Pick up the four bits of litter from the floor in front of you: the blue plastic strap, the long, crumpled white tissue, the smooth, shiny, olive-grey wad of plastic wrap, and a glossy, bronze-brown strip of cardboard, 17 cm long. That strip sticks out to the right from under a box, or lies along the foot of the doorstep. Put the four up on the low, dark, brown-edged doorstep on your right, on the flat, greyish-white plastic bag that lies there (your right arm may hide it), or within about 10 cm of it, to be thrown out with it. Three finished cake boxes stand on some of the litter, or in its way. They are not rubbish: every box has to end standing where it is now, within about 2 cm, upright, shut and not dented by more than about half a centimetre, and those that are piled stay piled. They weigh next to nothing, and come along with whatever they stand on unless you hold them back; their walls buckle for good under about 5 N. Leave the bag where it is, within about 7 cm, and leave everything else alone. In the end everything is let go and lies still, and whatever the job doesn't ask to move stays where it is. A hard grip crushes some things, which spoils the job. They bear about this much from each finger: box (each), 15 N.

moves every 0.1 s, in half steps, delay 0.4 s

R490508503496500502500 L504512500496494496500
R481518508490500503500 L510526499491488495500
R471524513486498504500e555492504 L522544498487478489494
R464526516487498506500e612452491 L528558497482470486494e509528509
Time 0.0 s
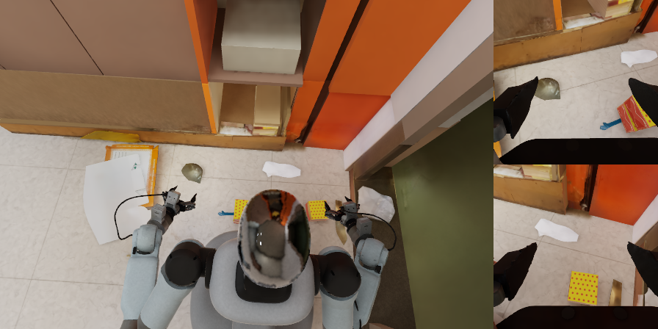C568 R596789323485558580598498520092e572758181 L434789333529558576593499465093e413736186

R463528510486498504500 L532560496482470484491e504530514
R464532504484496504500 L532560496482472486494
R464530504484496504500e642420526 L530556499482472486493
R468532506484496502500e628430542 L530554499482474486500e525550521
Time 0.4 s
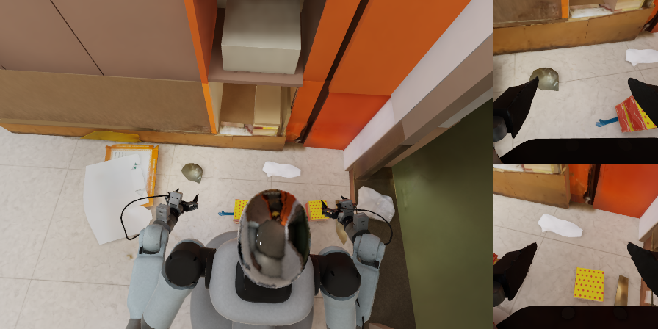C568 R593792325484563576598502519092e579756182 L435796333522563574597493477090e416740186

R464538506482496504495 L526556499482472486494e497536528
R461540510481498506495 L526562497483472488495
R461538512481498506495e603464591 L530566497480470486493
R461538514480496504500e589472597 L532572496478466482494e538558536
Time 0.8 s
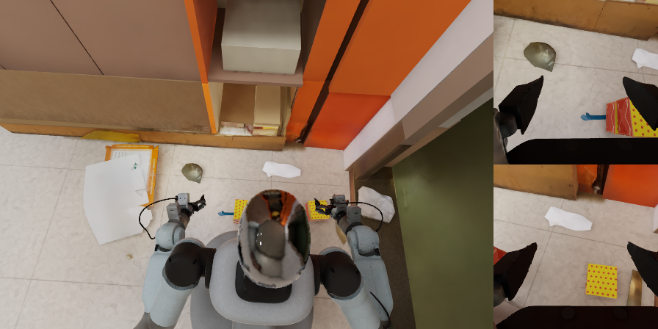C568 R586797327482569570598507519092e606742185 L440809332513571569598481500082e422749189

R463538514482496504500 L532572496478466484492e551562539
R462538516482498504500 L532576496478464484494
R463536514483498506500e547494593 L534576498478464482492
R470530516484498504500e540492590 L534576498478464482494e556550546
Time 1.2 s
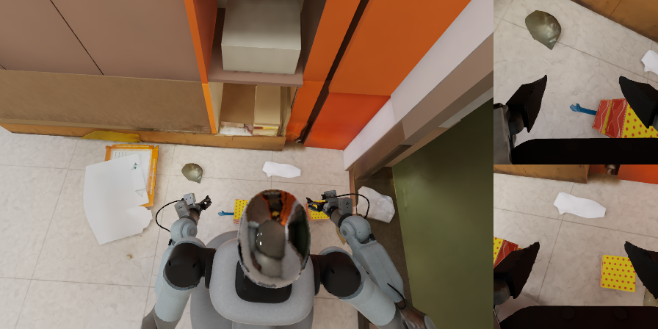C568 R577805329477578558597515518087e627734202 L445823331505580559592473528074e429760196

R474530515484500504500 L532576496478464482492e534542550
R470530516486498504500 L530578495476466485494
R468532518484498504500e517508581 L532578494476464485492
R468534518482500504500e516504589 L532578496476464483494e534534554
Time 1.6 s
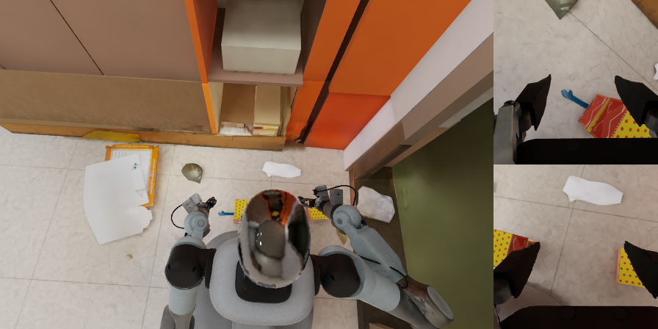C568 R570811332473583549596521517087e636734217 L451836330501588548580470552067e441771203

R466538522482500504495 L530580495476462483492e510528555
R460542521481498506495 L524578495476464487494
R458542521481498508494e498510593 L534578494476466485492
R464540522481500506500 L532578494476464483494e502522556
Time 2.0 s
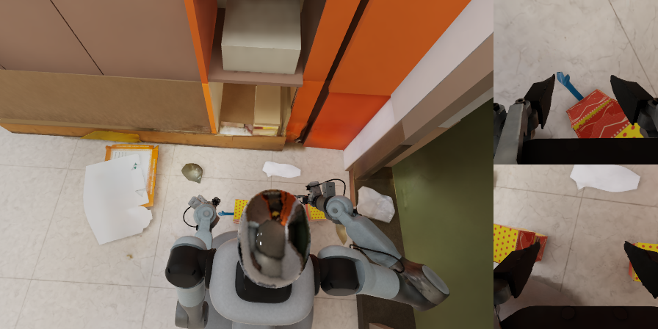C568 R563818334470587539595527514087e639737233 L457851329501594533560472575058e451778213

R460544523478500504500 L525580493476464485492e490520557
R452546524477498507500e482506605 L525580491476466487494
R455550525477498507500e478496611 L527574491476466487492
R457552529475500507500 L527570491478468484495e496512553
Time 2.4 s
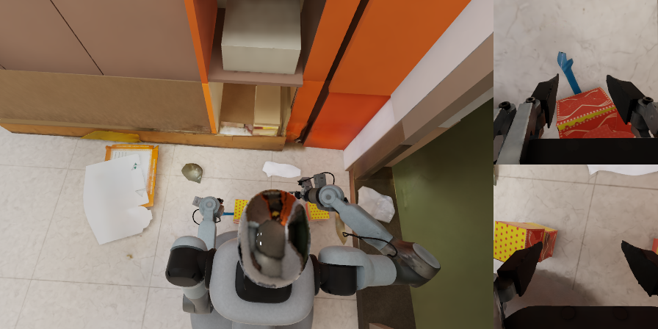C568 R553826337464590525593534510081e639740253 L464868328507598517531482594049e456784225

R453554528475500507500 L515550494485478490495e480508538
R451554530474500505500 L506534495489486495500
R457552525474500505494e451466622 L506516499496494498500
R463550526476498505494e443454621 L504506502e461500508
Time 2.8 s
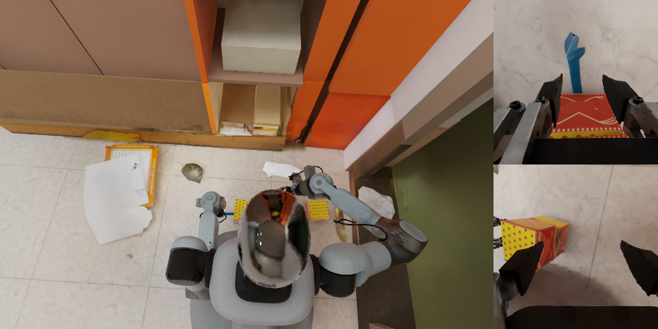C568 R542835341458590508591542504081e634740273 L469883327515599504506495600040e456787235

R477546527482500502494 Le447498508
R478542523484500502500 L496500500
R479536514484500502500e430450592
R484534516486498500500e422448591 Le461496510
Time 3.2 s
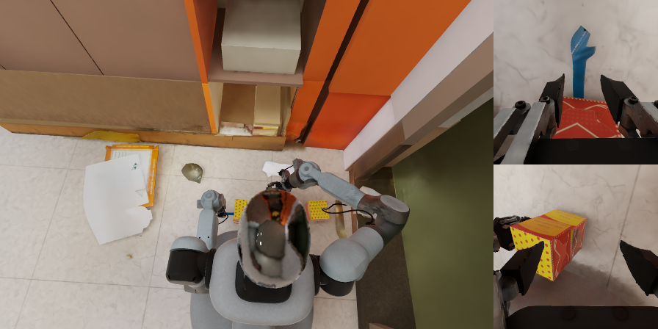C568 R531843344452587493588548497078e626738292 L470887326517598500499500600038e454788239

R490534515490498499500 Le443494513
R491534511490498499500 L494502499
R489534507490500501500e391462569
R489536509492498499500 Le449492514
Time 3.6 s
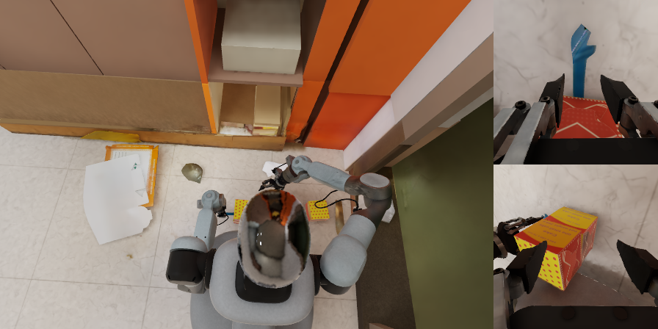C568 R523851347448583481585551491074e610729313 L471887326518598500499500600038e447787240

R480552502496498496500 Le436490517
R468564498501496494500 L494500499
R448578482e473588479
R436586471e478604466 Le459492515
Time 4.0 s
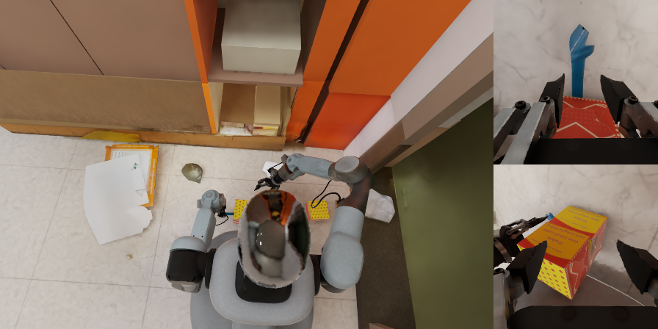C568 R518856347445580475584553486074e595724325 L471887326517598501499499600038e442787241

R439572475 Le452490518
R452556481 L494500499
R471538493e485550476
R483526496e496538478
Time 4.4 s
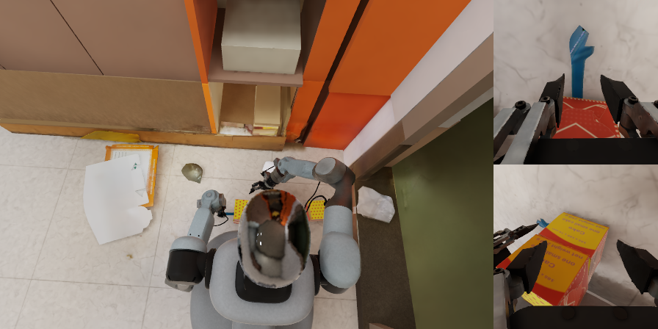C568 R510869345448581473586550488074e581732327 L470887326517599500500500600038e436786242

R490510501 Le471492513
R498504504 Le473494513
L496500502
hold
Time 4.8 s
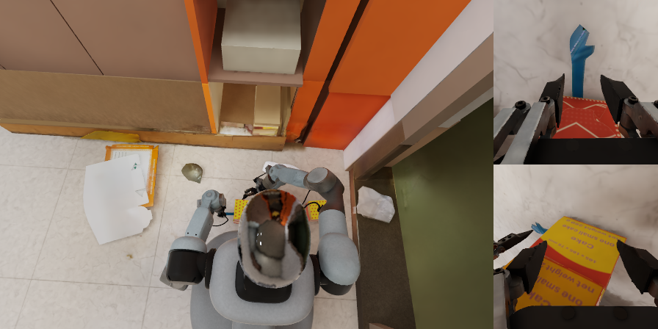C568 R502880341448581473585551488074e577744322 L470887326517599500500500600038e432785244

hold
hold
hold
hold
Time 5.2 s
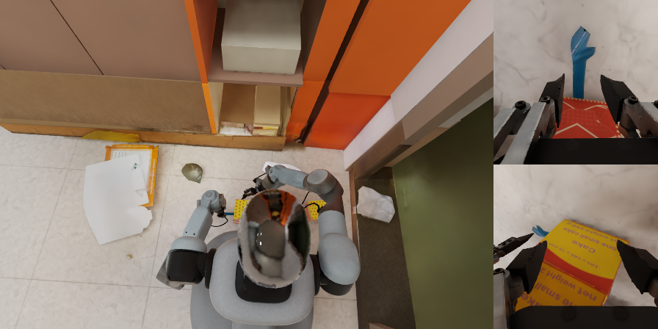C568 R501880341448581474585551487074e576746321 L470887326517599500500500600038e429784245

hold
hold
R496506496 L502510500500502500500
R491512493 L506518499500504500500
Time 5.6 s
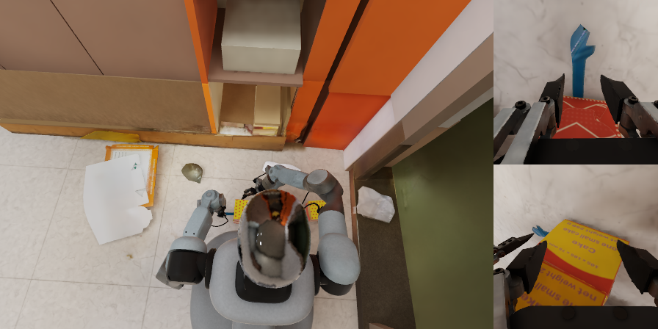C568 R501880341448581474585551487074e576746321 L470887326517599500500500600038e429784245

R489514491 L508526497
R489516493500502500500 L510530499
R491516493e500524484 L506524497e496500517
R489516493e500524484 L504518498e490498515
R491510495 L500512498
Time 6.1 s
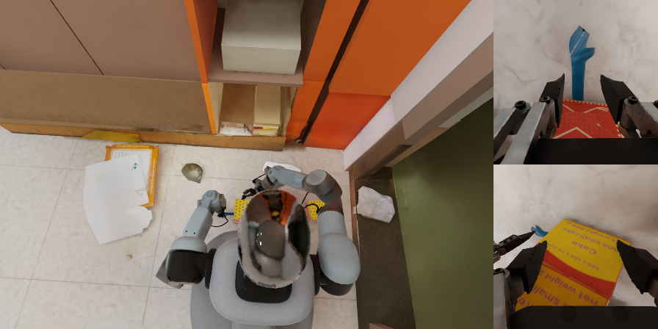C568 R500882340448581473585551488074e575748320 L470889326517599500501499600038e429784246

R496508498 L500508500
R496506498 L502506500
R496506496 L504504500
R496506496 L504504498
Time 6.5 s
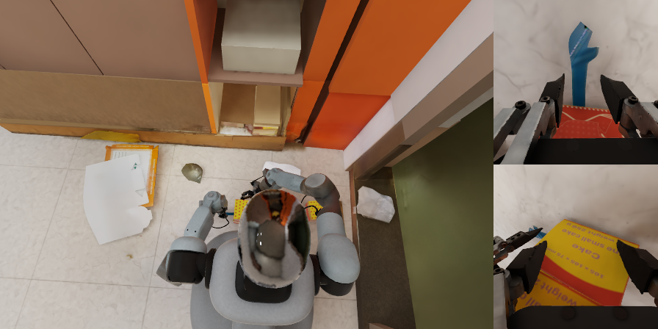C568 R498885338447581474585551487074e574751318 L472893326517599500501499600038e428785248

R496504498 L504504498e491498507
R498502500 L504504498e491498507
L501504494
L499504494
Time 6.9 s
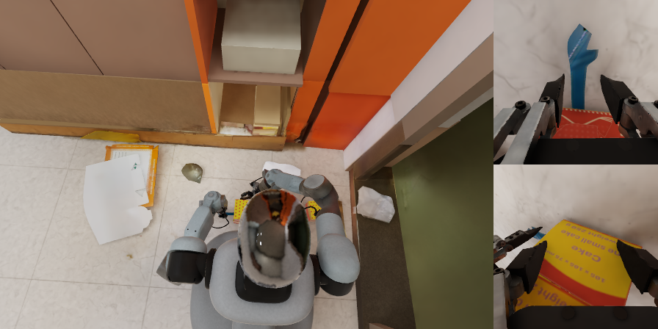C568 R497886338448581474585551487074e574752317 L471894327517599500501500600038e428785249

L500504496
L500504496
L499504494
L499504494
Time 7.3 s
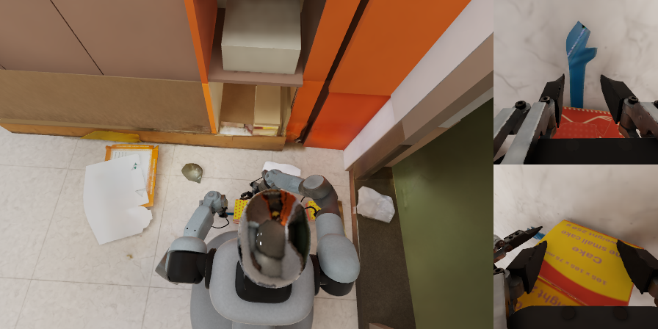C568 R497886337447581474585551487074e573753317 L472894327517599500501499600038e427784250

L501504494
L502504496
L500504496
L499504494
L499504494
L499504494
L500504496498500500475
L501504494498500500475
L500504496500500500480
L500504498500500500488
L500504498500500500488
L500504498500500500488
hold
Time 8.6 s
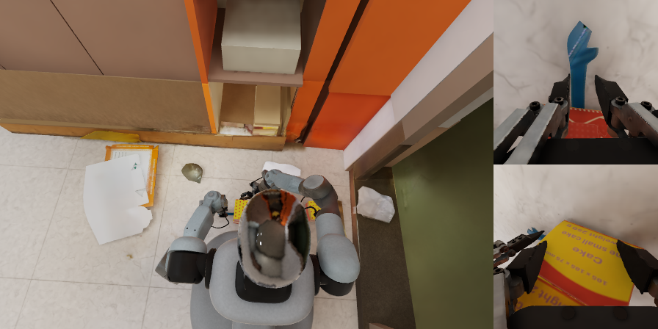C568 R497886337447581474585551487074e573753317 L472894326517599500501500600026e427784250

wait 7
L500504498
hold
hold
L500504498
L500504498
L500502502
L501500508
L502500516
L504500520
L504500522
L505500524
L505498526
L507498525e499500530
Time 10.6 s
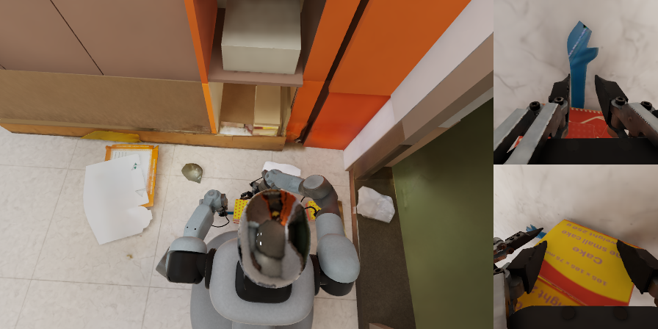C568 R497886337447581474585551487074e573753317 L472894328517599500501500600026e428785251

L507498527e498498534
L504500532
L502500534
L508500531
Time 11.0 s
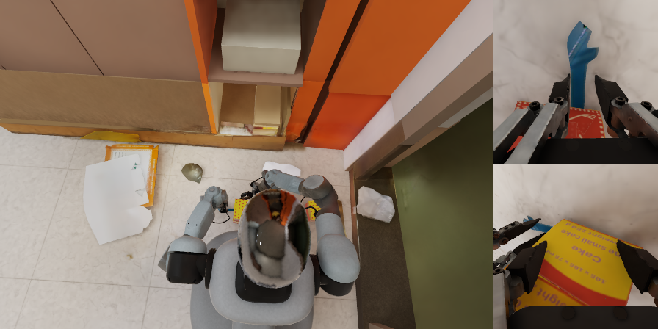C568 R497886337447581474585551487074e573753317 L473894333517599500501500600026e429785256

L509498529
L509498529
L507500525
L506500519
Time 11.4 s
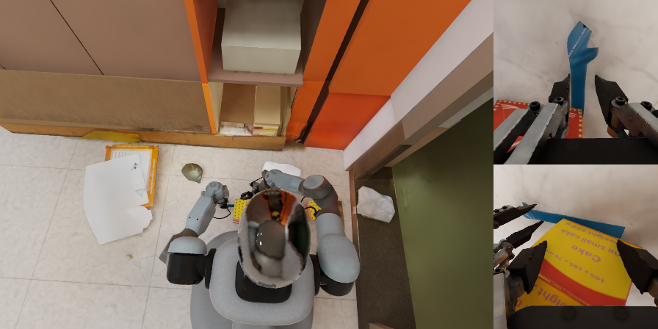C568 R497886337447581474585551487074e573753317 L473894340517599500501500600026e430785262

L503500508e496496517
L504498502e493496511
hold
hold
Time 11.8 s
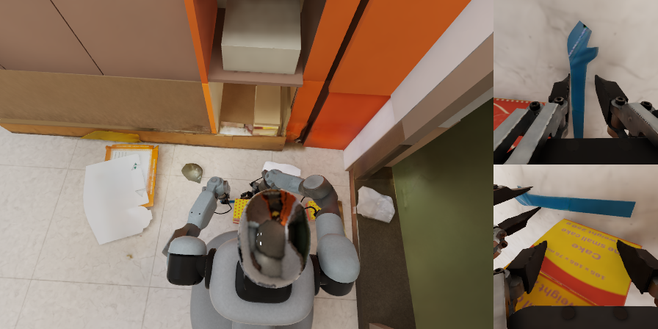C568 R497886337447581474585551487074e573753317 L474894345517599500501499600026e432785267

hold
hold
hold
hold
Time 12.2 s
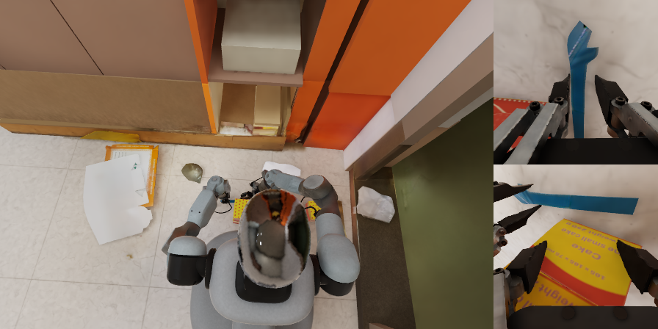C568 R497886337447581474585551487074e573753317 L475894346517599500501500600026e431785268

hold
R503496508 L502500502
R508492517
R507490525498508498494 L505500506500498500490
R509492527497514494494 L507500505
R506496521495524491492 L509500511500496500490
R500496520492530487495e538514482 L508500513500494500490
R494496517490534487494e541524475 L510498513500494500490e498496516
R486492516489538491500 L508498515500492500490e496496519
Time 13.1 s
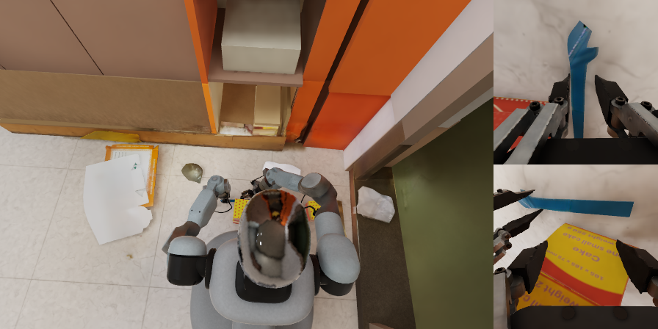C568 R498885340447581475585550483071e572751319 L475894346517599500501500600026e432785269

R489494513489538489495 L506498517500494500490
R492494515490538487500 L508500517500494500490
R490494515489542489494 L514500517500492500490
R488492517489542489500e509542459 L512500517500492500490
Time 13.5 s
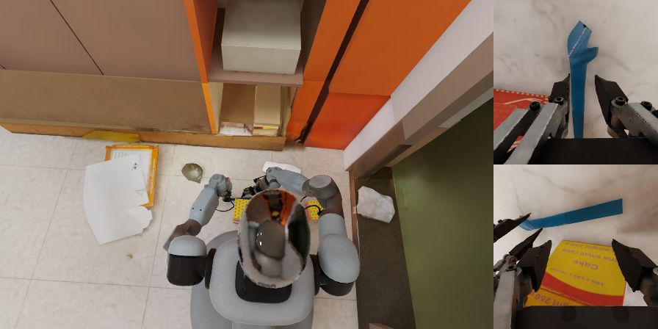C568 R500886345451585482583540462064e578753316 L477893349517598500496500600026e433784271

R490494517488542487494 L510498517500492500490
R490494517488542487500 L510498517502492500490
R490494519488542487494 L510498517502494500490e500496516
R488494517488542487500 L510500513500494500490e498494518
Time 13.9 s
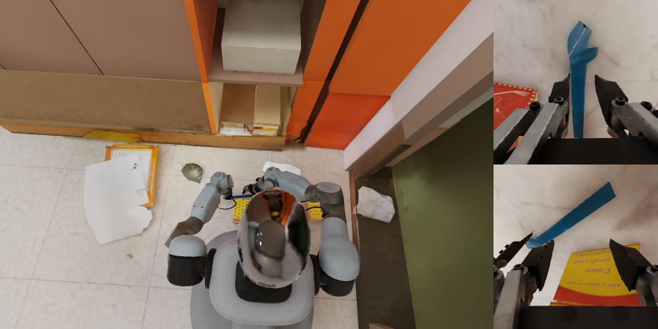C568 R500886349458590489571526434057e582760309 L479893352517599501491501600026e434784274

R488494517488540487494 L504496514
R490496517488540487500e463532476 L503492510500496500490
R494498517488540487495e459532474 L505486506
R491500513488540487500 L507480505
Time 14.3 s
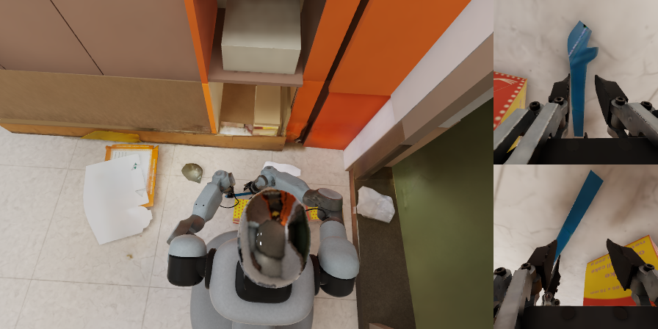C568 R501886353465593494553514416052e581765304 L481893355518598502486500599026e436784276

R492504515493528491500 L502476504
R487508514496516496500e456514489 L498476502
R493516513498508498500e458516485 L500484500
R486520504 L500490500
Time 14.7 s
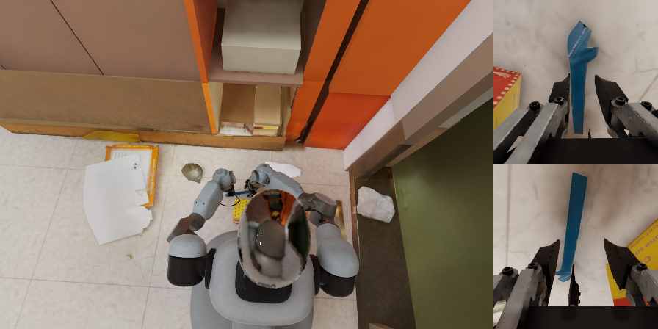C568 R500886356474596495528503404047e574770300 L482891356517598502484500599026e435784277

R492512501 L500496498
R498504502
R500498502500500500464
R498498502500500500464
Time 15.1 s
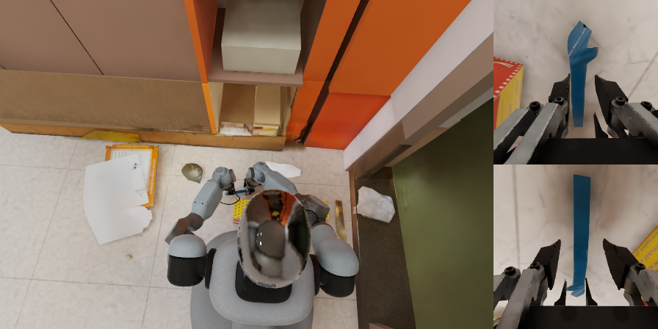C568 R499888359476597496518500402046e567772299 L482886357518598503484500599026e434783277

R498498502500500500473
R498498502500500500488
R498498502500500500488
R498498502500500500488
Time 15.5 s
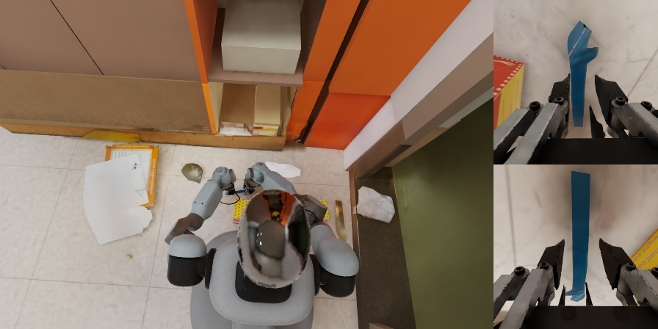C568 R498889358477597495518499402030e565772299 L482886357518598503484500599026e434783277

hold
hold
hold
hold
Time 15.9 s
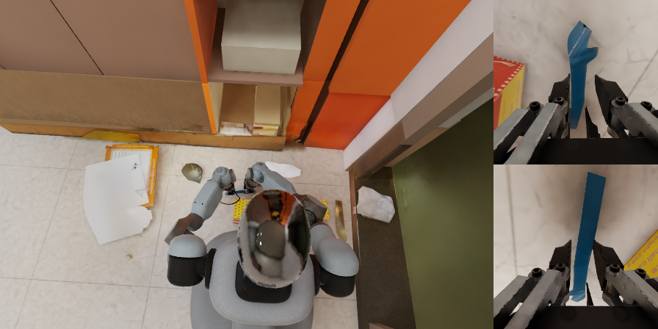C568 R498889359477597495518499402022e565772299 L482886357517598503484500599026e434783277

L500500500500500500521
L500498500500500500521
L494486503500500500519
Re494512485 L491474505500500500508
Re494514483 L472458517502506504508
R493502493 L459446525503514508507
R512494499 L438452541506524515511
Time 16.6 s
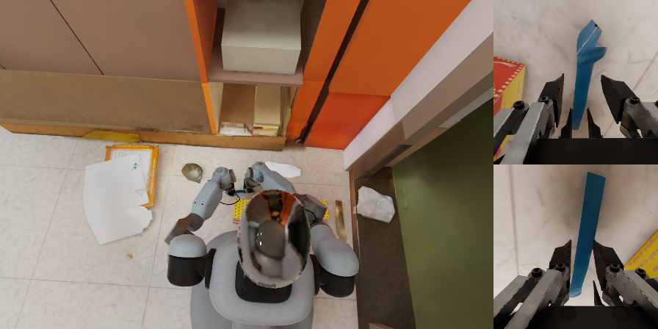C568 R498889359477597495518499402022e564772299 L482886356517598502484500599042e433783277

R527488503 L431464548508534521508
R557470506500498498490 L425476545509538523512
R577456507500494498490 L422482543509538523509
R602444513502492498490 L422490541507536523513
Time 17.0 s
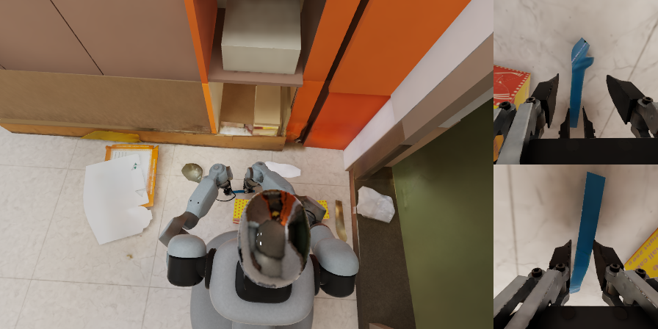C568 R498888359476597495518499402022e565773298 L475879359513599502491499600052e427781279

R612436515502492498490e589498470 L422498539507536523509
R622438510502486496490e583494468 L422508541507536523512
R623446502502482496490 L420514541507536523509
R632456495501478494490 L420520539507536523512
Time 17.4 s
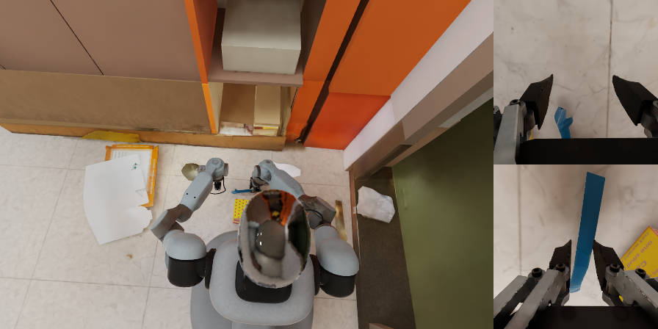C568 R510883359477597493520498402022e575772296 L460874367498600506518494598065e421776285

R638458494501478492490 L420526539507536523509
R638458496501478490490 L427526534504530522511
R638460494501478490490 L437520529504526520507
R638460494499478490490 L456512521503518512506
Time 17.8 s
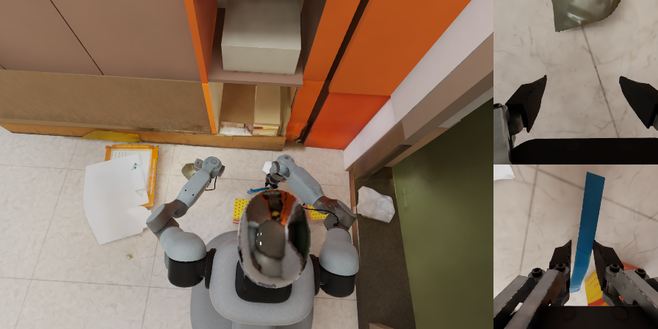C568 R533872358480598490531496405022e593769292 L444876375484598514544495590078e417772290

R642460494499478490490 L471508513501512508500e502502498
R642458496501478490490e557468471 L485502510500506504500e504504498
R644460494501478490490e555466470 L500500504
R642460494501478490490
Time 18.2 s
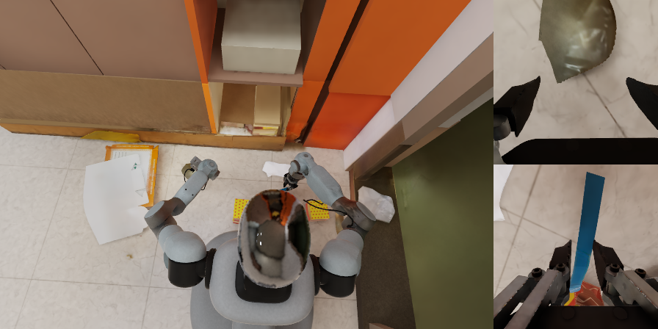C568 R559865354487598485546493412022e608762289 L431881381474594522562499578089e415769292

R644460494501478490490
R644458494501478490490
R644458492501478488490
R638462492501480488490
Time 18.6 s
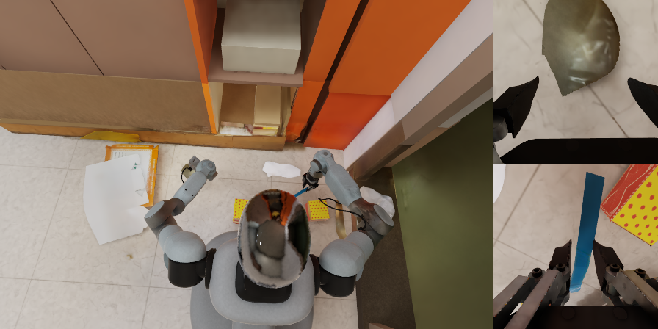C568 R585857351493598482560489421022e620754284 L428882383472593523566501576091e415770292

R634466493501480488490e537446488
R614474495501484490490e531450492
R602480494501488490490
R576488497501490492490
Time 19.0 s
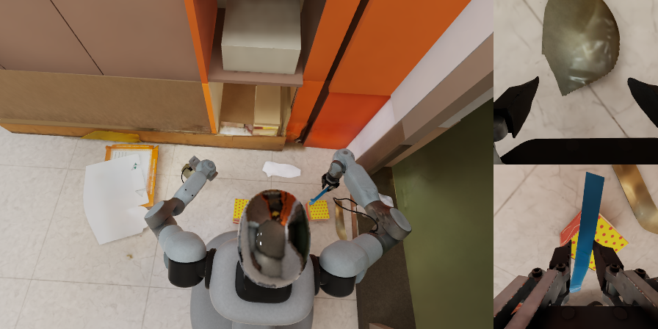C568 R610850348500598481571486431022e629745280 L428882383472593523566501576091e415770292

R568488496499490490490e520416532
R558490497499490490490
R554490500501490492490
R550492500501492494490
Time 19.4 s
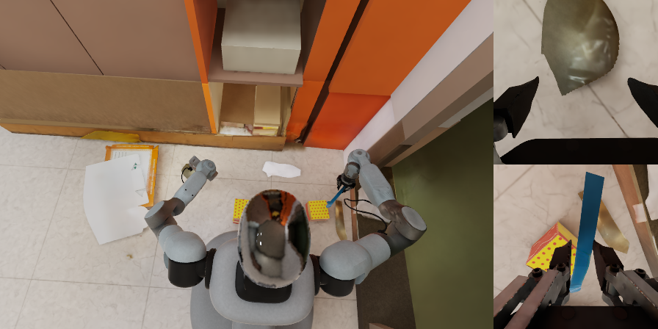C568 R628847346505598481577484439022e635734279 L428882383473593523566500576091e415770292

R550492500499492492490
R550494500499490492490
R547494503501488492490
R554494500499488492490
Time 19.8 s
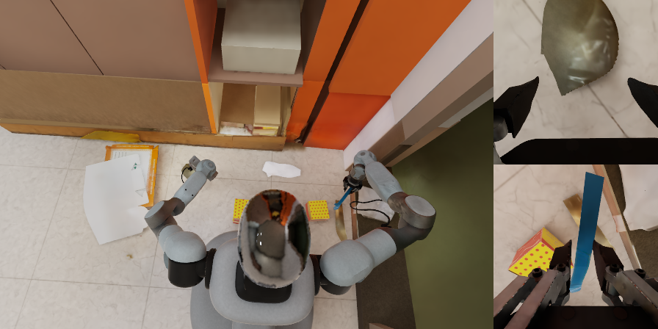C568 R636846344507598481580482442022e637720285 L428882383473593523566500576091e415770292

R550498498499488494490e480458540
R570498496499484490490e478464539
R575504489499484492490
R592508481497480490490
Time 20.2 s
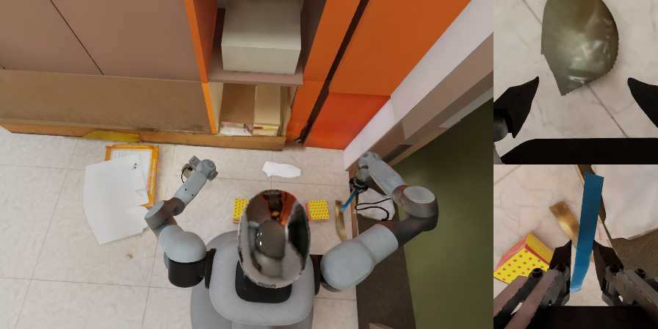C568 R644846342510598481581481445022e636710290 L428882383473593523566500576091e415770292

R500500500500500500490
R500500500500500500490
R477492527
R479494527
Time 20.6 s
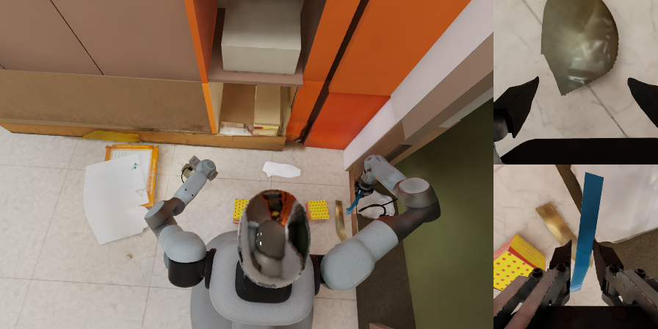C568 R651848339510598481583481448022e633704295 L428882383473593523566500576091e415770292

R489498513500494498490
R495498511500494498490
R495498511500494498490
R495498513502494498490
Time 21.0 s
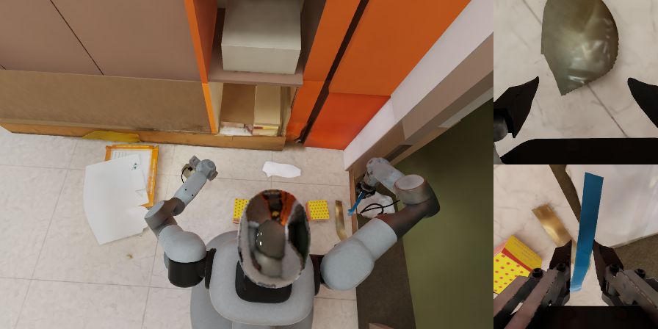C568 R652849338509598482584482448022e632703298 L428882383473593523566500576091e415770292

R497498510502494500490
R497500506
hold
hold
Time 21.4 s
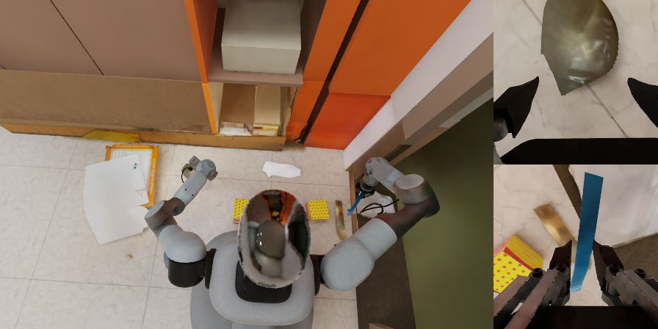C568 R651849338510598482584482448022e632703298 L428882383473593523566500576091e415770292

hold
hold
hold
hold
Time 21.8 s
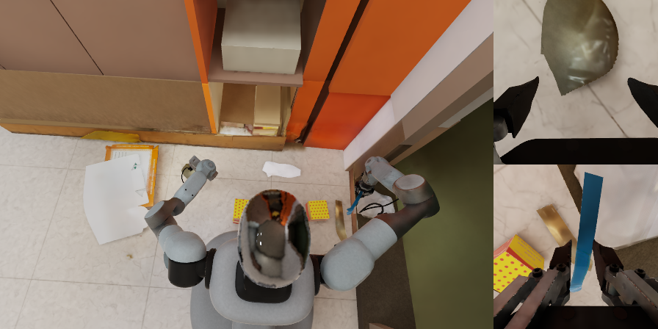C568 R651848339510598482585483450022e632703298 L428882383473593523566500576091e415770292

R503496490
R504494479502502500490
R519490458506504499490
R532486444508506499490
R569494452508508501490
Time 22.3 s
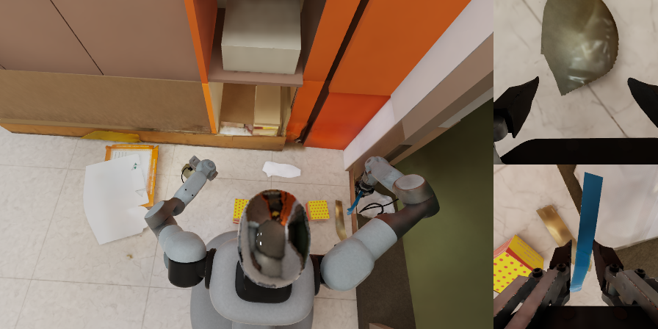C568 R651848339510598482585482450022e632703297 L428882383473593523566500576091e415770292

R594504477508506503490
R618508491510508499490
R621510488510508497490
R596526491506506499490
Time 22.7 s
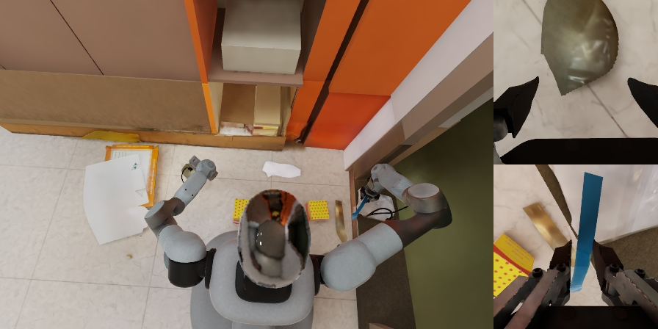C568 R657847331510599487583484447022e637700289 L428882383473593523566500576091e415770292

R574540494
R544552499
R530554501
R516542500
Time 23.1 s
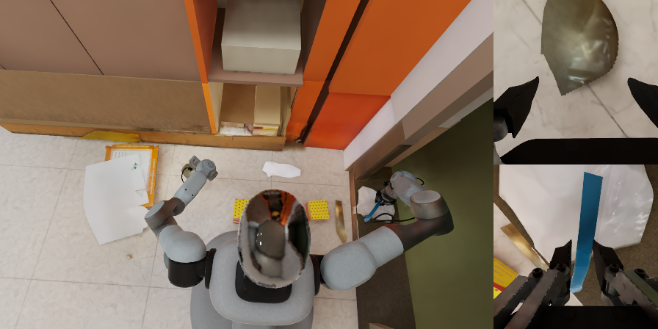C568 R677849329508599493581489443021e639705286 L428882383473593523566500576091e415770292

R512526501
R508510501
R504502500
R500500500
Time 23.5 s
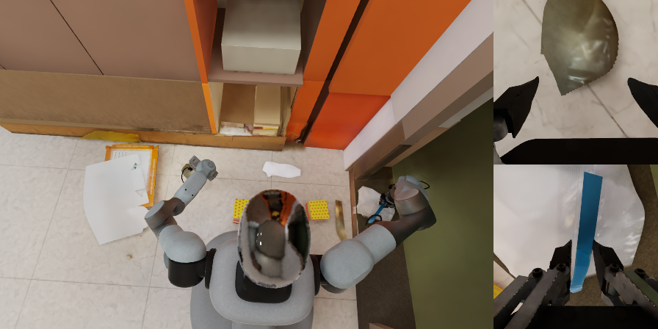C568 R685859328508599493581489442021e635716291 L428882383473593523566500576091e415770292

hold
R496500502
R496500502
hold
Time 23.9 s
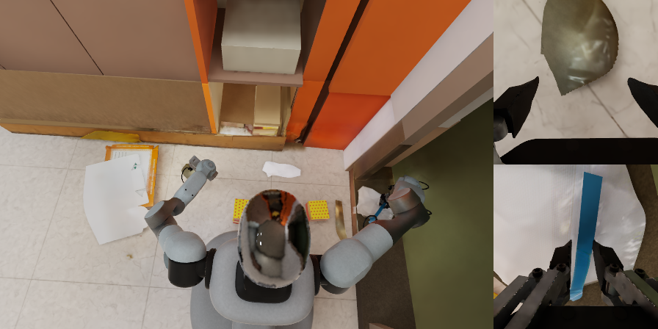C568 R686861328509599493581489442021e633720293 L428882383473593523566500576091e415770292

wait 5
R500500500502500500531
R500498500502500500531
R498484496500500500530
R494470499500500498514
R488468501500500500509
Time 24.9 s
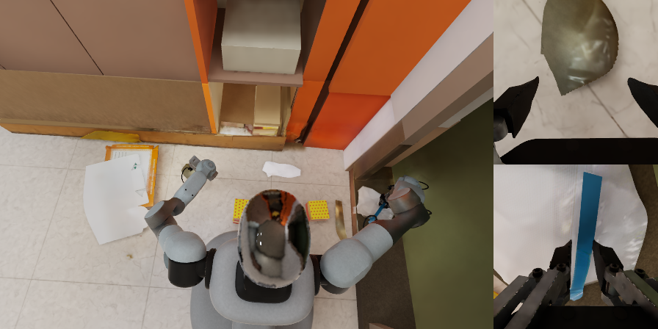C568 R686861329509599493581489442023e633719293 L428882383473593523566500576091e415770292

R484472500500500502506
R492484499
R496494498
hold
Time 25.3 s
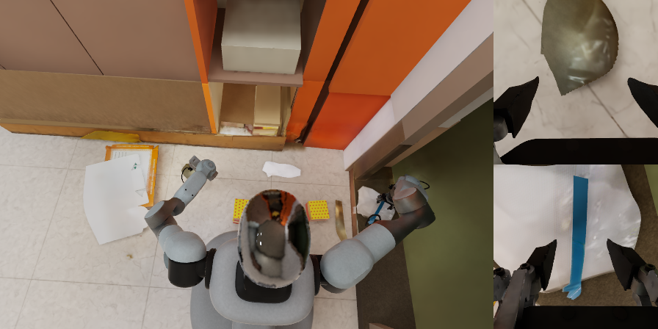C568 R685857328510599493580488442055e635715291 L428882383473593523566500576091e415770292

hold
hold
hold
hold
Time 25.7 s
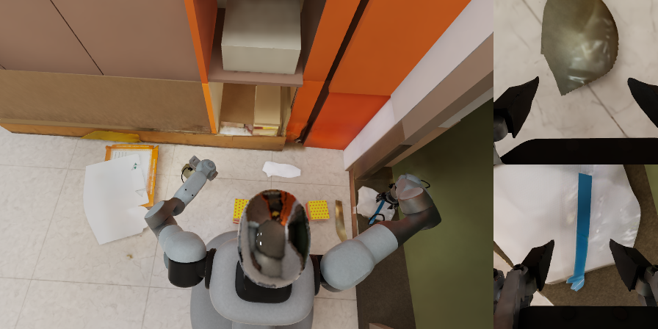C568 R684855329509599493580489442060e636711290 L428882383473593523566500576091e415770292

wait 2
R488500501502496500500
R474498503502492500500
R436496505504480502500
R411494510506472503500
R376492510509464507496
R364490511511460505500
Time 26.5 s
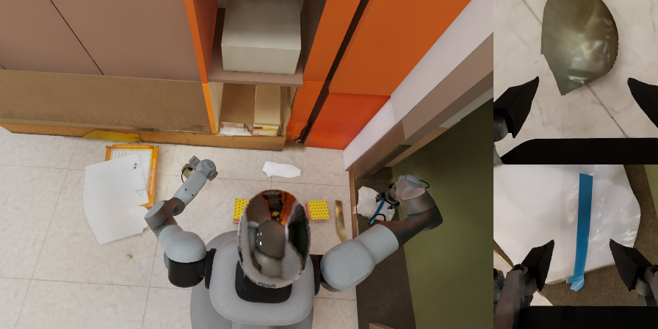C568 R683854329510599494582489443060e637709289 L428882383473593523566500576091e415770292

R354490509511458507494
R352490509511458507500
R374508508509462505500
R390526510509464505500
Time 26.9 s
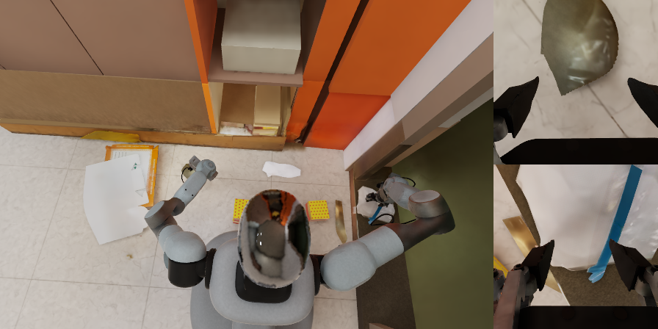C568 R664852331511599503593491465057e640701284 L428882383473593523566500576091e415770292

R433566510504478504500
R462598506498494502500e474578551
R493612509e469596548
R506612513
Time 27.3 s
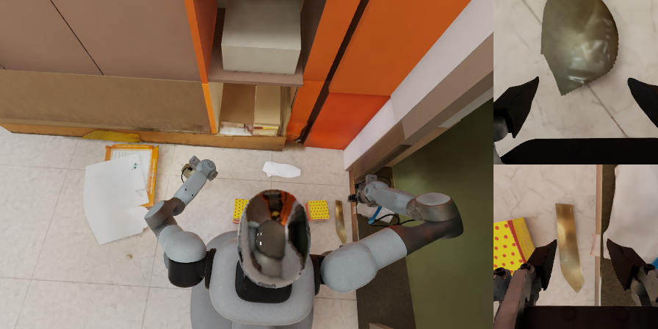C568 R642852334507599513599495489054e640698283 L428882383473593523566500576091e415770292

R512594513
R513576511
R513550509
R507534507e490536499
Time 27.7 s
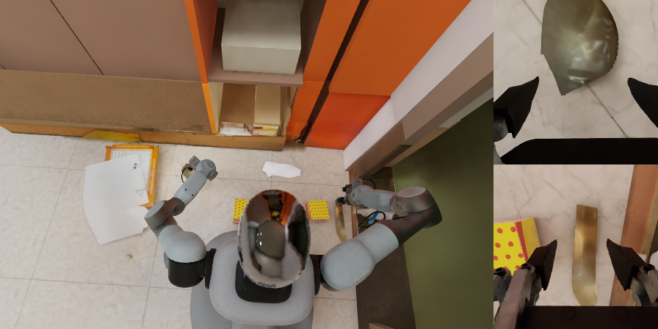C568 R635870336504599513600496495054e635711292 L428882383473593523566500576091e415770292

R505514506e499520492
R500506502
hold
hold
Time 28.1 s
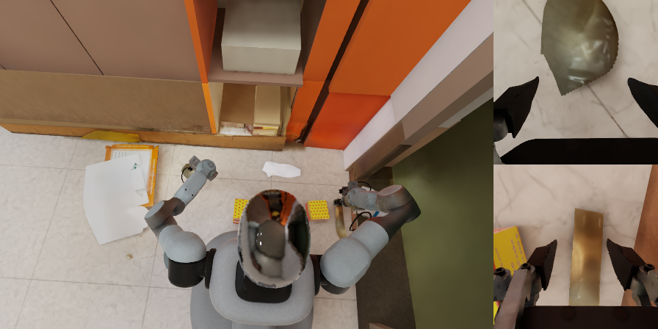C568 R637884337505599513600496495054e629723297 L428882383473593523566500576091e415770292

hold
hold
R502512500
R504522502
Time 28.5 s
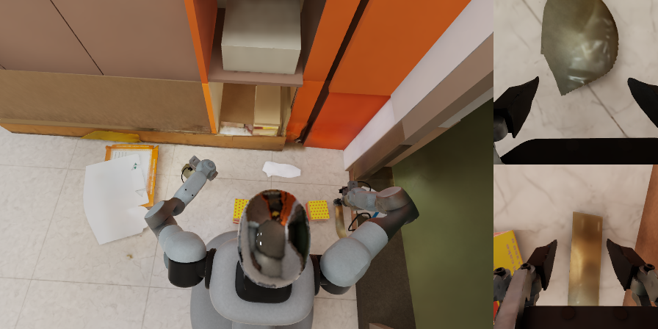C568 R637885338505599513600496495054e629726297 L428882383473593523566500576091e415770292

R506530503
R509532507
R509526505
R509518505
R506510503
R502508504
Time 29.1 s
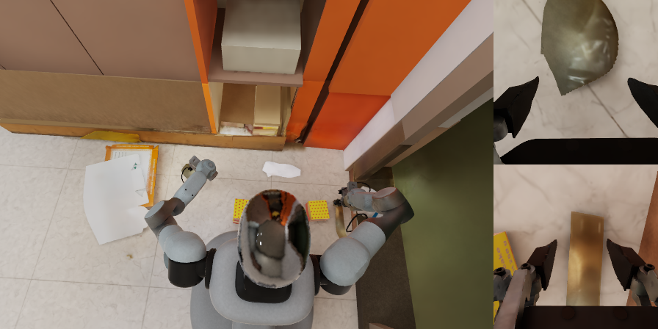C568 R638889338505599513600496495054e627729297 L428882383473593523566500576091e415770292

R500506502
R498504502
R498504502
R498504502
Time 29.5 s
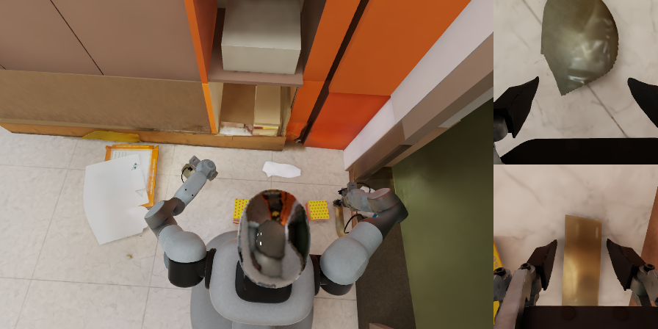C568 R639893339505599513600496495054e625733298 L428882383473593523566500576091e415770292

hold
hold
R498500500500500500474
R498500500500500500474
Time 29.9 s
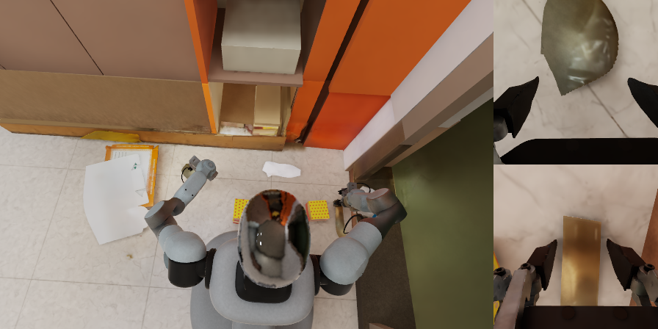C568 R639894339505599513600495495054e624734298 L428882383473593523566500576091e415770292

R502500500502500500480
R504502498500500500492
R502502498500500500492
R500500498500500500492
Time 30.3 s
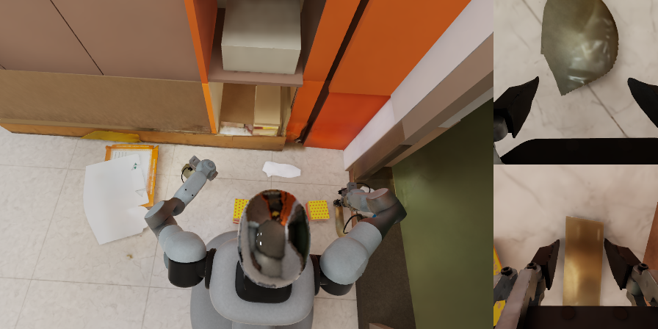C568 R639894339505599513600496495042e624734298 L428882383473593523566500576091e415770292

hold
hold
hold
hold
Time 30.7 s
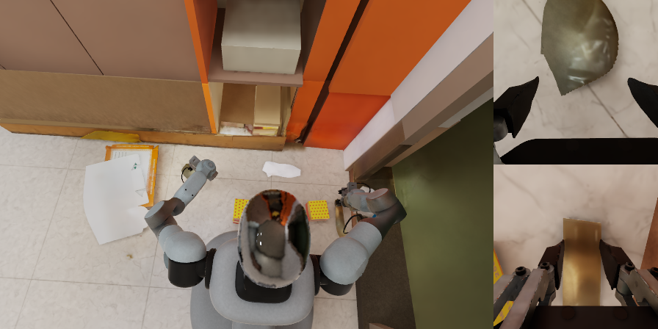C568 R639894339505599514600496494036e624734298 L428882383473593523566500576091e415770292

R498494498
R498488498
R494472501
R492460503
R486432502
R482410500
R482386504
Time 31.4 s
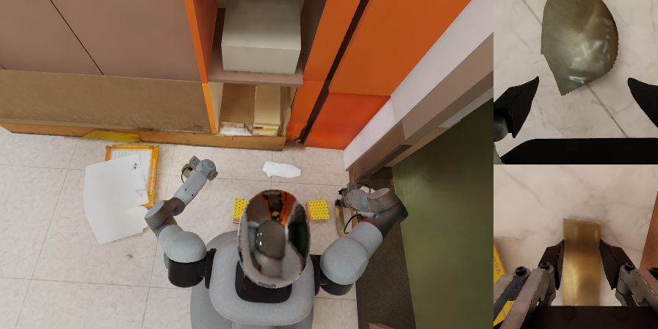C568 R639892339505599513600496494036e625732297 L428882383473593523566500576091e415770292

R482376504e560412425
R494382505e557428413
R499392506
R503414510
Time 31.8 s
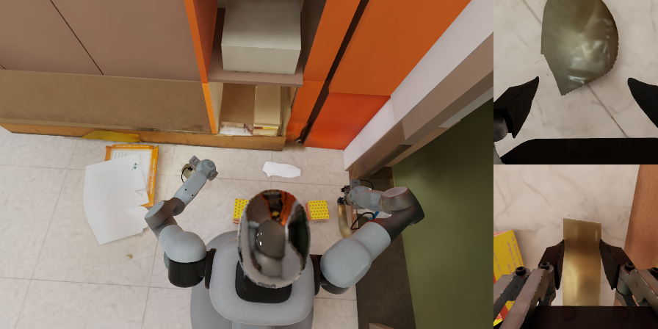C568 R638878338506599513600495494036e632720293 L428882383473593523566500576091e415770292

R509430507
R508456501
R506470503
R500486502
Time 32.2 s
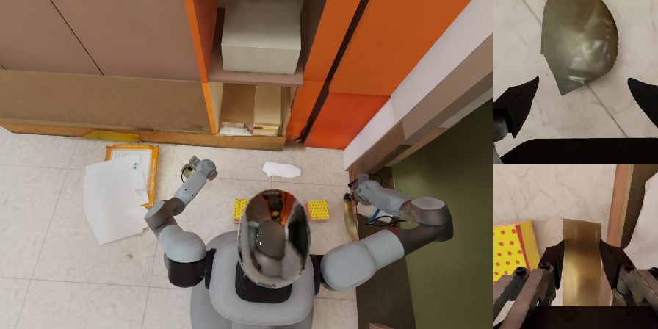C568 R639856338505599513600495494036e642706280 L428882383473593523566500576091e415770292

R498494504
R496498502
hold
hold
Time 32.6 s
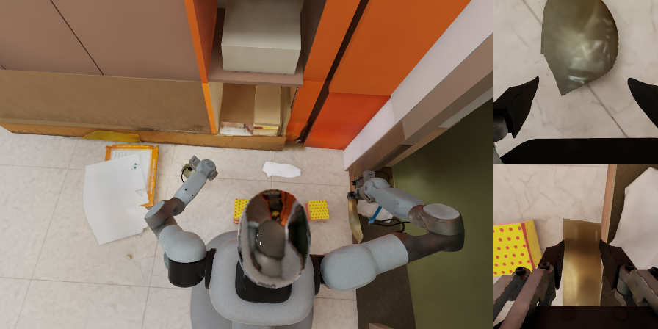C568 R641848338505599513600496494036e644701273 L428882383473593523566500576091e415770292

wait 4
R512500501
R524502501
R559506503502504498490
R583508505502508498490
R613512505502510498490
R628512510504510498490
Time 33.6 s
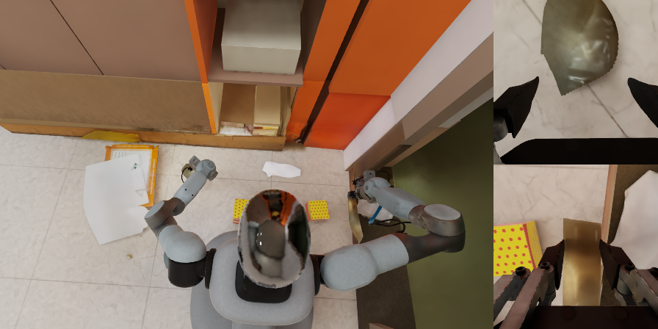C568 R642848339504599514600497495036e644701273 L428882383473593523566500576091e415770292

R626520508504510496490
R609528504502508496490
R571542502
R548550501
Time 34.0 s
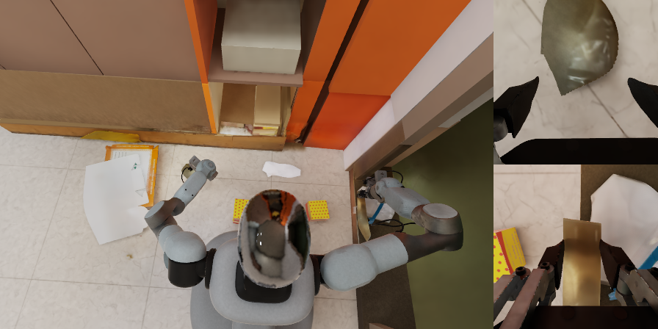C568 R657849340504599515600498490036e643703275 L428882383473593523566500576091e415770292

R524542499
R516528500
R510512503
R502504502
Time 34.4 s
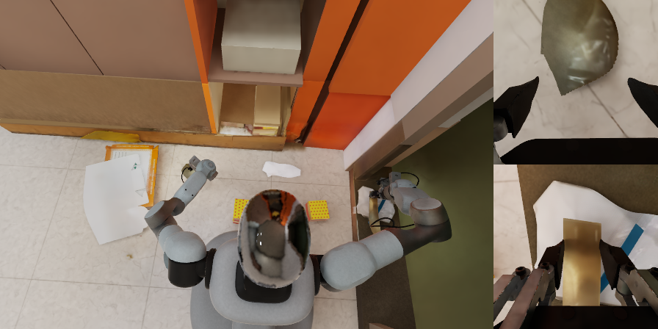C568 R674856341506598517599497486036e641709281 L428882383473593523566500576091e415770292

hold
hold
hold
hold
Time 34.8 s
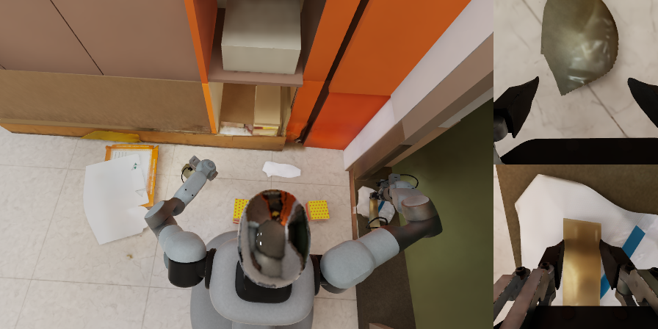C568 R677861341506599516599496486036e639715284 L428882383473593523566500576091e415770292

R500500502500500500524
R500500502500500500524
R496484498500500500524
R489468495500500500512
R489464495500500500509
R487470493500500502505
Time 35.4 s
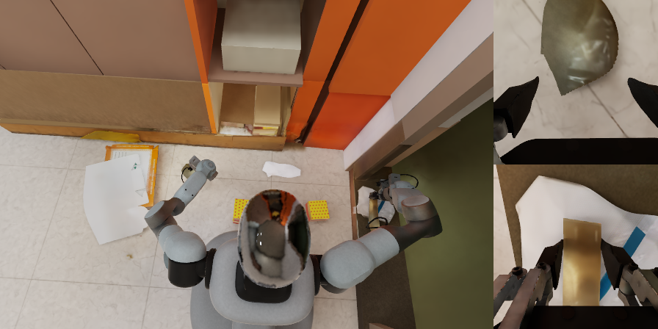C568 R677861341506598516599496486046e639714284 L428882383473593523566500576091e415770292

R490482497
R496494496
hold
hold
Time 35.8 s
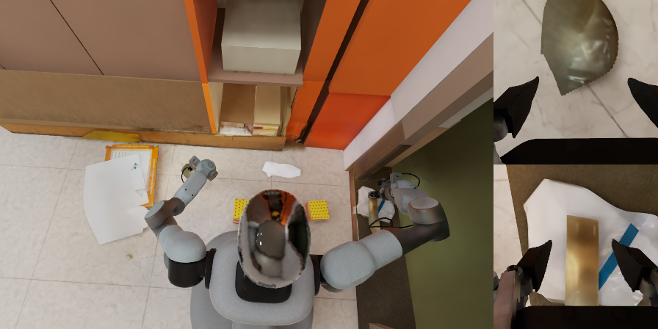C568 R676855341507598517599496486065e641710281 L428882383473593523566500576091e415770292

hold
hold
hold
hold
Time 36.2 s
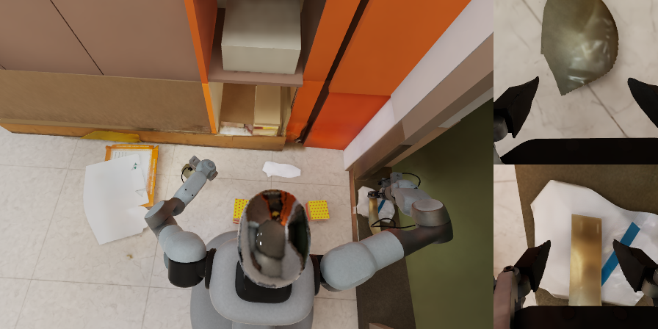C568 R675854340506598517599496486067e642708279 L428882383473593523566500576091e416770292

hold
R488498501500504500500 L500510504
R474498501500510502500 L503520508
R436496507503522506500 L495532509
R411494510505530506500 L485538510
R381492514505534509506 L479540506
R371492513505538511506 L481538506
R367494519505540511507 L483532506
R368498523505540511500 L485526506
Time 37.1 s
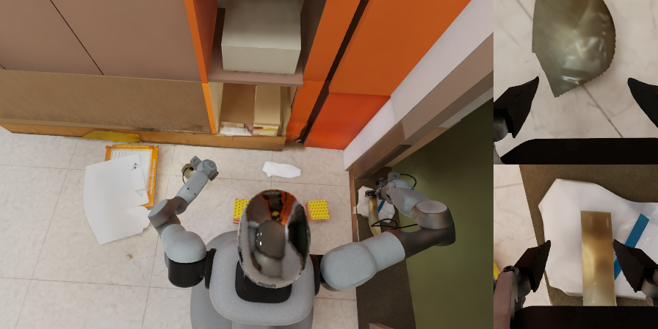C568 R669853340508598516597496474067e643707277 L429886385474594524566500575091e419770294

R369506531505540511505e493530513 L486518504
R371512535503540510500e490540519 L490512501
R376518544503542512505 L492506501
R379520554505542511500 L496504502
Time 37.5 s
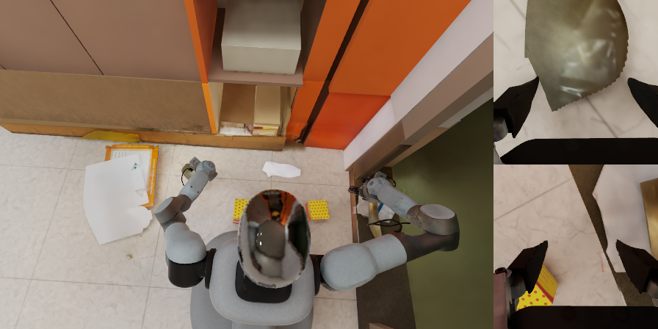C568 R646852343508598518585503447073e643706275 L427893386473594523566500575091e424771297

R394524556505540507505 L498504502
R398526556503538508500e468576534
R408526555503536508500e466586522 L493498495500500500488
R415528552505538509500 L491494491502500500488
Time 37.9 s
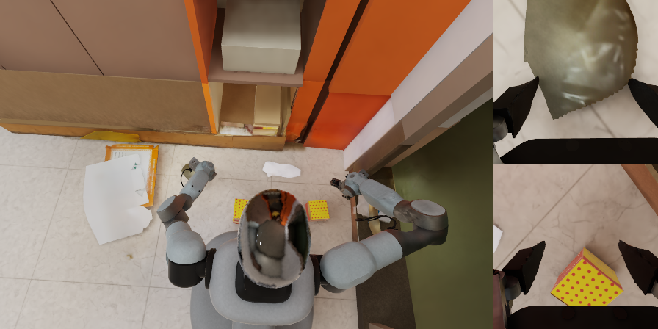C568 R622854351507598519564510424078e641713280 L426895386473593523565500576091e426771298

R417526550505536507500 L488494485500500500479
R417524550503536508500 L490494485500500500485
R409526553503538508506 L492494487500500500478
R408528557503542508506 L490498483500500500484
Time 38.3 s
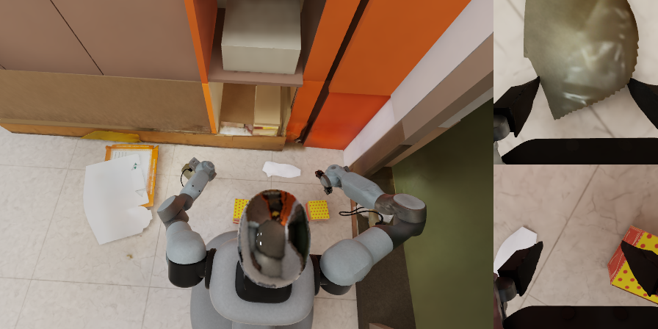C568 R603859362507598519540515410082e633726288 L426895386473593524566500576086e425771298

R398532560503544510507 L488500481498500500477
R398532562505546509500e400590523 L485502478498498500483
R408544557503538508500e392584520 L485504478498498500476e492506481
R415556550501530508500 L483506476498500502483
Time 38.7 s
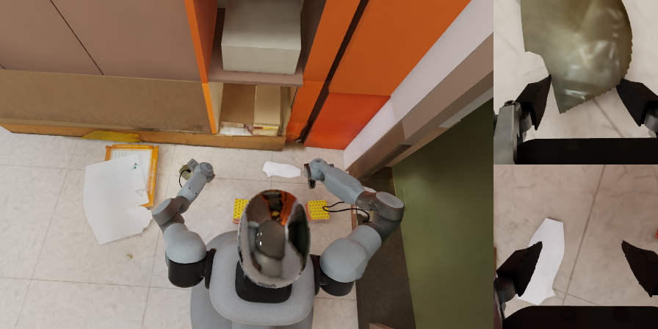C568 R585863373508598520515519403084e622742294 L424893385473593524566499575064e422771295

R448562536500518504500 L488508479498500500460
R469560526500508500500e411542510 L490508483496500500463
R491548513e431536498 L494508487498498500473
R488536501496506502500 L493508489498498502488
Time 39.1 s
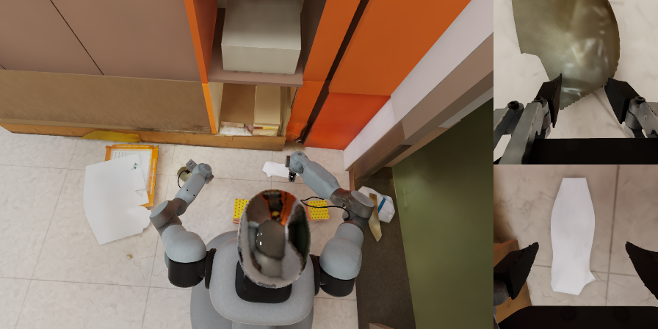C568 R565870385507597521487522403090e603757299 L423892383473593525566499575041e419771293

R500518500 L495508491498500500491
R504508500 L495506491498500500491
L495504493498500500492
L495504493
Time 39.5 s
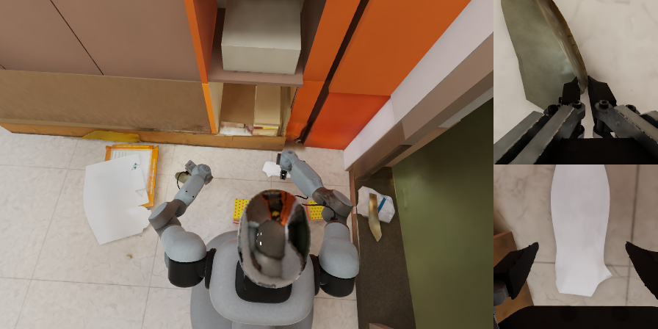C568 R557879391508597521483523404090e587765302 L422892382473593525566499576009e419772292

L495504493
L495504494
L497504494
L497504494
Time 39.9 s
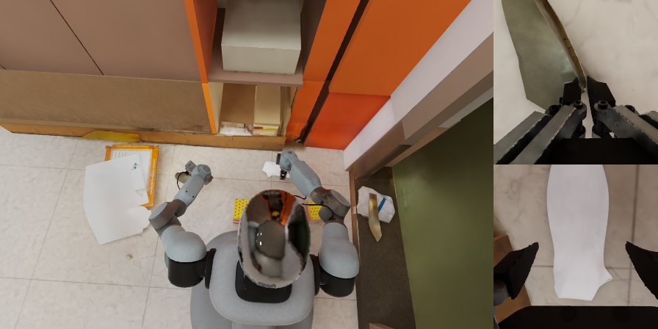C568 R558881391508598521481522404090e585765302 L422893381473593524566499575008e418772291

L497502494
L497502494
L497502494
L498504496
L500502496
L500502496
L500502496
L500502496
L500502496
L500502496
L500502496
L500502496
L500502496
R516504498500498502500 L500494496
R530510499501498506500 L500486496
R549530503497500506500 L516474498500508500493
R549546507495500507500e462510504 L533464504502516500493
R533544508494502503500e441508513 L573462506504530498493
R512542499492506503500 L601468503504540498493
R504530502 L622480496502546498494
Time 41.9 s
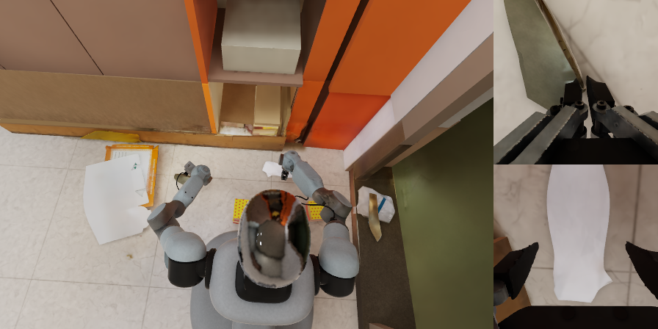C568 R560883391504598521482521404090e586765302 L421892379473593523566501575007e417771290

R509518505 L624486496502548498494
R512512501498502498500 L626490496502548498494e519514492
R508508501 L628490495504548498494e526518495
R505502506 L630490493504544496494
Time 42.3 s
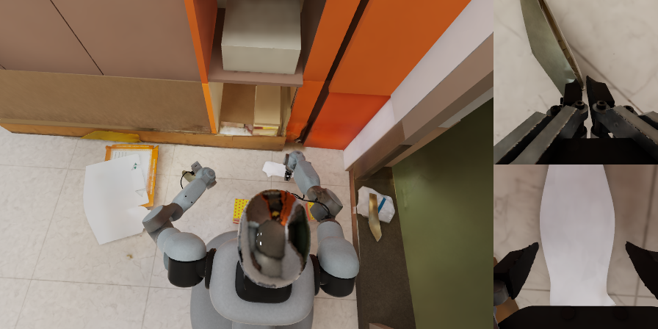C568 R564891392501598517482517403090e577766305 L434887377478593528580501560007e413771288

R504502504498500500500 L624490494502546498494
R504500500498500500495e485494508 L627488498502548498494
R506498497498500500495e502504496 L625486500504546498494
R501498494498502500489 L620488496504544500494e535506522
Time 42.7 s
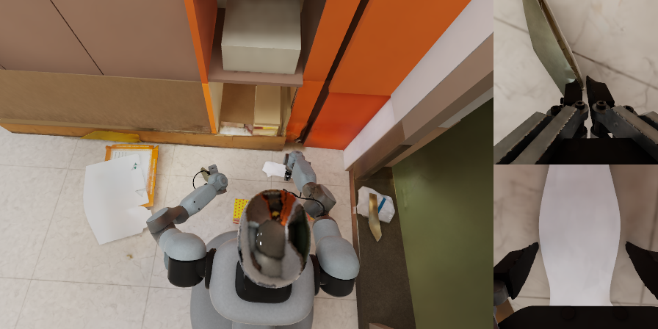C568 R565894392502599516481516403090e570764308 L457887374489594533595501530007e416773287

R499496494500502500491 L620488494502544500494e537504526
R497494492500500500484 L603492500502532498494
R499494490498498500487 L580496509502518498494
R497494490498498500479 L552500512502508500494
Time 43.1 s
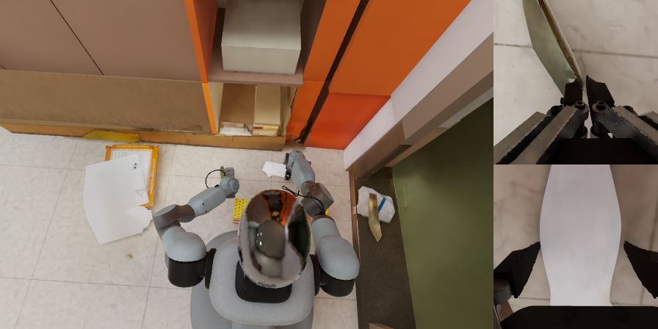C568 R566894392502599515482515403086e568763309 L481887371500594535600501498007e421773291

R499494490500500500484 L536498512
R501496488500500500476 L515496512
R498498486500498500483 L508492513e499488522
R497498488500498500474 L506490513e495484525
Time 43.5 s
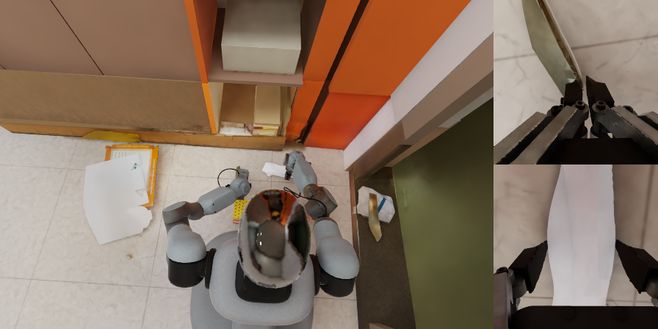C568 R565893390501599514481514403069e572765306 L499887369508594534598500478007e428775294

R499498490500500500482 L504490516
R501498494500500498460 L503492512
R502500498500500498468 L505490511
R502500500500498500477 L505492507
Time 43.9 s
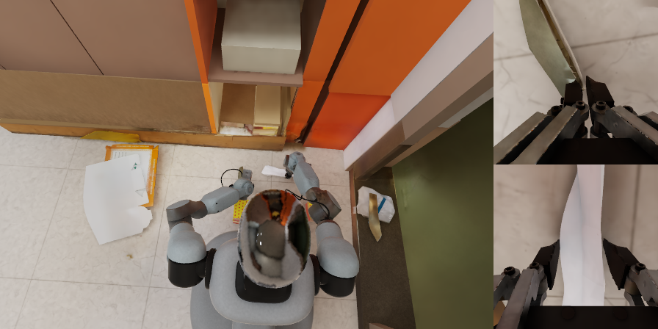C568 R564892388501599514481514403043e576768302 L502888369508594534598500478006e431774296

R502500500500498500478 L505494506
R504500500500500498479 L502498504
R504500500500500498480
hold
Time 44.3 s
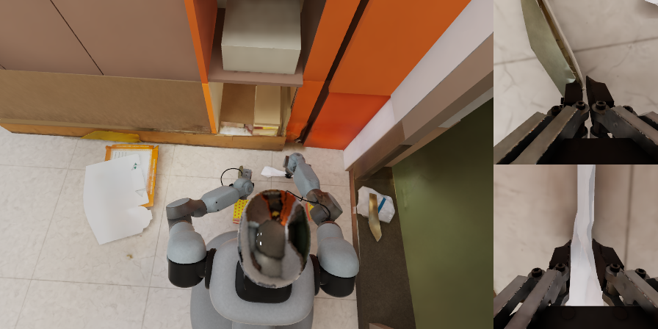C568 R564892387501599514481514403022e577769301 L502888370508594534597500478006e431773298

hold
hold
hold
hold
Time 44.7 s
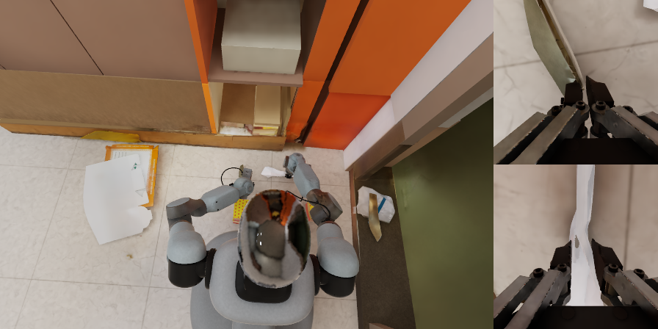C568 R565892387501599514481514403021e577769301 L502887371508593535597500477006e431773298

hold
hold
hold
hold
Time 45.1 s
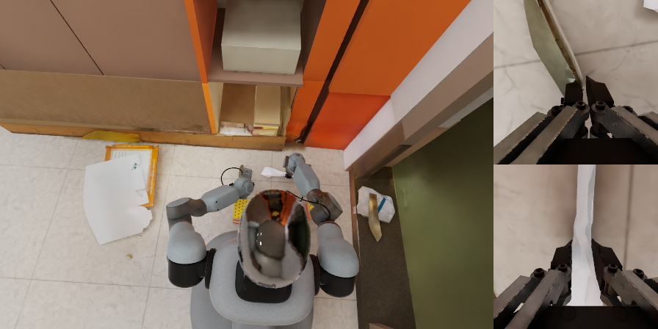C568 R565892387502599514481514403020e577769301 L502887371508593535597500478006e431773298

hold
hold
hold
hold
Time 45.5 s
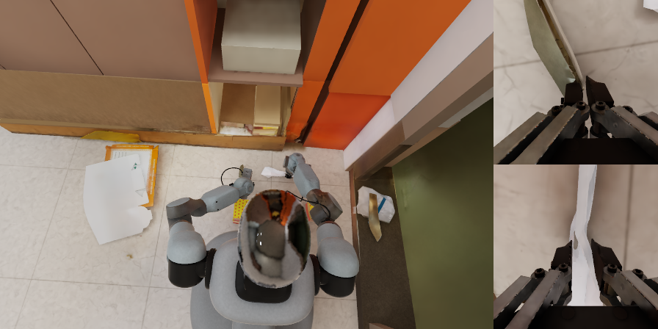C568 R565893387502599514481514403019e577769301 L502887371508593535597500478006e431773298

hold
hold
hold
hold
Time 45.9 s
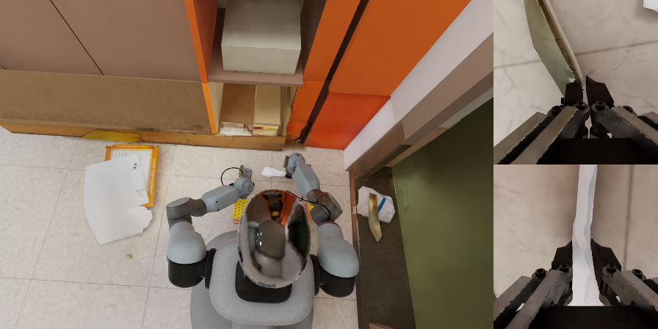C568 R565893387502599514481514403019e577769301 L502887371508593535597500478006e431773298

hold
hold
hold
hold
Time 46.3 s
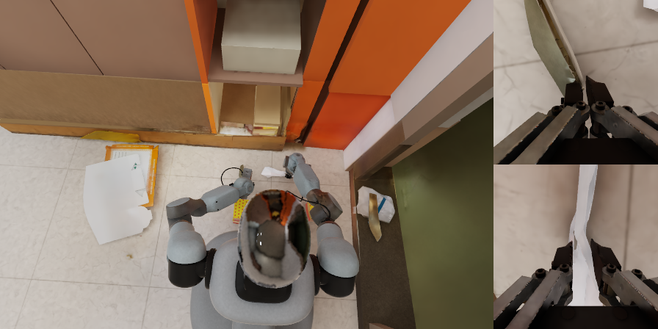C568 R565893387502599514481514403019e577769301 L502887371508593535597500478006e431773298

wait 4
R500486498 L502504498
R500472496 L506508497
R509448489502496500490 L510514497
R514430482502492498490 L512520497
R535414474502482496490 L511518495500500500514
R545404469499474494490 L509516495500500500509e515498510
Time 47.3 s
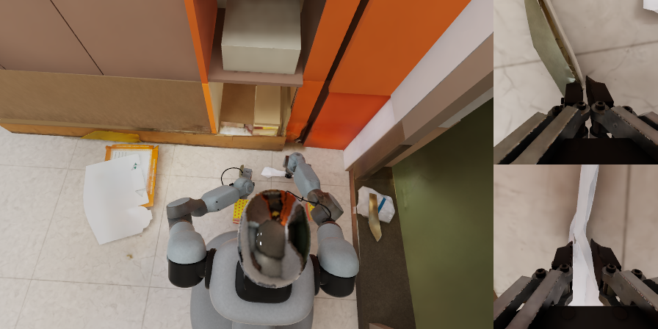C568 R565891386502599514481514403018e580769300 L503887371508593535597500478006e431773298

R564396461499470490490 L509510495500500502524e512496513
R566392458501468490490 L512504497500500502519
R573400453501468492490e594460443 L514500498500500500532
R581412449499468492490e586456442 L510502497500500500523
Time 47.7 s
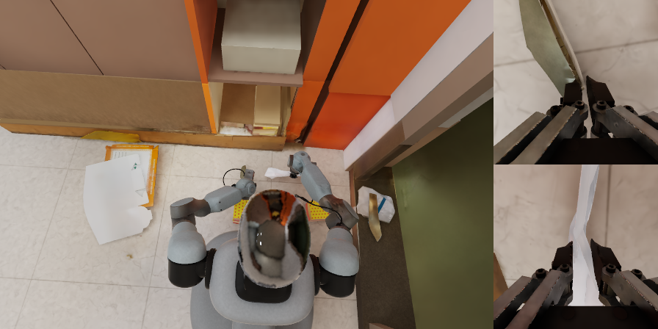C568 R571877381503599513489513401018e595768292 L506890370509593535598499478010e435774299

R589426448499468490490 L508500497500500500533
R597434449499468490490 L508498497500500502523
R606448444497470490490 L506496497500500502533
R616460441497470490490 L506494497500500500523
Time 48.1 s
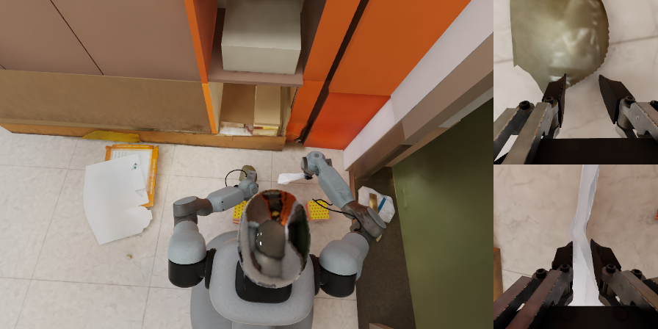C568 R586857372507599513512512401018e615760282 L508891369508593535597499478040e437774300

R620464440499470490490 L502482498500498500515e489492509
R622466438497470490490 L500472498500496500505e483490510
R620468440497470490490 L494444503500494500500
R622470444497470488490 L490424501500490500500
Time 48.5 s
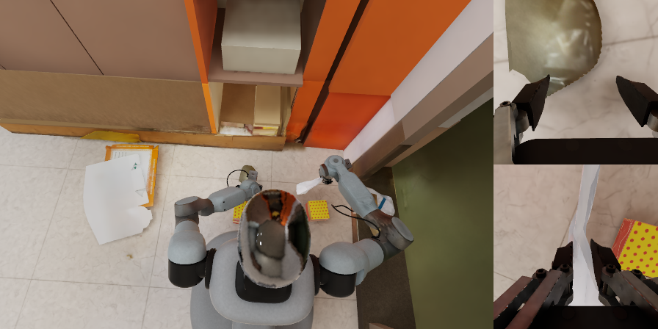C568 R607845362512598513535508407018e631748271 L510891369508593535597500478076e438774300

R627476449497472488490e528436443 L458428503502488498500
R628482455497474490490e521444451 L430446500502490498500
R635490467499486494490 L385466497500488500500
R642492474 L377470496500488500500
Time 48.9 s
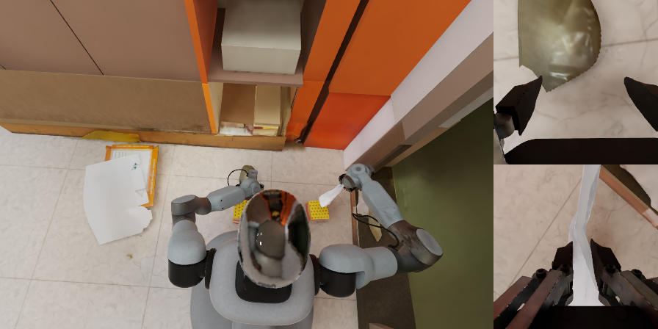C568 R631839350515598515555504417018e641733258 L508883369506594535598501482085e433772301

R645500484 L369472499500488500500
R648504491 L373472496500488498500
R633518497 L379474498500488500500e424468452
R615532499 L385476497500490500500e434470453
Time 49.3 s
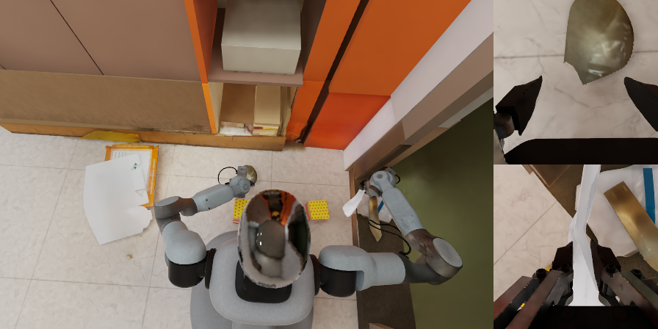C568 R656836343518597516568500427018e645722250 L491873369503593536600500491085e418768297

R576560499 L411480496500492500500
R552582496 L421484499500492500500
R524586495 L455490497
R515576494 L466494498
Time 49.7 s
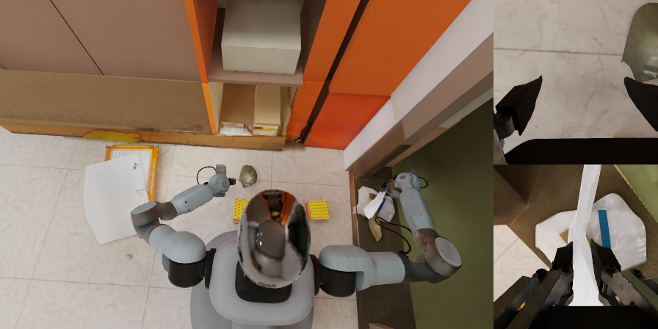C568 R682838342519597516568499427018e645724252 L465868369500593536600500499085e402760290

R512550497e486520534 L488496497
R508532497e493506527 L496498496
R508512499
R502504500
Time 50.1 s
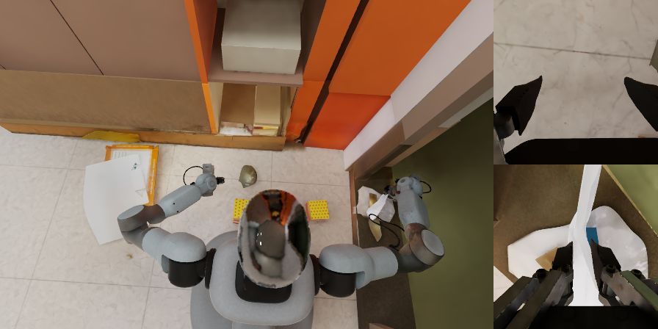C568 R691855342519597516568499426018e641734260 L451866369499593536600500503085e394755285

hold
hold
hold
hold
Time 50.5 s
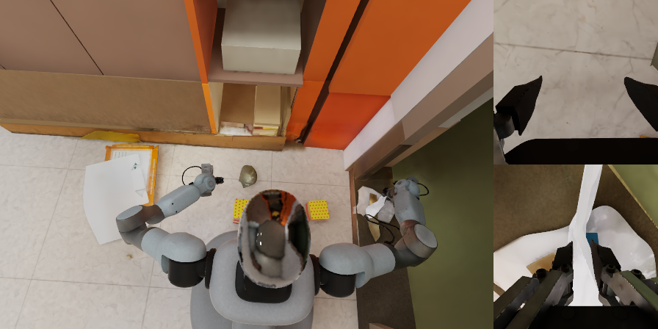C568 R692859341519597515567499426018e639736264 L451865369499593536600500503085e393755285

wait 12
R500500498500500500514
R497500494
R497500492500500500518
R497498492500500500510
R497496494500500500524e506482501
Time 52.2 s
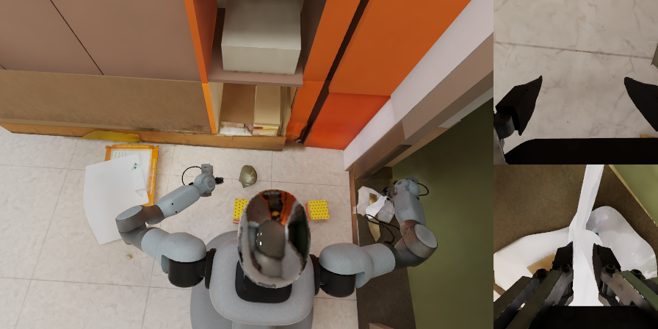C568 R692859341519597516567499426019e639736263 L451865369499593536600500503085e393755285

R497496494500500500520e506480503
R499496494498500498533
R498498496500500500524
R496496498500500500534
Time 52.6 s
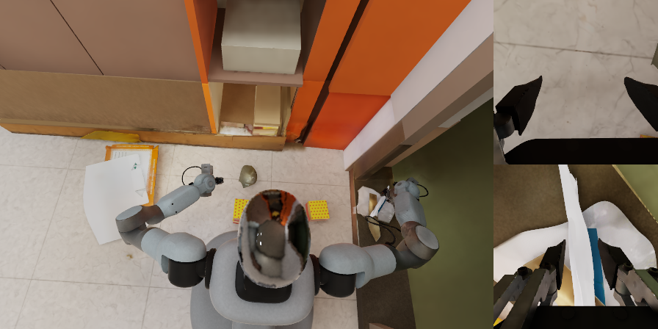C568 R691859340518597516567500426037e640735262 L451865369499593536600500503085e393755285

R497496494500500500524
R498486496500500500515
R496474496500500500505
R496442496e520448478
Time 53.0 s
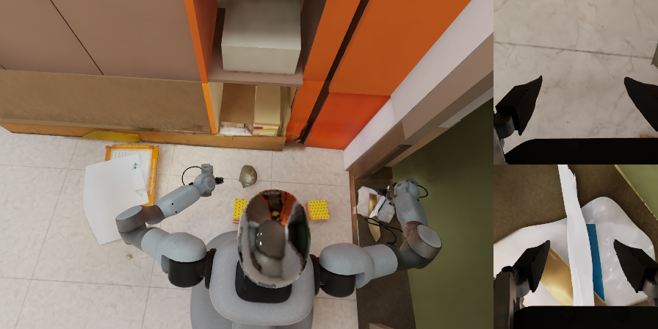C568 R690858339518597516567499426072e641732262 L451865369499593536600500503085e393755285

R492420497e523434469
R496416498
R488428499
R488450503
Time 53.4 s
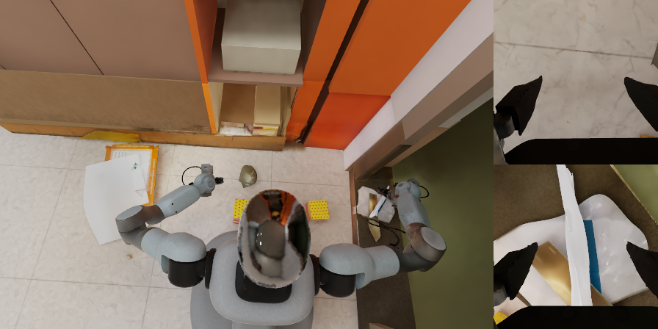C568 R689854337518597515566499425091e643729259 L451865369499593536600500503085e393755285

R493464505
R494484505
R498492504
R500496504
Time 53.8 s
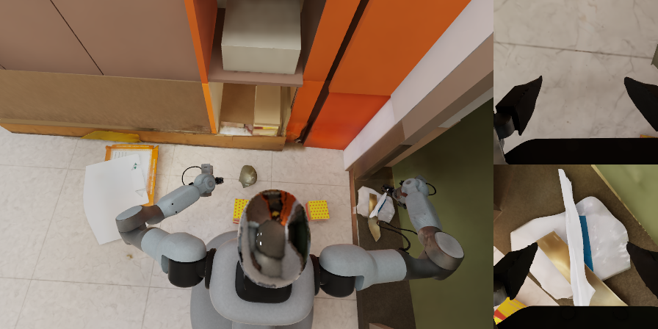C568 R689840336519597515566499425091e646718254 L451865369499593536600500503085e393755285

R500498504
R500498504
R500496504
R500498502
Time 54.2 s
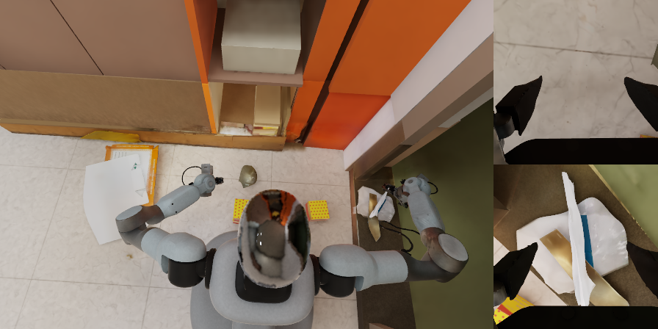C568 R688837336518597515567499426091e647716252 L451865369499593536600500503085e393755285

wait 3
R486500502500498500500
R472500503502496500500
R434502505502490500500
R406506505500484500500
R368508509500480504500
R354508511502478504500
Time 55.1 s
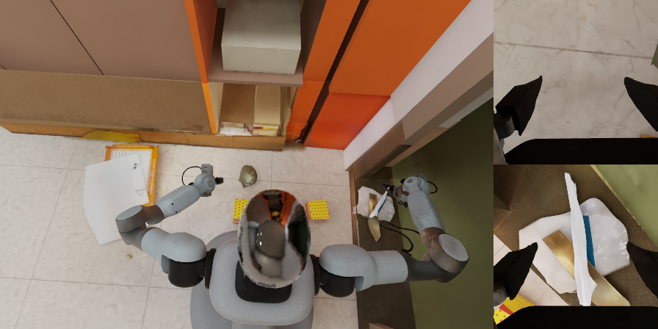C568 R686837337519597516567499426091e647716252 L451865369499593536600500503085e393755285

R350510511502476502500
R351514513502476502500
R349520517502478502500
R351524521502478502500
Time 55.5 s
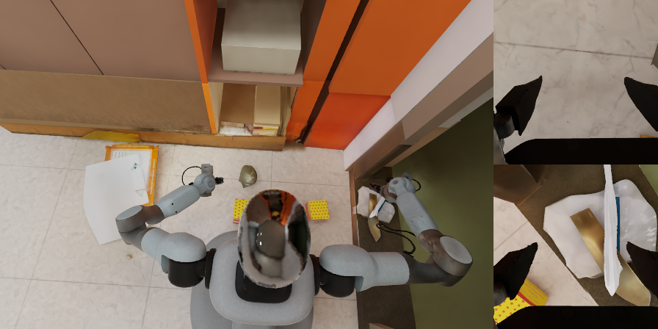C568 R668837339517597520574501433091e647714250 L451865369499593536600500503085e393755285

R352528525502476504500
R356532526502476504500e481568526
R360536528502478502500e475580529
R359538530502480504500
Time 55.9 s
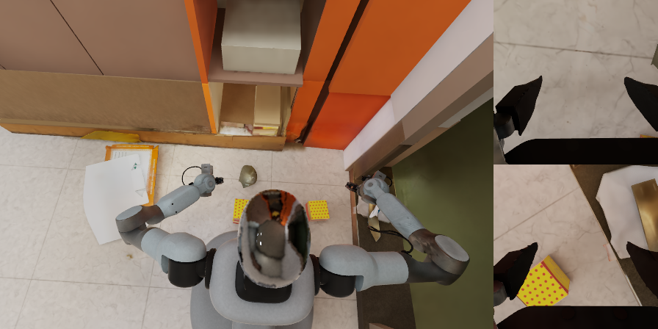C568 R640839343514596524583502445091e646717252 L451865369499593536600500503085e393755285

R361536532502480502500
R363536532502478502500
R359536534504478502500
R367538533504480502500
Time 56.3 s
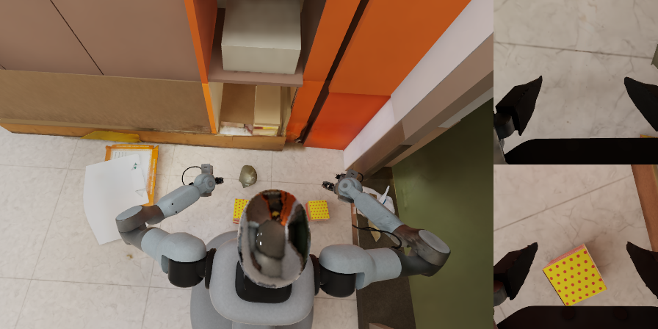C568 R612846349509596528591503459091e642730258 L451865369499593536600500503085e393755285

R365538531502480502500e437578545
R371538533502478500500e431574546
R367538531502480502500
R371540531502480500500
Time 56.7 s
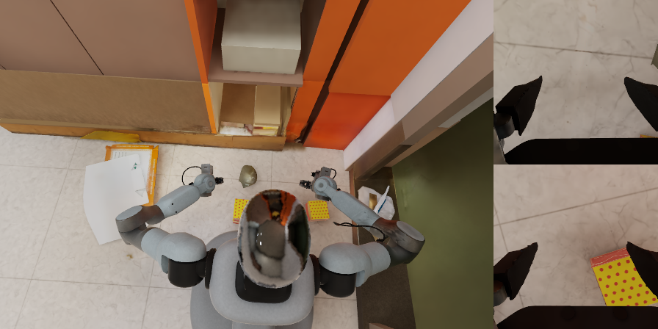C568 R585853356504595531596505473091e634744268 L451865369499593536600500503085e393755285

R371538533502480500500
R371540533502480500500
R371542533502480500500
R373542531502478500500
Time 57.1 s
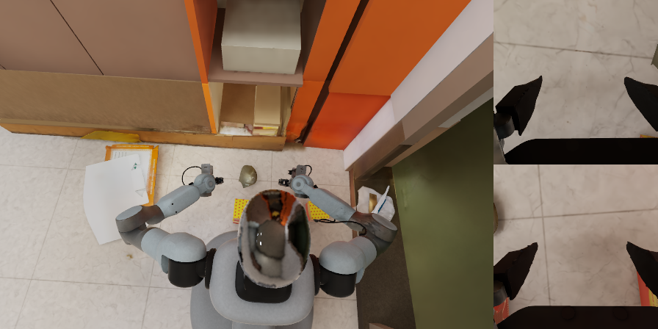C568 R557860363498594533599506488091e620758278 L451865369499593536600500503085e393755285

R385550519502486500500
R398560508500494500500
R421560497
R441556493
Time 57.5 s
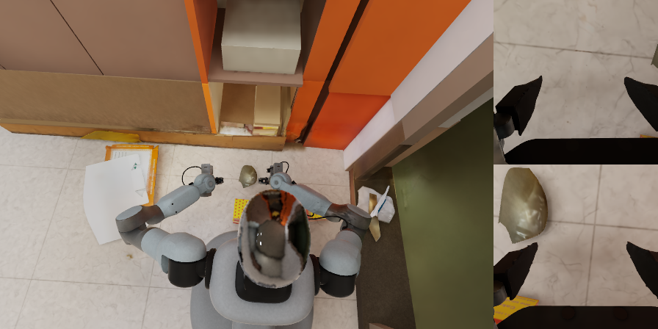C568 R530867370492593535600507503091e602766289 L451865369499593536600500503085e393755285

R469542491
R479528490
R494514497
R498508498e497496508
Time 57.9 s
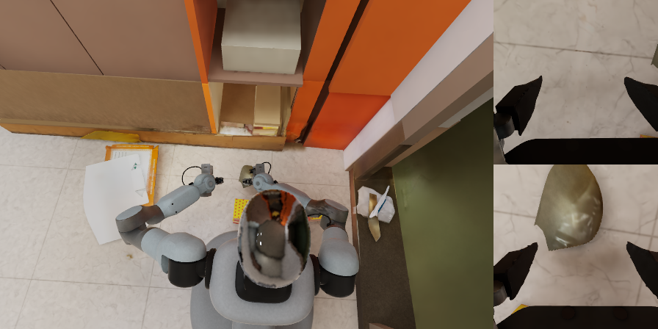C568 R510876372490593535599508509091e586771295 L451865369499593536600500503085e393755285

R502504498e501494508
hold
hold
hold
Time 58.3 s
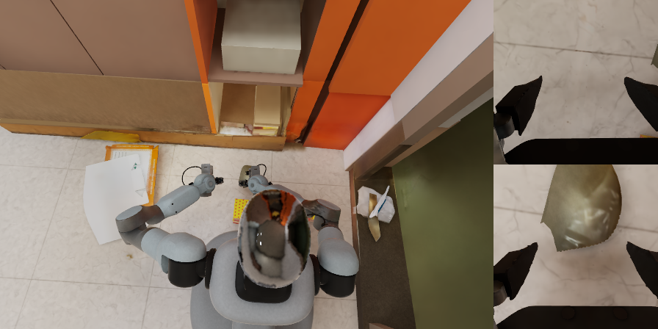C568 R506881371490593535599507508091e580772296 L451865369499593536600500503085e393755285

hold
R507512505500498498500
R510520513500496500500
R508534517
R504542518
R498544514
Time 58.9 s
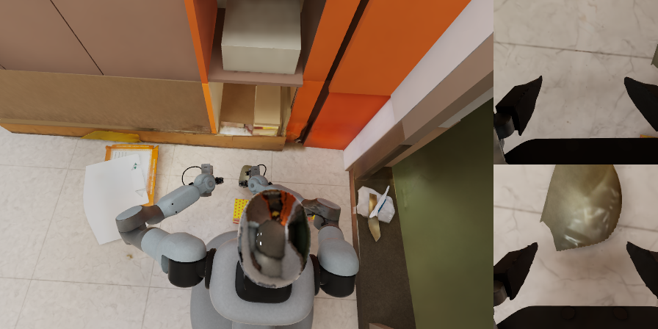C568 R506881371491593535599507508091e579771296 L451865369499593536600500503085e393755285

R500540516
R504532514
R503524512
R503516508
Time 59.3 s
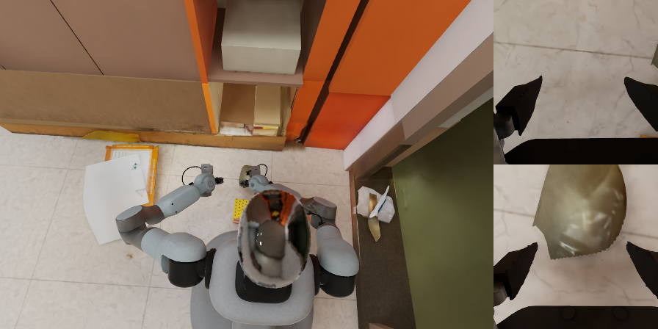C568 R506888374489593534599508510091e576771298 L451865369499593536600500503085e393755285

R501510506
R500508504
R498504504
R494498503502498498489
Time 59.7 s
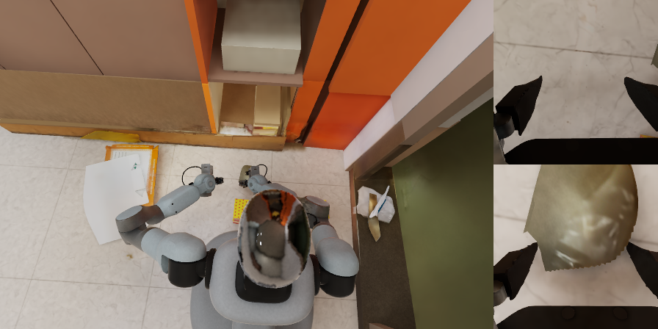C568 R506894376490593534599507510091e569772299 L451865369499593536600500503085e393755285

R492494499500498498488
R487492495500500500479
R483492494500500502484
R483494494500500502477e497494508
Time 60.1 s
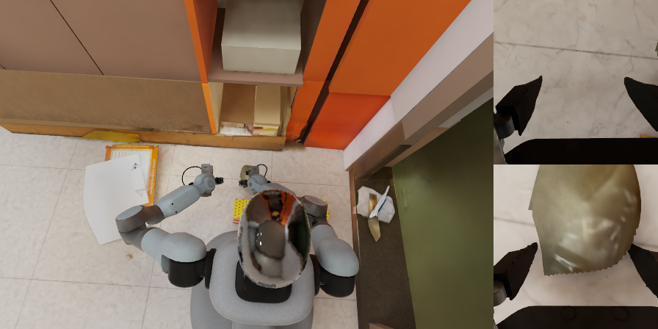C568 R506895376490593534599507510090e568772299 L451865369499593536600500503085e393755285

R487498493500500500484e495494509
R490498499500498498477
R485500496500500500484
R485502494500500500477
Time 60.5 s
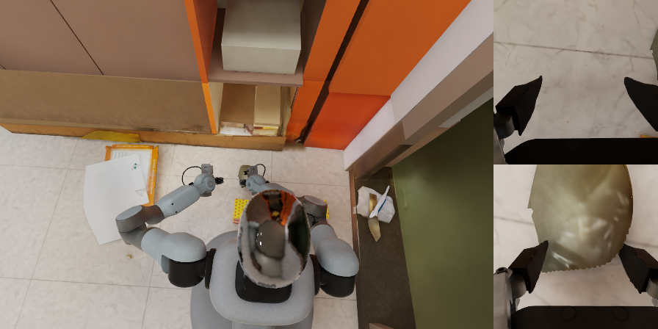C568 R504893376490593535599507510069e567771300 L451865369499593536600500503085e393755285

R487506489498500500483
R491508489498500500460
R497508490498500498461
R499508490498500498468
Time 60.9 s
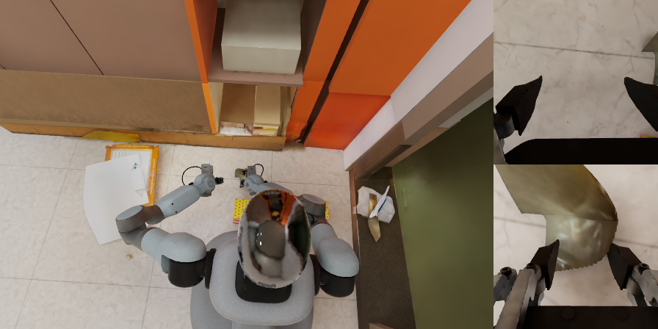C568 R502892377490593536599507510047e566771301 L451865369499593536600500503085e393755285

R501506490498498500468
R501506490498498500468
R501506490
R501508490
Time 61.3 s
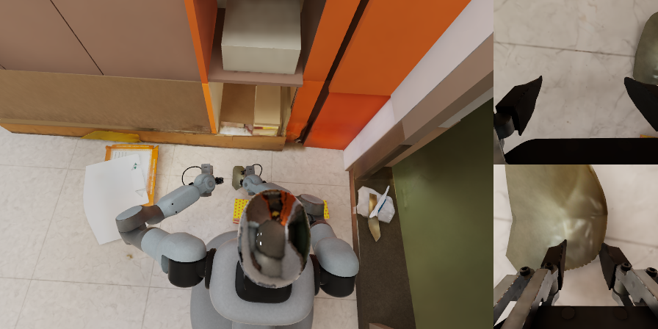C568 R500892377490593536599506510033e565771301 L451865369499593536600500503085e393755285

R503508490
R503508490
R503506490
R503506490
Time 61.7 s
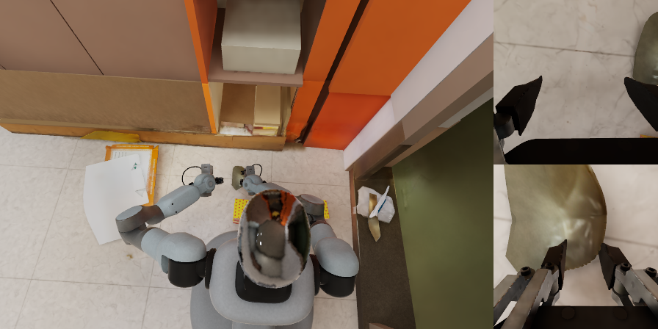C568 R500892376490593536599507510032e565771301 L451865369499593536600500503085e393755285

R503508490
R503508490
R503508490
R503508492
R503506492
R503506490
R503506492
R503508492
R503508492
R503504492498500498514
R503502492498500498509
R503504492498500498508
R501502494
R500500496497500510500
R498498498494500521500
R498496504494500533500
R493490509493500543500
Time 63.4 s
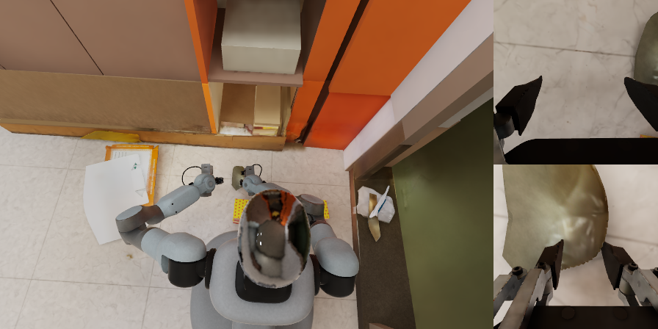C568 R500892376490593535599506510039e566771301 L451865369499593536600500503085e393755285

R493488511491500547506
R493488513492500549506
R496490515493502543506
R502494516492502535500
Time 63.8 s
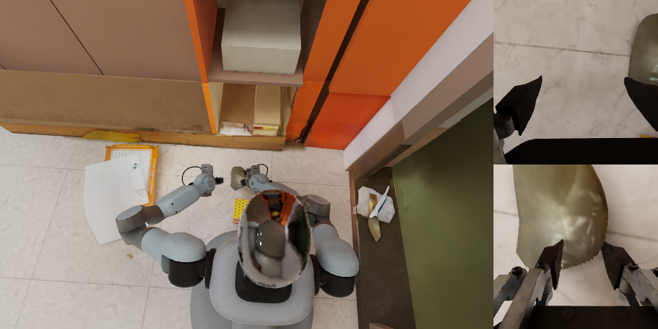C568 R498892375473591531596525511040e571771300 L451865369499593536600500503085e393755285

R502496514495502523500
R504498514497502512500
R503500506499500506500
R503500506
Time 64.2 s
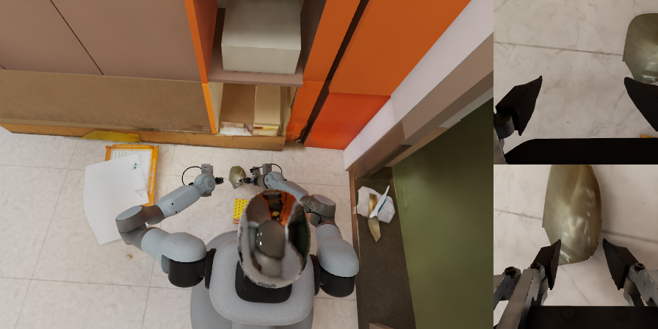C568 R495889376443578525582557509046e575770300 L451865369499593536600500503085e393755285

R501498506
R496498504
R496496504
R496496504
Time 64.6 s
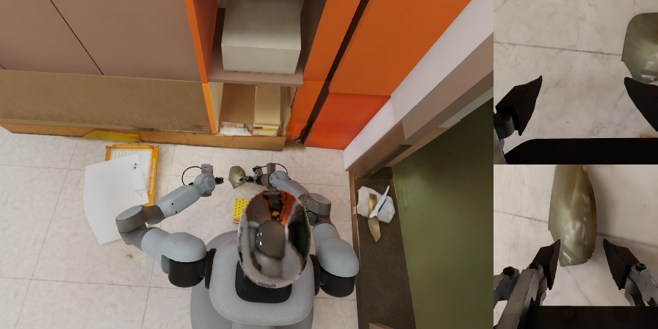C568 R495889377436573524576564507046e571770301 L451865369499593536600500503085e393755285

R498498502
hold
hold
R492500501
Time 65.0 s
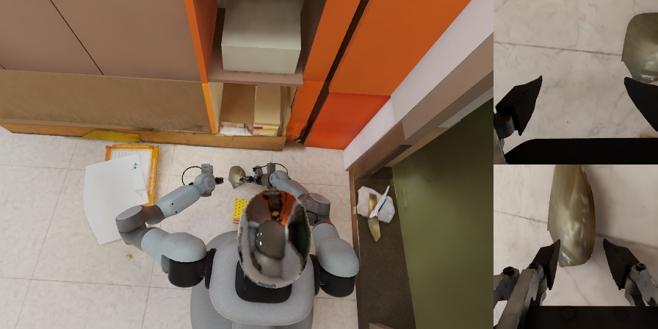C568 R495889377436573524577564507046e570770301 L451865369499593536600500503085e393755285

R486500502
R484500502
R488500503
R494500505502500500487
R494498505502500500487
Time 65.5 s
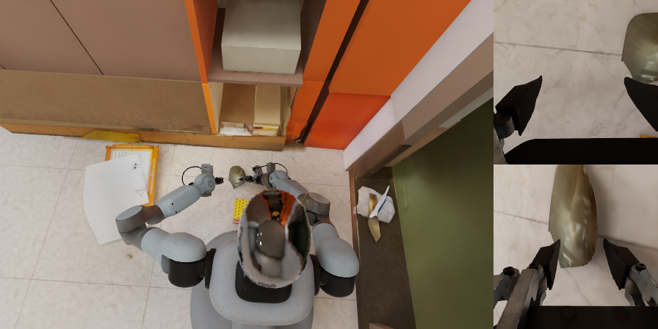C568 R494889377436573524576564508046e570770301 L451865369499593536600500503085e393755285

R496498502500502500476
R496496500500502500482
R496492500500500500476
R502494500500500500484
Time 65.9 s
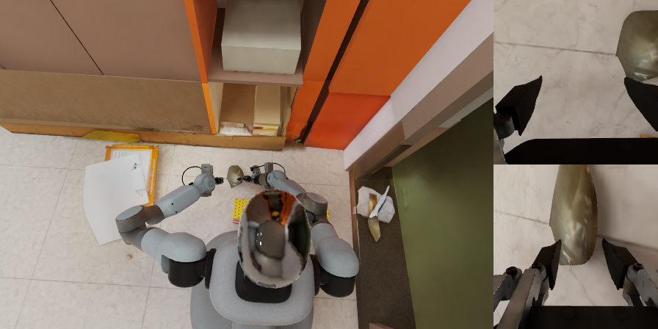C568 R492889378436573524576564508041e568770302 L451865369499593536600500503085e393755285

R502496500498500500482
R500496502498502500490
hold
hold
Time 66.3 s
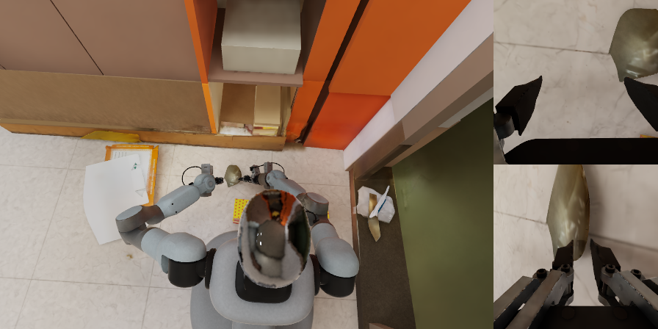C568 R491888378436573524577564508014e569770302 L451865369499593536600500503085e393755285

hold
hold
hold
hold
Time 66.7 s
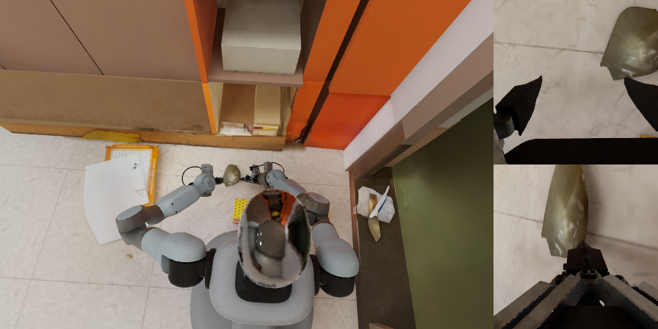C568 R491887378437574524577564508000e570770302 L451865369499593536600500503085e393755285

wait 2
R507492495496504498514
R515484494491510495506
R521472490485516494507
R517462486481520494500
R521454486481522494506 L510508503500502500500
R525452489479522492505 L523514503500504500500
R531452492477526491510e540488497 L553530506500512500500
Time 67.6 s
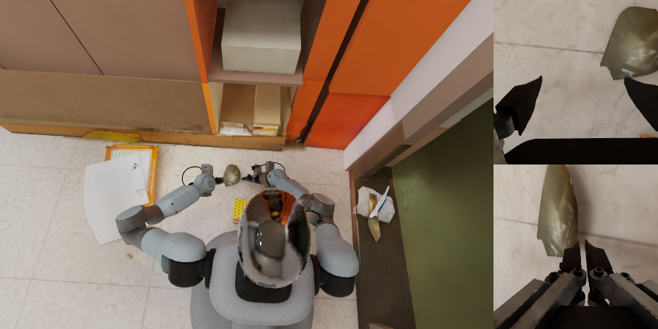C568 R495886378441577524579561499006e575770300 L451865369499593536600500503085e393755285

R534450498477528491508e533484504 L572542510500520500500e544524533
R542450501474528487512 L586552510500524500505e555530540
R547448503472530487508 L582556513500522502505
R547444507474532487512 L571548508498518500505
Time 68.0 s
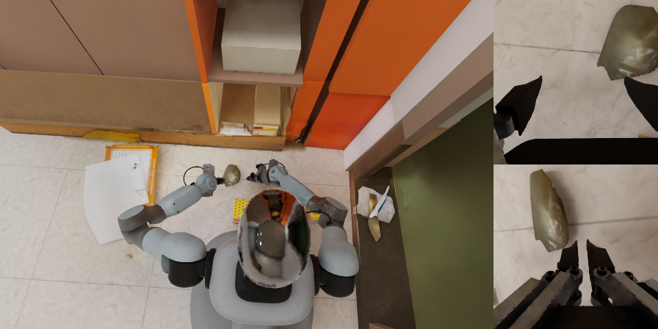C568 R502879375451584521581553476011e585770296 L454867369500593536600500501085e396757286

R551446506474532487508 L557540508498516500500
R549446505472532487512 L531526511500510502500
R551446508472534487508 L523516505500506502500
R547450507474532487511 L508508503
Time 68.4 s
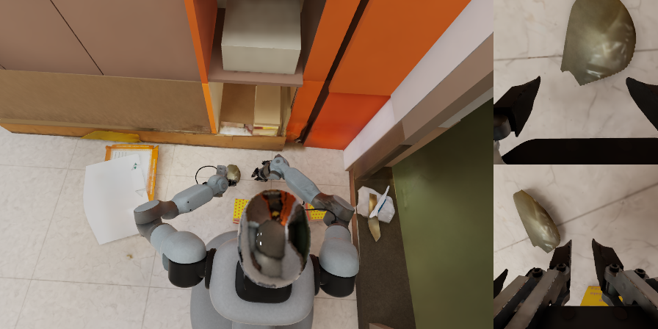C568 R512870374463592512577537449023e590767297 L472877371506593536599499485089e405762293

R545456507477530489508 L502502502
R533470504483520492507 Le498488516
R523480505489512493500 Le498486518
R508492501496506496500
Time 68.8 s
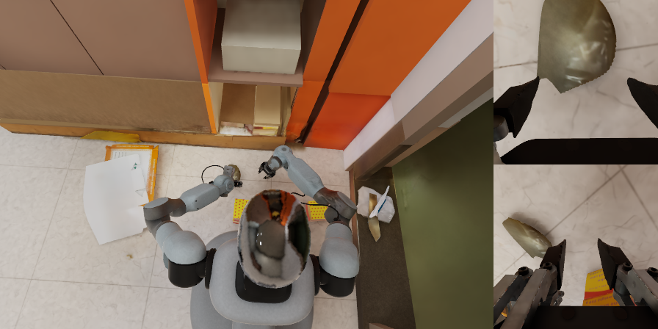C568 R523860374474597500565517426035e591764301 L478882372508593535598500479091e412765296

R498498504
hold
hold
hold
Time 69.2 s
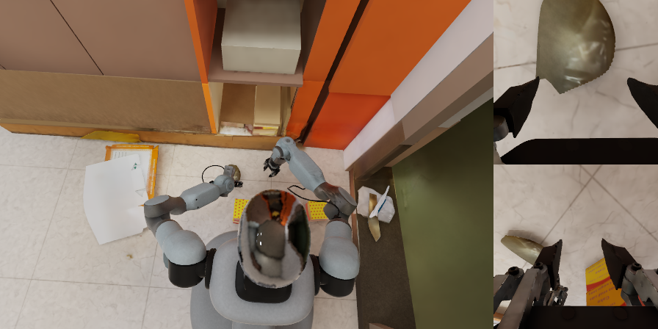C568 R529854374480598492555505417043e590762304 L478882372508593535598500479091e412764298

hold
hold
hold
hold
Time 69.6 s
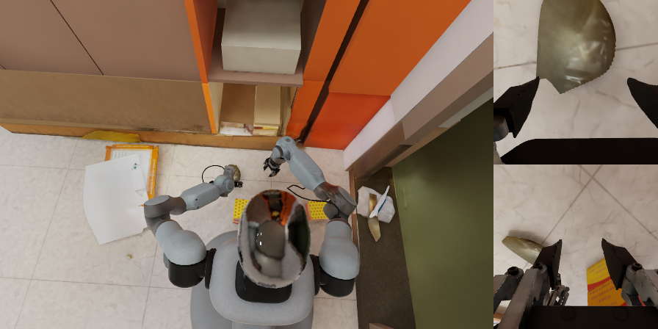C568 R529854374480598492555504416043e590761304 L478882372508593535598500478091e412764298

L501510506
L499520510
L502532514
L500538516
L500540516
L496540515
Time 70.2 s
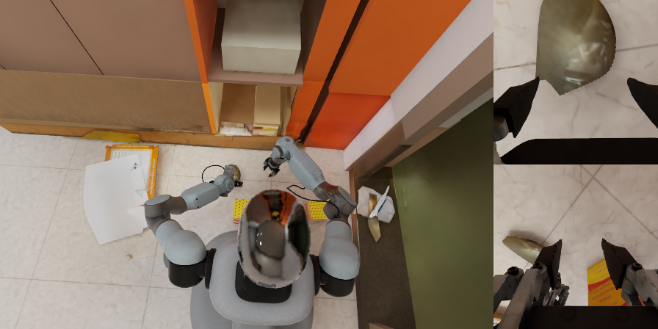C568 R529854374480598492555505416043e589761304 L479883373508593535598500479091e413764299

L497534512
L497528510
L497518508
L497512506
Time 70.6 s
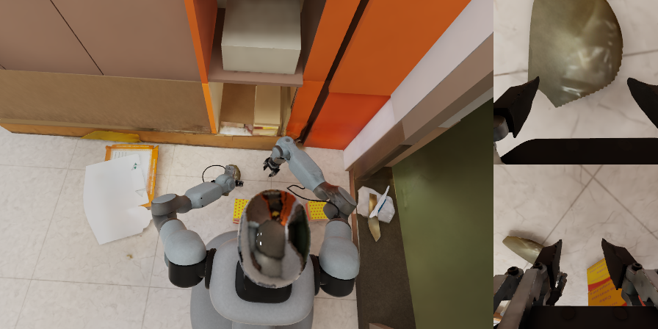C568 R529854374480598492555505416043e589761304 L480890375508593535598499478091e418766300

L498506504
L502504502
L502504502
L502504502
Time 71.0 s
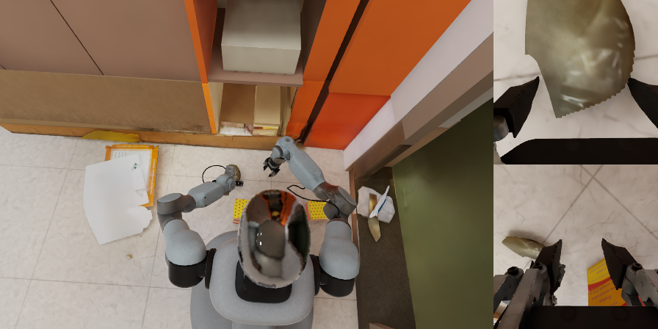C568 R529854374480598492555505416043e589761304 L479895377508593535598500479091e422768301

L496500500500500500489
L488496497500500500489
L484494498500500500478
L484494498500500500484e485488506
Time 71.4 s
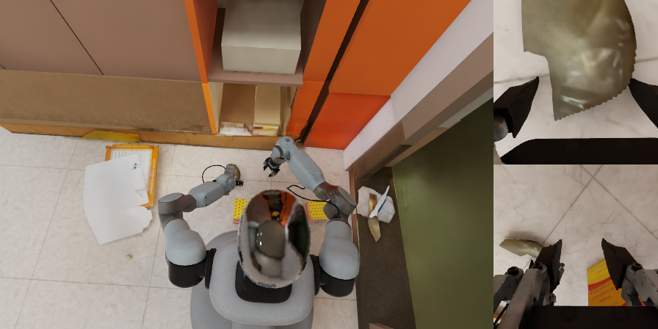C568 R529854374480598492555505416043e589761304 L479895378508593535598500479091e423768302

L486496500500500500477e487488506
L480498498500502502483
L482500498500502500476
L480502498498500500483
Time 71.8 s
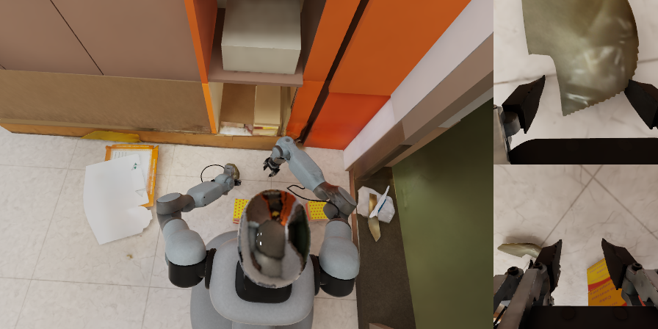C568 R529854374480598492555505416043e589761304 L478894378508593535598500479077e421767302

L478504499498500502476
L475504497498500502482
L477506495498500502460
L481508492498500504461
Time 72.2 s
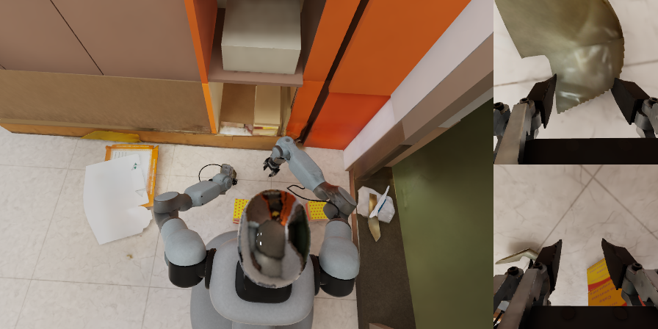C568 R529854374480598492555505416043e589761304 L475893379509593536598499478053e419765302

L485510490498500504470
L487510489498500504474
L489510489498500502474
L489510489498500502475
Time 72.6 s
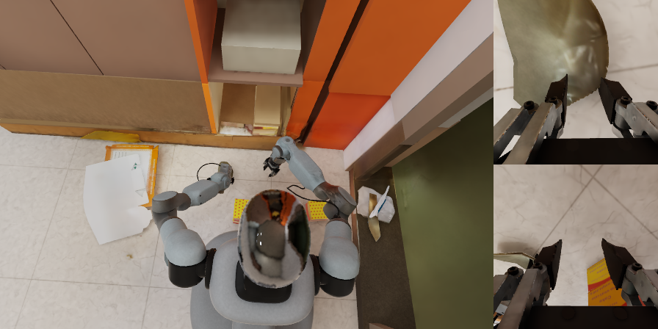C568 R529854374480598492555505416043e589761304 L474892380509593536598498478029e418764303

L489510489
L489510489
L491510489
L491510489
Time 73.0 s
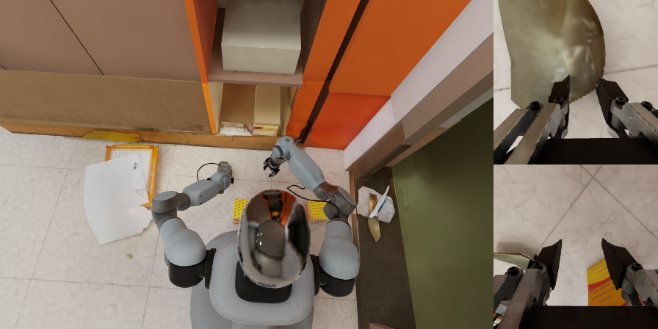C568 R529854374480598492555505416043e589761304 L473892380509593536598499479026e418764303

L491510489
L491510489
L491510489
L491510489
L491508489
L491508489
L491508489
L493508489
L493508491
L493508491
L493508491
L493508491
L493508491
L493508491
L493508491
L493508491
L495506491
L495504493
L495504493
L497502494
L497500494
L498500496
L498498496
L500496496
L500494496
L500494498
L502494500
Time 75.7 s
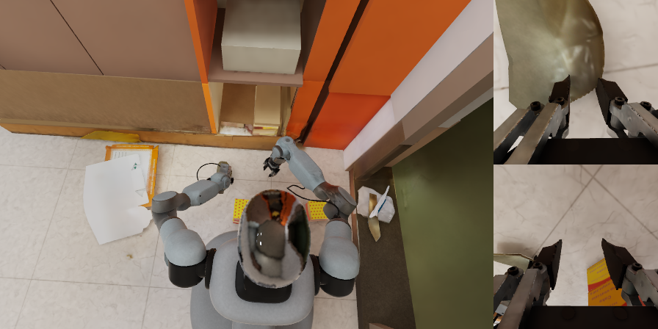C568 R529854374480598492555505416043e589761304 L473892380508593536598500478025e418764302

L504492502
L504494502e497490510
L504494502500500500478e499492510
L504496502500500500479
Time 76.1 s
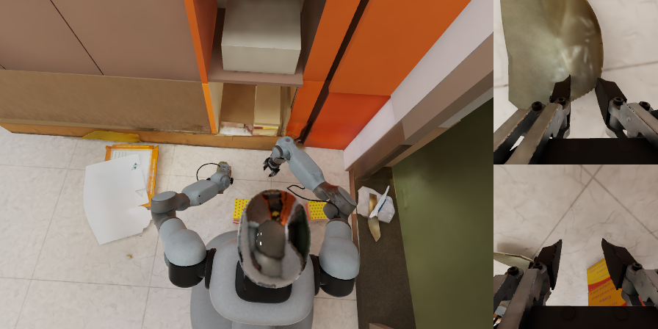C568 R529854374480598492555505416043e589761304 L472892379508593535598500478024e417764302

L504496504500500498479
L504496504
L504496504
L504498504
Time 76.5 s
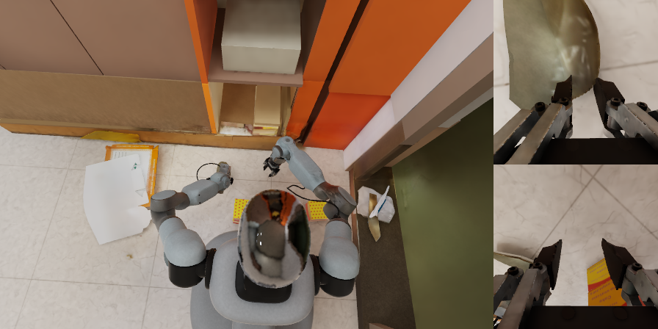C568 R529854374480598492555505416043e589761304 L472891379507593535598500479021e416763303

L502498502
hold
hold
hold
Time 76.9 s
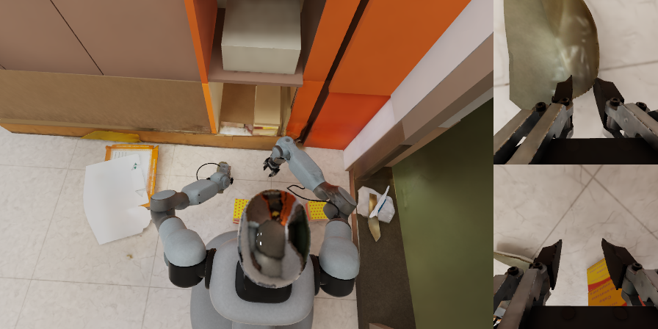C568 R529854374480598492555505416043e589761304 L472891379508593535598500479020e416763303

hold
hold
hold
hold
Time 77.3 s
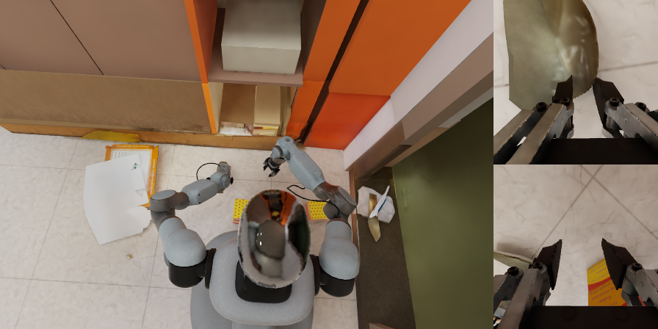C568 R529854374480598492555505416043e589761304 L472891379508593535598500479019e416763303

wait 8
L500498500
L500496500
L500494500
L500494500
L502492500500500502484
L502492502500500502485
L502490502500500500486
L500488504500500500486
L504486502502508500490
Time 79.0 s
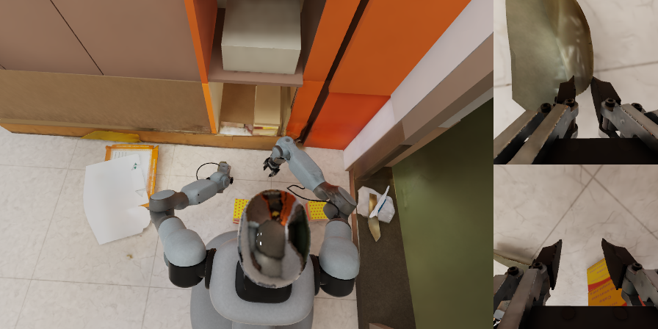C568 R529854374480598492555505416043e589761304 L472890379508593535598500479015e416762303

L512482501506514497488
L524482495510528497489
L535480492512538497489
L543484487514542498490
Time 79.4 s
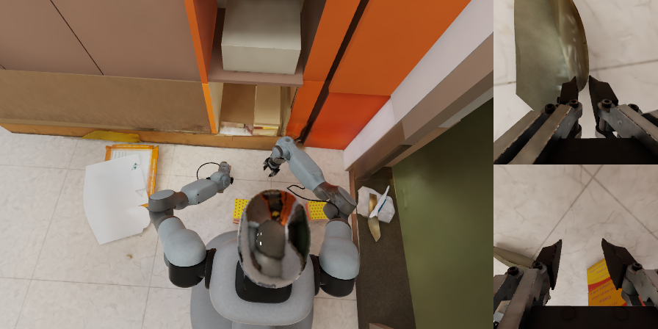C568 R529854374480598492555505416043e589761304 L473888379508593535598500478012e415762303

L545488487514542498490
L546492483514544496490
L543490489514544496490
L539492488514542496490
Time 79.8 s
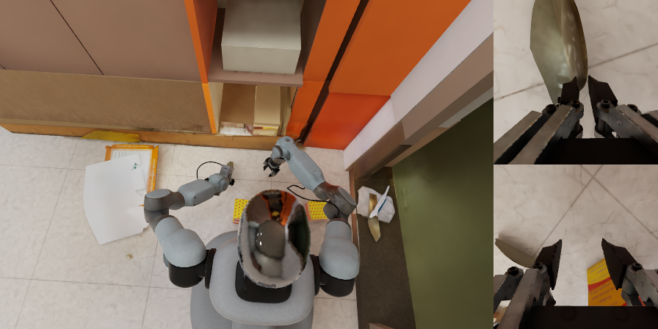C568 R529854374480598492555505416043e589761304 L478885377518591538591500458011e411759304

L543492489514542496490
L541494487514542498490
L541494489514542498490
L543492489514542496490e511500509
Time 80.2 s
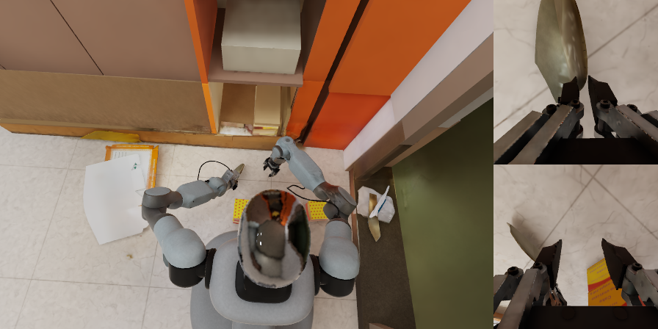C568 R529854374480598492555505416043e589761304 L488884374532586539573503432011e410756306

L541494489514542496490e513502507
L539494492514538496490
L537496490512536499490
L524494497508524499490
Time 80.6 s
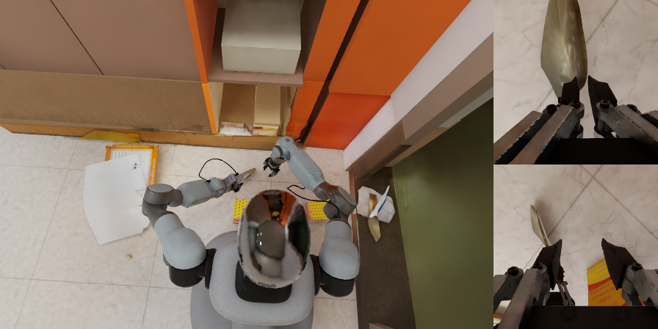C568 R529854374480598492555505416043e589761304 L496883370546582534549509413011e411754309

L514496502506514499490
L506498503504508500490
L504498502
L503498506
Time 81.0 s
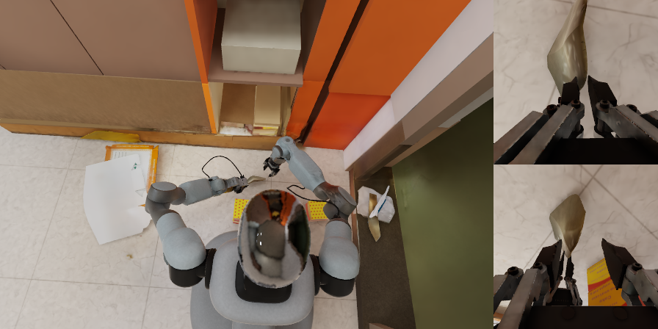C568 R529854374480598492555505416043e589761304 L504882367556578527525515404010e414754311

L502498504
L502498504
L502496504
L502498504
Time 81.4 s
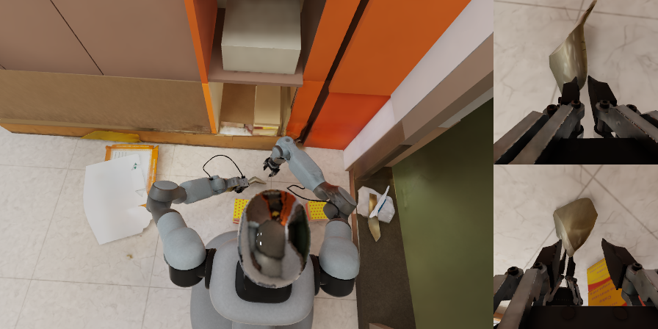C568 R529854374480598492555505416043e589761304 L505882367558578526521517404010e415754312

hold
hold
hold
hold
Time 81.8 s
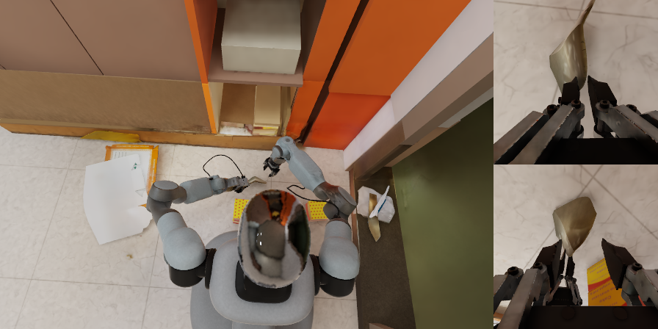C568 R529854374480598492555505416043e589761304 L505881367558578526521517404010e415754312

R500504496502506502500
R497508494506512503500
R496516484515524506500
R492520481519534510500
R489522471521536512500
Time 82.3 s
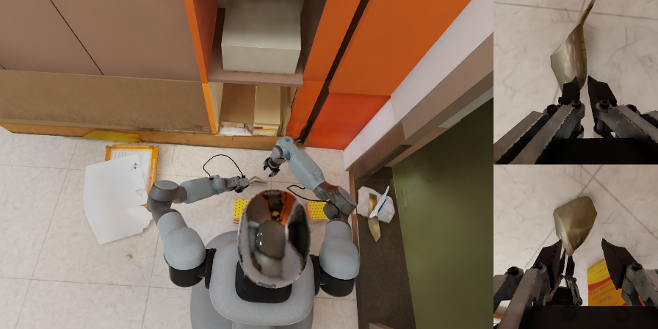C568 R529854375479598493554505416043e590762303 L506881367558577526521517404010e415754312

R485520474521536512500
R485520472521534512500
R487520473521534512500
R489522471521536512500
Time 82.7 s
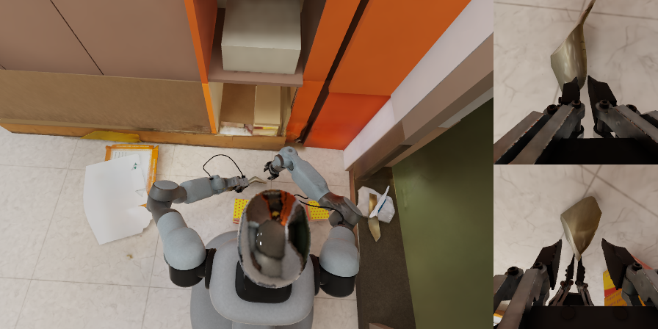C568 R528858373475596508536517408043e596767293 L505881367558577526521517404010e415754312

R487522473521536512500e480542394
R487522471521536512500e465542391
R485522472520538514500
R488528481515532510500
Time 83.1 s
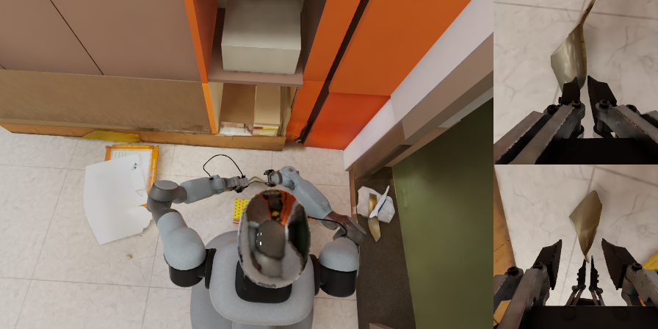C568 R526862369473591531509534406043e599775275 L505881367558577526521517404010e415754312

R489532491513524509500
R487544512507514505500
R488558521e451514514
R490556537500500500495
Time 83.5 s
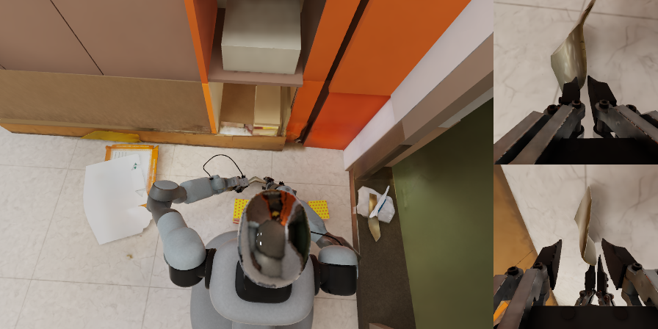C568 R524867365477583551482548414043e593782256 L506881367558577526521517404010e415754312

R494554539500500498495
R499542526
R498528518
R501514510500500500483
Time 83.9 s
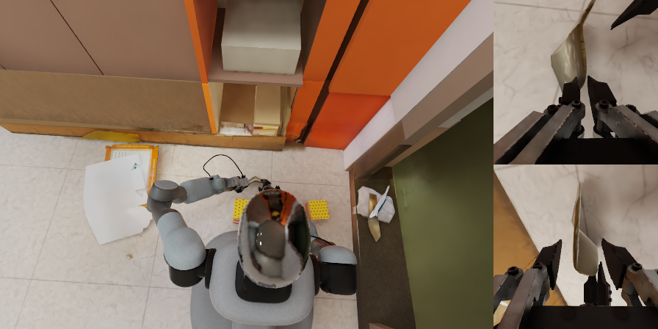C568 R520875368478579557474551418043e584786253 L506881367558577526521517404010e415754312

R500504504500500500483
R500500502500500500487
R500498502500500500495
hold
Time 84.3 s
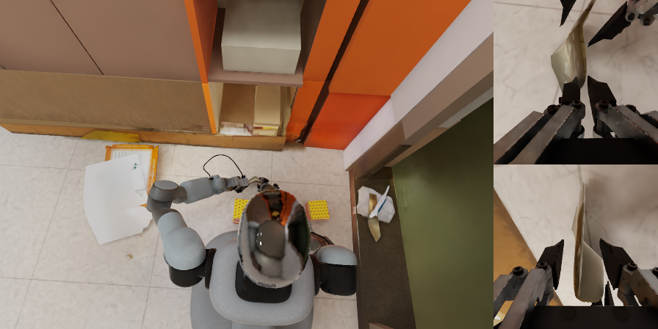C568 R520882373479580556474551418037e579786259 L506881367558577526521517404010e415754312

hold
hold
R500498502500500500475
R500498502500500500475
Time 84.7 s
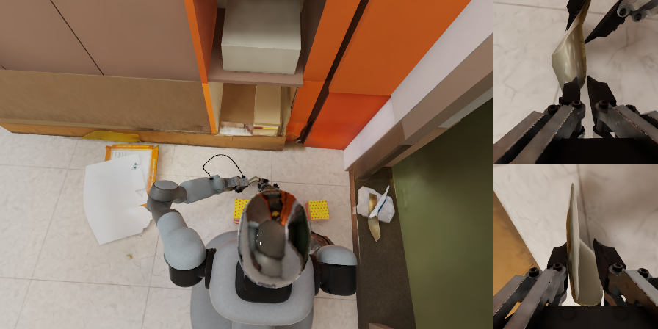C568 R520883373479580556475551418025e578786259 L506881367558577526521517404010e415754312

R500498502500500500477
R500500502500500500478
R500500500500500500478
hold
hold
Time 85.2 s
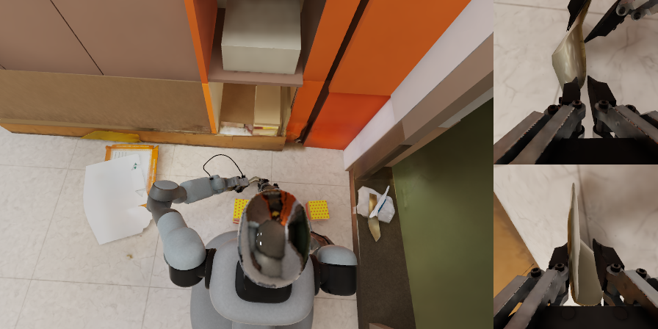C568 R520883373479580556475551418022e578786259 L506881367558577526521517404009e415754312

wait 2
L500500498500500500540
L500498498500500500540
L500498500500500500536
L498498502500500500517
L490490499500498502505
L484482498
Re515494510 L471458491
Re518494514 L460440486
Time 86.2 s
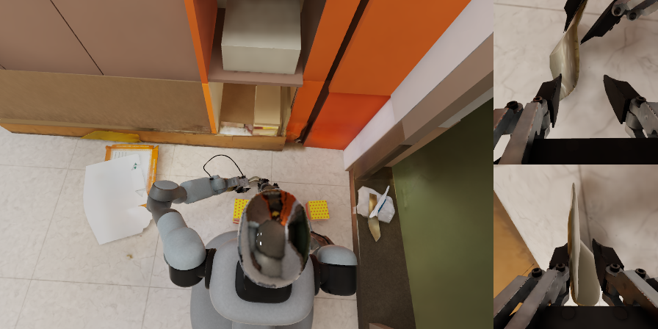C568 R520883373479580556474551418022e579786259 L506881367558577526520517404047e415754312

R512492503 L445432490
R520484502 L443432494
R546466501 L449444498e444462470
R564454497 L458454499e456472471
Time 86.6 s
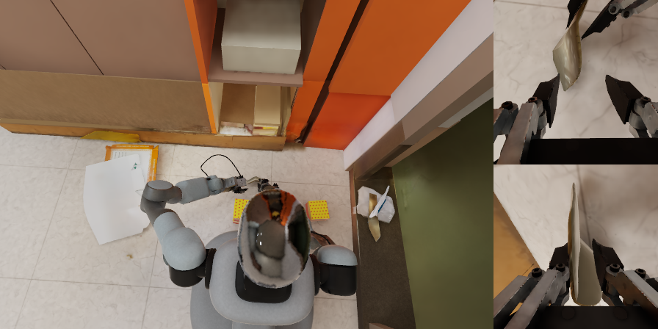C568 R520883373479580556474551418022e580786260 L500876365556578526521517404049e409750310

R585446488 L478468499
R594442479502502498490 L486478500
R609444465 L498486502
R608444460500502496490 L500492504
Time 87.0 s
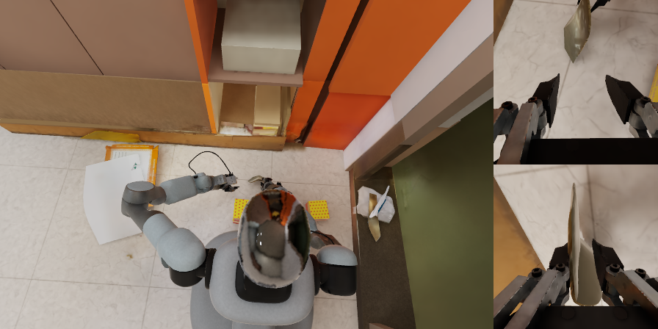C568 R526878374479580556475551418022e586784259 L488865365556578527521517404049e397741306

R616446457e569460432 L502496504
R610444457500502496490e558460429 L502496504
R614446457 L502496504
R612446459502500496490 L502496504
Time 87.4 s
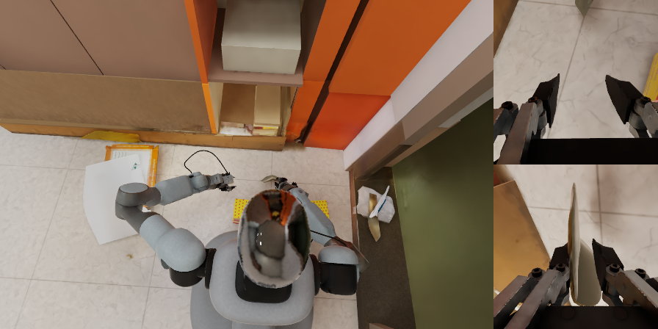C568 R550866368482581557475552418022e603777249 L485862364557578526521517404049e393738304

R616450457502500496490
R614454455500502496490e541446435
R618458454500502496490e527452433
R616462455500502496490
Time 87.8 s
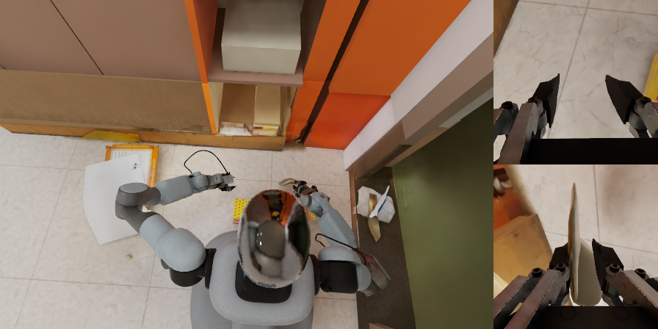C568 R570857361485581557476553418022e614770238 L485862364557578526521517404049e393738304

R622466454500504496490
R620466454500502496490e516452444
R621472450500502496490e497468442
R623476452500504496490
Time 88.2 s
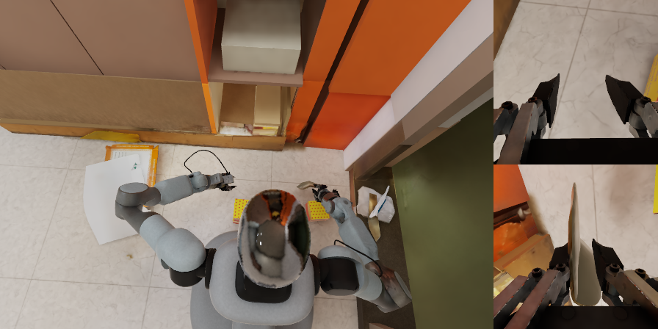C568 R594847353488581557478554419022e623758225 L485861365557578526521517404049e393738304

R625480452500504496490
R626480454500504496490e490486463
R627482449500504496490e478504466
R625484452500506498490
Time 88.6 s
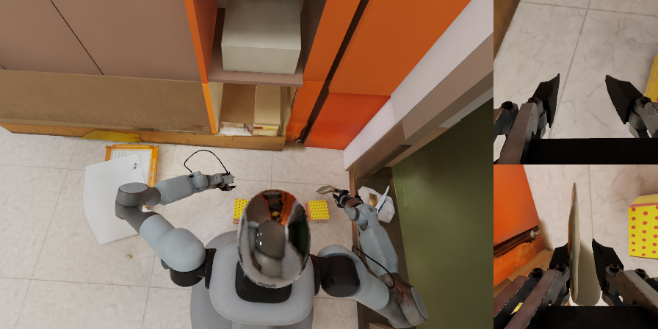C568 R619841344491581558480555419022e626749215 L485861365557578526521517404049e393738304

R630482453500506496490
R628482455e497500494
R626488457502504498490e496512504
R627494463504506498490
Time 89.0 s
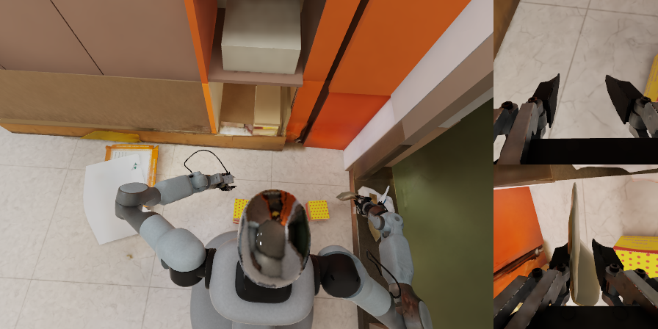C568 R644836334495582558482556419022e625745208 L485861365557578526521517404049e393738304

R620514472
R617530483
R593552483
R574564481
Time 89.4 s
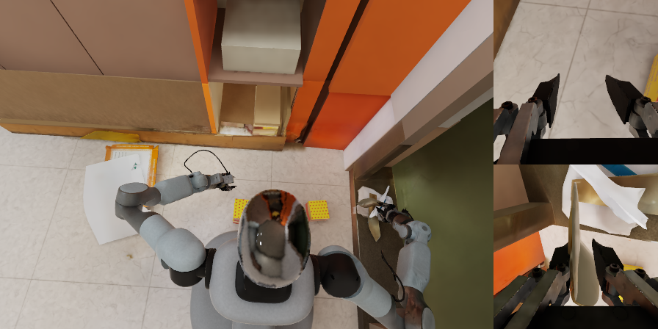C568 R669833324498582557483556419022e626744208 L485861365557578526521517404049e393738304

R538568484
R517564486
R501546494
R500532496e514488515
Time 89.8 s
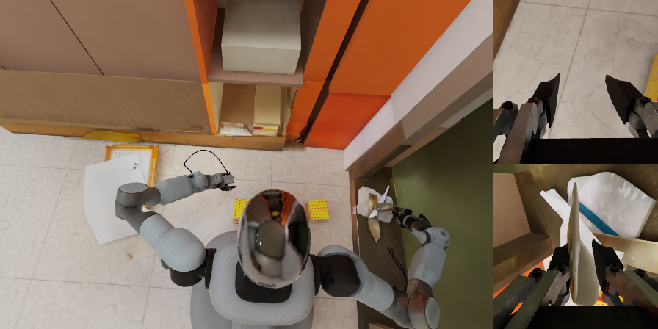C568 R689840320499581558484557420022e630744216 L485861365557578526521517404049e393738304

R501510506e515480508
hold
R500498504
R500498504
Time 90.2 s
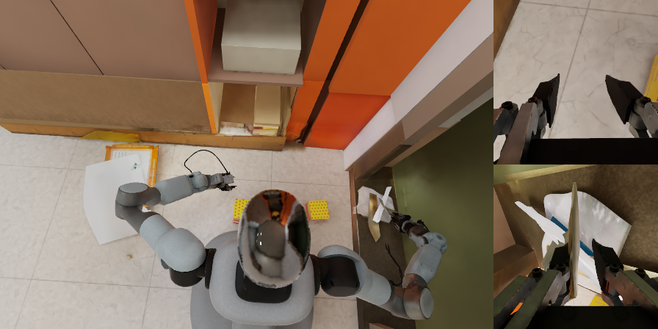C568 R693851316499582558482557420022e630748222 L485861365557578526521517404049e393738304

R501498506
R501498506
R500498504
R500498504
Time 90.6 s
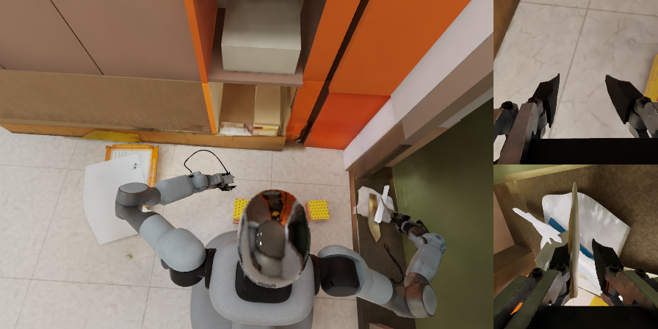C568 R693852316499582558483557420022e632746223 L485861365557578526521517404049e393738304

hold
hold
hold
hold
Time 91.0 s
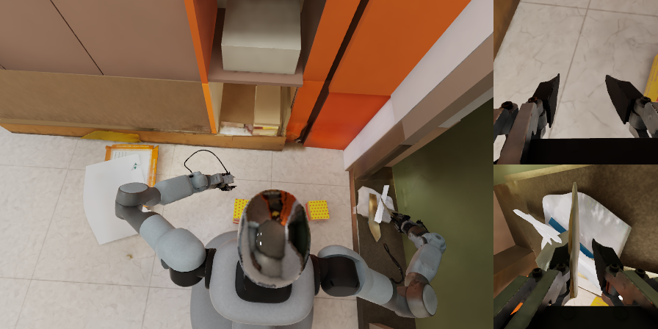C568 R693852316499581558482557420022e632746223 L485861365557578526521517404049e393738304

R495508494
R491516489
R484524482
R481526478e503488490
R484518480498500500514e507482489
R488514479
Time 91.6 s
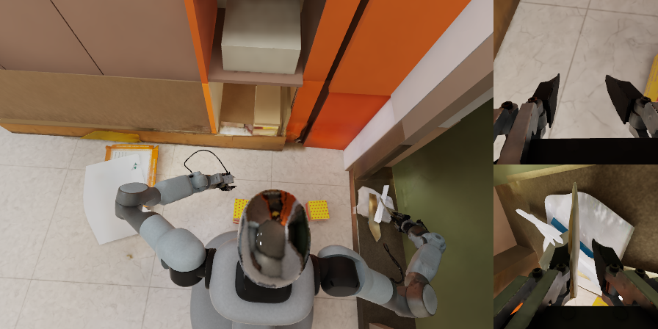C568 R693852317499581559482558420022e632746223 L485861365557578526521517404049e393738304

R490508485498498500519
R493504489500500500512
R494500487500500500525
R496496486500500500521e509480491
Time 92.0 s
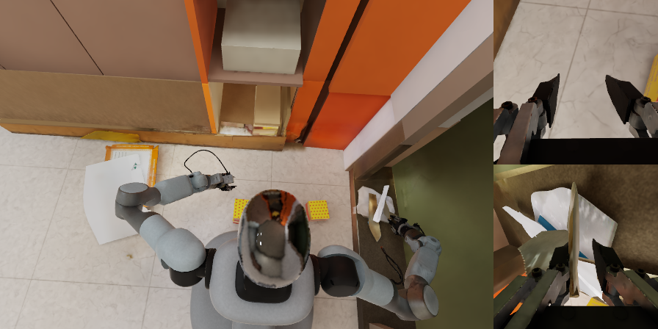C568 R690856313500581558481557420026e632745221 L485861365557578526521517404049e393738304

R496484482500500500515e510468485
R493478475498498500505
R486460463
R483444454
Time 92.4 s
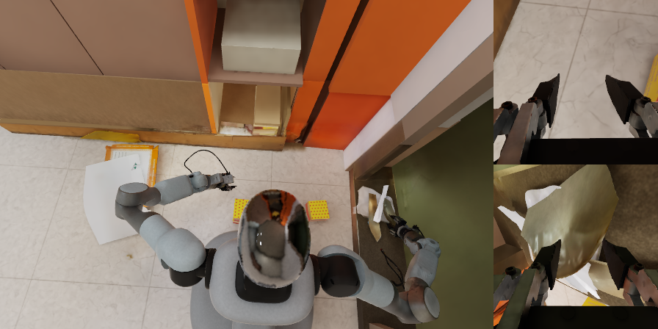C568 R690856311500581558481557420050e632743219 L485861365557578526521517404049e393738304

R467428457
R452418467e475446418
R446420484e465466425
R451426492
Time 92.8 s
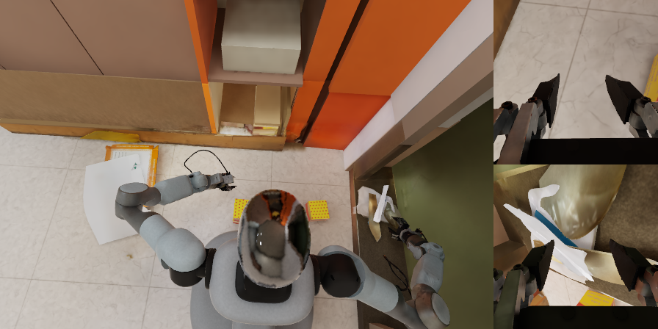C568 R689850305500581558481557420059e633735212 L485861365557578526521517404049e393738304

R464446500
R476466501
R488486497e486508485
R496494498e489512491
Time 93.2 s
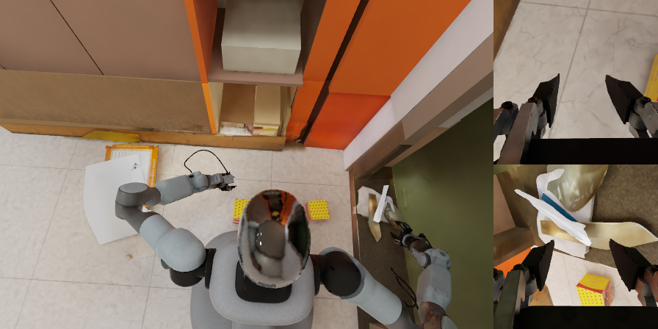C568 R681835299500582558481556420059e629726199 L485861365557578526521517404049e393738304

hold
hold
hold
hold
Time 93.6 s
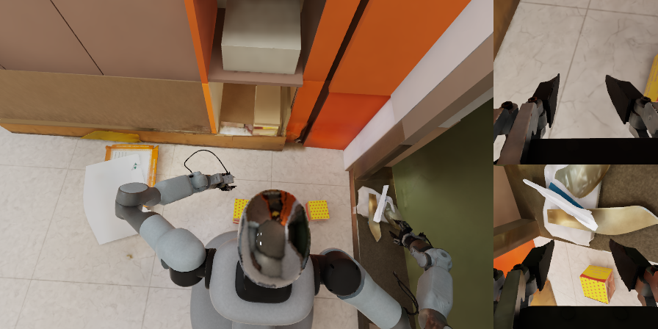C568 R677829298499582558481557420059e627723194 L485861365557578526521517404049e393738304

hold
hold
hold
hold
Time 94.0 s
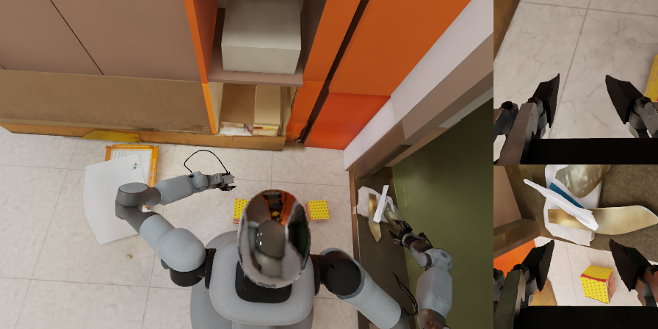C568 R677829299499581558481557420059e626724194 L485861365557578526521517404049e393738304

hold
hold
hold
hold
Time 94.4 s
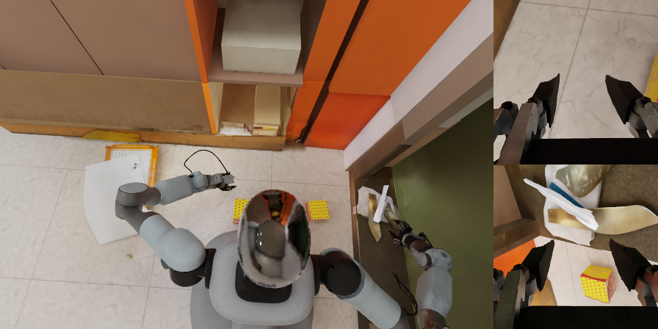C568 R677829299499581558481557420059e626724194 L485861365557578526521517404049e393738304

hold
hold
hold
hold
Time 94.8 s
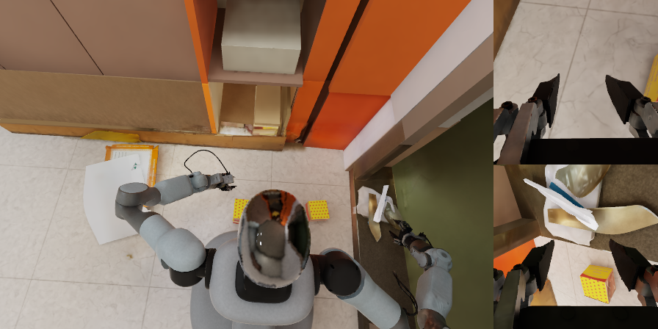C568 R677829299499581558481557420059e626724194 L485861365557578526521517404049e393738304

done
